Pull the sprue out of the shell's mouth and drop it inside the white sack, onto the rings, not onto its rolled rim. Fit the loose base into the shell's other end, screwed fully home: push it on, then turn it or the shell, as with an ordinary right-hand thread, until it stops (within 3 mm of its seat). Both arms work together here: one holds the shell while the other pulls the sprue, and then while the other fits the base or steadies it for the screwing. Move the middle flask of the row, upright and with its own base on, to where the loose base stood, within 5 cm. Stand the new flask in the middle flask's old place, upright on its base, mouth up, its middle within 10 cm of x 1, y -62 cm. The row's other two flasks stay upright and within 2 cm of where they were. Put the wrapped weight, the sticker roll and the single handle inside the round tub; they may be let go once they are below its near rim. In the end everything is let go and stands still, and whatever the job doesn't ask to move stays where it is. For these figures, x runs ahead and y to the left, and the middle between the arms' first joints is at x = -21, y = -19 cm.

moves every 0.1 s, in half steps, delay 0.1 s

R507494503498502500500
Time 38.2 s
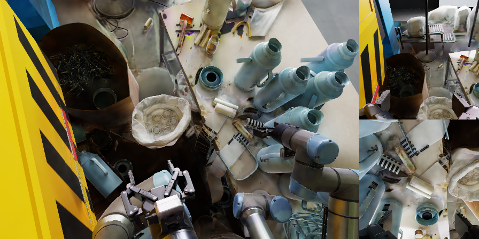C574 R607709300492589544402500481088 L494631253468558575594511532087

R526478509493504497500
R554456518487510494500
R582436523480514493500
R604420521475518495500
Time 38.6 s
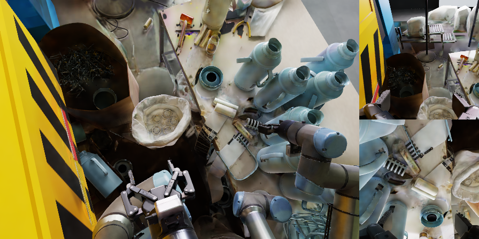C574 R613704302495592540401502485088 L494631253468558575594511532087

R619410515471518495500
R627406505467518496500
R625408493467518498500
R619414482468518502500
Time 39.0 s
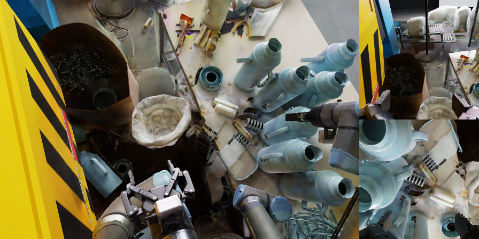C574 R634688304502598522400503496088 L494631253468558575594511532087

R605424474470518504500
R588438471474514505500
R566454473480510504500
R541472482489506504500
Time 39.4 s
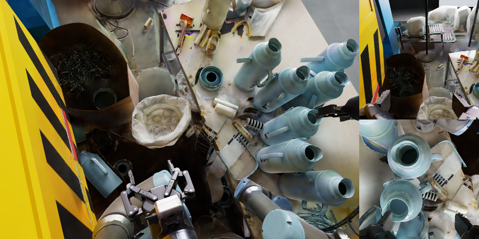C574 R652674299501600503400501506088 L494631253468558575594511532087

R517488493496504501500
R504496497
hold
hold
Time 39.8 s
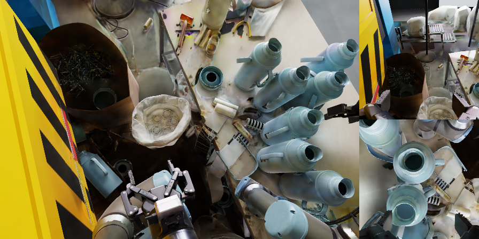C574 R656672297500600500400500508088 L494631253468558575594511532087

hold
L502502502498502498500
L509508504493504495500
L520516509486510490500
L533522512479516486500
L542528519472522479500
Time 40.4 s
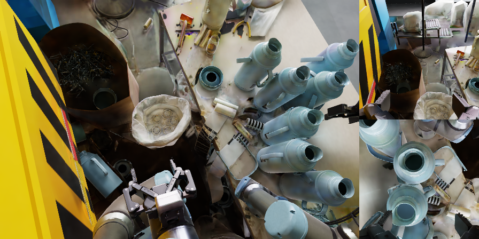C574 R656672297500600500400500508088 L496633254473563573596509528087

L554532518465526474500
L564534517460530469500
L576532512455534464500
L583526511452536458500
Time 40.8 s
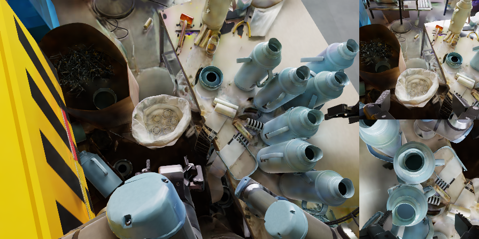C574 R656672297500600500400500508088 L507639257497581559599496510087

L591518508448536453500
L597508506446534451500
L597496506443532447500
L599484510441530444500
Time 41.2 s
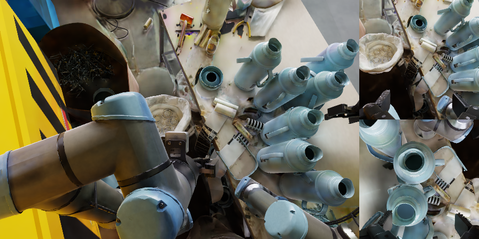C574 R656672297500600500400500508088 L523642258533591526594467495087

L596472515440528442500
L594468525440522442500
L589462538439516444500
L584466556437510445500
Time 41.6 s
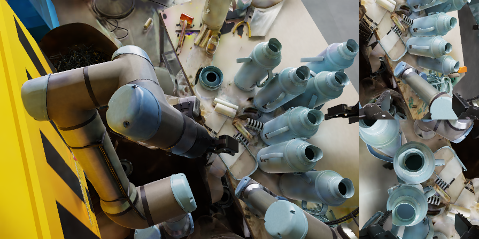C574 R656672297500600500400500508088 L541637262565574485575434500087

L578470569438506449500
L576482580438502452500
L571494588439498458500
L569512597439494465500
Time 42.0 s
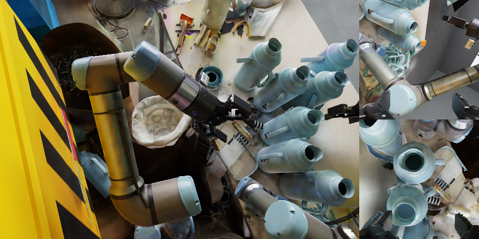C574 R656672297500600500400500508088 L555632274583538460551419528087

L565528598442490470500
L562542594445488478500
L559554589450488483500
L557560575455490488500
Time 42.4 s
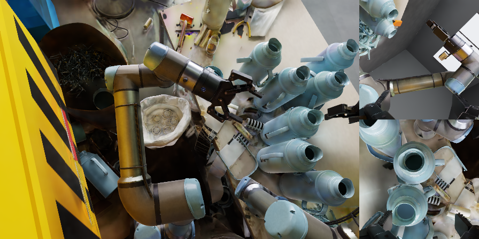C574 R656672297500600500400500508088 L567637292590507457534427560087

L551566568457490490500
L543564555464492494500
L534556542471492497500
L526544528482496499500
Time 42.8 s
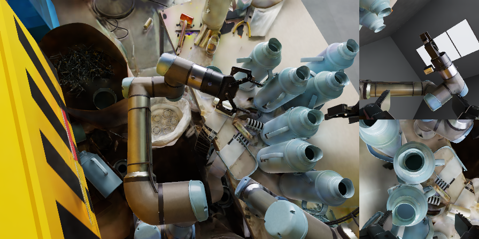C574 R656672297500600500400500508088 L576649304593491463526443578087

L517530517487496498500
L509512504
L502504502
hold
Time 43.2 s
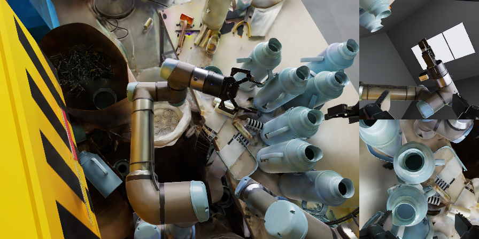C574 R656672297500600500400500508088 L579654307593488466524449583087

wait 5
L505502503
L516508509500496500500
L534516518500490500500
L554530529498482502500
L571542534499478504500
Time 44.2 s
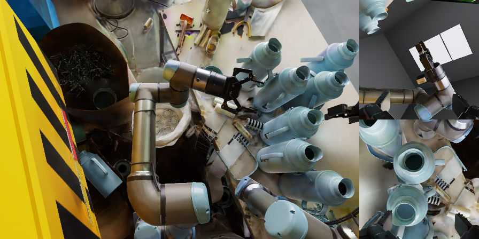C574 R656672297500600500400500508088 L583655309595488470520449584087

L582560538499476508500
L590580536500474512500
L595602531502472520500
L597628521503472528500
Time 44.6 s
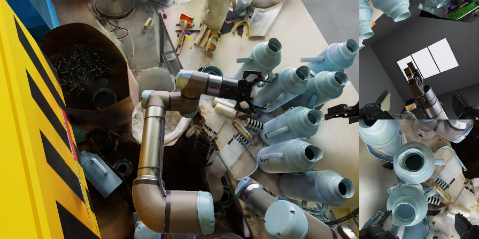C574 R656672297500600500400500508088 L598667315599494485510450586087

L595652509505474536500
L585680488506480542500
L571698468509486549500
L555714445510492555500
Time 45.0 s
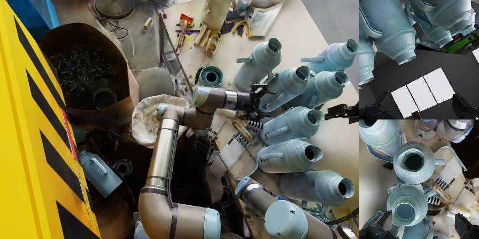C574 R656672297500600500400500508088 L615696316599517500508450586087

L534720422511500561500
L512724402512508565500
L489718386514516566500
L466708374514522565500
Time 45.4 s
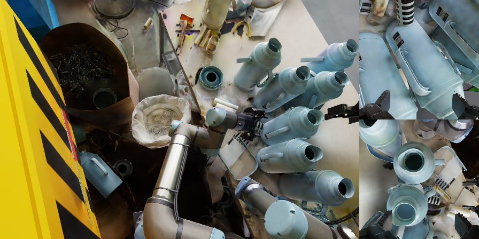C574 R656672297500600500400500508088 L620737301585553502529451582087

L447690369512528563500
L433670368509532559500
L424646376508536555500
L420622385507534548500
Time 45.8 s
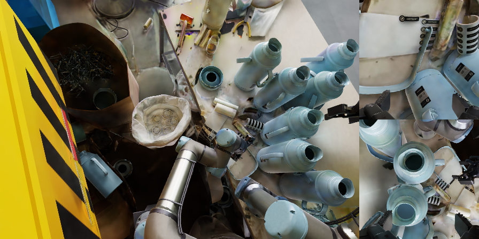C574 R656672297500600500400500508088 L611771277557582494560463571087

L423596402504532542500
L432572421502528534500
L449550442501522526500
L467530465501514514500
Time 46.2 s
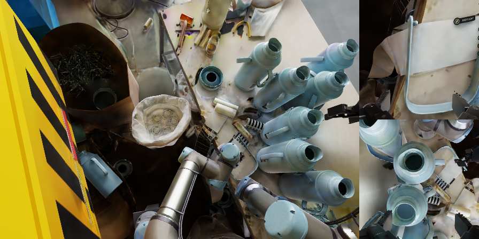C574 R656672297500600500400500508088 L597788260533594487581480556087

L485512484501506506500
L495504497
hold
hold
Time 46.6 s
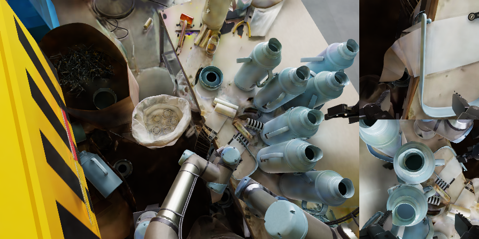C574 R656672297500600500400500508088 L594791256528595487584483552087

hold
L510530500
L526586497
L531608492
L519572492
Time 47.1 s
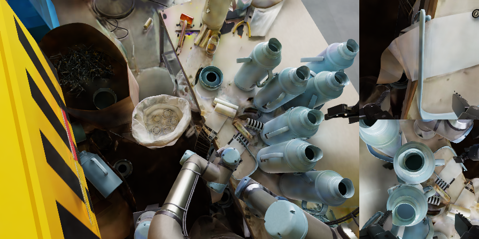C574 R656672297500600500400500508088 L597799256528595487584483552087

L506522497
hold
hold
hold
L500500500500500500460
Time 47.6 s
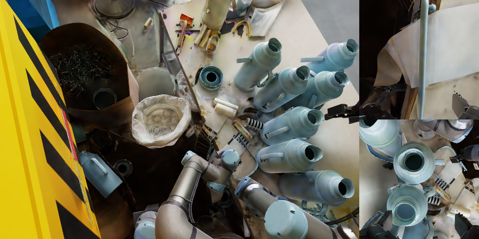C574 R656672297500600500400500508088 L598805256528595487584483552087

L500500500500500500460
L500500500500500500460
L500500500500500500460
L500500500500500500460
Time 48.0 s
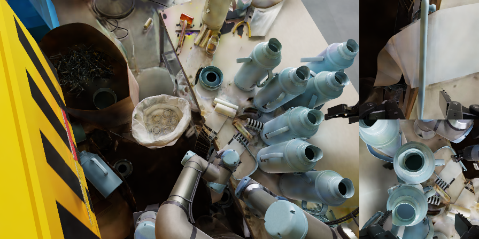C574 R656672297500600500400500508088 L598805256528595487584483552050

L500500500500500500460
L500500500500500500470
L500500500500500500485
L500500500500500500492
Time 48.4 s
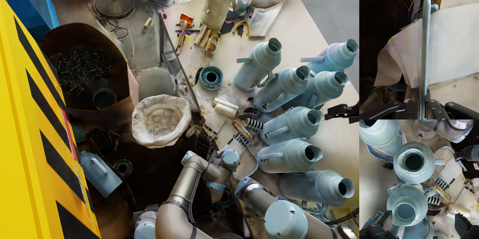C574 R656672297500600500400500508088 L598805256528595487584483552007

L500500500500500500493
L500500500500500500493
hold
hold
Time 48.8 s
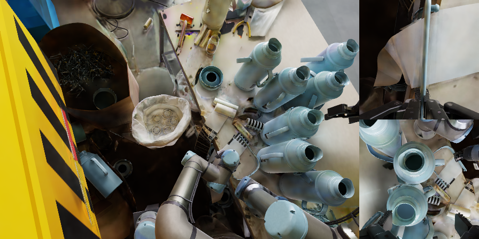C574 R656672297500600500400500508088 L598805256528595487584483552005

hold
hold
L479476508
L461454517
L446434526
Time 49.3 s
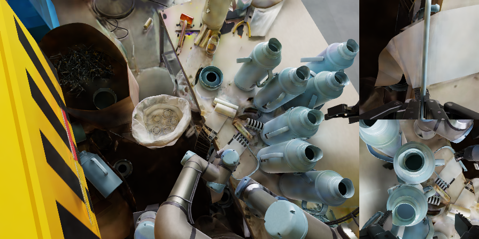C574 R656672297500600500400500508088 L596803256528595486584483552005

L446434526
L446432528
L446432528
L467456518
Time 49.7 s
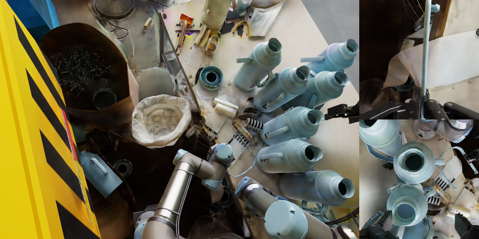C574 R656672297500600500400500508088 L586792261527595486584483552005

L488480510
L502498502
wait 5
L498494523502496500495
L484484580504484499495
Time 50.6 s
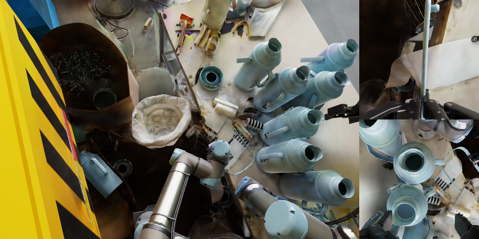C574 R656672297500600500400500508088 L583788262528595487584483552005

L462472666508466499495
L422460748512448498495
L372450809518434497495
L401468712512454498495
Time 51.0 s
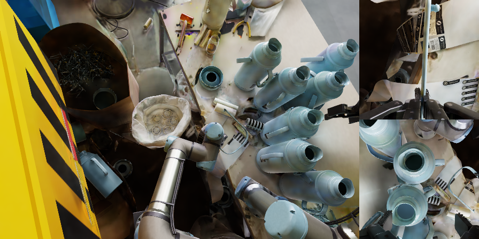C574 R656672297500600500400500508088 L575782295531595499569478569005

L359464728514448499495
L292456762516438499495
L309460731516444499495
L272464709514444499495
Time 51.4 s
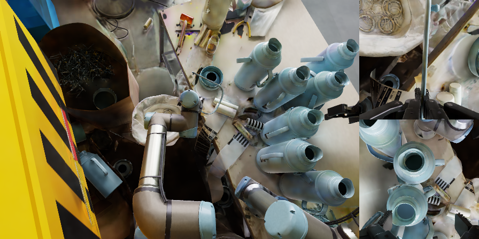C574 R656672297500600500400500508088 L545773341528594520540469586005

L208458711518434499495
L237462685516442499495
L229470638514446499495
L191466620516442499495
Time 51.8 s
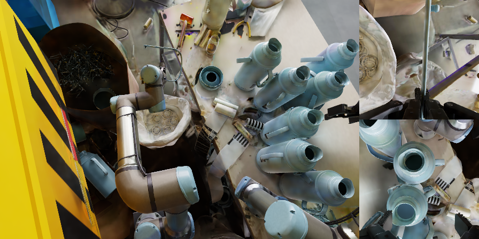C574 R656672297500600500400500508088 L500766375518591538508460591005

L224470602514448499495
L253478562512456500495
L257478541513458502495
L287480534511464502495
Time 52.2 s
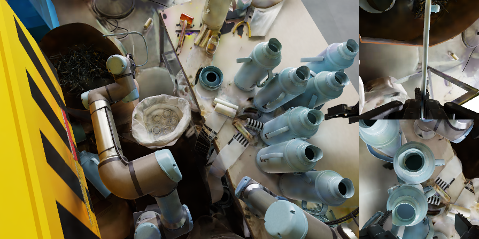C574 R656672297500600500400500508088 L451760392505587550480452585005

L350490512506476501495
L403496506504484499495
L420496505504486499495
L482502501
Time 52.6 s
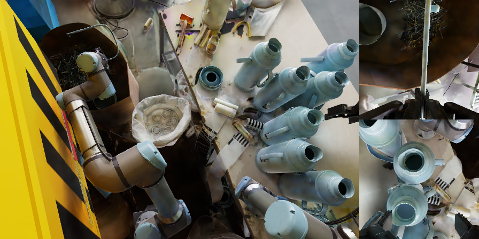C574 R656672297500600500400500508088 L422758395495584554466448578005

hold
hold
L498504498
L498504498
L498504500
L498504500
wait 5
L495510507
L480538526500496498495
L464580556499488494495
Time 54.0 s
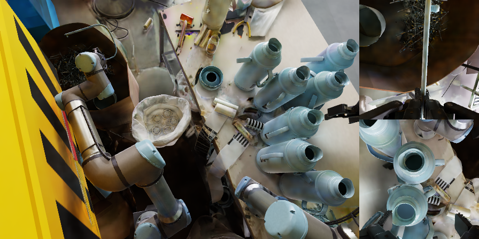C574 R656672297500600500400500508088 L421759396495584554465448578005

L446624579500482490495
L440666593500478488495
L438700593500476488495
L440724584500472488495
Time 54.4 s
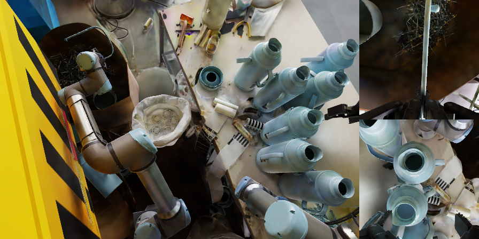C574 R656672297500600500400500508088 L411783410494584553453450573005

L452738568500472488495
L464740549500472488495
L477726531500476488495
L488698514500478490495
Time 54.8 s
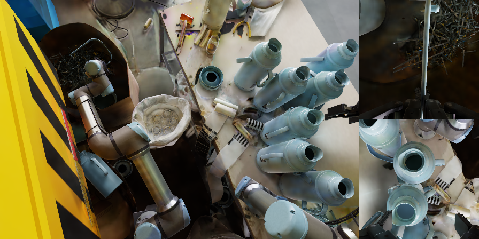C574 R656672297500600500400500508088 L402825422491585552438455564005

L495654505501484492495
L498598500499490496495
L502542500
L502510500
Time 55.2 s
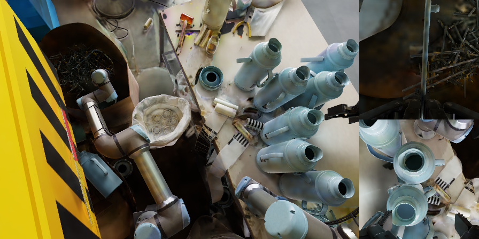C574 R656672297500600500400500508088 L401851423490585551430458557005

hold
L502496502
hold
hold
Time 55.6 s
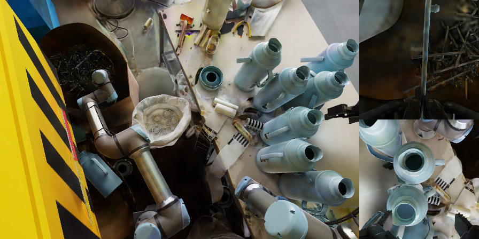C574 R656672297500600500400500508088 L401852423490586551430458557005

L501494504
L500494502
L500494502
hold
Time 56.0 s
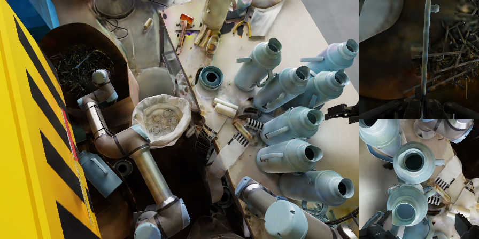C574 R656672297500600500400500508088 L401852423490586551430458557005

L500496502
L500496502
L500496502500500500535
L500496502500500500535
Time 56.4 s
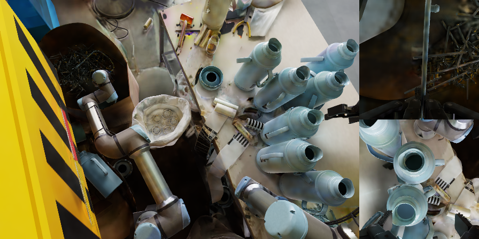C574 R656672297500600500400500508088 L401852423490586551430458557005

L500496502500500500535
L500500500500500500523
L500500500500500500511
hold
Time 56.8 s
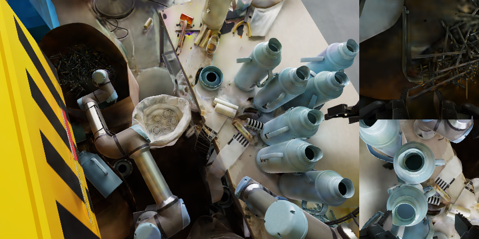C574 R656672297500600500400500508088 L401852423490586551430458557040

hold
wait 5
L500480500500500500509
L500458500500500500509
L500416500500500500509
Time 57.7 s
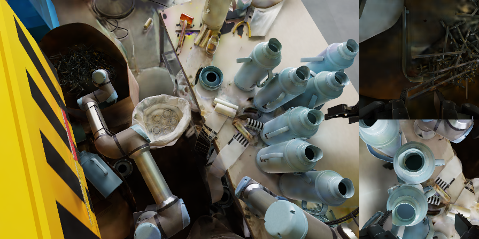C574 R656672297500600500400500508088 L401850423490586550430458558045

L500390502
L500372502
L500372502
L502374498
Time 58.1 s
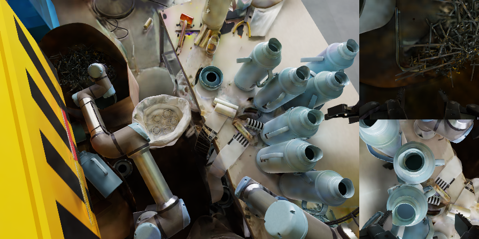C574 R656672297500600500400500508088 L401831423490586550430458557049

L504374497
L519384484
L533390471
L552400454
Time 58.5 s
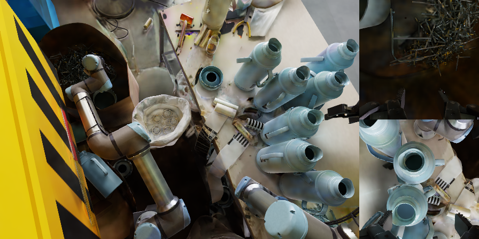C574 R656672297500600500400500508088 L403809422490586550430458558049

L558404449
L565406443
L565406443
L564406441
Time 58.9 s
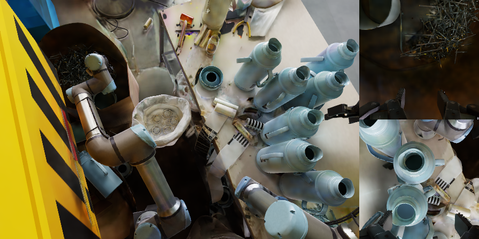C574 R656672297500600500400500508088 L413792412490586550430458558049

L564408441
L564408441
L565408443
L551426456
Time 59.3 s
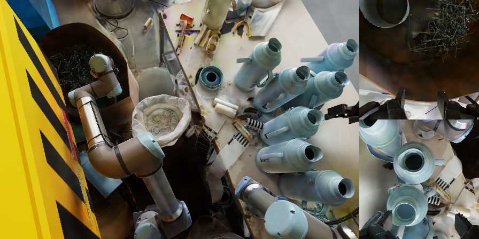C574 R656672297500600500400500508088 L425775401490586550430458557049

L539446466
L519474484
L509488492
hold
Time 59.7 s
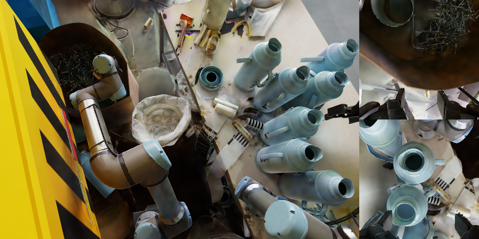C574 R656672297500600500400500508088 L431766396490586551430458557049

hold
L521502502500504500500
L581510509494514501500
L670522517489532504500
L759534513481550508500
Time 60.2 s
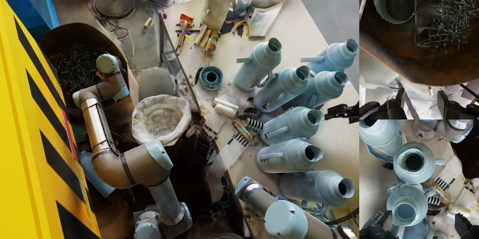C574 R656672297500600500400500508088 L440768397492587549433459562049

L829542496479564510500
L728532490485544507500
L754534465483552509500
L809538431480566512500
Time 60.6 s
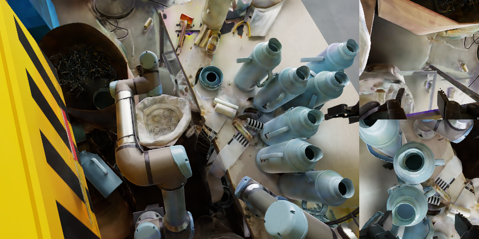C574 R656672297500600500400500508088 L488774396503592540459464584049

L775534437481558510500
L772532407482560512500
L798534365480570514500
L764532378484562513500
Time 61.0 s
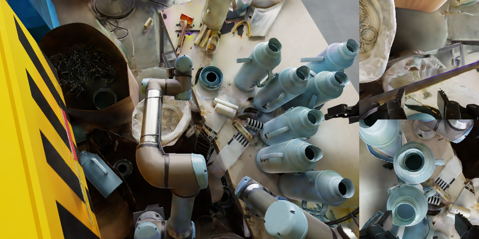C574 R656672297500600500400500508088 L539780382509596526497474596049

L734532357484560513500
L741532321483568515500
L710526341484560513500
L670522342488554512500
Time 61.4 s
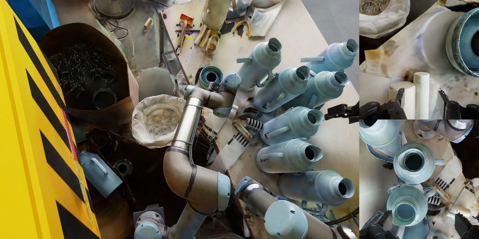C574 R656672297500600500400500508088 L588786352508599511540486590049

L658522330488554512500
L641520348490546510500
L599514376492536510500
L578512392494532509500
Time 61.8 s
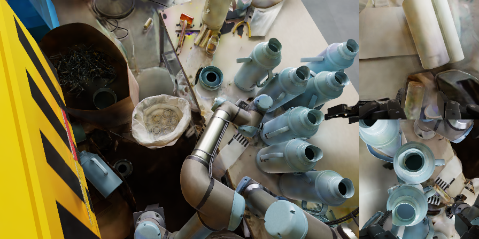C574 R656672297500600500400500508088 L614789326504600503566495575049

L576510392493532507500
L530506456496514503500
L506504489
hold
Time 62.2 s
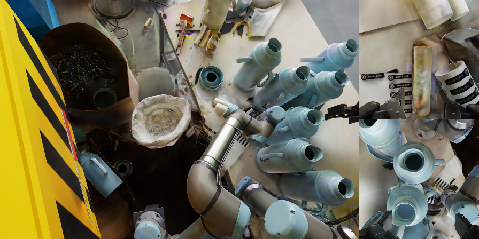C574 R656672297500600500400500508088 L624790312500600500576500565049

hold
hold
L502500498494488491533
L502498498486476480533
L502494500483468473532
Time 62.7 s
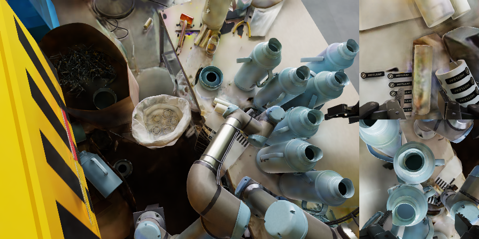C574 R656672297500600500400500508088 L624790311503600497574499568057

L502490502483468473519
L502494500489480484507
L498496500495490493500
hold
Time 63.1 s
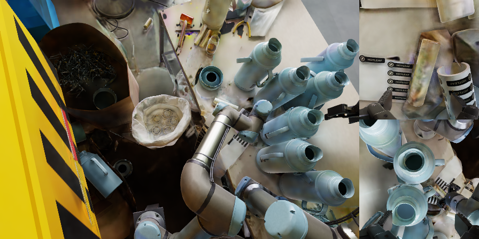C574 R656672297500600500400500508088 L625790311518598490561497579083

hold
hold
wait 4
L508500509497496496500
L524502528491482483500
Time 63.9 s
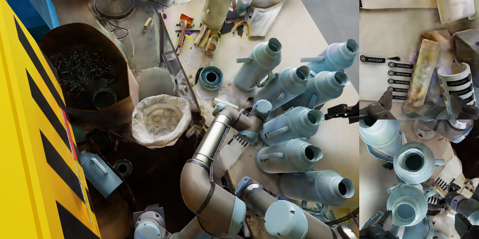C574 R656672297500600500400500508088 L625789311518598490561497579083

L540504552480464471500
L547502569475454462500
L543496569473456464500
L528494552481470473500
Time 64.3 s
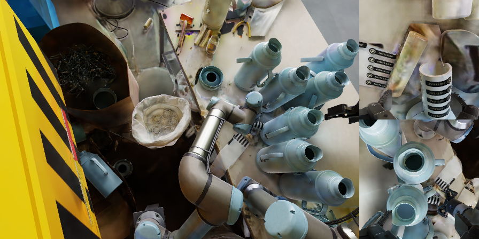C574 R656672297500600500400500508088 L631789320538591485542498591083

L513500526490486488500
L503502508
L502504502
hold
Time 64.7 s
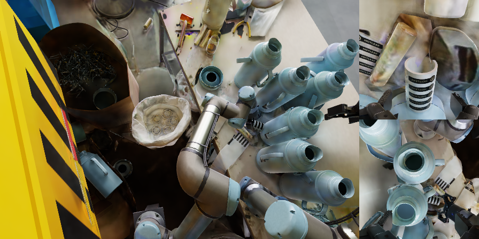C574 R656672297500600500400500508088 L634788325547587483533500595083

hold
L500504500
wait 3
L515528495
L542578486
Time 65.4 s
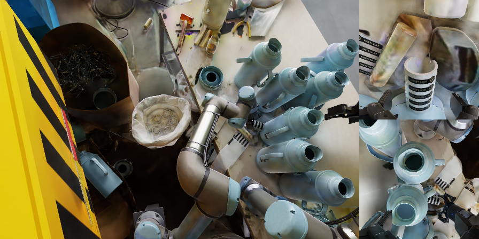C574 R656672297500600500400500508088 L634789325547587483533500595083

L553598480
L534564486
L509520494
hold
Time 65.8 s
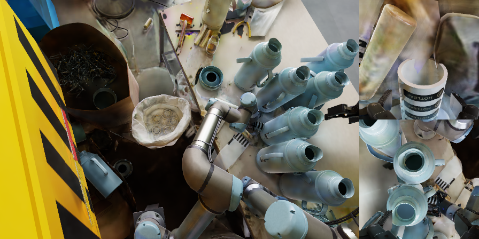C574 R656672297500600500400500508088 L641801323547587483533500594083

hold
hold
L500502498500500500460
L500502500500500500460
L500500500500500500460
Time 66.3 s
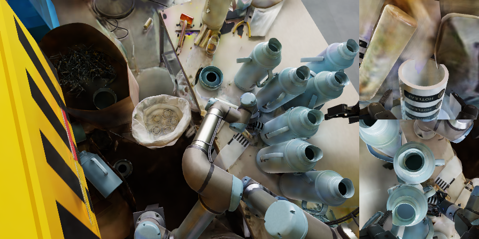C574 R656672297500600500400500508088 L641801323547587483533501594073

L500498500500500500460
L500500500500500500460
L500500500500500500460
L500500500500500500460
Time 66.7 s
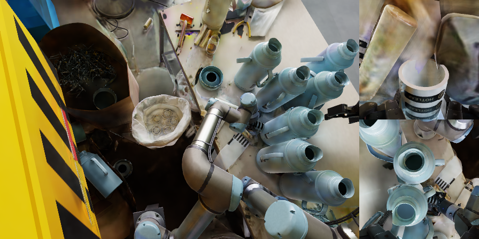C574 R656672297500600500400500508088 L641801323547587483533500594054

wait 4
L479466510
L457434520
L442404529
L444402529
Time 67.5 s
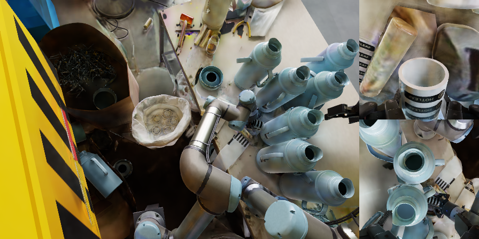C574 R656672297500600500400500508088 L636795325547587483533501595054

L444400529
L442402529
L465434521
L486468511
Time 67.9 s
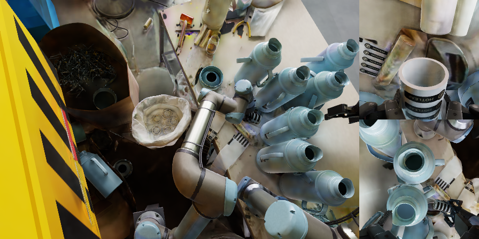C574 R656672297500600500400500508088 L626779329547587483533501595054

L502494502
L502496500
L502496500
L502496500
L502496500
L502496500
L487496519502496500490
L447500567500484502490
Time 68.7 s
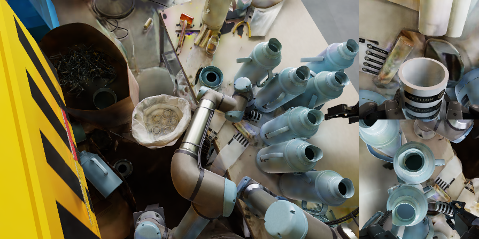C574 R656672297500600500400500508088 L625777330547587483533501595054

L385504635501464504490
L315512699499446506490
L245516739499430506490
L317512662499452504490
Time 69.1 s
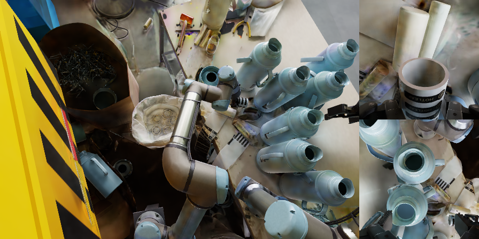C574 R656672297500600500400500508088 L602777356548588495509501600054

L276514662499444504490
L205516677499432504490
L234514655501440504490
L213514629500438502490
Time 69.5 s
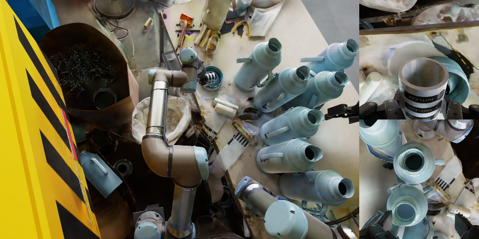C574 R656672297500600500400500508088 L555779389544589513470501595054

L156516617500428502490
L191512602500436502490
L199514564498440502490
L170514541500436500490
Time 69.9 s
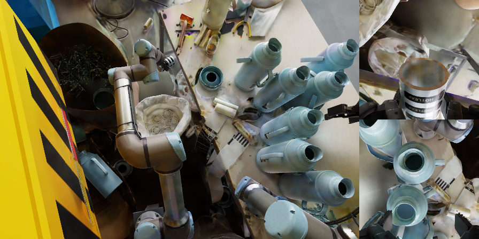C574 R656672297500600500400500508088 L502781408534589529436500577054

L207512534500444500490
L247512506500452500490
L258510492500454500490
L286512489500460500490
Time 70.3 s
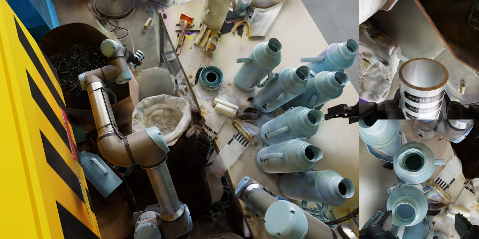C574 R656672297500600500400500508088 L451782413522589539414500551054

L353510485502472500490
L406506487500482500490
L421506488500484500490
L479504498
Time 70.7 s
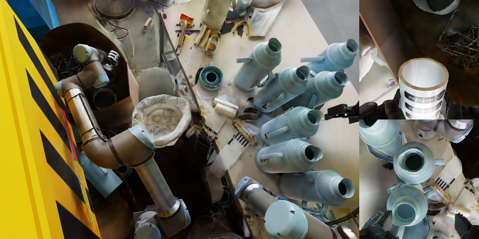C574 R656672297500600500400500508088 L422783410515589543406499533054

L498506500
L498504500
L498504500
L498504500
hold
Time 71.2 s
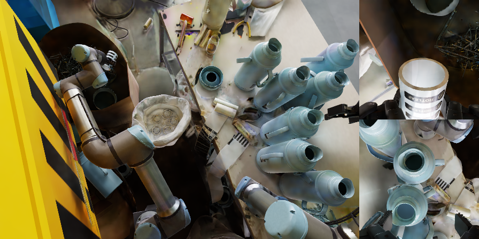C574 R656672297500600500400500508088 L421784410514589543405499532054

hold
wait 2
L494536509500496500490
L481628528500486498490
L469740542498474498490
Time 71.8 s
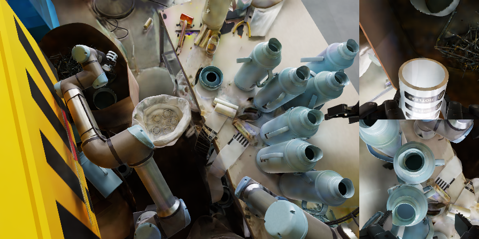C574 R656672297500600500400500508088 L420788411513589543405500531054

L475812539497466496490
L488710521498478498490
L497684507500480498490
L500628502500486498490
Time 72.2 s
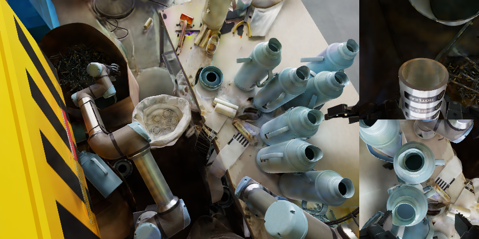C574 R656672297500600500400500508088 L416832417508590543401502514054

L502608500500488498490
L502524500
hold
hold
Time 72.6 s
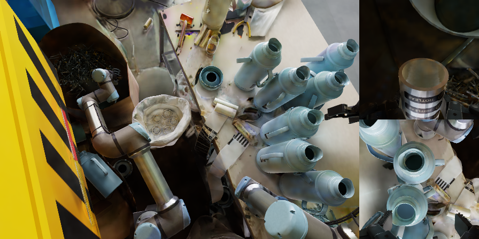C574 R656672297500600500400500508088 L416847416506590544400502508054

L500496502
L500496502
L500496502
L500496502
L500496502
L500496502500500500514
L500496502500500500511
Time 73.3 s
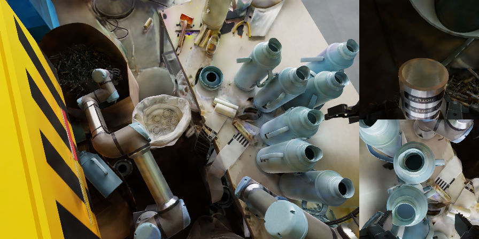C574 R656672297500600500400500508088 L416847416506590544400502509054

L500498500500500500511
L500500500500500500507
hold
hold
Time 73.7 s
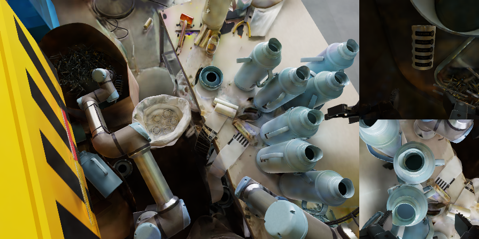C574 R656672297500600500400500508088 L416847417506590544400502509065

hold
hold
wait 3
L505480493
L508462488
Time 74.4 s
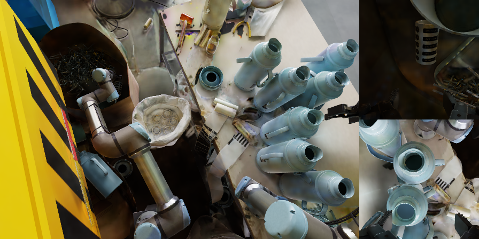C574 R656672297500600500400500508088 L416847416506590544400502509065

L516422479
L522396474
L524380467
L524380467502502502500
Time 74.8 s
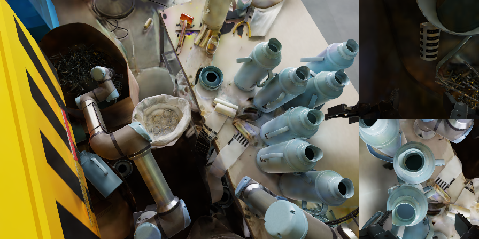C574 R656672297500600500400500508088 L419833412506590543400502509065

L524382465501506504500
L526382465501510504500
L535390461501510504500
L545398455501510504500
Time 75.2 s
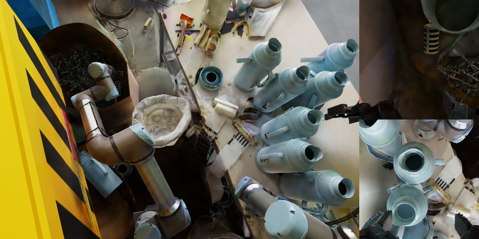C574 R656672297500600500400500508088 L423811406506590544401500512065

L557404447501510506500
L561406444501512506500
L566408441501512506500
L565408443501510506500
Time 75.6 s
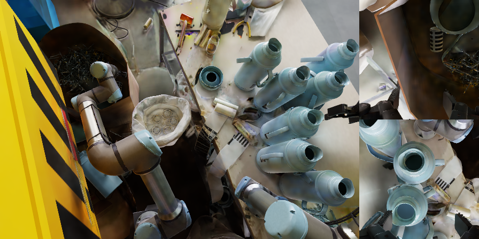C574 R656672297500600500400500508088 L433794397506590544402497519065

L564408441501510506500
L564410441501510506500
L564410441501512504500
L564412441501510504500
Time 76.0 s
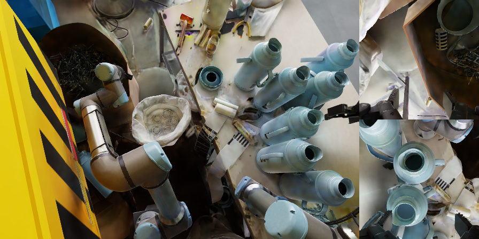C574 R656672297500600500400500508088 L445777386506590544404494526065

L550430454501508504500
L540446464501506504500
L519476482
L509490492
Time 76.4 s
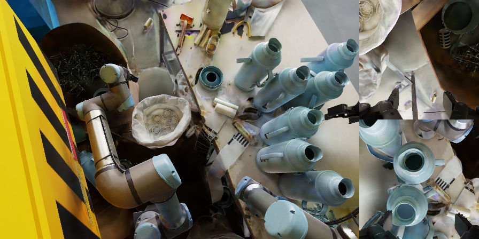C574 R656672297500600500400500508088 L454765378506590544405491530065

hold
hold
L517506503498506500500
L565514508495520505500
L637524515492540512500
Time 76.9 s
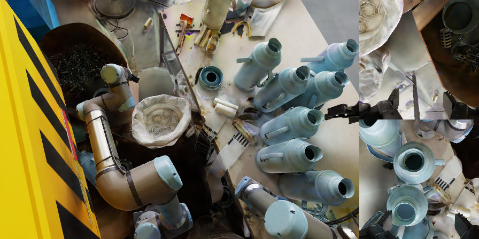C574 R656672297500600500400500508088 L456764378506590544406491533065

L710534514489562516500
L769542501488580521500
L813548478486594523500
L712534479491564516500
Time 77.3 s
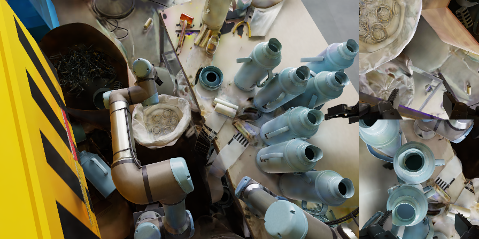C574 R656672297500600500400500508088 L495770379512593533428485568065

L726536458491570518500
L763542429490586520500
L736536434491576518500
L724534414491576518500
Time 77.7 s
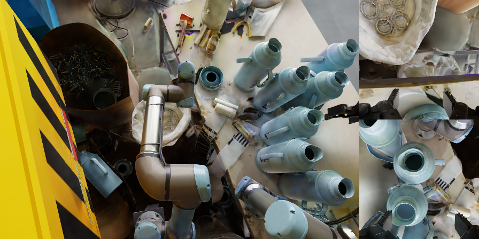C574 R656672297500600500400500508088 L542777370514597520473484595065

L744538379491586520500
L716534393491576516500
L690532381493572516500
L690532361493578516500
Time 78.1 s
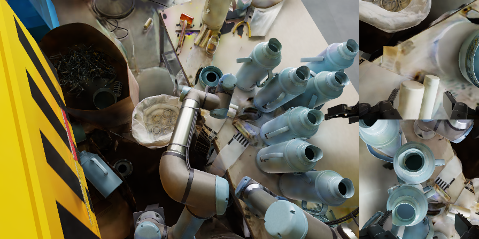C574 R656672297500600500400500508088 L581783352511599509520489597065

L666528376494568513500
L629522386494558511500
L617520387496554511500
L634524365494562513500
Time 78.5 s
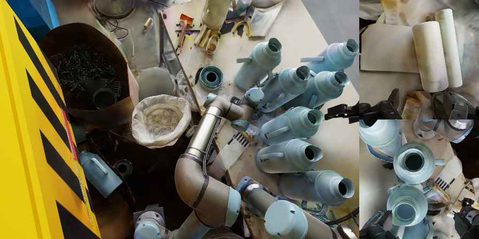C574 R656672297500600500400500508088 L609787329505600502559496581065

L576516417498538509500
L534508463499516504500
L509504492
L500502500
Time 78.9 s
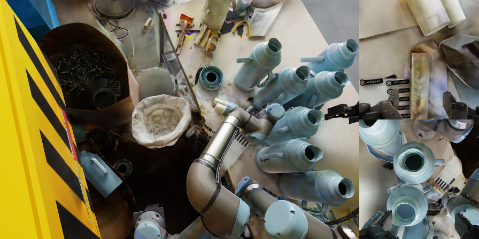C574 R656672297500600500400500508088 L623789315500600500576500565065

hold
hold
L500532502
L498586502
L496610501
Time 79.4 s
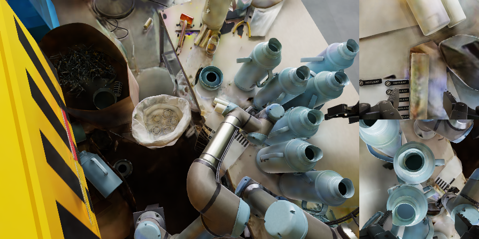C574 R656672297500600500400500508088 L623792315500600500576500565065

L496574499
L498524500
hold
hold
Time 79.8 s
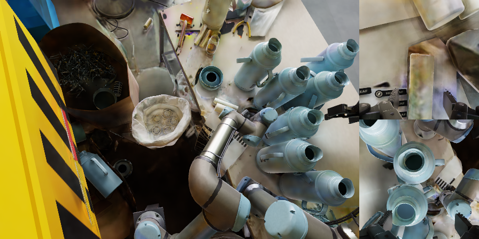C574 R656672297500600500400500508088 L623804315500600500576500565065

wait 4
L498500500500500500460
L500500500500500500460
L500500500500500500460
L500500500500500500460
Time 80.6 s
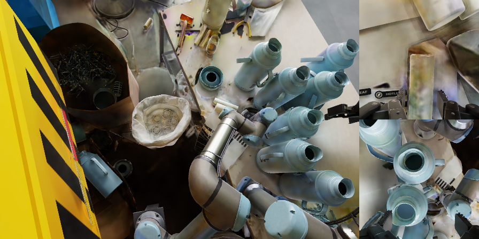C574 R656672297500600500400500508088 L623804315500600500576500565041

L500500500500500500466
L500500500500500500466
L500500500500500500465
hold
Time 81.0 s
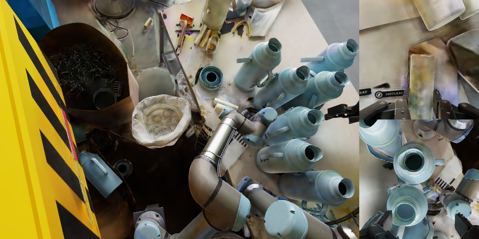C574 R656672297500600500400500508088 L623804315500600500576500565034

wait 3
L485466483
L467434465
L455404453
L455402455
L455404455
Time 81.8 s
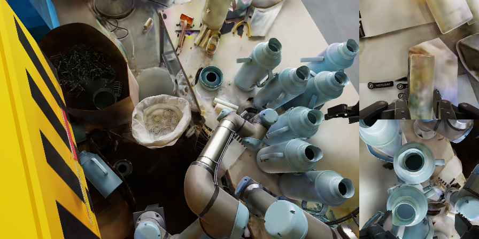C574 R656672297500600500400500508088 L617793309500600500576501565034

L455404455
L473438473
L490470488
hold
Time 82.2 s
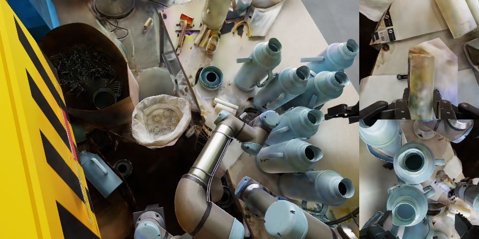C574 R656672297500600500400500508088 L610779303500600500576500565034

hold
L491498518502498498490
L466494567504490497490
L422488639508478497490
L368482708512466498490
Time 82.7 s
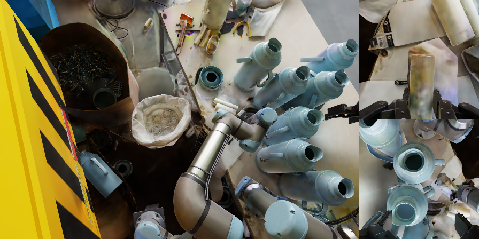C574 R656672297500600500400500508088 L607779310501600501573499568034

L307478755514456497490
L360484677510468498490
L319482684512464498490
L249480705514456499490
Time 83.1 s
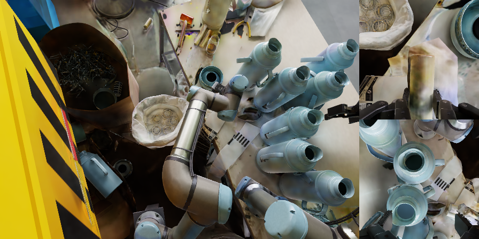C574 R656672297500600500400500508088 L579775347501600508556493583034

L270480685514460499490
L239482662513460502490
L177480656515454503490
L204480638513458504490
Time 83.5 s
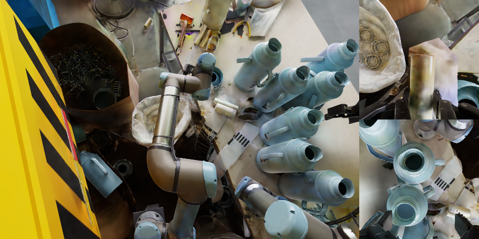C574 R656672297500600500400500508088 L534772380498599517533485593034

L198486595513460504490
L160482573513456504490
L190482564513460506490
L220486526509464504490
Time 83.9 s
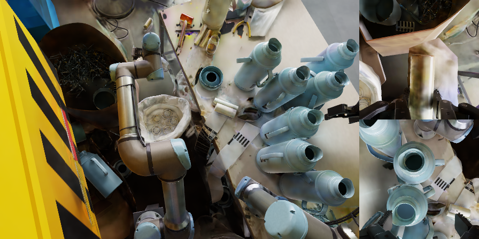C574 R656672297500600500400500508088 L471769400489597523505477597034

L213486500511464506490
L243484499509468506490
L299492482507476505490
L336490480505480503490
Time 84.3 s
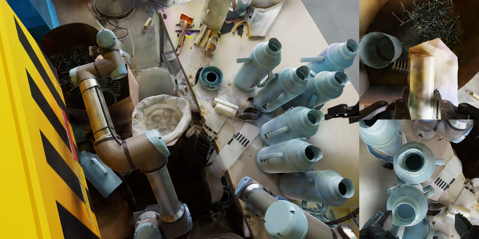C574 R656672297500600500400500508088 L426767401481595526487472595034

L329490475507480505490
L428496487502492502490
L483498497
L500496500
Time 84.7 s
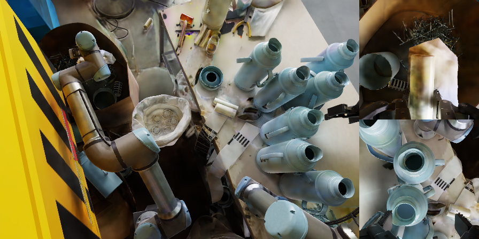C574 R656672297500600500400500508088 L403766397477594526479469593034

hold
hold
L496518511502498502490
L486572535504496501490
L475648562508492501490
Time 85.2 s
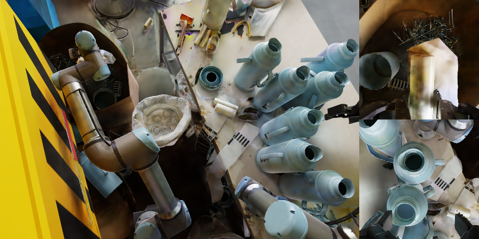C574 R656672297500600500400500508088 L402768399476594526479469592034

L472718578512490498490
L475758576514488497490
L485774564514488497490
L494760544514490497490
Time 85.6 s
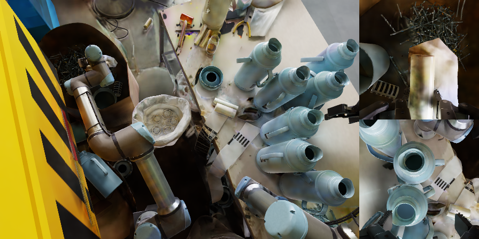C574 R656672297500600500400500508088 L398807411475592531472462588034

L502716524512492498490
L504640509508494499490
L503560504
L501512504
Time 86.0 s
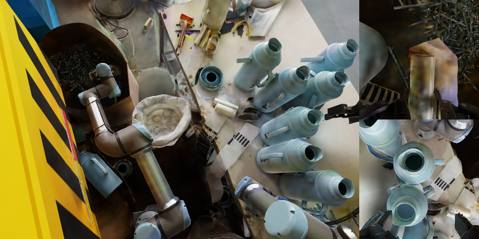C574 R656672297500600500400500508088 L397843415475590536468458585034

hold
hold
hold
hold
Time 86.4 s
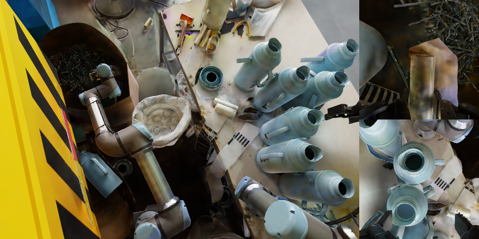C574 R656672297500600500400500508088 L398843416475590536467457584034

L500500500500500500531
L500500500500500500531
L502500500500500500531
L502500500500500500524
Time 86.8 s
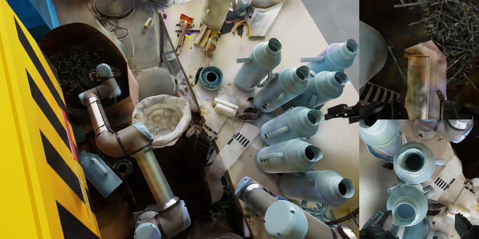C574 R656672297500600500400500508088 L397843416475590536467457584047

L502500500500500500512
hold
hold
hold
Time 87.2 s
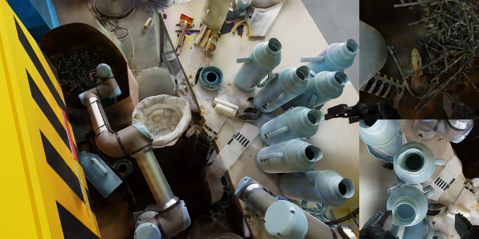C574 R656672297500600500400500508088 L398844416475590536467457584065

hold
hold
hold
hold
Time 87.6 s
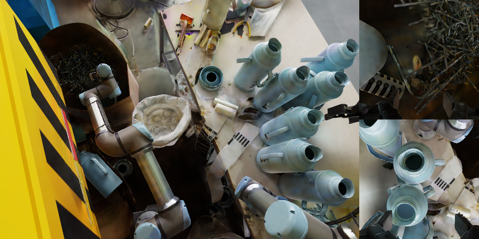C574 R656672297500600500400500508088 L398843416475590536467457584065

L503478493
L508456488
L516414477
L521390470
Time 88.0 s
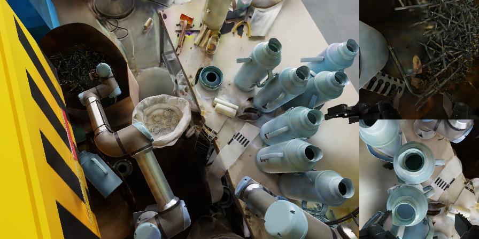C574 R656672297500600500400500508088 L399838414475590536467457584065

L526372465498504502500
L524374467498506502500
L528378462497512505500
L527378460497516507500
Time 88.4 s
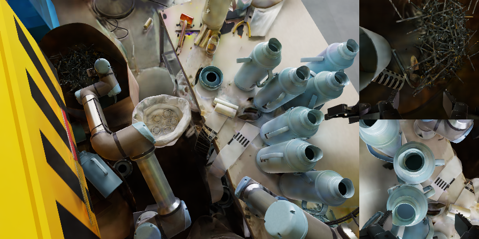C574 R656672297500600500400500508088 L403816408475590536470458585065

L537388448494524509500
L544394439492528512500
L550404430490532512500
L552402427490532514500
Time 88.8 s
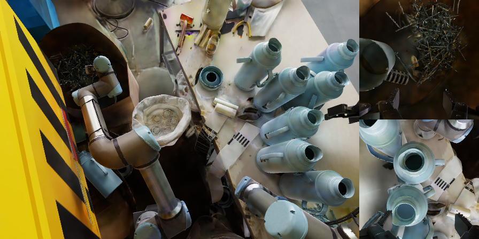C574 R656672297500600500400500508088 L410796398475590536486460590065

L542424441492528512500
L532442453494522509500
L514472479497510505500
L506488491
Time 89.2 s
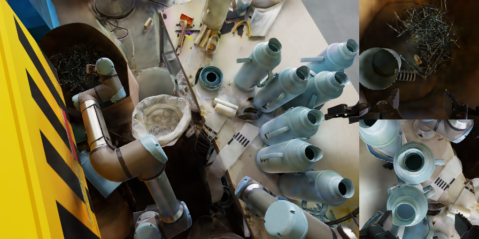C574 R656672297500600500400500508088 L417782388474590536503464593065

hold
hold
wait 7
L489528474492502503500
L462592403468508512500
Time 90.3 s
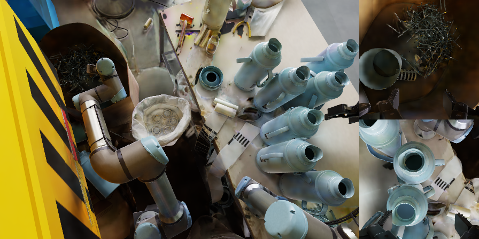C574 R656672297500600500400500508088 L417782387474590535504464593065

L435662313439514520500
L429686251419522523500
L458620329446514514500
L473590346453516509500
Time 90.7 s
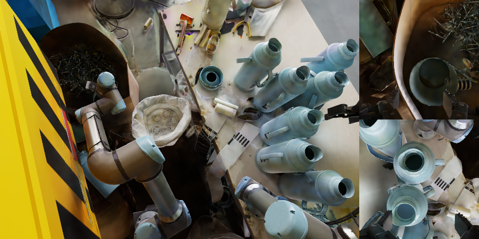C574 R656672297500600500400500508088 L407808355465594505515501599065

L483560389466512504500
L487548407472510503500
L496508478492502501500
hold
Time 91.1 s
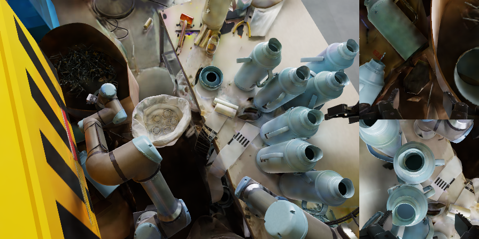C574 R656672297500600500400500508088 L404818337462592489521520596065

hold
hold
hold
L493528473492504501500
L474598401471512505500
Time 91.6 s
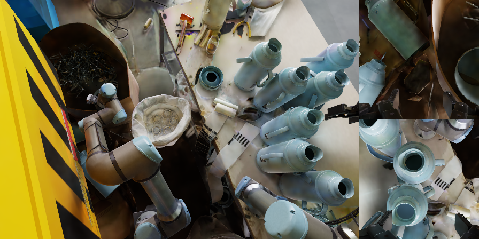C574 R656672297500600500400500508088 L404818336462592488521521595065

L458674304441522509500
L469636343452518507500
L481634308442522505500
L493626277435526502500
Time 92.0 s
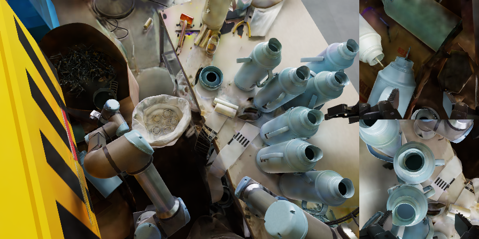C574 R656672297500600500400500508088 L398842310456584468530548583065

L498608301441522501500
L507566342453518497500
L511538392467512496500
L509532409473510497500
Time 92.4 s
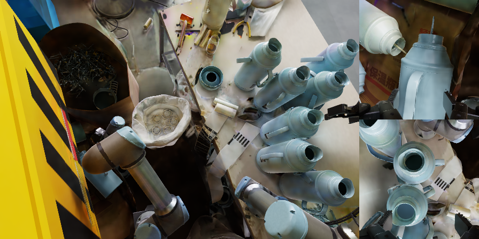C574 R656672297500600500400500508088 L398859277450569447539572557065

L502506477494502499500
hold
hold
hold
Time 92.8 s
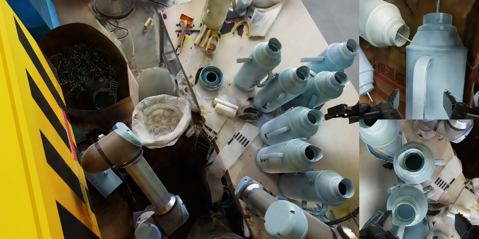C574 R656672297500600500400500508088 L399861270449565444541576551065

hold
L483518483498500502500
L452554448491500508500
L443570431488498510500
L465546454491498508500
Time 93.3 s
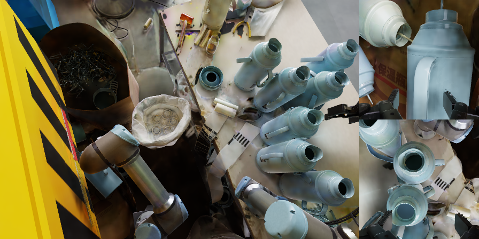C574 R656672297500600500400500508088 L394867265448562442539578549065

L491514485
hold
hold
hold
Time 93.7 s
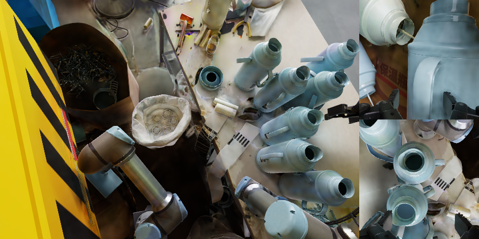C574 R656672297500600500400500508088 L391870261447560440537580548065

L500502500500502498460
L500502500500502498460
L500502500500500500460
L500500498500498500460
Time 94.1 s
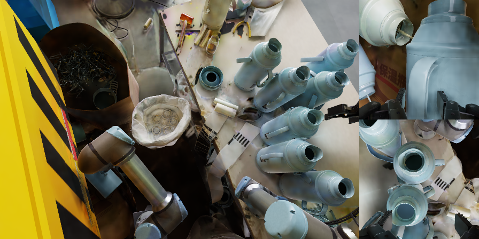C574 R656672297500600500400500508088 L391870261447560441538580547040

L500500498500500500466
L500500500500500500475
L500500500500500500475
L500500500500500500475
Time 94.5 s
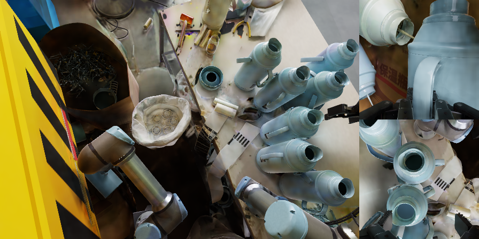C574 R656672297500600500400500508088 L391870261447560440537580547025

L500500500
hold
hold
hold
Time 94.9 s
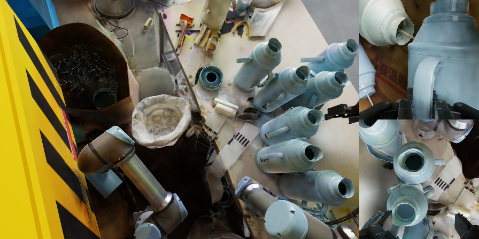C574 R656672297500600500400500508088 L391870261447560441537580547025

L525464512
L547424524
L565392533
L561390533
L561392531
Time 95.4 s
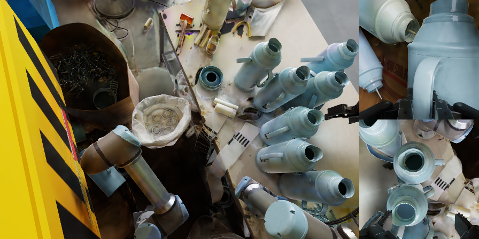C574 R656672297500600500400500508088 L400857264447560440538580547025

L561392533
L539432521
L516470511
hold
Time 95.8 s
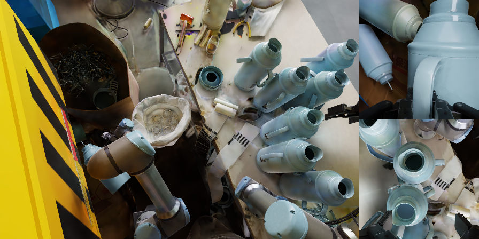C574 R656672297500600500400500508088 L409842269447560440538580547025

hold
L500492502
L505476505503500493490
L512452510506502487490
L523428512509506480490
L531408513510510476490
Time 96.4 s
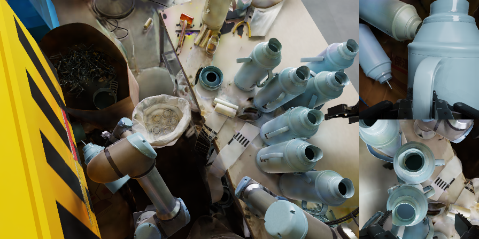C574 R656672297500600500400500508088 L410837270450564442542577548025

L543392510513514471490
L552382507517516468490
L565376502520518466490
L575376496520522466490
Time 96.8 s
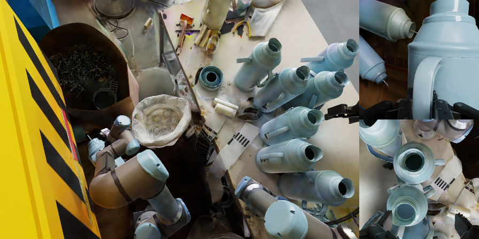C574 R656672297500600500400500508088 L419818272458577452560563550025

L584378493522526467490
L591388487523530469490
L595396484525530471490
L594410481524530473490
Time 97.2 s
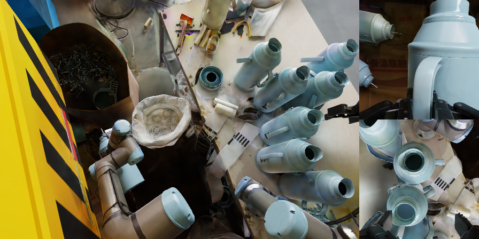C574 R656672297500600500400500508088 L434796270470590470579542546025

L588422480522528478490
L580438481521526482490
L568450485518522487490
L553464488515518491490
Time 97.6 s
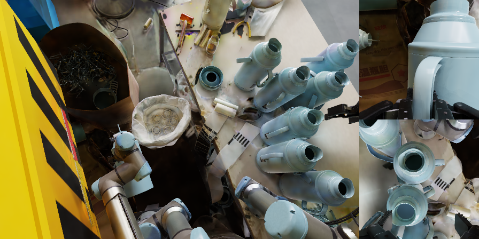C574 R656672297500600500400500508088 L450783267479597488590524535025

L531478492507512495490
L513492495504506497490
hold
hold
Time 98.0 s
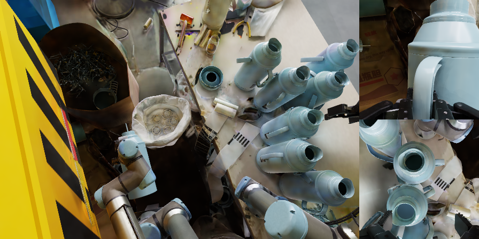C574 R656672297500600500400500508088 L455779265482598494593519530025

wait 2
L520496500504504497490
L567488500512518490490
L626480497523534480490
L659474493530546474490
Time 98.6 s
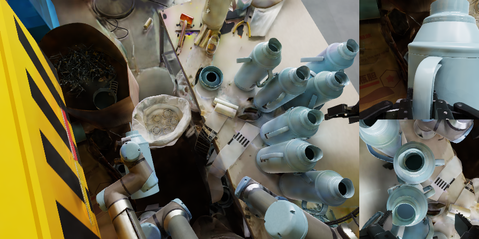C574 R656672297500600500400500508088 L463778266486599500596514525025

L653476490530544474490
L610484490523532483490
L552494494511516492490
L514500499
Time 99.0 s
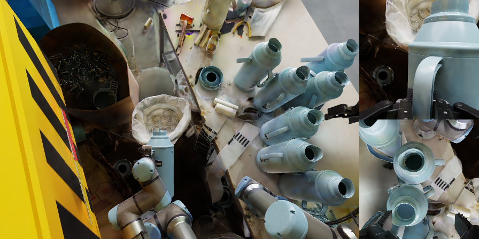C574 R656672297500600500400500508088 L487774264501598518600498502025

hold
hold
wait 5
R496506511
R485520539501498504500
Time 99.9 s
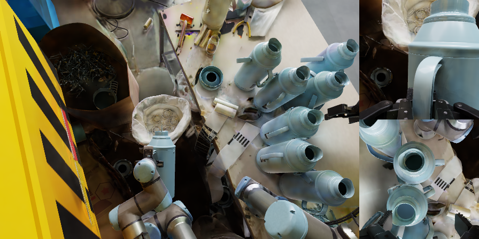C574 R656672297500600500400500508088 L487774264502598518600498501025

R464542582503496506500
R433568622506494509500
R396594650508494511500
R351618664507492515500
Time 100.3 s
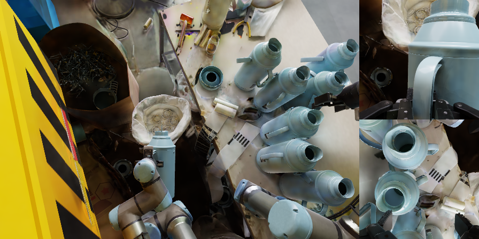C574 R648680313496600503400496506088 L487774264502598518600498501025

R302638663505492517500
R254658643504490520500
R330606582500494512500
R309616556499492514500
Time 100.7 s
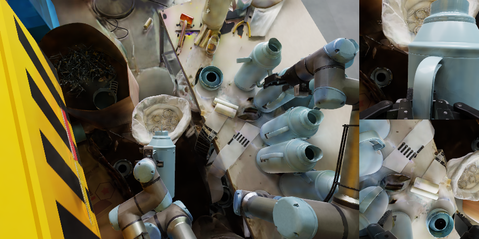C574 R612705341486599506401486500088 L487774264502598518600498501025

R265636536497492517500
R287624525497492515500
R287622491494492513500
R262638457492490514500
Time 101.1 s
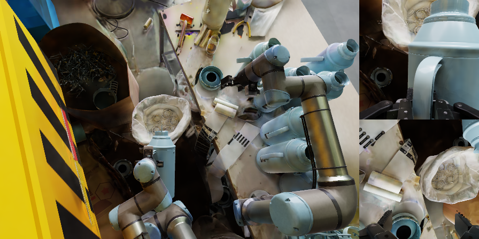C574 R575726347477597504403477496088 L487774264502598518600498501025

R290622456492492512500
R312612431492492510500
R310616407490492512500
R331604413490492510500
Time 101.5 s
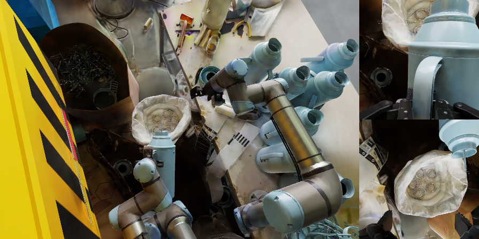C574 R538748337469595498405469492088 L487774264502598518600498501025

R367588411491494508500
R381580406491494506500
R367592384489492506500
R421556427492496503500
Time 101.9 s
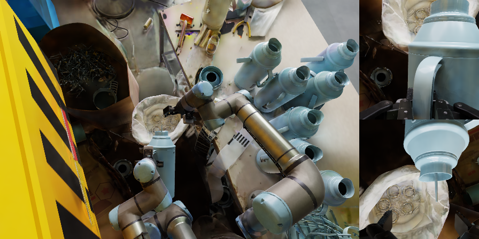C574 R510766319465593490407464490088 L487774264502598518600498501025

R468526467
R493508493
hold
hold
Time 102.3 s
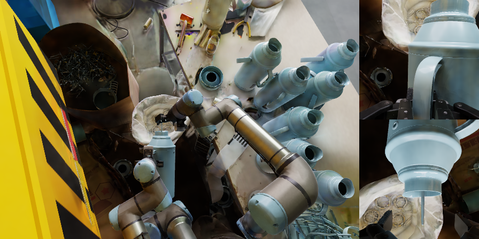C574 R503771313464592488408462489088 L487774264502598518600498501025

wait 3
R489524498
R473566495
R464584490
R477554494
R493516497
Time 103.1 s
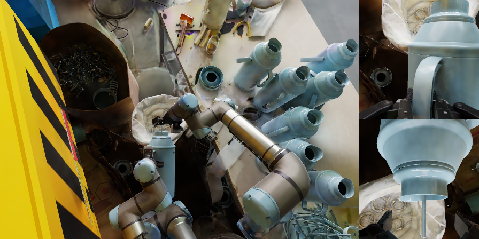C574 R499781312464592488408462489088 L487774264502598518600498501025

hold
hold
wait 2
R500498500502500500460
R500498500502500500460
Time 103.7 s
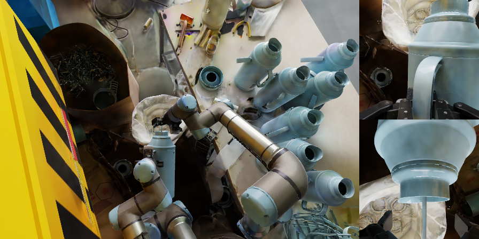C574 R499782312464592488408463489087 L487774264502598518600498501025

R500498500502500502460
R498498498500500502460
R498498498500500500460
R498498500500500500460
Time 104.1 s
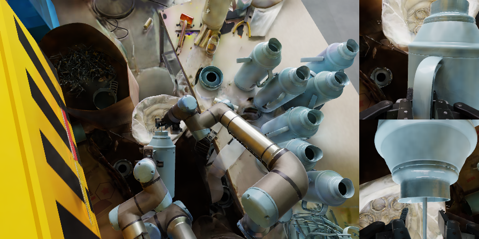C574 R499782312463592488408462489038 L487774264502598518600498501025

R500498500500500500470
R500500500500500500485
R500500500500500500494
R500500500500500500494
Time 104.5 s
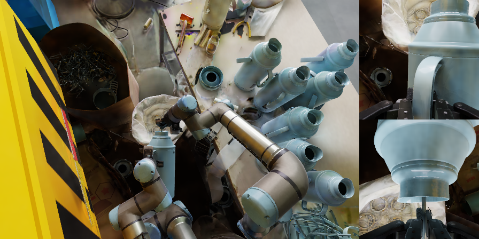C574 R499782312464592488408462489007 L487774264502598518600498501025

R500500500500500500494
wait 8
R497492527
R495478582
R497464635
R501470624
R502486567
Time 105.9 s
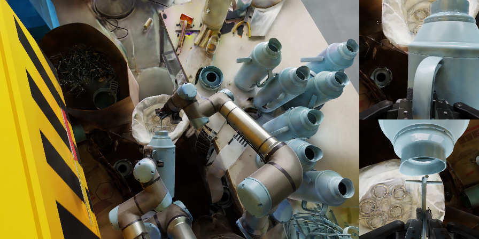C574 R498778327464592489408462489007 L487774264502598518600498501025

R501500516
hold
hold
hold
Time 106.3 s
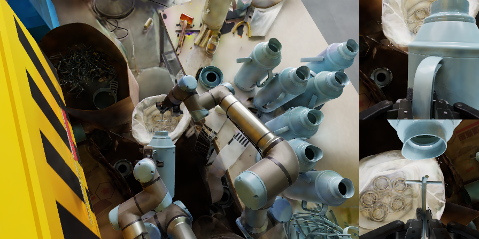C574 R498777332464592488408462489007 L487774264502598518600498501025

hold
R498526509504494497494
R497594527514480487494
R497680547528462474494
R500742555536446465494
R505758548535442461494
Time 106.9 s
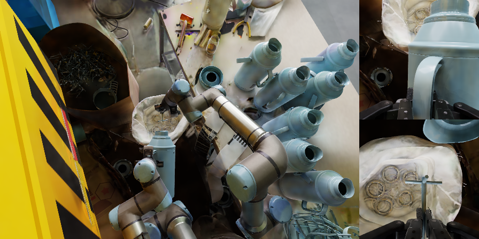C574 R498797338474596494408474471007 L487774264502598518600498501025

R511728535528448464494
R512656518518464474494
R507572507508482488494
R502518502504494497494
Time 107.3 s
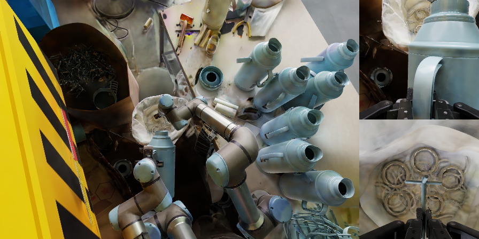C574 R500834343494600505418498443006 L487774264502598518600498501025

hold
hold
hold
hold
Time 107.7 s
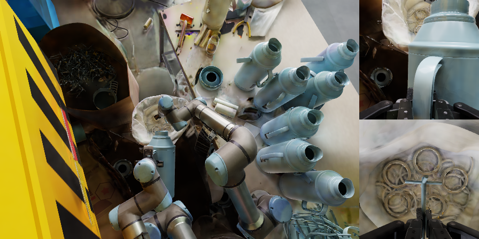C574 R500835344494600506419499442006 L487774264502598518600498501025

R498500500500500500534
R498500500500500500534
R498500500500500500533
R500500500500502500521
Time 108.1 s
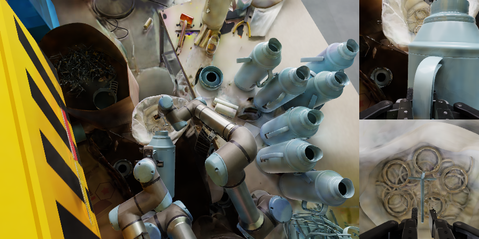C574 R500835344494600507419499442025 L487774264502598518600498501025

R500500500500502500509
hold
hold
hold
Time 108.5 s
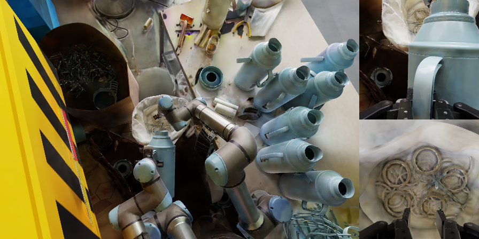C574 R500835344494600507418499442040 L487774264502598518600498501025

hold
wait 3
R502482500500500500540
R504462499500500500540
R508420497500500500540
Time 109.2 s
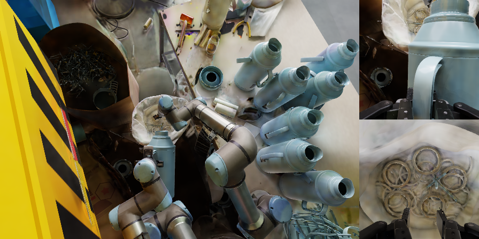C574 R500834343494600507418499443048 L487774264502598518600498501025

R510394498500500500534
R510376498500498500522
R510378498500498500510
R520380500500504502500
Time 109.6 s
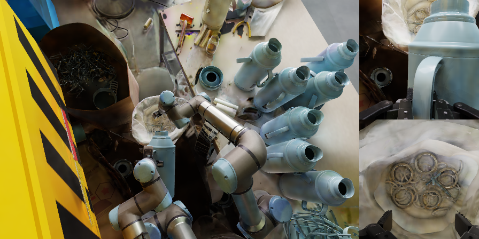C574 R501815343495600506418499442088 L487774264502598518600498501025

R533384502501508504500
R556394506503516506500
R571402507503520508500
R583408509504526509500
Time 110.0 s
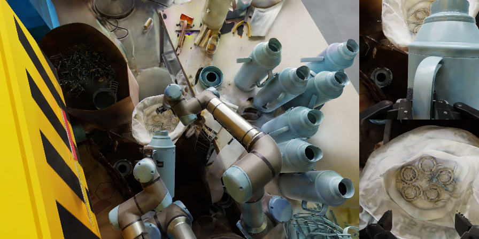C574 R508795343493599508415498447088 L487774264502598518600498501025

R583406511504524511500
R585406509504524511500
R585406509504524509500
R585408509504526509500
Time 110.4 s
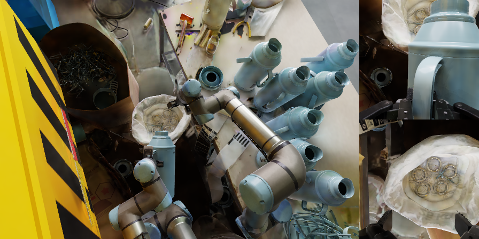C574 R524778345488599512408493461088 L487774264502598518600498501025

R583408509504526509500
R583408509504526509500
R585406507504524509500
R585408509504524509500
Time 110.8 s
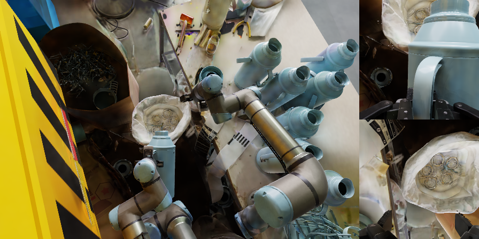C574 R539761347485597516404489476088 L487774264502598518600498501025

R585408509504524511500
R585408509504526509500
R585406507504526509500
R585406507504524509500
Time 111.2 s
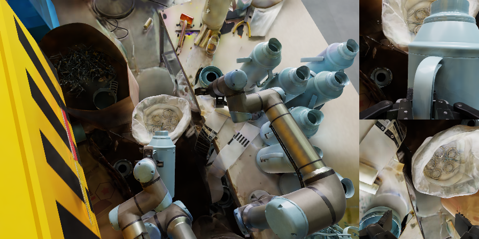C574 R555745348482596521402483491088 L487774264502598518600498501025

R583406509506524511500
R585408509506524509500
R585406509504526509500
R585406509504526509500
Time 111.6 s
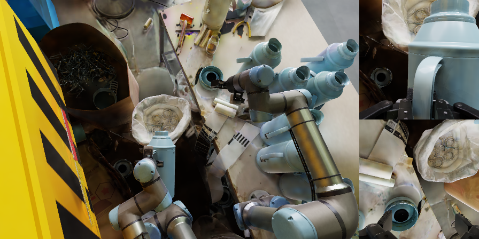C574 R570728350480594527403477506088 L487774264502598518600498501025

R583406509504526511500
R583408509506524509500
R583408509504524509500
R566426506503518508500
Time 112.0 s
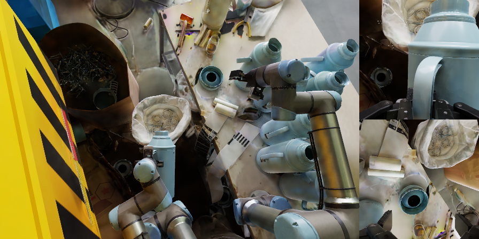C574 R585711351479592533407471521088 L487774264502598518600498501025

R550444505503514506500
R523472502503506504500
R511486502
hold
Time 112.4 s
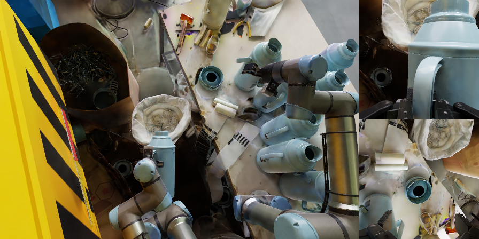C574 R593702352478591536410467528088 L487774264502598518600498501025

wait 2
L499496504502500500490
L498490521506500501490
L496480545511500502490
L495468572517500503490
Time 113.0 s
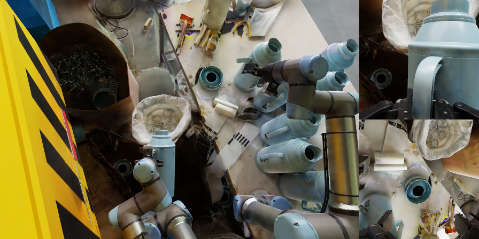C574 R593702352478591536410467527088 L487774266502598520600498501025

L497458594523502504490
L499450614529502503490
L506442633531502502490
L513436646535504500490
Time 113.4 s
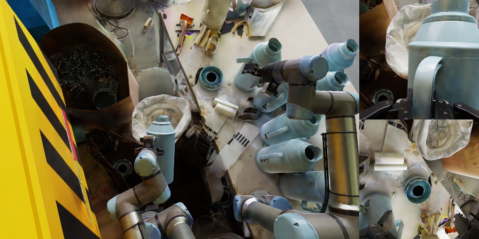C574 R593702352478591536410467527088 L487766284500594534600500500025

L525432656538506499490
L536430660540506497490
L551428663542508494490
L564430661543510492490
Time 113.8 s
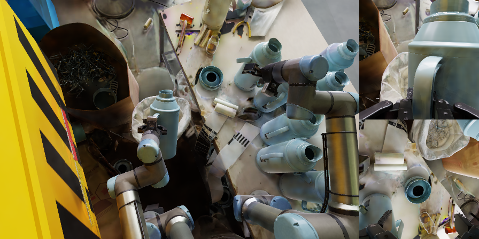C574 R593702352478591536410467527088 L491754312502583556600500496025

L577432654543512492490
L587436642543512490490
L597440630541514488490
L603448615540516486490
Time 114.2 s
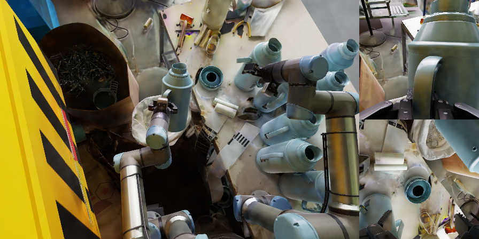C574 R593702352478591536410467527088 L505742340511564576599496489025

L608454600536516485490
L607462582534516486490
L604468566530516486490
L595476550528516487490
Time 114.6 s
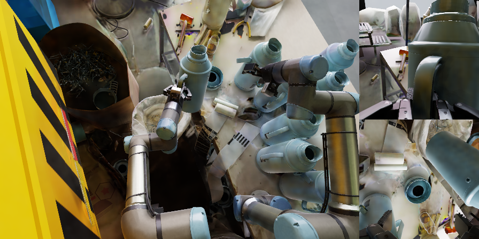C574 R593702352478591536410467527088 L525734357524544586597491477025

L584482537522514488490
L570488526519512490490
L552492519513508494490
L532494510509506496490
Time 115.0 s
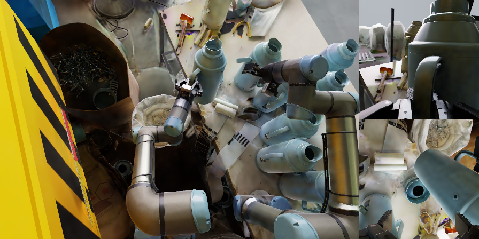C574 R593702352478591536410467527088 L539731364534530589594488468025

L515496505
L504496501
hold
hold
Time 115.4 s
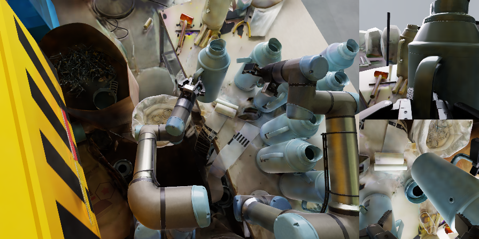C574 R593702352478591536410467527088 L542731365536527589593488466025

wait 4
L509502517504500501490
L529508560513504502490
L554524606525506503490
L574544625531508504490
L577558608531508504490
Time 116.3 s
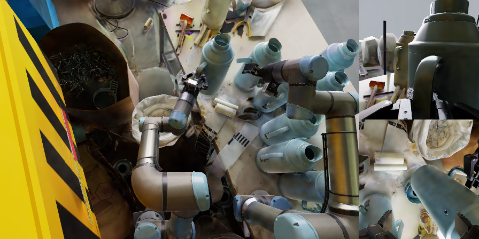C574 R593702352478591536410467527088 L548732377538518591592493462025

L558548571521506502490
L528528531511502502490
L507508507
hold
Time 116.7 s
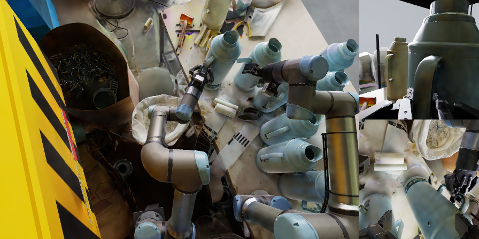C574 R593702352478591536410467527088 L557739389541507591591500459025

hold
hold
L500512498
L500530498498500500490
L500538498
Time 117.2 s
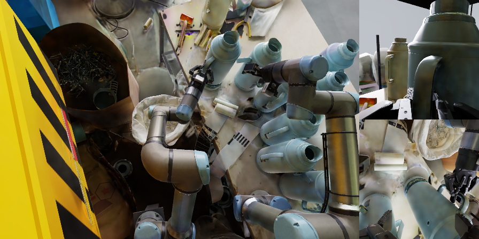C574 R593702352478591536410467527088 L557740389541507591591500459025

L500526498
L500510498
hold
hold
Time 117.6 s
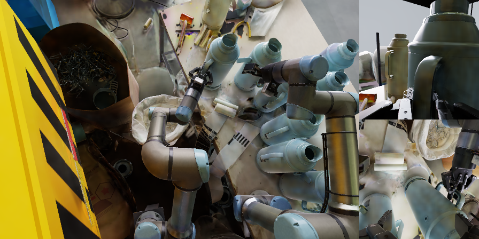C574 R593702352478591536410467527088 L557744389541508591591500459025

hold
L500504500
L500506500
L500506500
L500506500
L500506500
L500506500
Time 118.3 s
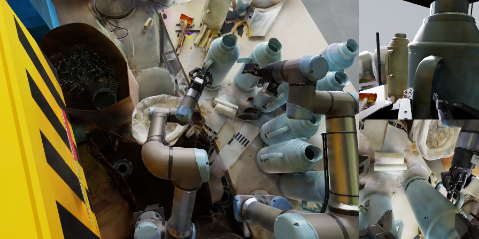C574 R593702352478591536410467527088 L557745389541508591591500459025

L500506500
L500506500
L500508500
L500506500
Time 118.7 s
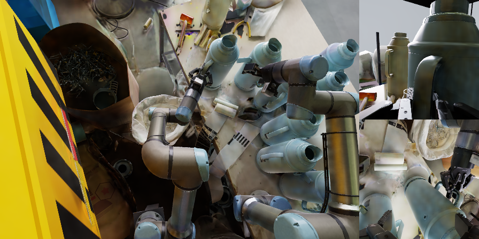C574 R593702352478591536410467527088 L557746389541508591591500459025

L500506500
L500506500
L500506500
L500506500
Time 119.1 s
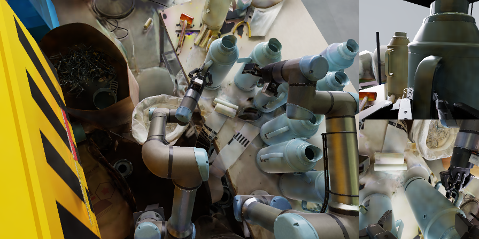C574 R593702352478591536410467527088 L557747389541508591591500459025

L500506500
L500508500
L500508500
L500506500
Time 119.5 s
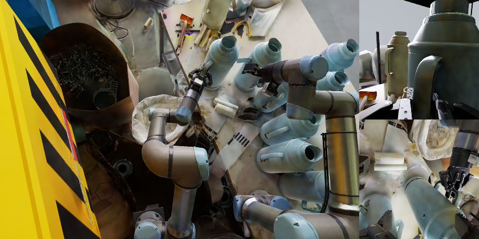C574 R593702352478591536410467527088 L557748389541508591591500459025

L500506500
L500506500
L500506500
L500506500
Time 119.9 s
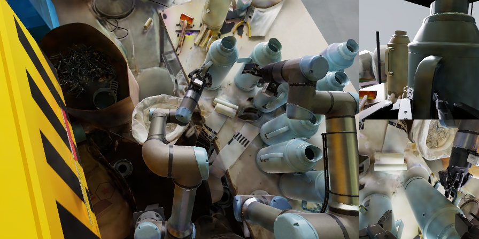C574 R593702352478591536410467527088 L557748389541508591591500459025

L500508500
L500508500
L500508502
L500500500
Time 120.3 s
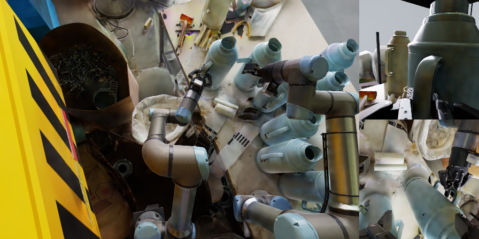C574 R593702352478591536410467527088 L557749389541507591591500459025

hold
hold
hold
hold
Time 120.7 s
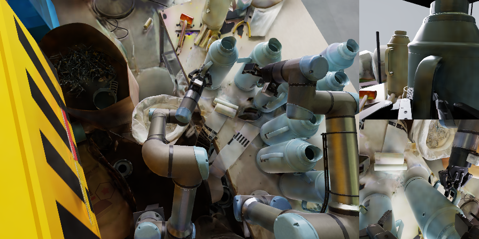C574 R593702352478591536410467527088 L557749389541508591591500459025

L500498498
L501496496
L504496489
L505496483
L505496483
L505496485
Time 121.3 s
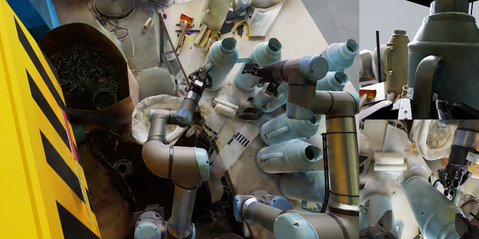C574 R593702352478591536410467527088 L557749387541509591591500459025

L505496485
L507496484
L504496489
L504496489
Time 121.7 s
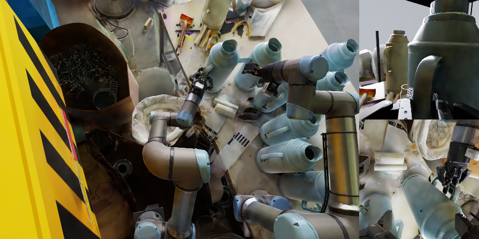C574 R593702352478591536410467527088 L558749384541509591591500459025

L502496489
L504496489
L504496491
L504496489
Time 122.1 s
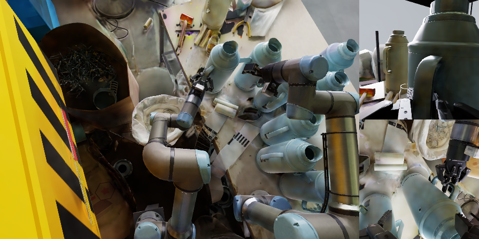C574 R593702352478591536410467527088 L559749382541509591591500459025

L503496493
L503496493
L503496495
L503496493
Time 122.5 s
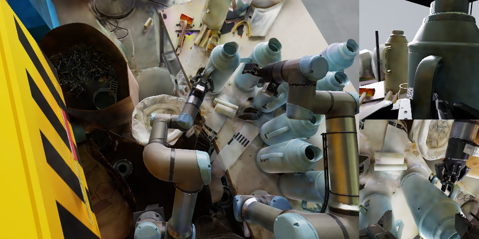C574 R593702352478591536410467527088 L559749381541509591591500459025

L501496494
L501496494
L503496493
L503496493
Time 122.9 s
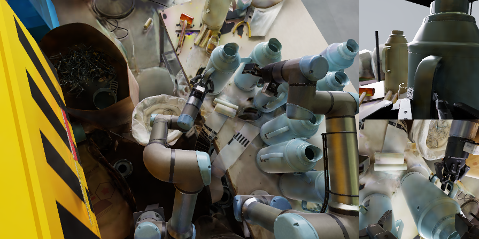C574 R593702352478591536410467527088 L559749380541509591591500459025

L503496493
L501496496
L501496496
L501496496
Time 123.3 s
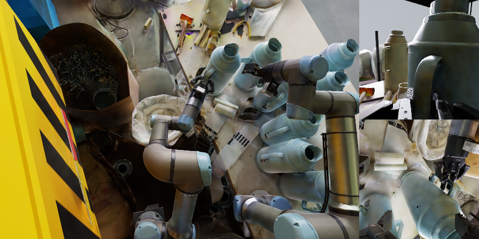C574 R593702352478591536410467527088 L560749379541509591591500459025

L503498495
L503498495
L503500495
hold
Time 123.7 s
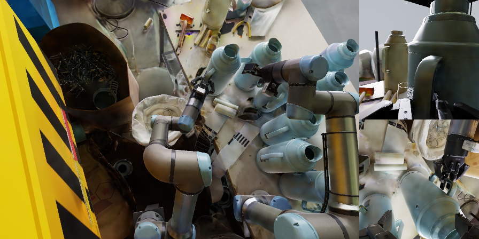C574 R593702352478591536410467527088 L560749378541508591591500459025

hold
hold
hold
L500498500502500500514
L500500500502500500511
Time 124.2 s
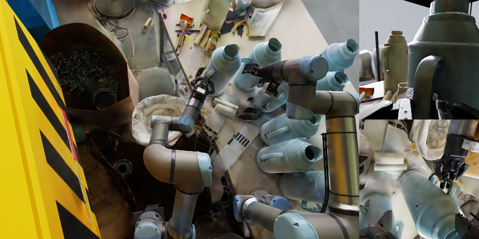C574 R593702352478591536410467527088 L560749378541508591591500459025

L500500500502500500511
L500502502500500500505
hold
hold
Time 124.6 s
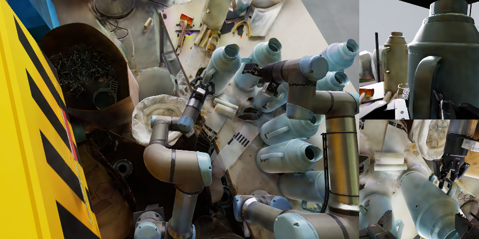C574 R593702352478591536410467527088 L560748378541507591591500459036

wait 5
L498500498500500500529
L497500496500500500529
L497498494500500500528
L497498494500500500515
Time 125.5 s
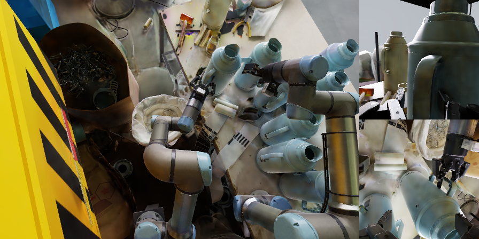C574 R593702352478591536410467527088 L560749378541508591591500459056

L497496492
L497496492
L497494492
L495494495
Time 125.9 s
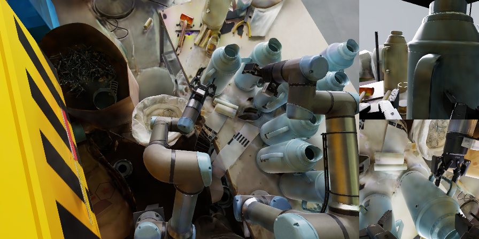C574 R593702352478591536410467527088 L560749377541508591591500459065

L495494497
L498496498500500500522
L500496498500500500522
L500496498500500500520
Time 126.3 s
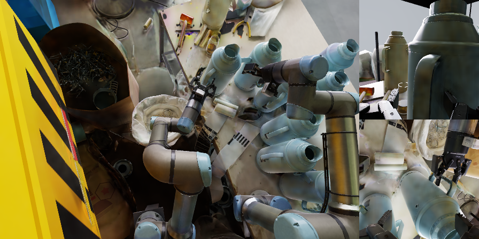C574 R593702352478591536410467527088 L559749376541508591591500459072

L500496498502500500508
L500496498
hold
hold
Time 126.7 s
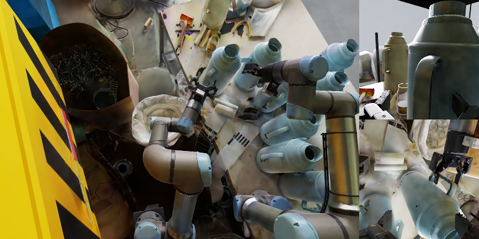C574 R593702352478591536410467527088 L559748376541507591591500459087

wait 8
L503534506493504505500
L512618512479516518500
L520718510465530529500
L522772496457542530500
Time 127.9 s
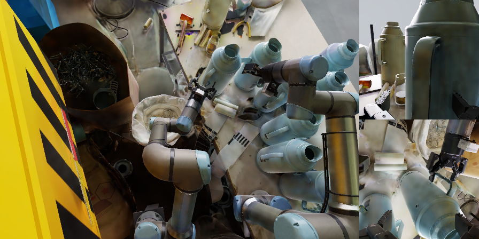C574 R593702352478591536410467527088 L561761377545517587589502454087

L518758478460542524500
L512680475470532514500
L505584485487516505500
L502522498
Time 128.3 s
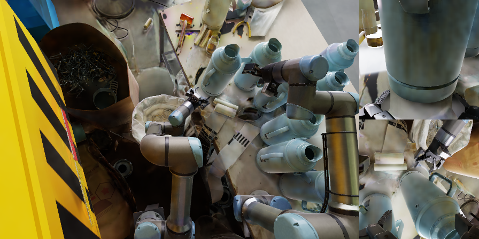C574 R593702352478591536410467527088 L564801374560542568575500434087

hold
hold
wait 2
R499498504498504500500
R496494521494512501500
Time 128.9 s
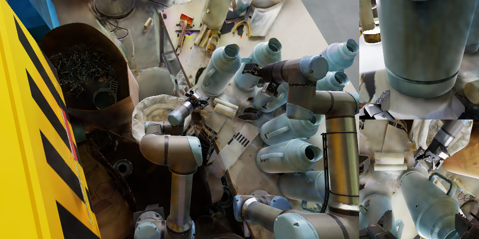C574 R594702352478591536410467528088 L564803374561542567574500433087

R488488547487522505500
R483488570483532505500
R476488588479542506500
R469496595477548506500
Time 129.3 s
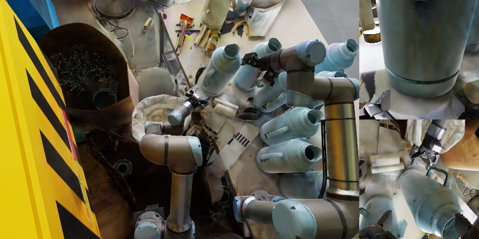C574 R591699361481593532416468544088 L564803374561542567574500433087

R463504598474552505500
R460518593476552502500
R459526585480552500500
R461532572482548499500
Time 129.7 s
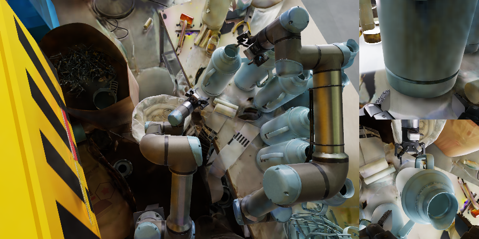C574 R585700379488597523436475572088 L564803374561542567574500433087

R464534558486542499500
R471530542489532498500
R480522524494520499500
R492512512496508501500
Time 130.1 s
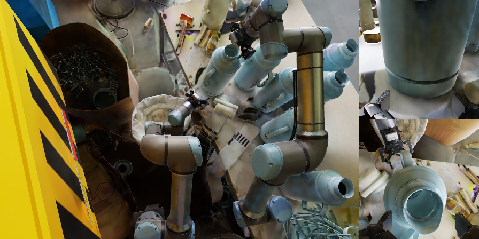C574 R579705388494598517456482588088 L564803374561542567574500433087

R496506503
hold
hold
hold
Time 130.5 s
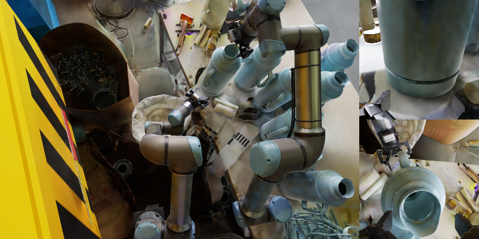C574 R579706389494598516458483589088 L564803374561542567574500433087

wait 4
R500514502493500497500
R499542504482500493500
R498570502472500489500
R500566498472500491500
R502538498485500495500
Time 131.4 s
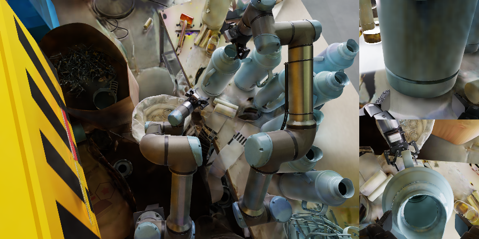C574 R578714389498600504457495590088 L564803374561542567574500433087

R502510500
hold
R500494498
R500496498
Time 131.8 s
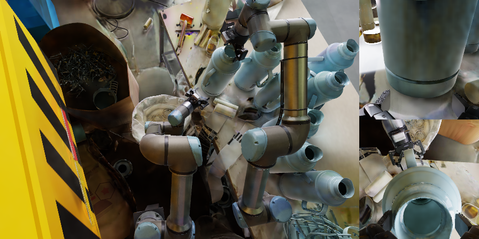C574 R578718389499600500457500590088 L564803374561542567574500433087

hold
hold
hold
hold
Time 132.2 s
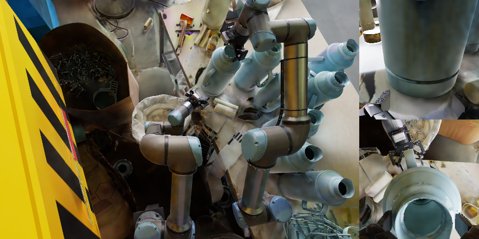C574 R578717389499600500457500590088 L564803374561542567574500433087

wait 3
L510502510
L532504529
L541506537
L529504523
L507502507
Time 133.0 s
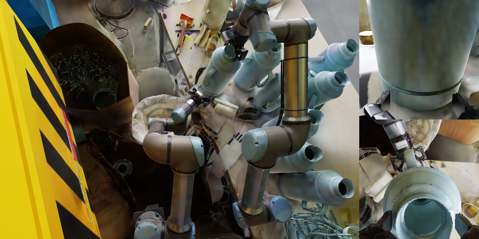C574 R578717389499600500457500590088 L569803378561542567574500433087

hold
hold
hold
R500500500500500500460
R500500500500500500460
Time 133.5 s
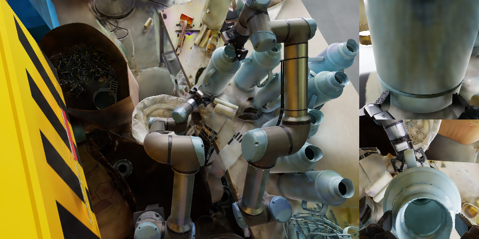C574 R578717389499600500457500590087 L570804379561542567574500433087

R500500500500500500460
R500500500500500500460
R500500500500500500460
R500500500500500500460
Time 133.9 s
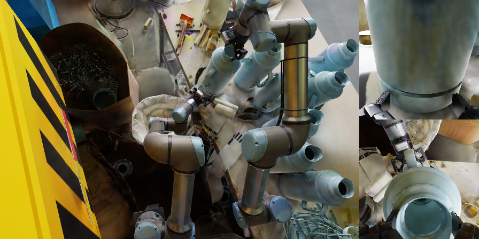C574 R578717389499600500457499590073 L570804379561542567574500433087

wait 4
R500498500
R500496500500498500490
R500494500500496500490
R500500502498472498490
R500502502498448498490
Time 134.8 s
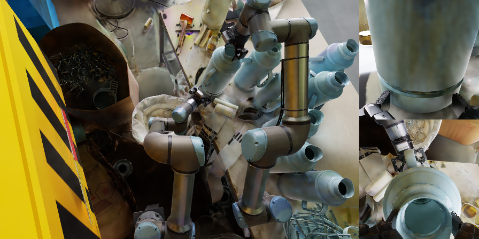C574 R578716389499600500455499589073 L570804379561542567574500433087

R500504502500430500490
R500504500500430500490
R500500500500430500490
R500498502500432500490
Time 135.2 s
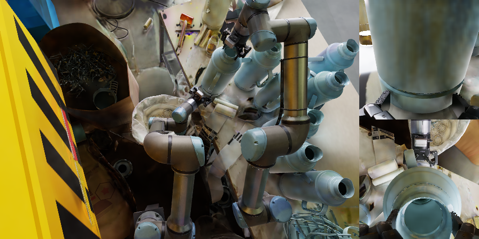C574 R578716389500600500423500564073 L570804379561542567574500433087

R500506502500454500490
R500508502500478500490
hold
R500500500500498500514
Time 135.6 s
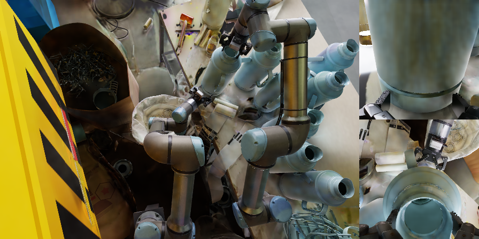C574 R578717389500600500409500542073 L570804379561542567574500433087

R500500500500500500511
R500500500500500500511
R500500500500500500506
hold
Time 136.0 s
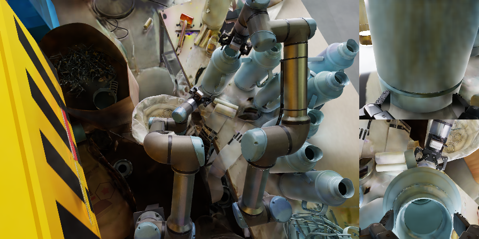C574 R578717389500600500409500542084 L570804379561542567574500433087

hold
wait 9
R500500500500500500460
R500500500500500500460
R500500500500500500460
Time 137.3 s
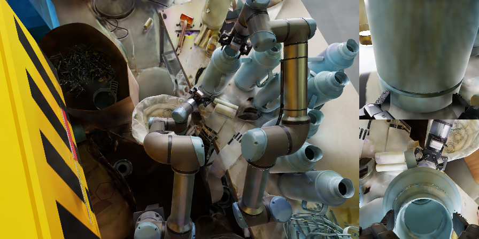C574 R578717389500600500409500542078 L570804379561542567574500433087

R500500500500500500460
R500500500500500500460
R500500500500500500460
hold
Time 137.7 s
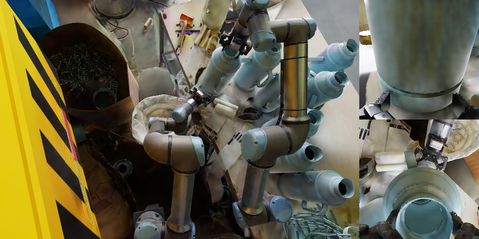C574 R578717389500600500409500542073 L570804379561542567574500433087

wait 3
R500498500
R500496500500498500490
R500496500
R500500502500472500490
R500502502500448500490
R500502502500430500490
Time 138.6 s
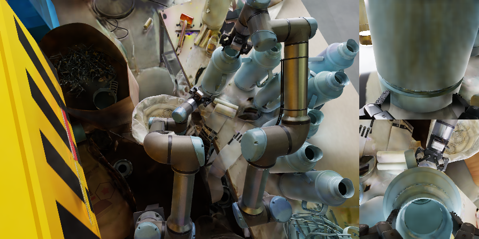C574 R578716389500600500405500532073 L570804379561542567574500433087

R500502500500432500490
R500500500500432500490
R500498500500432500490
R500500500500454500490
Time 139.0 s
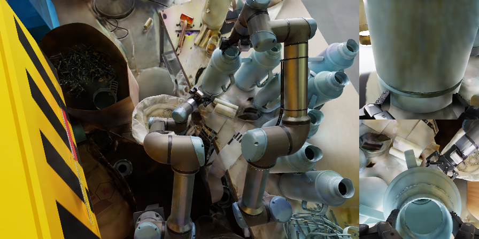C574 R578717389500600500401500489073 L570804379561542567574500433087

R500504500500478500490
R500506500
R500500500500498500514
R500498500500500500511
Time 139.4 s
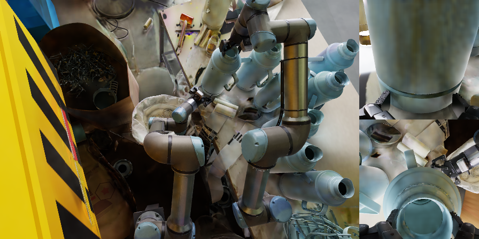C574 R578717389500600500403500474073 L570804379561542567574500433087

R500498502500500500511
R500504502500500500506
R500504502
R500504500
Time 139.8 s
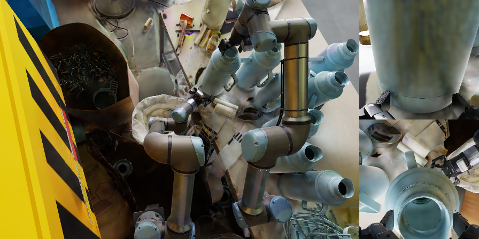C574 R578717389500600500404500474084 L570804379561542567574500433087

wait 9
R500504500
R500506500
R500508500
R500506502
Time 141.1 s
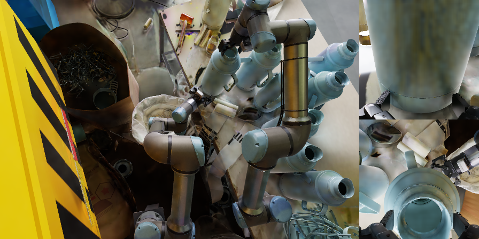C574 R578717389500600500404500473084 L570804379561542567574500433087

R500506500
R500506500
R500508500
R500504502
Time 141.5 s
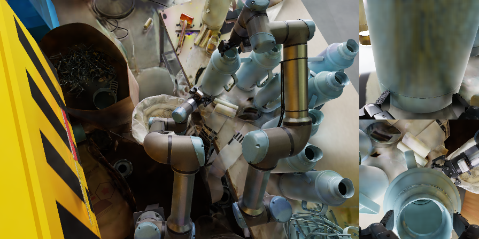C574 R578718389500600500404500473084 L570804379561542567574500433087

hold
hold
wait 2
R500502500500500500460
R500502500500500500460
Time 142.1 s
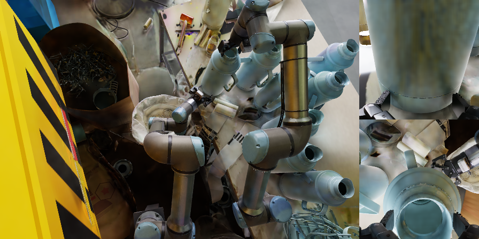C574 R578719389500600500404500473083 L570804379561542567574500433087

R500502500500500500460
R500500500500500500460
R500500500500500500460
R500500500500500500460
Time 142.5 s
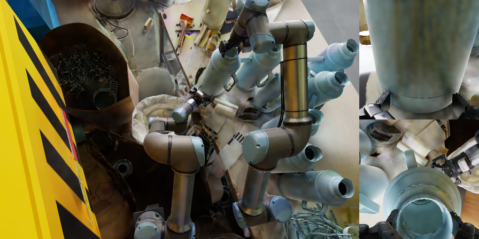C574 R578719389500600500404500473073 L570804379561542567574500433087

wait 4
R500500500500524500490
R500498500500548500490
R500500500500568500490
R500500500500570500490
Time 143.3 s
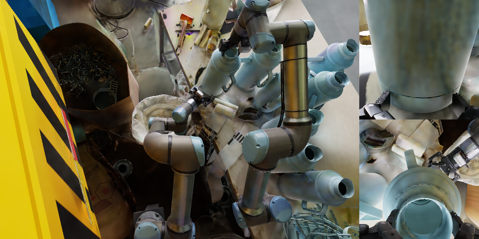C574 R578719389500600500400500492073 L570804379561542567574500433087

R500504500498572500490
R500502500498572500490
R500502500500572500490
R500502502500572500490
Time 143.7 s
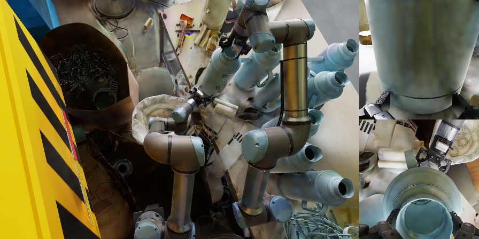C574 R578719389500600500407500537073 L570804379561542567574500433087

R500502502500574500490
R498500500500572500490
R500502500500572500490
R500502500500572500490
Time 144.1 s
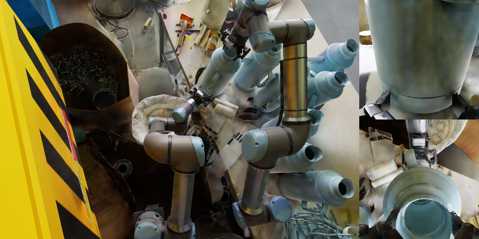C574 R578719389500600500434500575073 L570804379561542567574500433087

R500500500500572500490
R500502500500572502490
R500502500500572502490
R500500500500574500490
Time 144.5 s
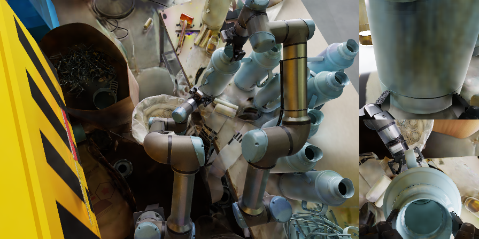C574 R578719389500600500474500596073 L570804379561542567574500433087

R500498500500564500490 L502500502
R500500502500556500490 L503500504
R498504500500548500490 L505500505
R500498500500548500490 L505502503
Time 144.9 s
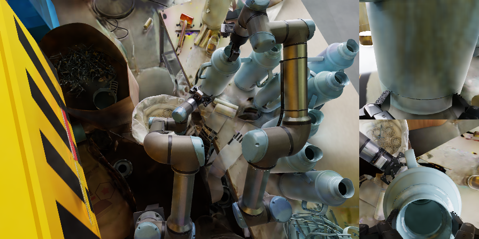C574 R578719389500600500514500599073 L570803379560542568575500433087

R500500500500558500490 L507504503
R498500500498570500490 L505506503
R498500500498550500490 L504504501
R500502500498520500490 L502504500
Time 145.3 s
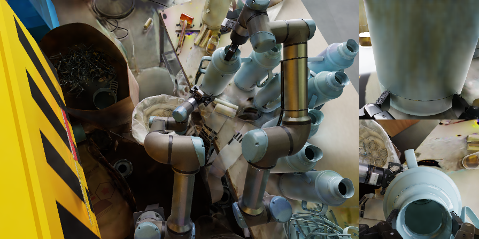C574 R578718389500600500549500587073 L570803380560542568574500433087

L502504498
L502504500
L502504500
L502504500
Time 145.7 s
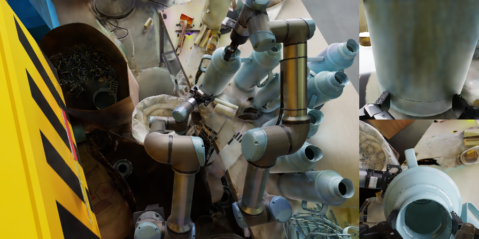C574 R578719389500600500553500585073 L570803380560542568575500433087

L502504498
L502504498
L502504500
L502504500
R498498498500526500490 L504504499
R498498500500550500490 L504504499
R498498500502570500490 L504504501
R498498500502568500490 L504504501
R500500500500568500490 L505502503
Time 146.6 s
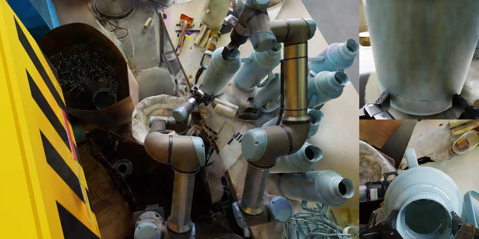C574 R578718389500600500576500565073 L571803380560542568575500433087

R500496502500568500490 L505502503
R500498502500570500490 L505502503
R501504504500570500490 L504504501
R501504504500568500490 L502504502
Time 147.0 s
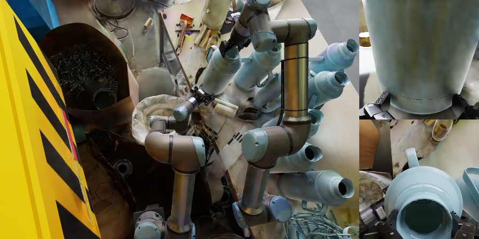C574 R578718389500600500596500527073 L571803381560542568574500433087

R500500502500568500490 L504504501
R502498502500544500490 L504502501
R502498502502518500490
hold
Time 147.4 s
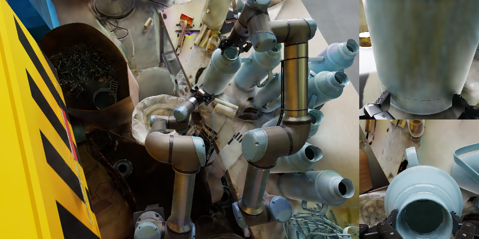C574 R578718389500600500600500492073 L572803381560542568574500433087

hold
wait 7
L495492493
L490482488
L485472484
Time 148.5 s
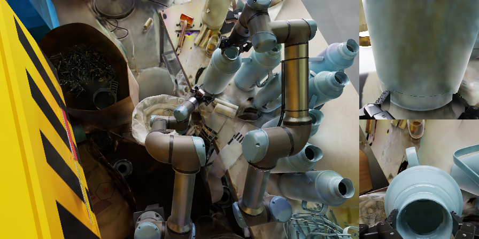C574 R578718389500600501600500492073 L572803381561542567574500433087

L486472488
R502494498 L488474488
R503488493 L487474486
R504486489 L485470484
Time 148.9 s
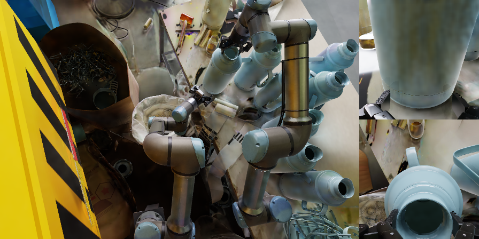C574 R578717389500600501600500492073 L569799378561542567574500433087

R504484489 L485470484
R506482489 L485470484
R506480489 L485470484
R506484489 L483470485
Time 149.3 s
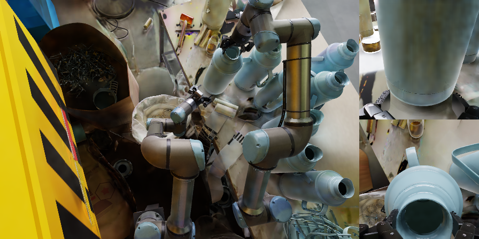C574 R579714387500600501600500492073 L567795375561542567574500433087

R504484489502500502490 L486472488
R504482489 L488472488
R504482489 L487472486
R506480489 L485470484
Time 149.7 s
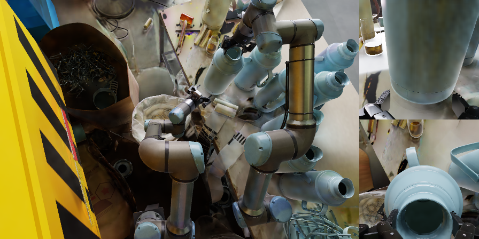C574 R579712385499600501600501492073 L565790373561542567574500433087

R506482489 L485470484
R506480489 L485470484
R504482489 L485470484
R504480489502500500490 L485470484
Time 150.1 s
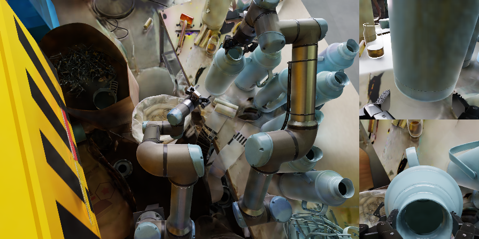C574 R580709384499600501600501492073 L562786370561542567574500433087

R504482489 L488474488
R504482489 L487474486
R504484489502500502490 L487472486
R504480489 L485470484
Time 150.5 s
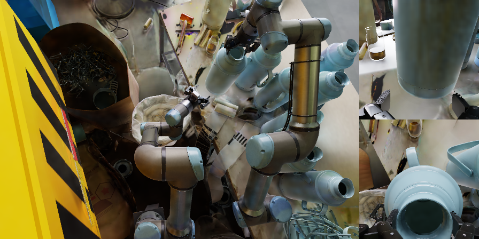C574 R581706382499600502600501492073 L560781368561542567574500433087

R506480489 L485470484
R504482489 L485470484
R506484489 L487470484
R504480487 L485470484
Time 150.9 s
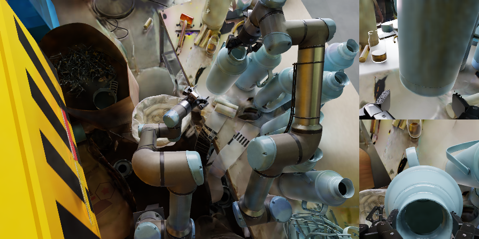C574 R581703380499600503600501492073 L558776365561542567574500433087

R504482489 L488476488
R509468480502502502490 L474448472
R513450469504502501490 L461422456
R509458474 L466430461
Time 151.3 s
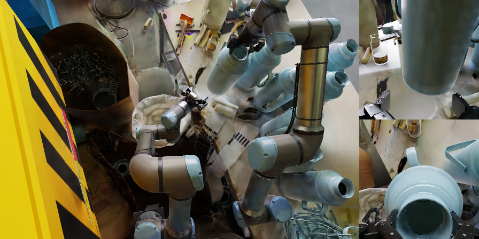C574 R582699378499600504600502492073 L554770361561542567574500433087

R504482487 L483464483
L495490495
L495490495
L497490494
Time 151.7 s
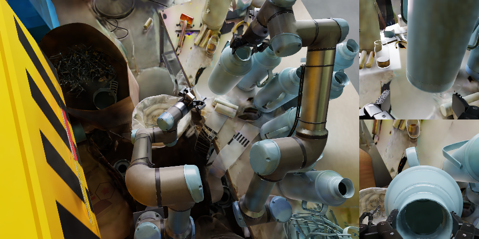C574 R583695375498600505600502492073 L551763358561542567574500433087

L497492496
L495492495
L495494495
L495492495
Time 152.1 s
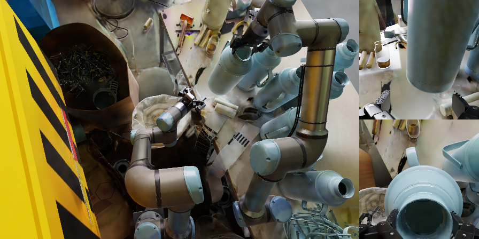C574 R583695375498600505600502491073 L551762357561542567574500433087

L497492496
L497492496
L497494496
L497492496
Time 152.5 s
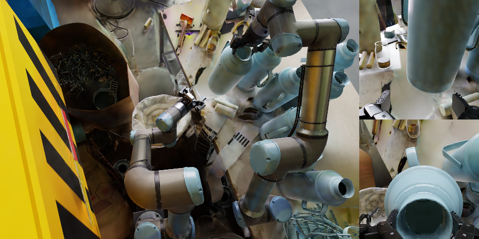C574 R583695375498600505600502491073 L550761357561542567574500433087

L497492496
L497492496
L495494495
L495494497
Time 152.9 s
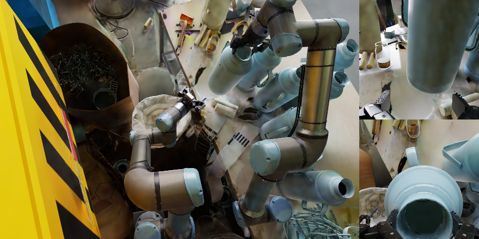C574 R583695375498600505600502491073 L550761356561542567574500433087

L497494496
L500496498
L500496498
hold
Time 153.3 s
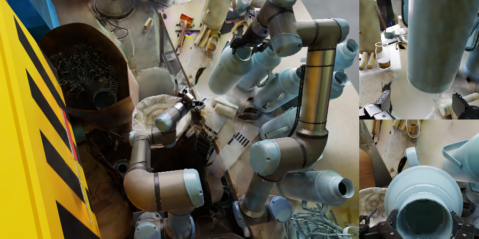C574 R583695375498600505600502491073 L550760356561542567574500433087

hold
R507494493500502500490
R525480469498512500490
R551464434498524500490
R570454397496538501490
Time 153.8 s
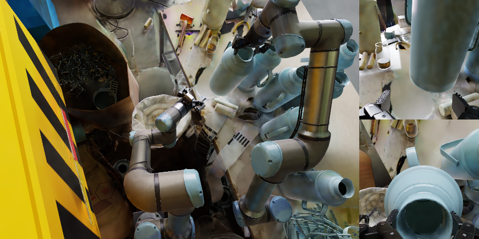C574 R586693372499600505599502487073 L550760356561542567574500433087

R579454369496544501490
R581460355496548499490
R574474350496546499490
R564486360496542499490
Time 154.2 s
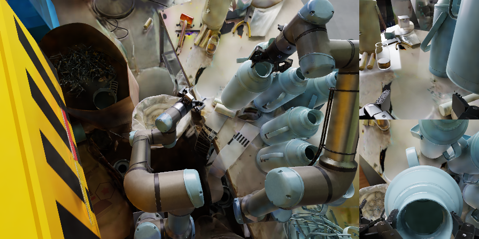C574 R600686348499600502592501460073 L549760356561542567574500433087

R546498384496534501490
R529502425498522500490
R512504467500510500490
R503502493
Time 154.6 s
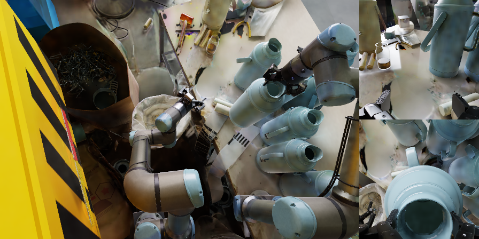C574 R608685329500600500582500443073 L549760356561542567574500433087

hold
hold
hold
L528486476500506498500
L600454412495522495500
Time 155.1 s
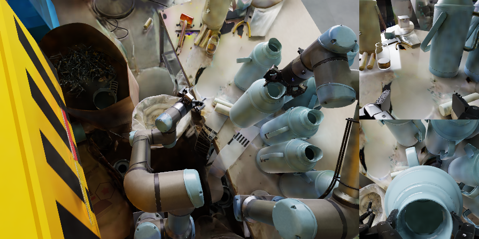C574 R608685329500600501582500443073 L550760356561542567574500433087

L686418321492544491500
L646436355493534493500
L654430313492540491500
L653428274490544490500
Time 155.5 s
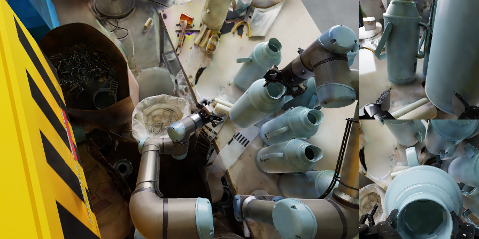C574 R608685329500600501582500443073 L575748331575542552559494419087

L632434301492540491500
L591452335492532491500
L558472384493522495500
L549476401495518495500
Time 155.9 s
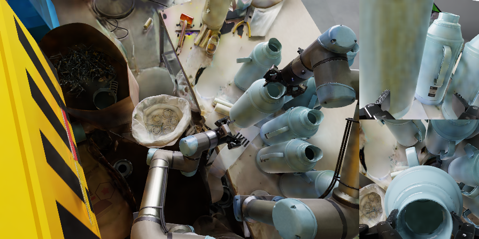C574 R608685329500600501582500443073 L596738297587539531538487409087

L510496476
hold
hold
hold
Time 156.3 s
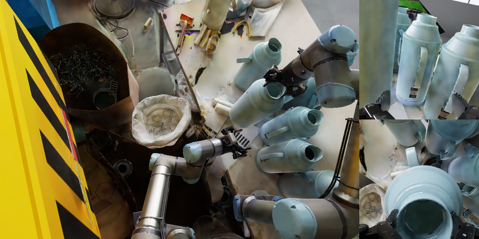C574 R608685329500600501582500443073 L600736289589538526534485407087

hold
L520490498502506500500
L572460493508520501500
L642422476514538499500
L694394450518550499500
L708384425520554496500
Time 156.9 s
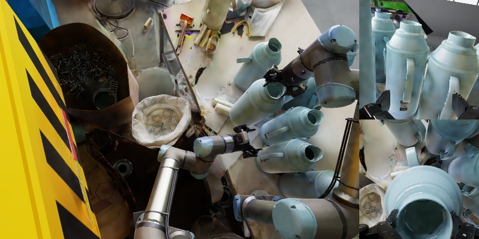C574 R608685329500600501582500443073 L616727287592537514519490402087

L685396413517548495500
L625428430511532496500
L559468465506514499500
L515492491
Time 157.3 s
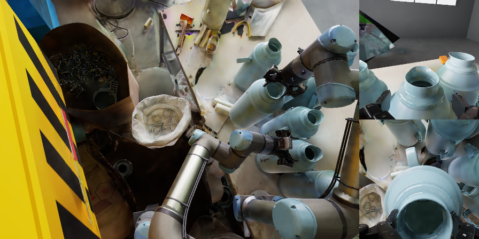C574 R608685329500600501582500443073 L645710273594534493493500400087

hold
hold
hold
L536512499
L601534494
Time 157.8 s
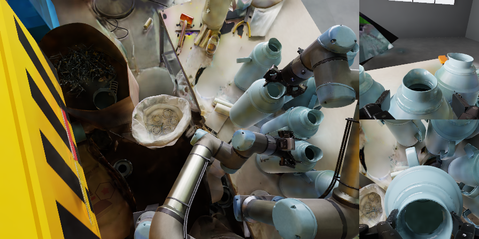C574 R608685329500600501582500443073 L647710273594535493492500400087

L626546487
L583532489
L524510496
hold
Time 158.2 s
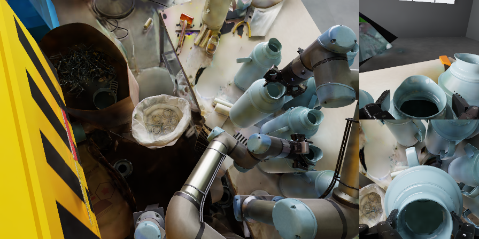C574 R608685329500600501582500443073 L663716271594535493492501400087

hold
hold
L500500502500500498460
L500500502500500498460
L500500500500500500460
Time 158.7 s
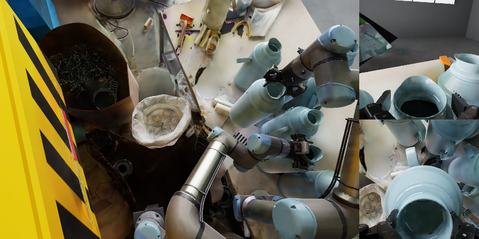C574 R608685329500600501582500443073 L663715271594534493492501400079

L500502500498500502460
L500504500498500502460
L500502500500500500460
hold
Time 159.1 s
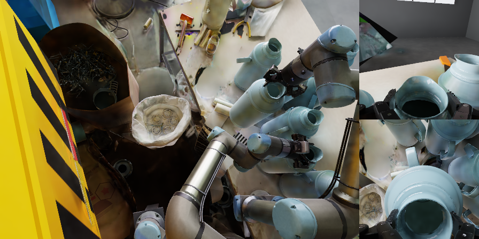C574 R608685329500600501582500443073 L663715271594535493492500400073

hold
hold
hold
L486492499
L469480496
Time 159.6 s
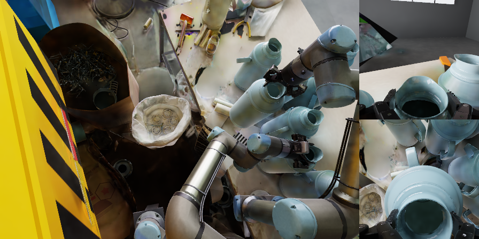C574 R608685329500600501582500443073 L663715271594534493492501400073

L462476495
L466476494
L471482495
L468482494
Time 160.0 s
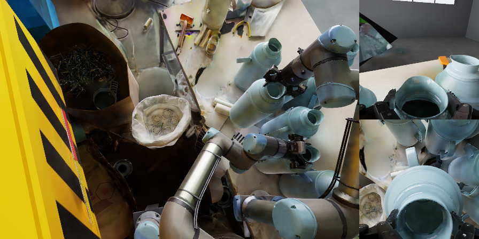C574 R608685329500600501582500443073 L657712270594535493492500400073

L470482493
L471482495
L479486496
L456460494
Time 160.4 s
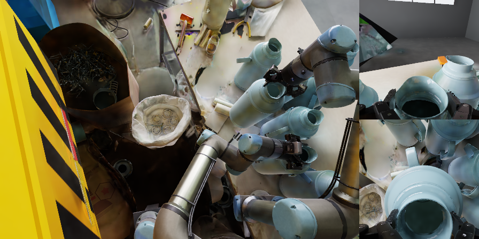C574 R608685329500600501582500443073 L652709269594535493492500400073

L433434490
L431398490
L451390491
L479422496
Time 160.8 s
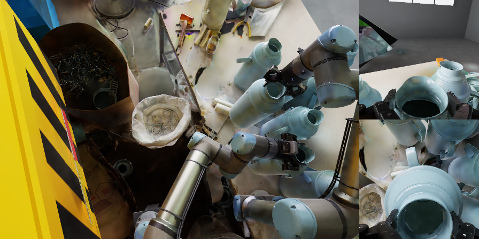C574 R608685329500600501582500443073 L642698268594535493492500400073

L489464498
hold
hold
L460488505500496500490
L376474509498482500490
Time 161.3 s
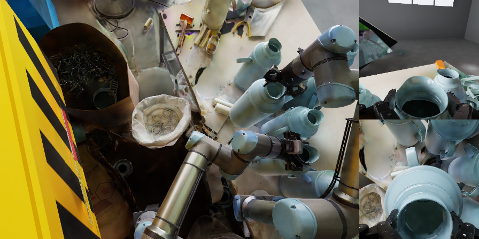C574 R608685329500600501582500443073 L639691268594535493492500400073

L307472501496472499490
L328482491496472499490
L411494490498486498490
L477498496
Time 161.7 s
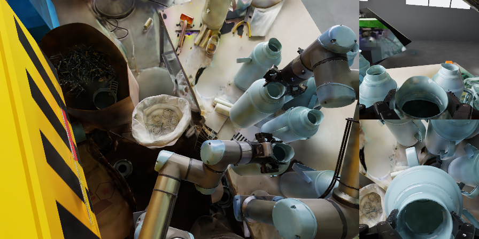C574 R608685329500600501582500443073 L612687268594534506507498400073

hold
hold
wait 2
L486496511500496500490
L446488540500484500490
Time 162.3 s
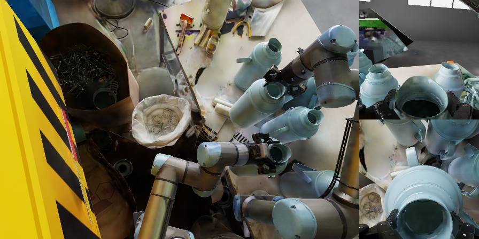C574 R608685329500600501582500443073 L610687268594534507508498400073

L390478575500468500490
L337470599502454500490
L303468602502444502490
L287468592502440502490
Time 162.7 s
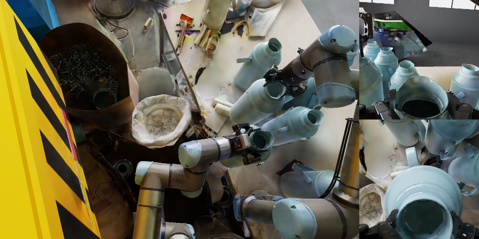C574 R608685329500600501582500443073 L589683282590534526529498404073

L292474571502440502490
L312482551502446502490
L353488529502458502490
L407494515500472502490
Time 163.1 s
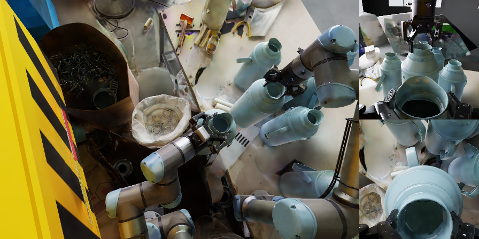C574 R608685329500600501582500443073 L552679294575534557561500421073

L460498505500488500490
L492500499
hold
hold
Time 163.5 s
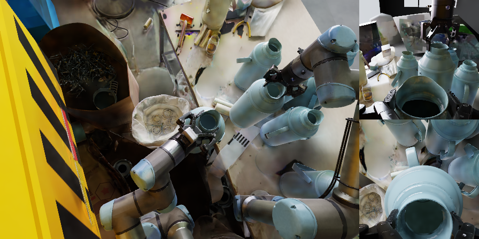C574 R608685329500600501582500443073 L544678296570534563567500426073

hold
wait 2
R503498485498504500490
R509494441496512503490
R519490381495522505490
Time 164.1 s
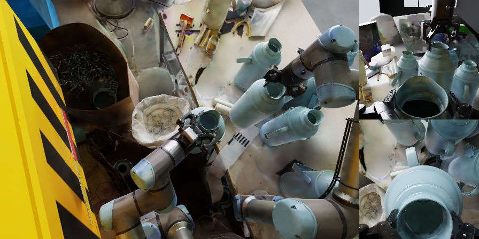C574 R608685327500600500581500442073 L544678296570534563567500426073

R522494325495530507490
R517506294494536509490
R507526283492540510490
R496542291492540510490
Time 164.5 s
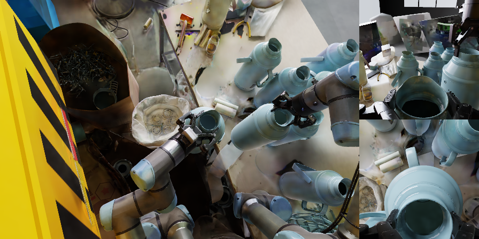C574 R611685296495600496569501427073 L544678296570534563567500426073

R488552315493538507490
R486550356495530507490
R487536409497520505490
R495518460498508502490
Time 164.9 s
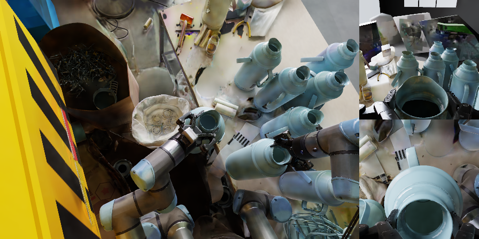C574 R610694265489599494551501414073 L544678296570534563567500426073

R498504490
hold
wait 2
R509506504500504500490
R534518520500514500490
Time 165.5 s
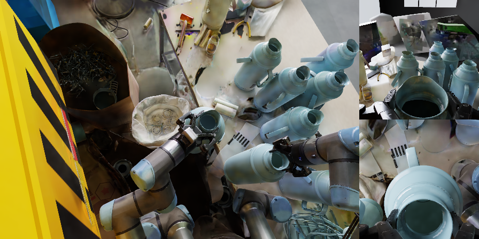C574 R609695262488599494549501413073 L544678296570534563567500426073

R570536536502528498490
R604550544503542495490
R630560541505550493490
R644566530505556493490
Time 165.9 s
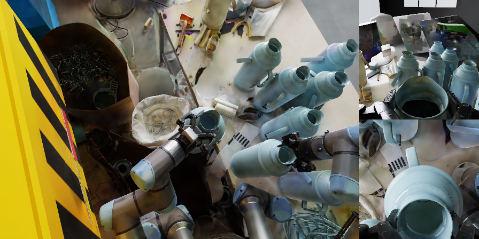C574 R623702268489599497532501405073 L544678296570534563567500426073

R643566514503554493490
R630562498503550493490
R604550489501538496490
R567534488501524496490
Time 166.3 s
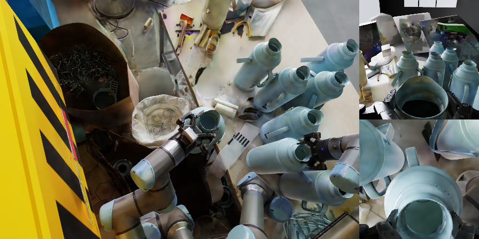C574 R648713271493600502499502400073 L544678296570534563567500426073

R527514493500510498490
R506504499
hold
hold
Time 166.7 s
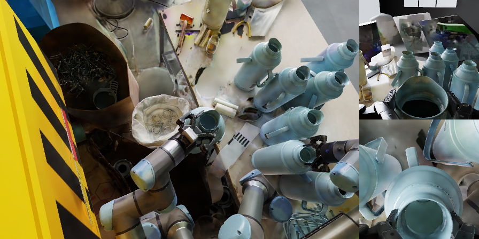C574 R653716270494600503492502400073 L544678296570534563567500426073

hold
R500502500
R500504500
R500506500
R500506500
R500504498
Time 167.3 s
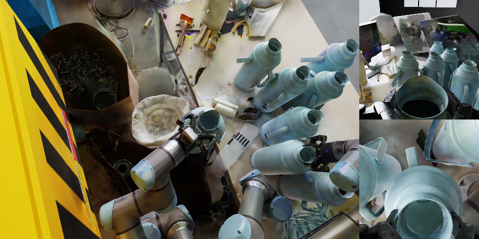C574 R654717270494600503492502400073 L544678296570534563567500426073

R500504498
R500506498
R500506500
R500504500
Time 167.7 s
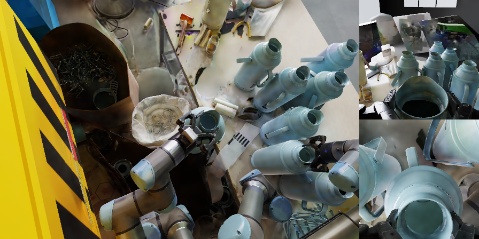C574 R654718270494600503492502400073 L544678296570534563567500426073

R500504500
R500506500
R500506500
R498504500
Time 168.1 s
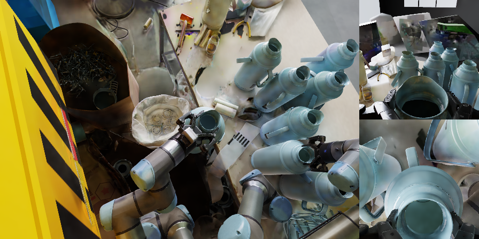C574 R654719270494600503492502400073 L544678296570534563567500426073

R500500500
hold
R500498500
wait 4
L499498506
L496494523
L493488550498498502490
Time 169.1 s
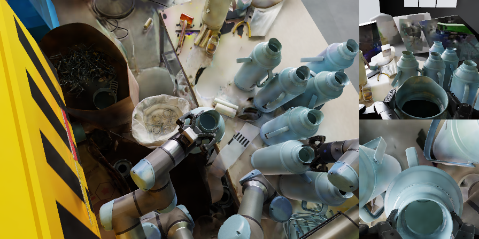C574 R654719270495600503492502400073 L544678296570534563567500426073

L490484579497498505490
L491484605497498505490
L494488631497498505490
L502498654497496505490
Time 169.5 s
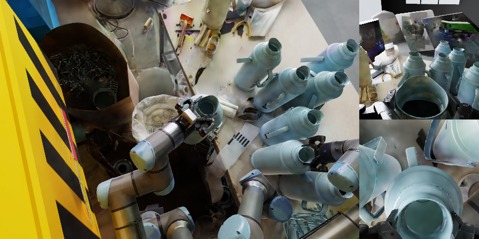C574 R654719270494600503492502400073 L542676311568537563568500427073

L512510673497494505490
L524526687498494502490
L540544694498494502490
L555560695500492500490
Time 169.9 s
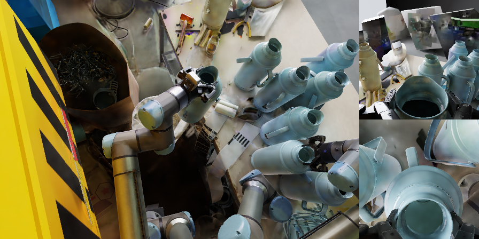C574 R654719270494600503492502400073 L545678343565539565571501429073

L567576687500492500490
L577588675502492498490
L586596657504492497490
L588600634503492495490
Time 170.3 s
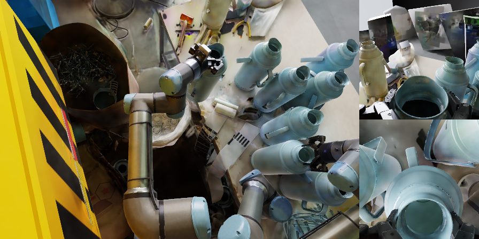C574 R654719270494600503492502400073 L557692377562539568574501433073

L583594609503494495490
L573584584501496496490
L558566560501496496490
L537542536
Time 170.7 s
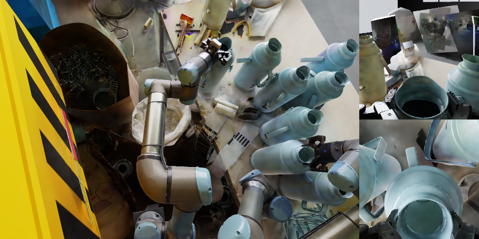C574 R654719270494600503492502400073 L571709396560536571576500436073

L517518515
L505502503
hold
hold
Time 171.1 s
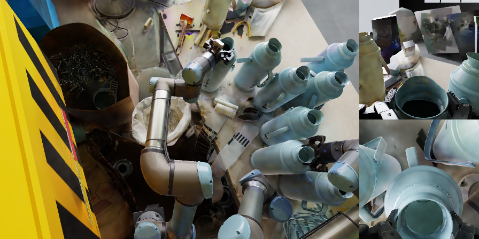C574 R654719270494600503492502400073 L575713399560536572577499436073

hold
L502500502
L502502500
L500504500
L500506500
L500508500
L500510502
L500510500
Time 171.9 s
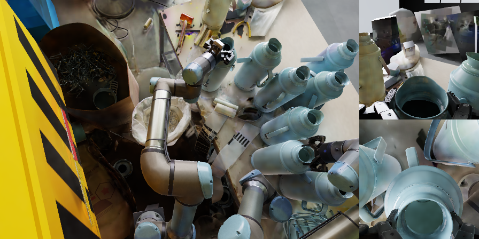C574 R654719270494600503492502400073 L575713399560535572577499436073

L500508502
L500508500
L500508500
L500508500
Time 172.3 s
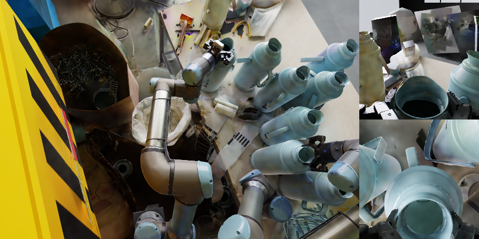C574 R654719270494600503492502400073 L575714399560535572577499436073

L500508500
L500508500
L500510500
L500510502
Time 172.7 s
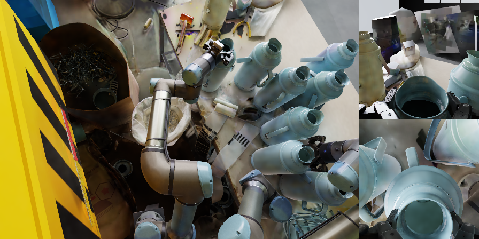C574 R654719270494600503492502400073 L575715399560535572577499436073

L500510502
L500510500
L500500500
hold
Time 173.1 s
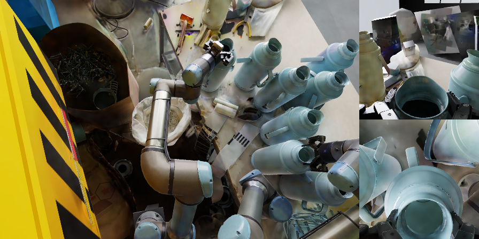C574 R654719270494600503492502400073 L575715399560535572577500436073

L500498500
hold
hold
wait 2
R500500500500500500515 L500500500502500500514
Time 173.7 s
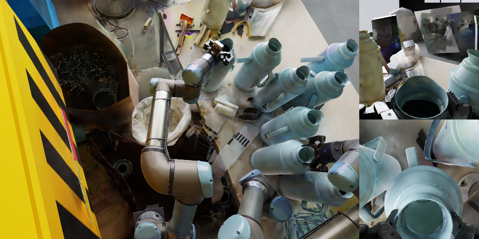C574 R654719270494600503492502400073 L575715399560536572577499436073

R500500500500500500515 L500500500502500500514
R500500500500500500515 L500500500502500500514
R500500500500500500510 L500504500498500500510
L500504500
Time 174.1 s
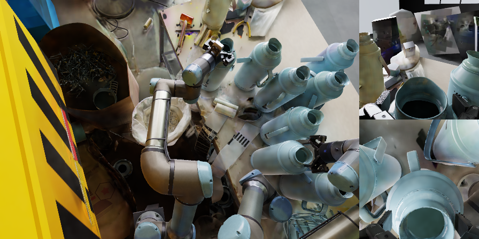C574 R654719270494600503492502400088 L575714399560535572577500436087

hold
hold
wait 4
R500454500 L479464475
R500410500 L458430451
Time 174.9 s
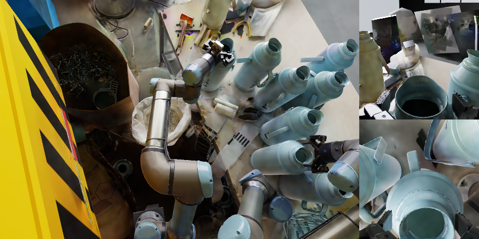C574 R654718270494600503492502400088 L575714398560535572577499436087

R500376500 L442406429
R500380500 L443406431
R500424500 L461442456
R500470500 L483476483
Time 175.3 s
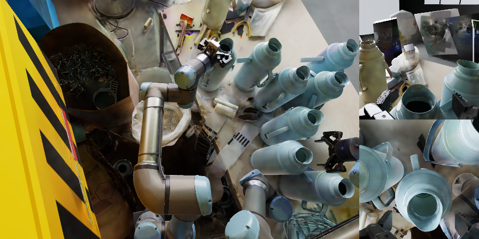C574 R654698270495600503492502400088 L565698387560535572577500436087

L498506500
L500506502
L500506502
L500506502
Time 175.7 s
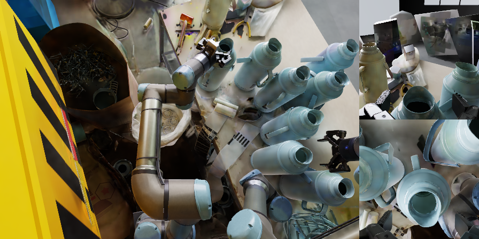C574 R654696270494600503492502400088 L564696386560535572577500436087

L500506500
L500506500
L500506500
L500504500
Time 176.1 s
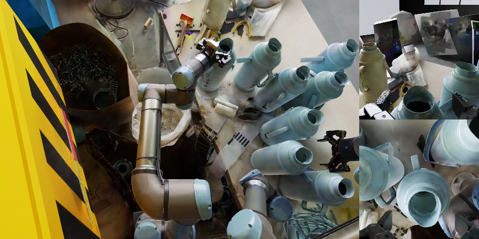C574 R654696270494600503492502400088 L564697386560535572577500436087

L500504500
L500504500
L500504500
L500504500
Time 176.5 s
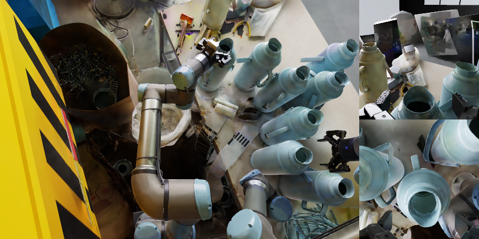C574 R654696270494600503492502400088 L564697386560535572577500436087

L500504500
hold
hold
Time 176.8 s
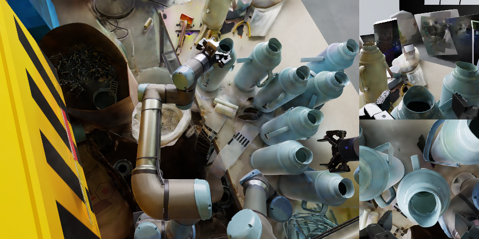C574 R654696270494600503492502400088 L564697386560535572577500436087

hold
hold
hold
hold
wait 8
done
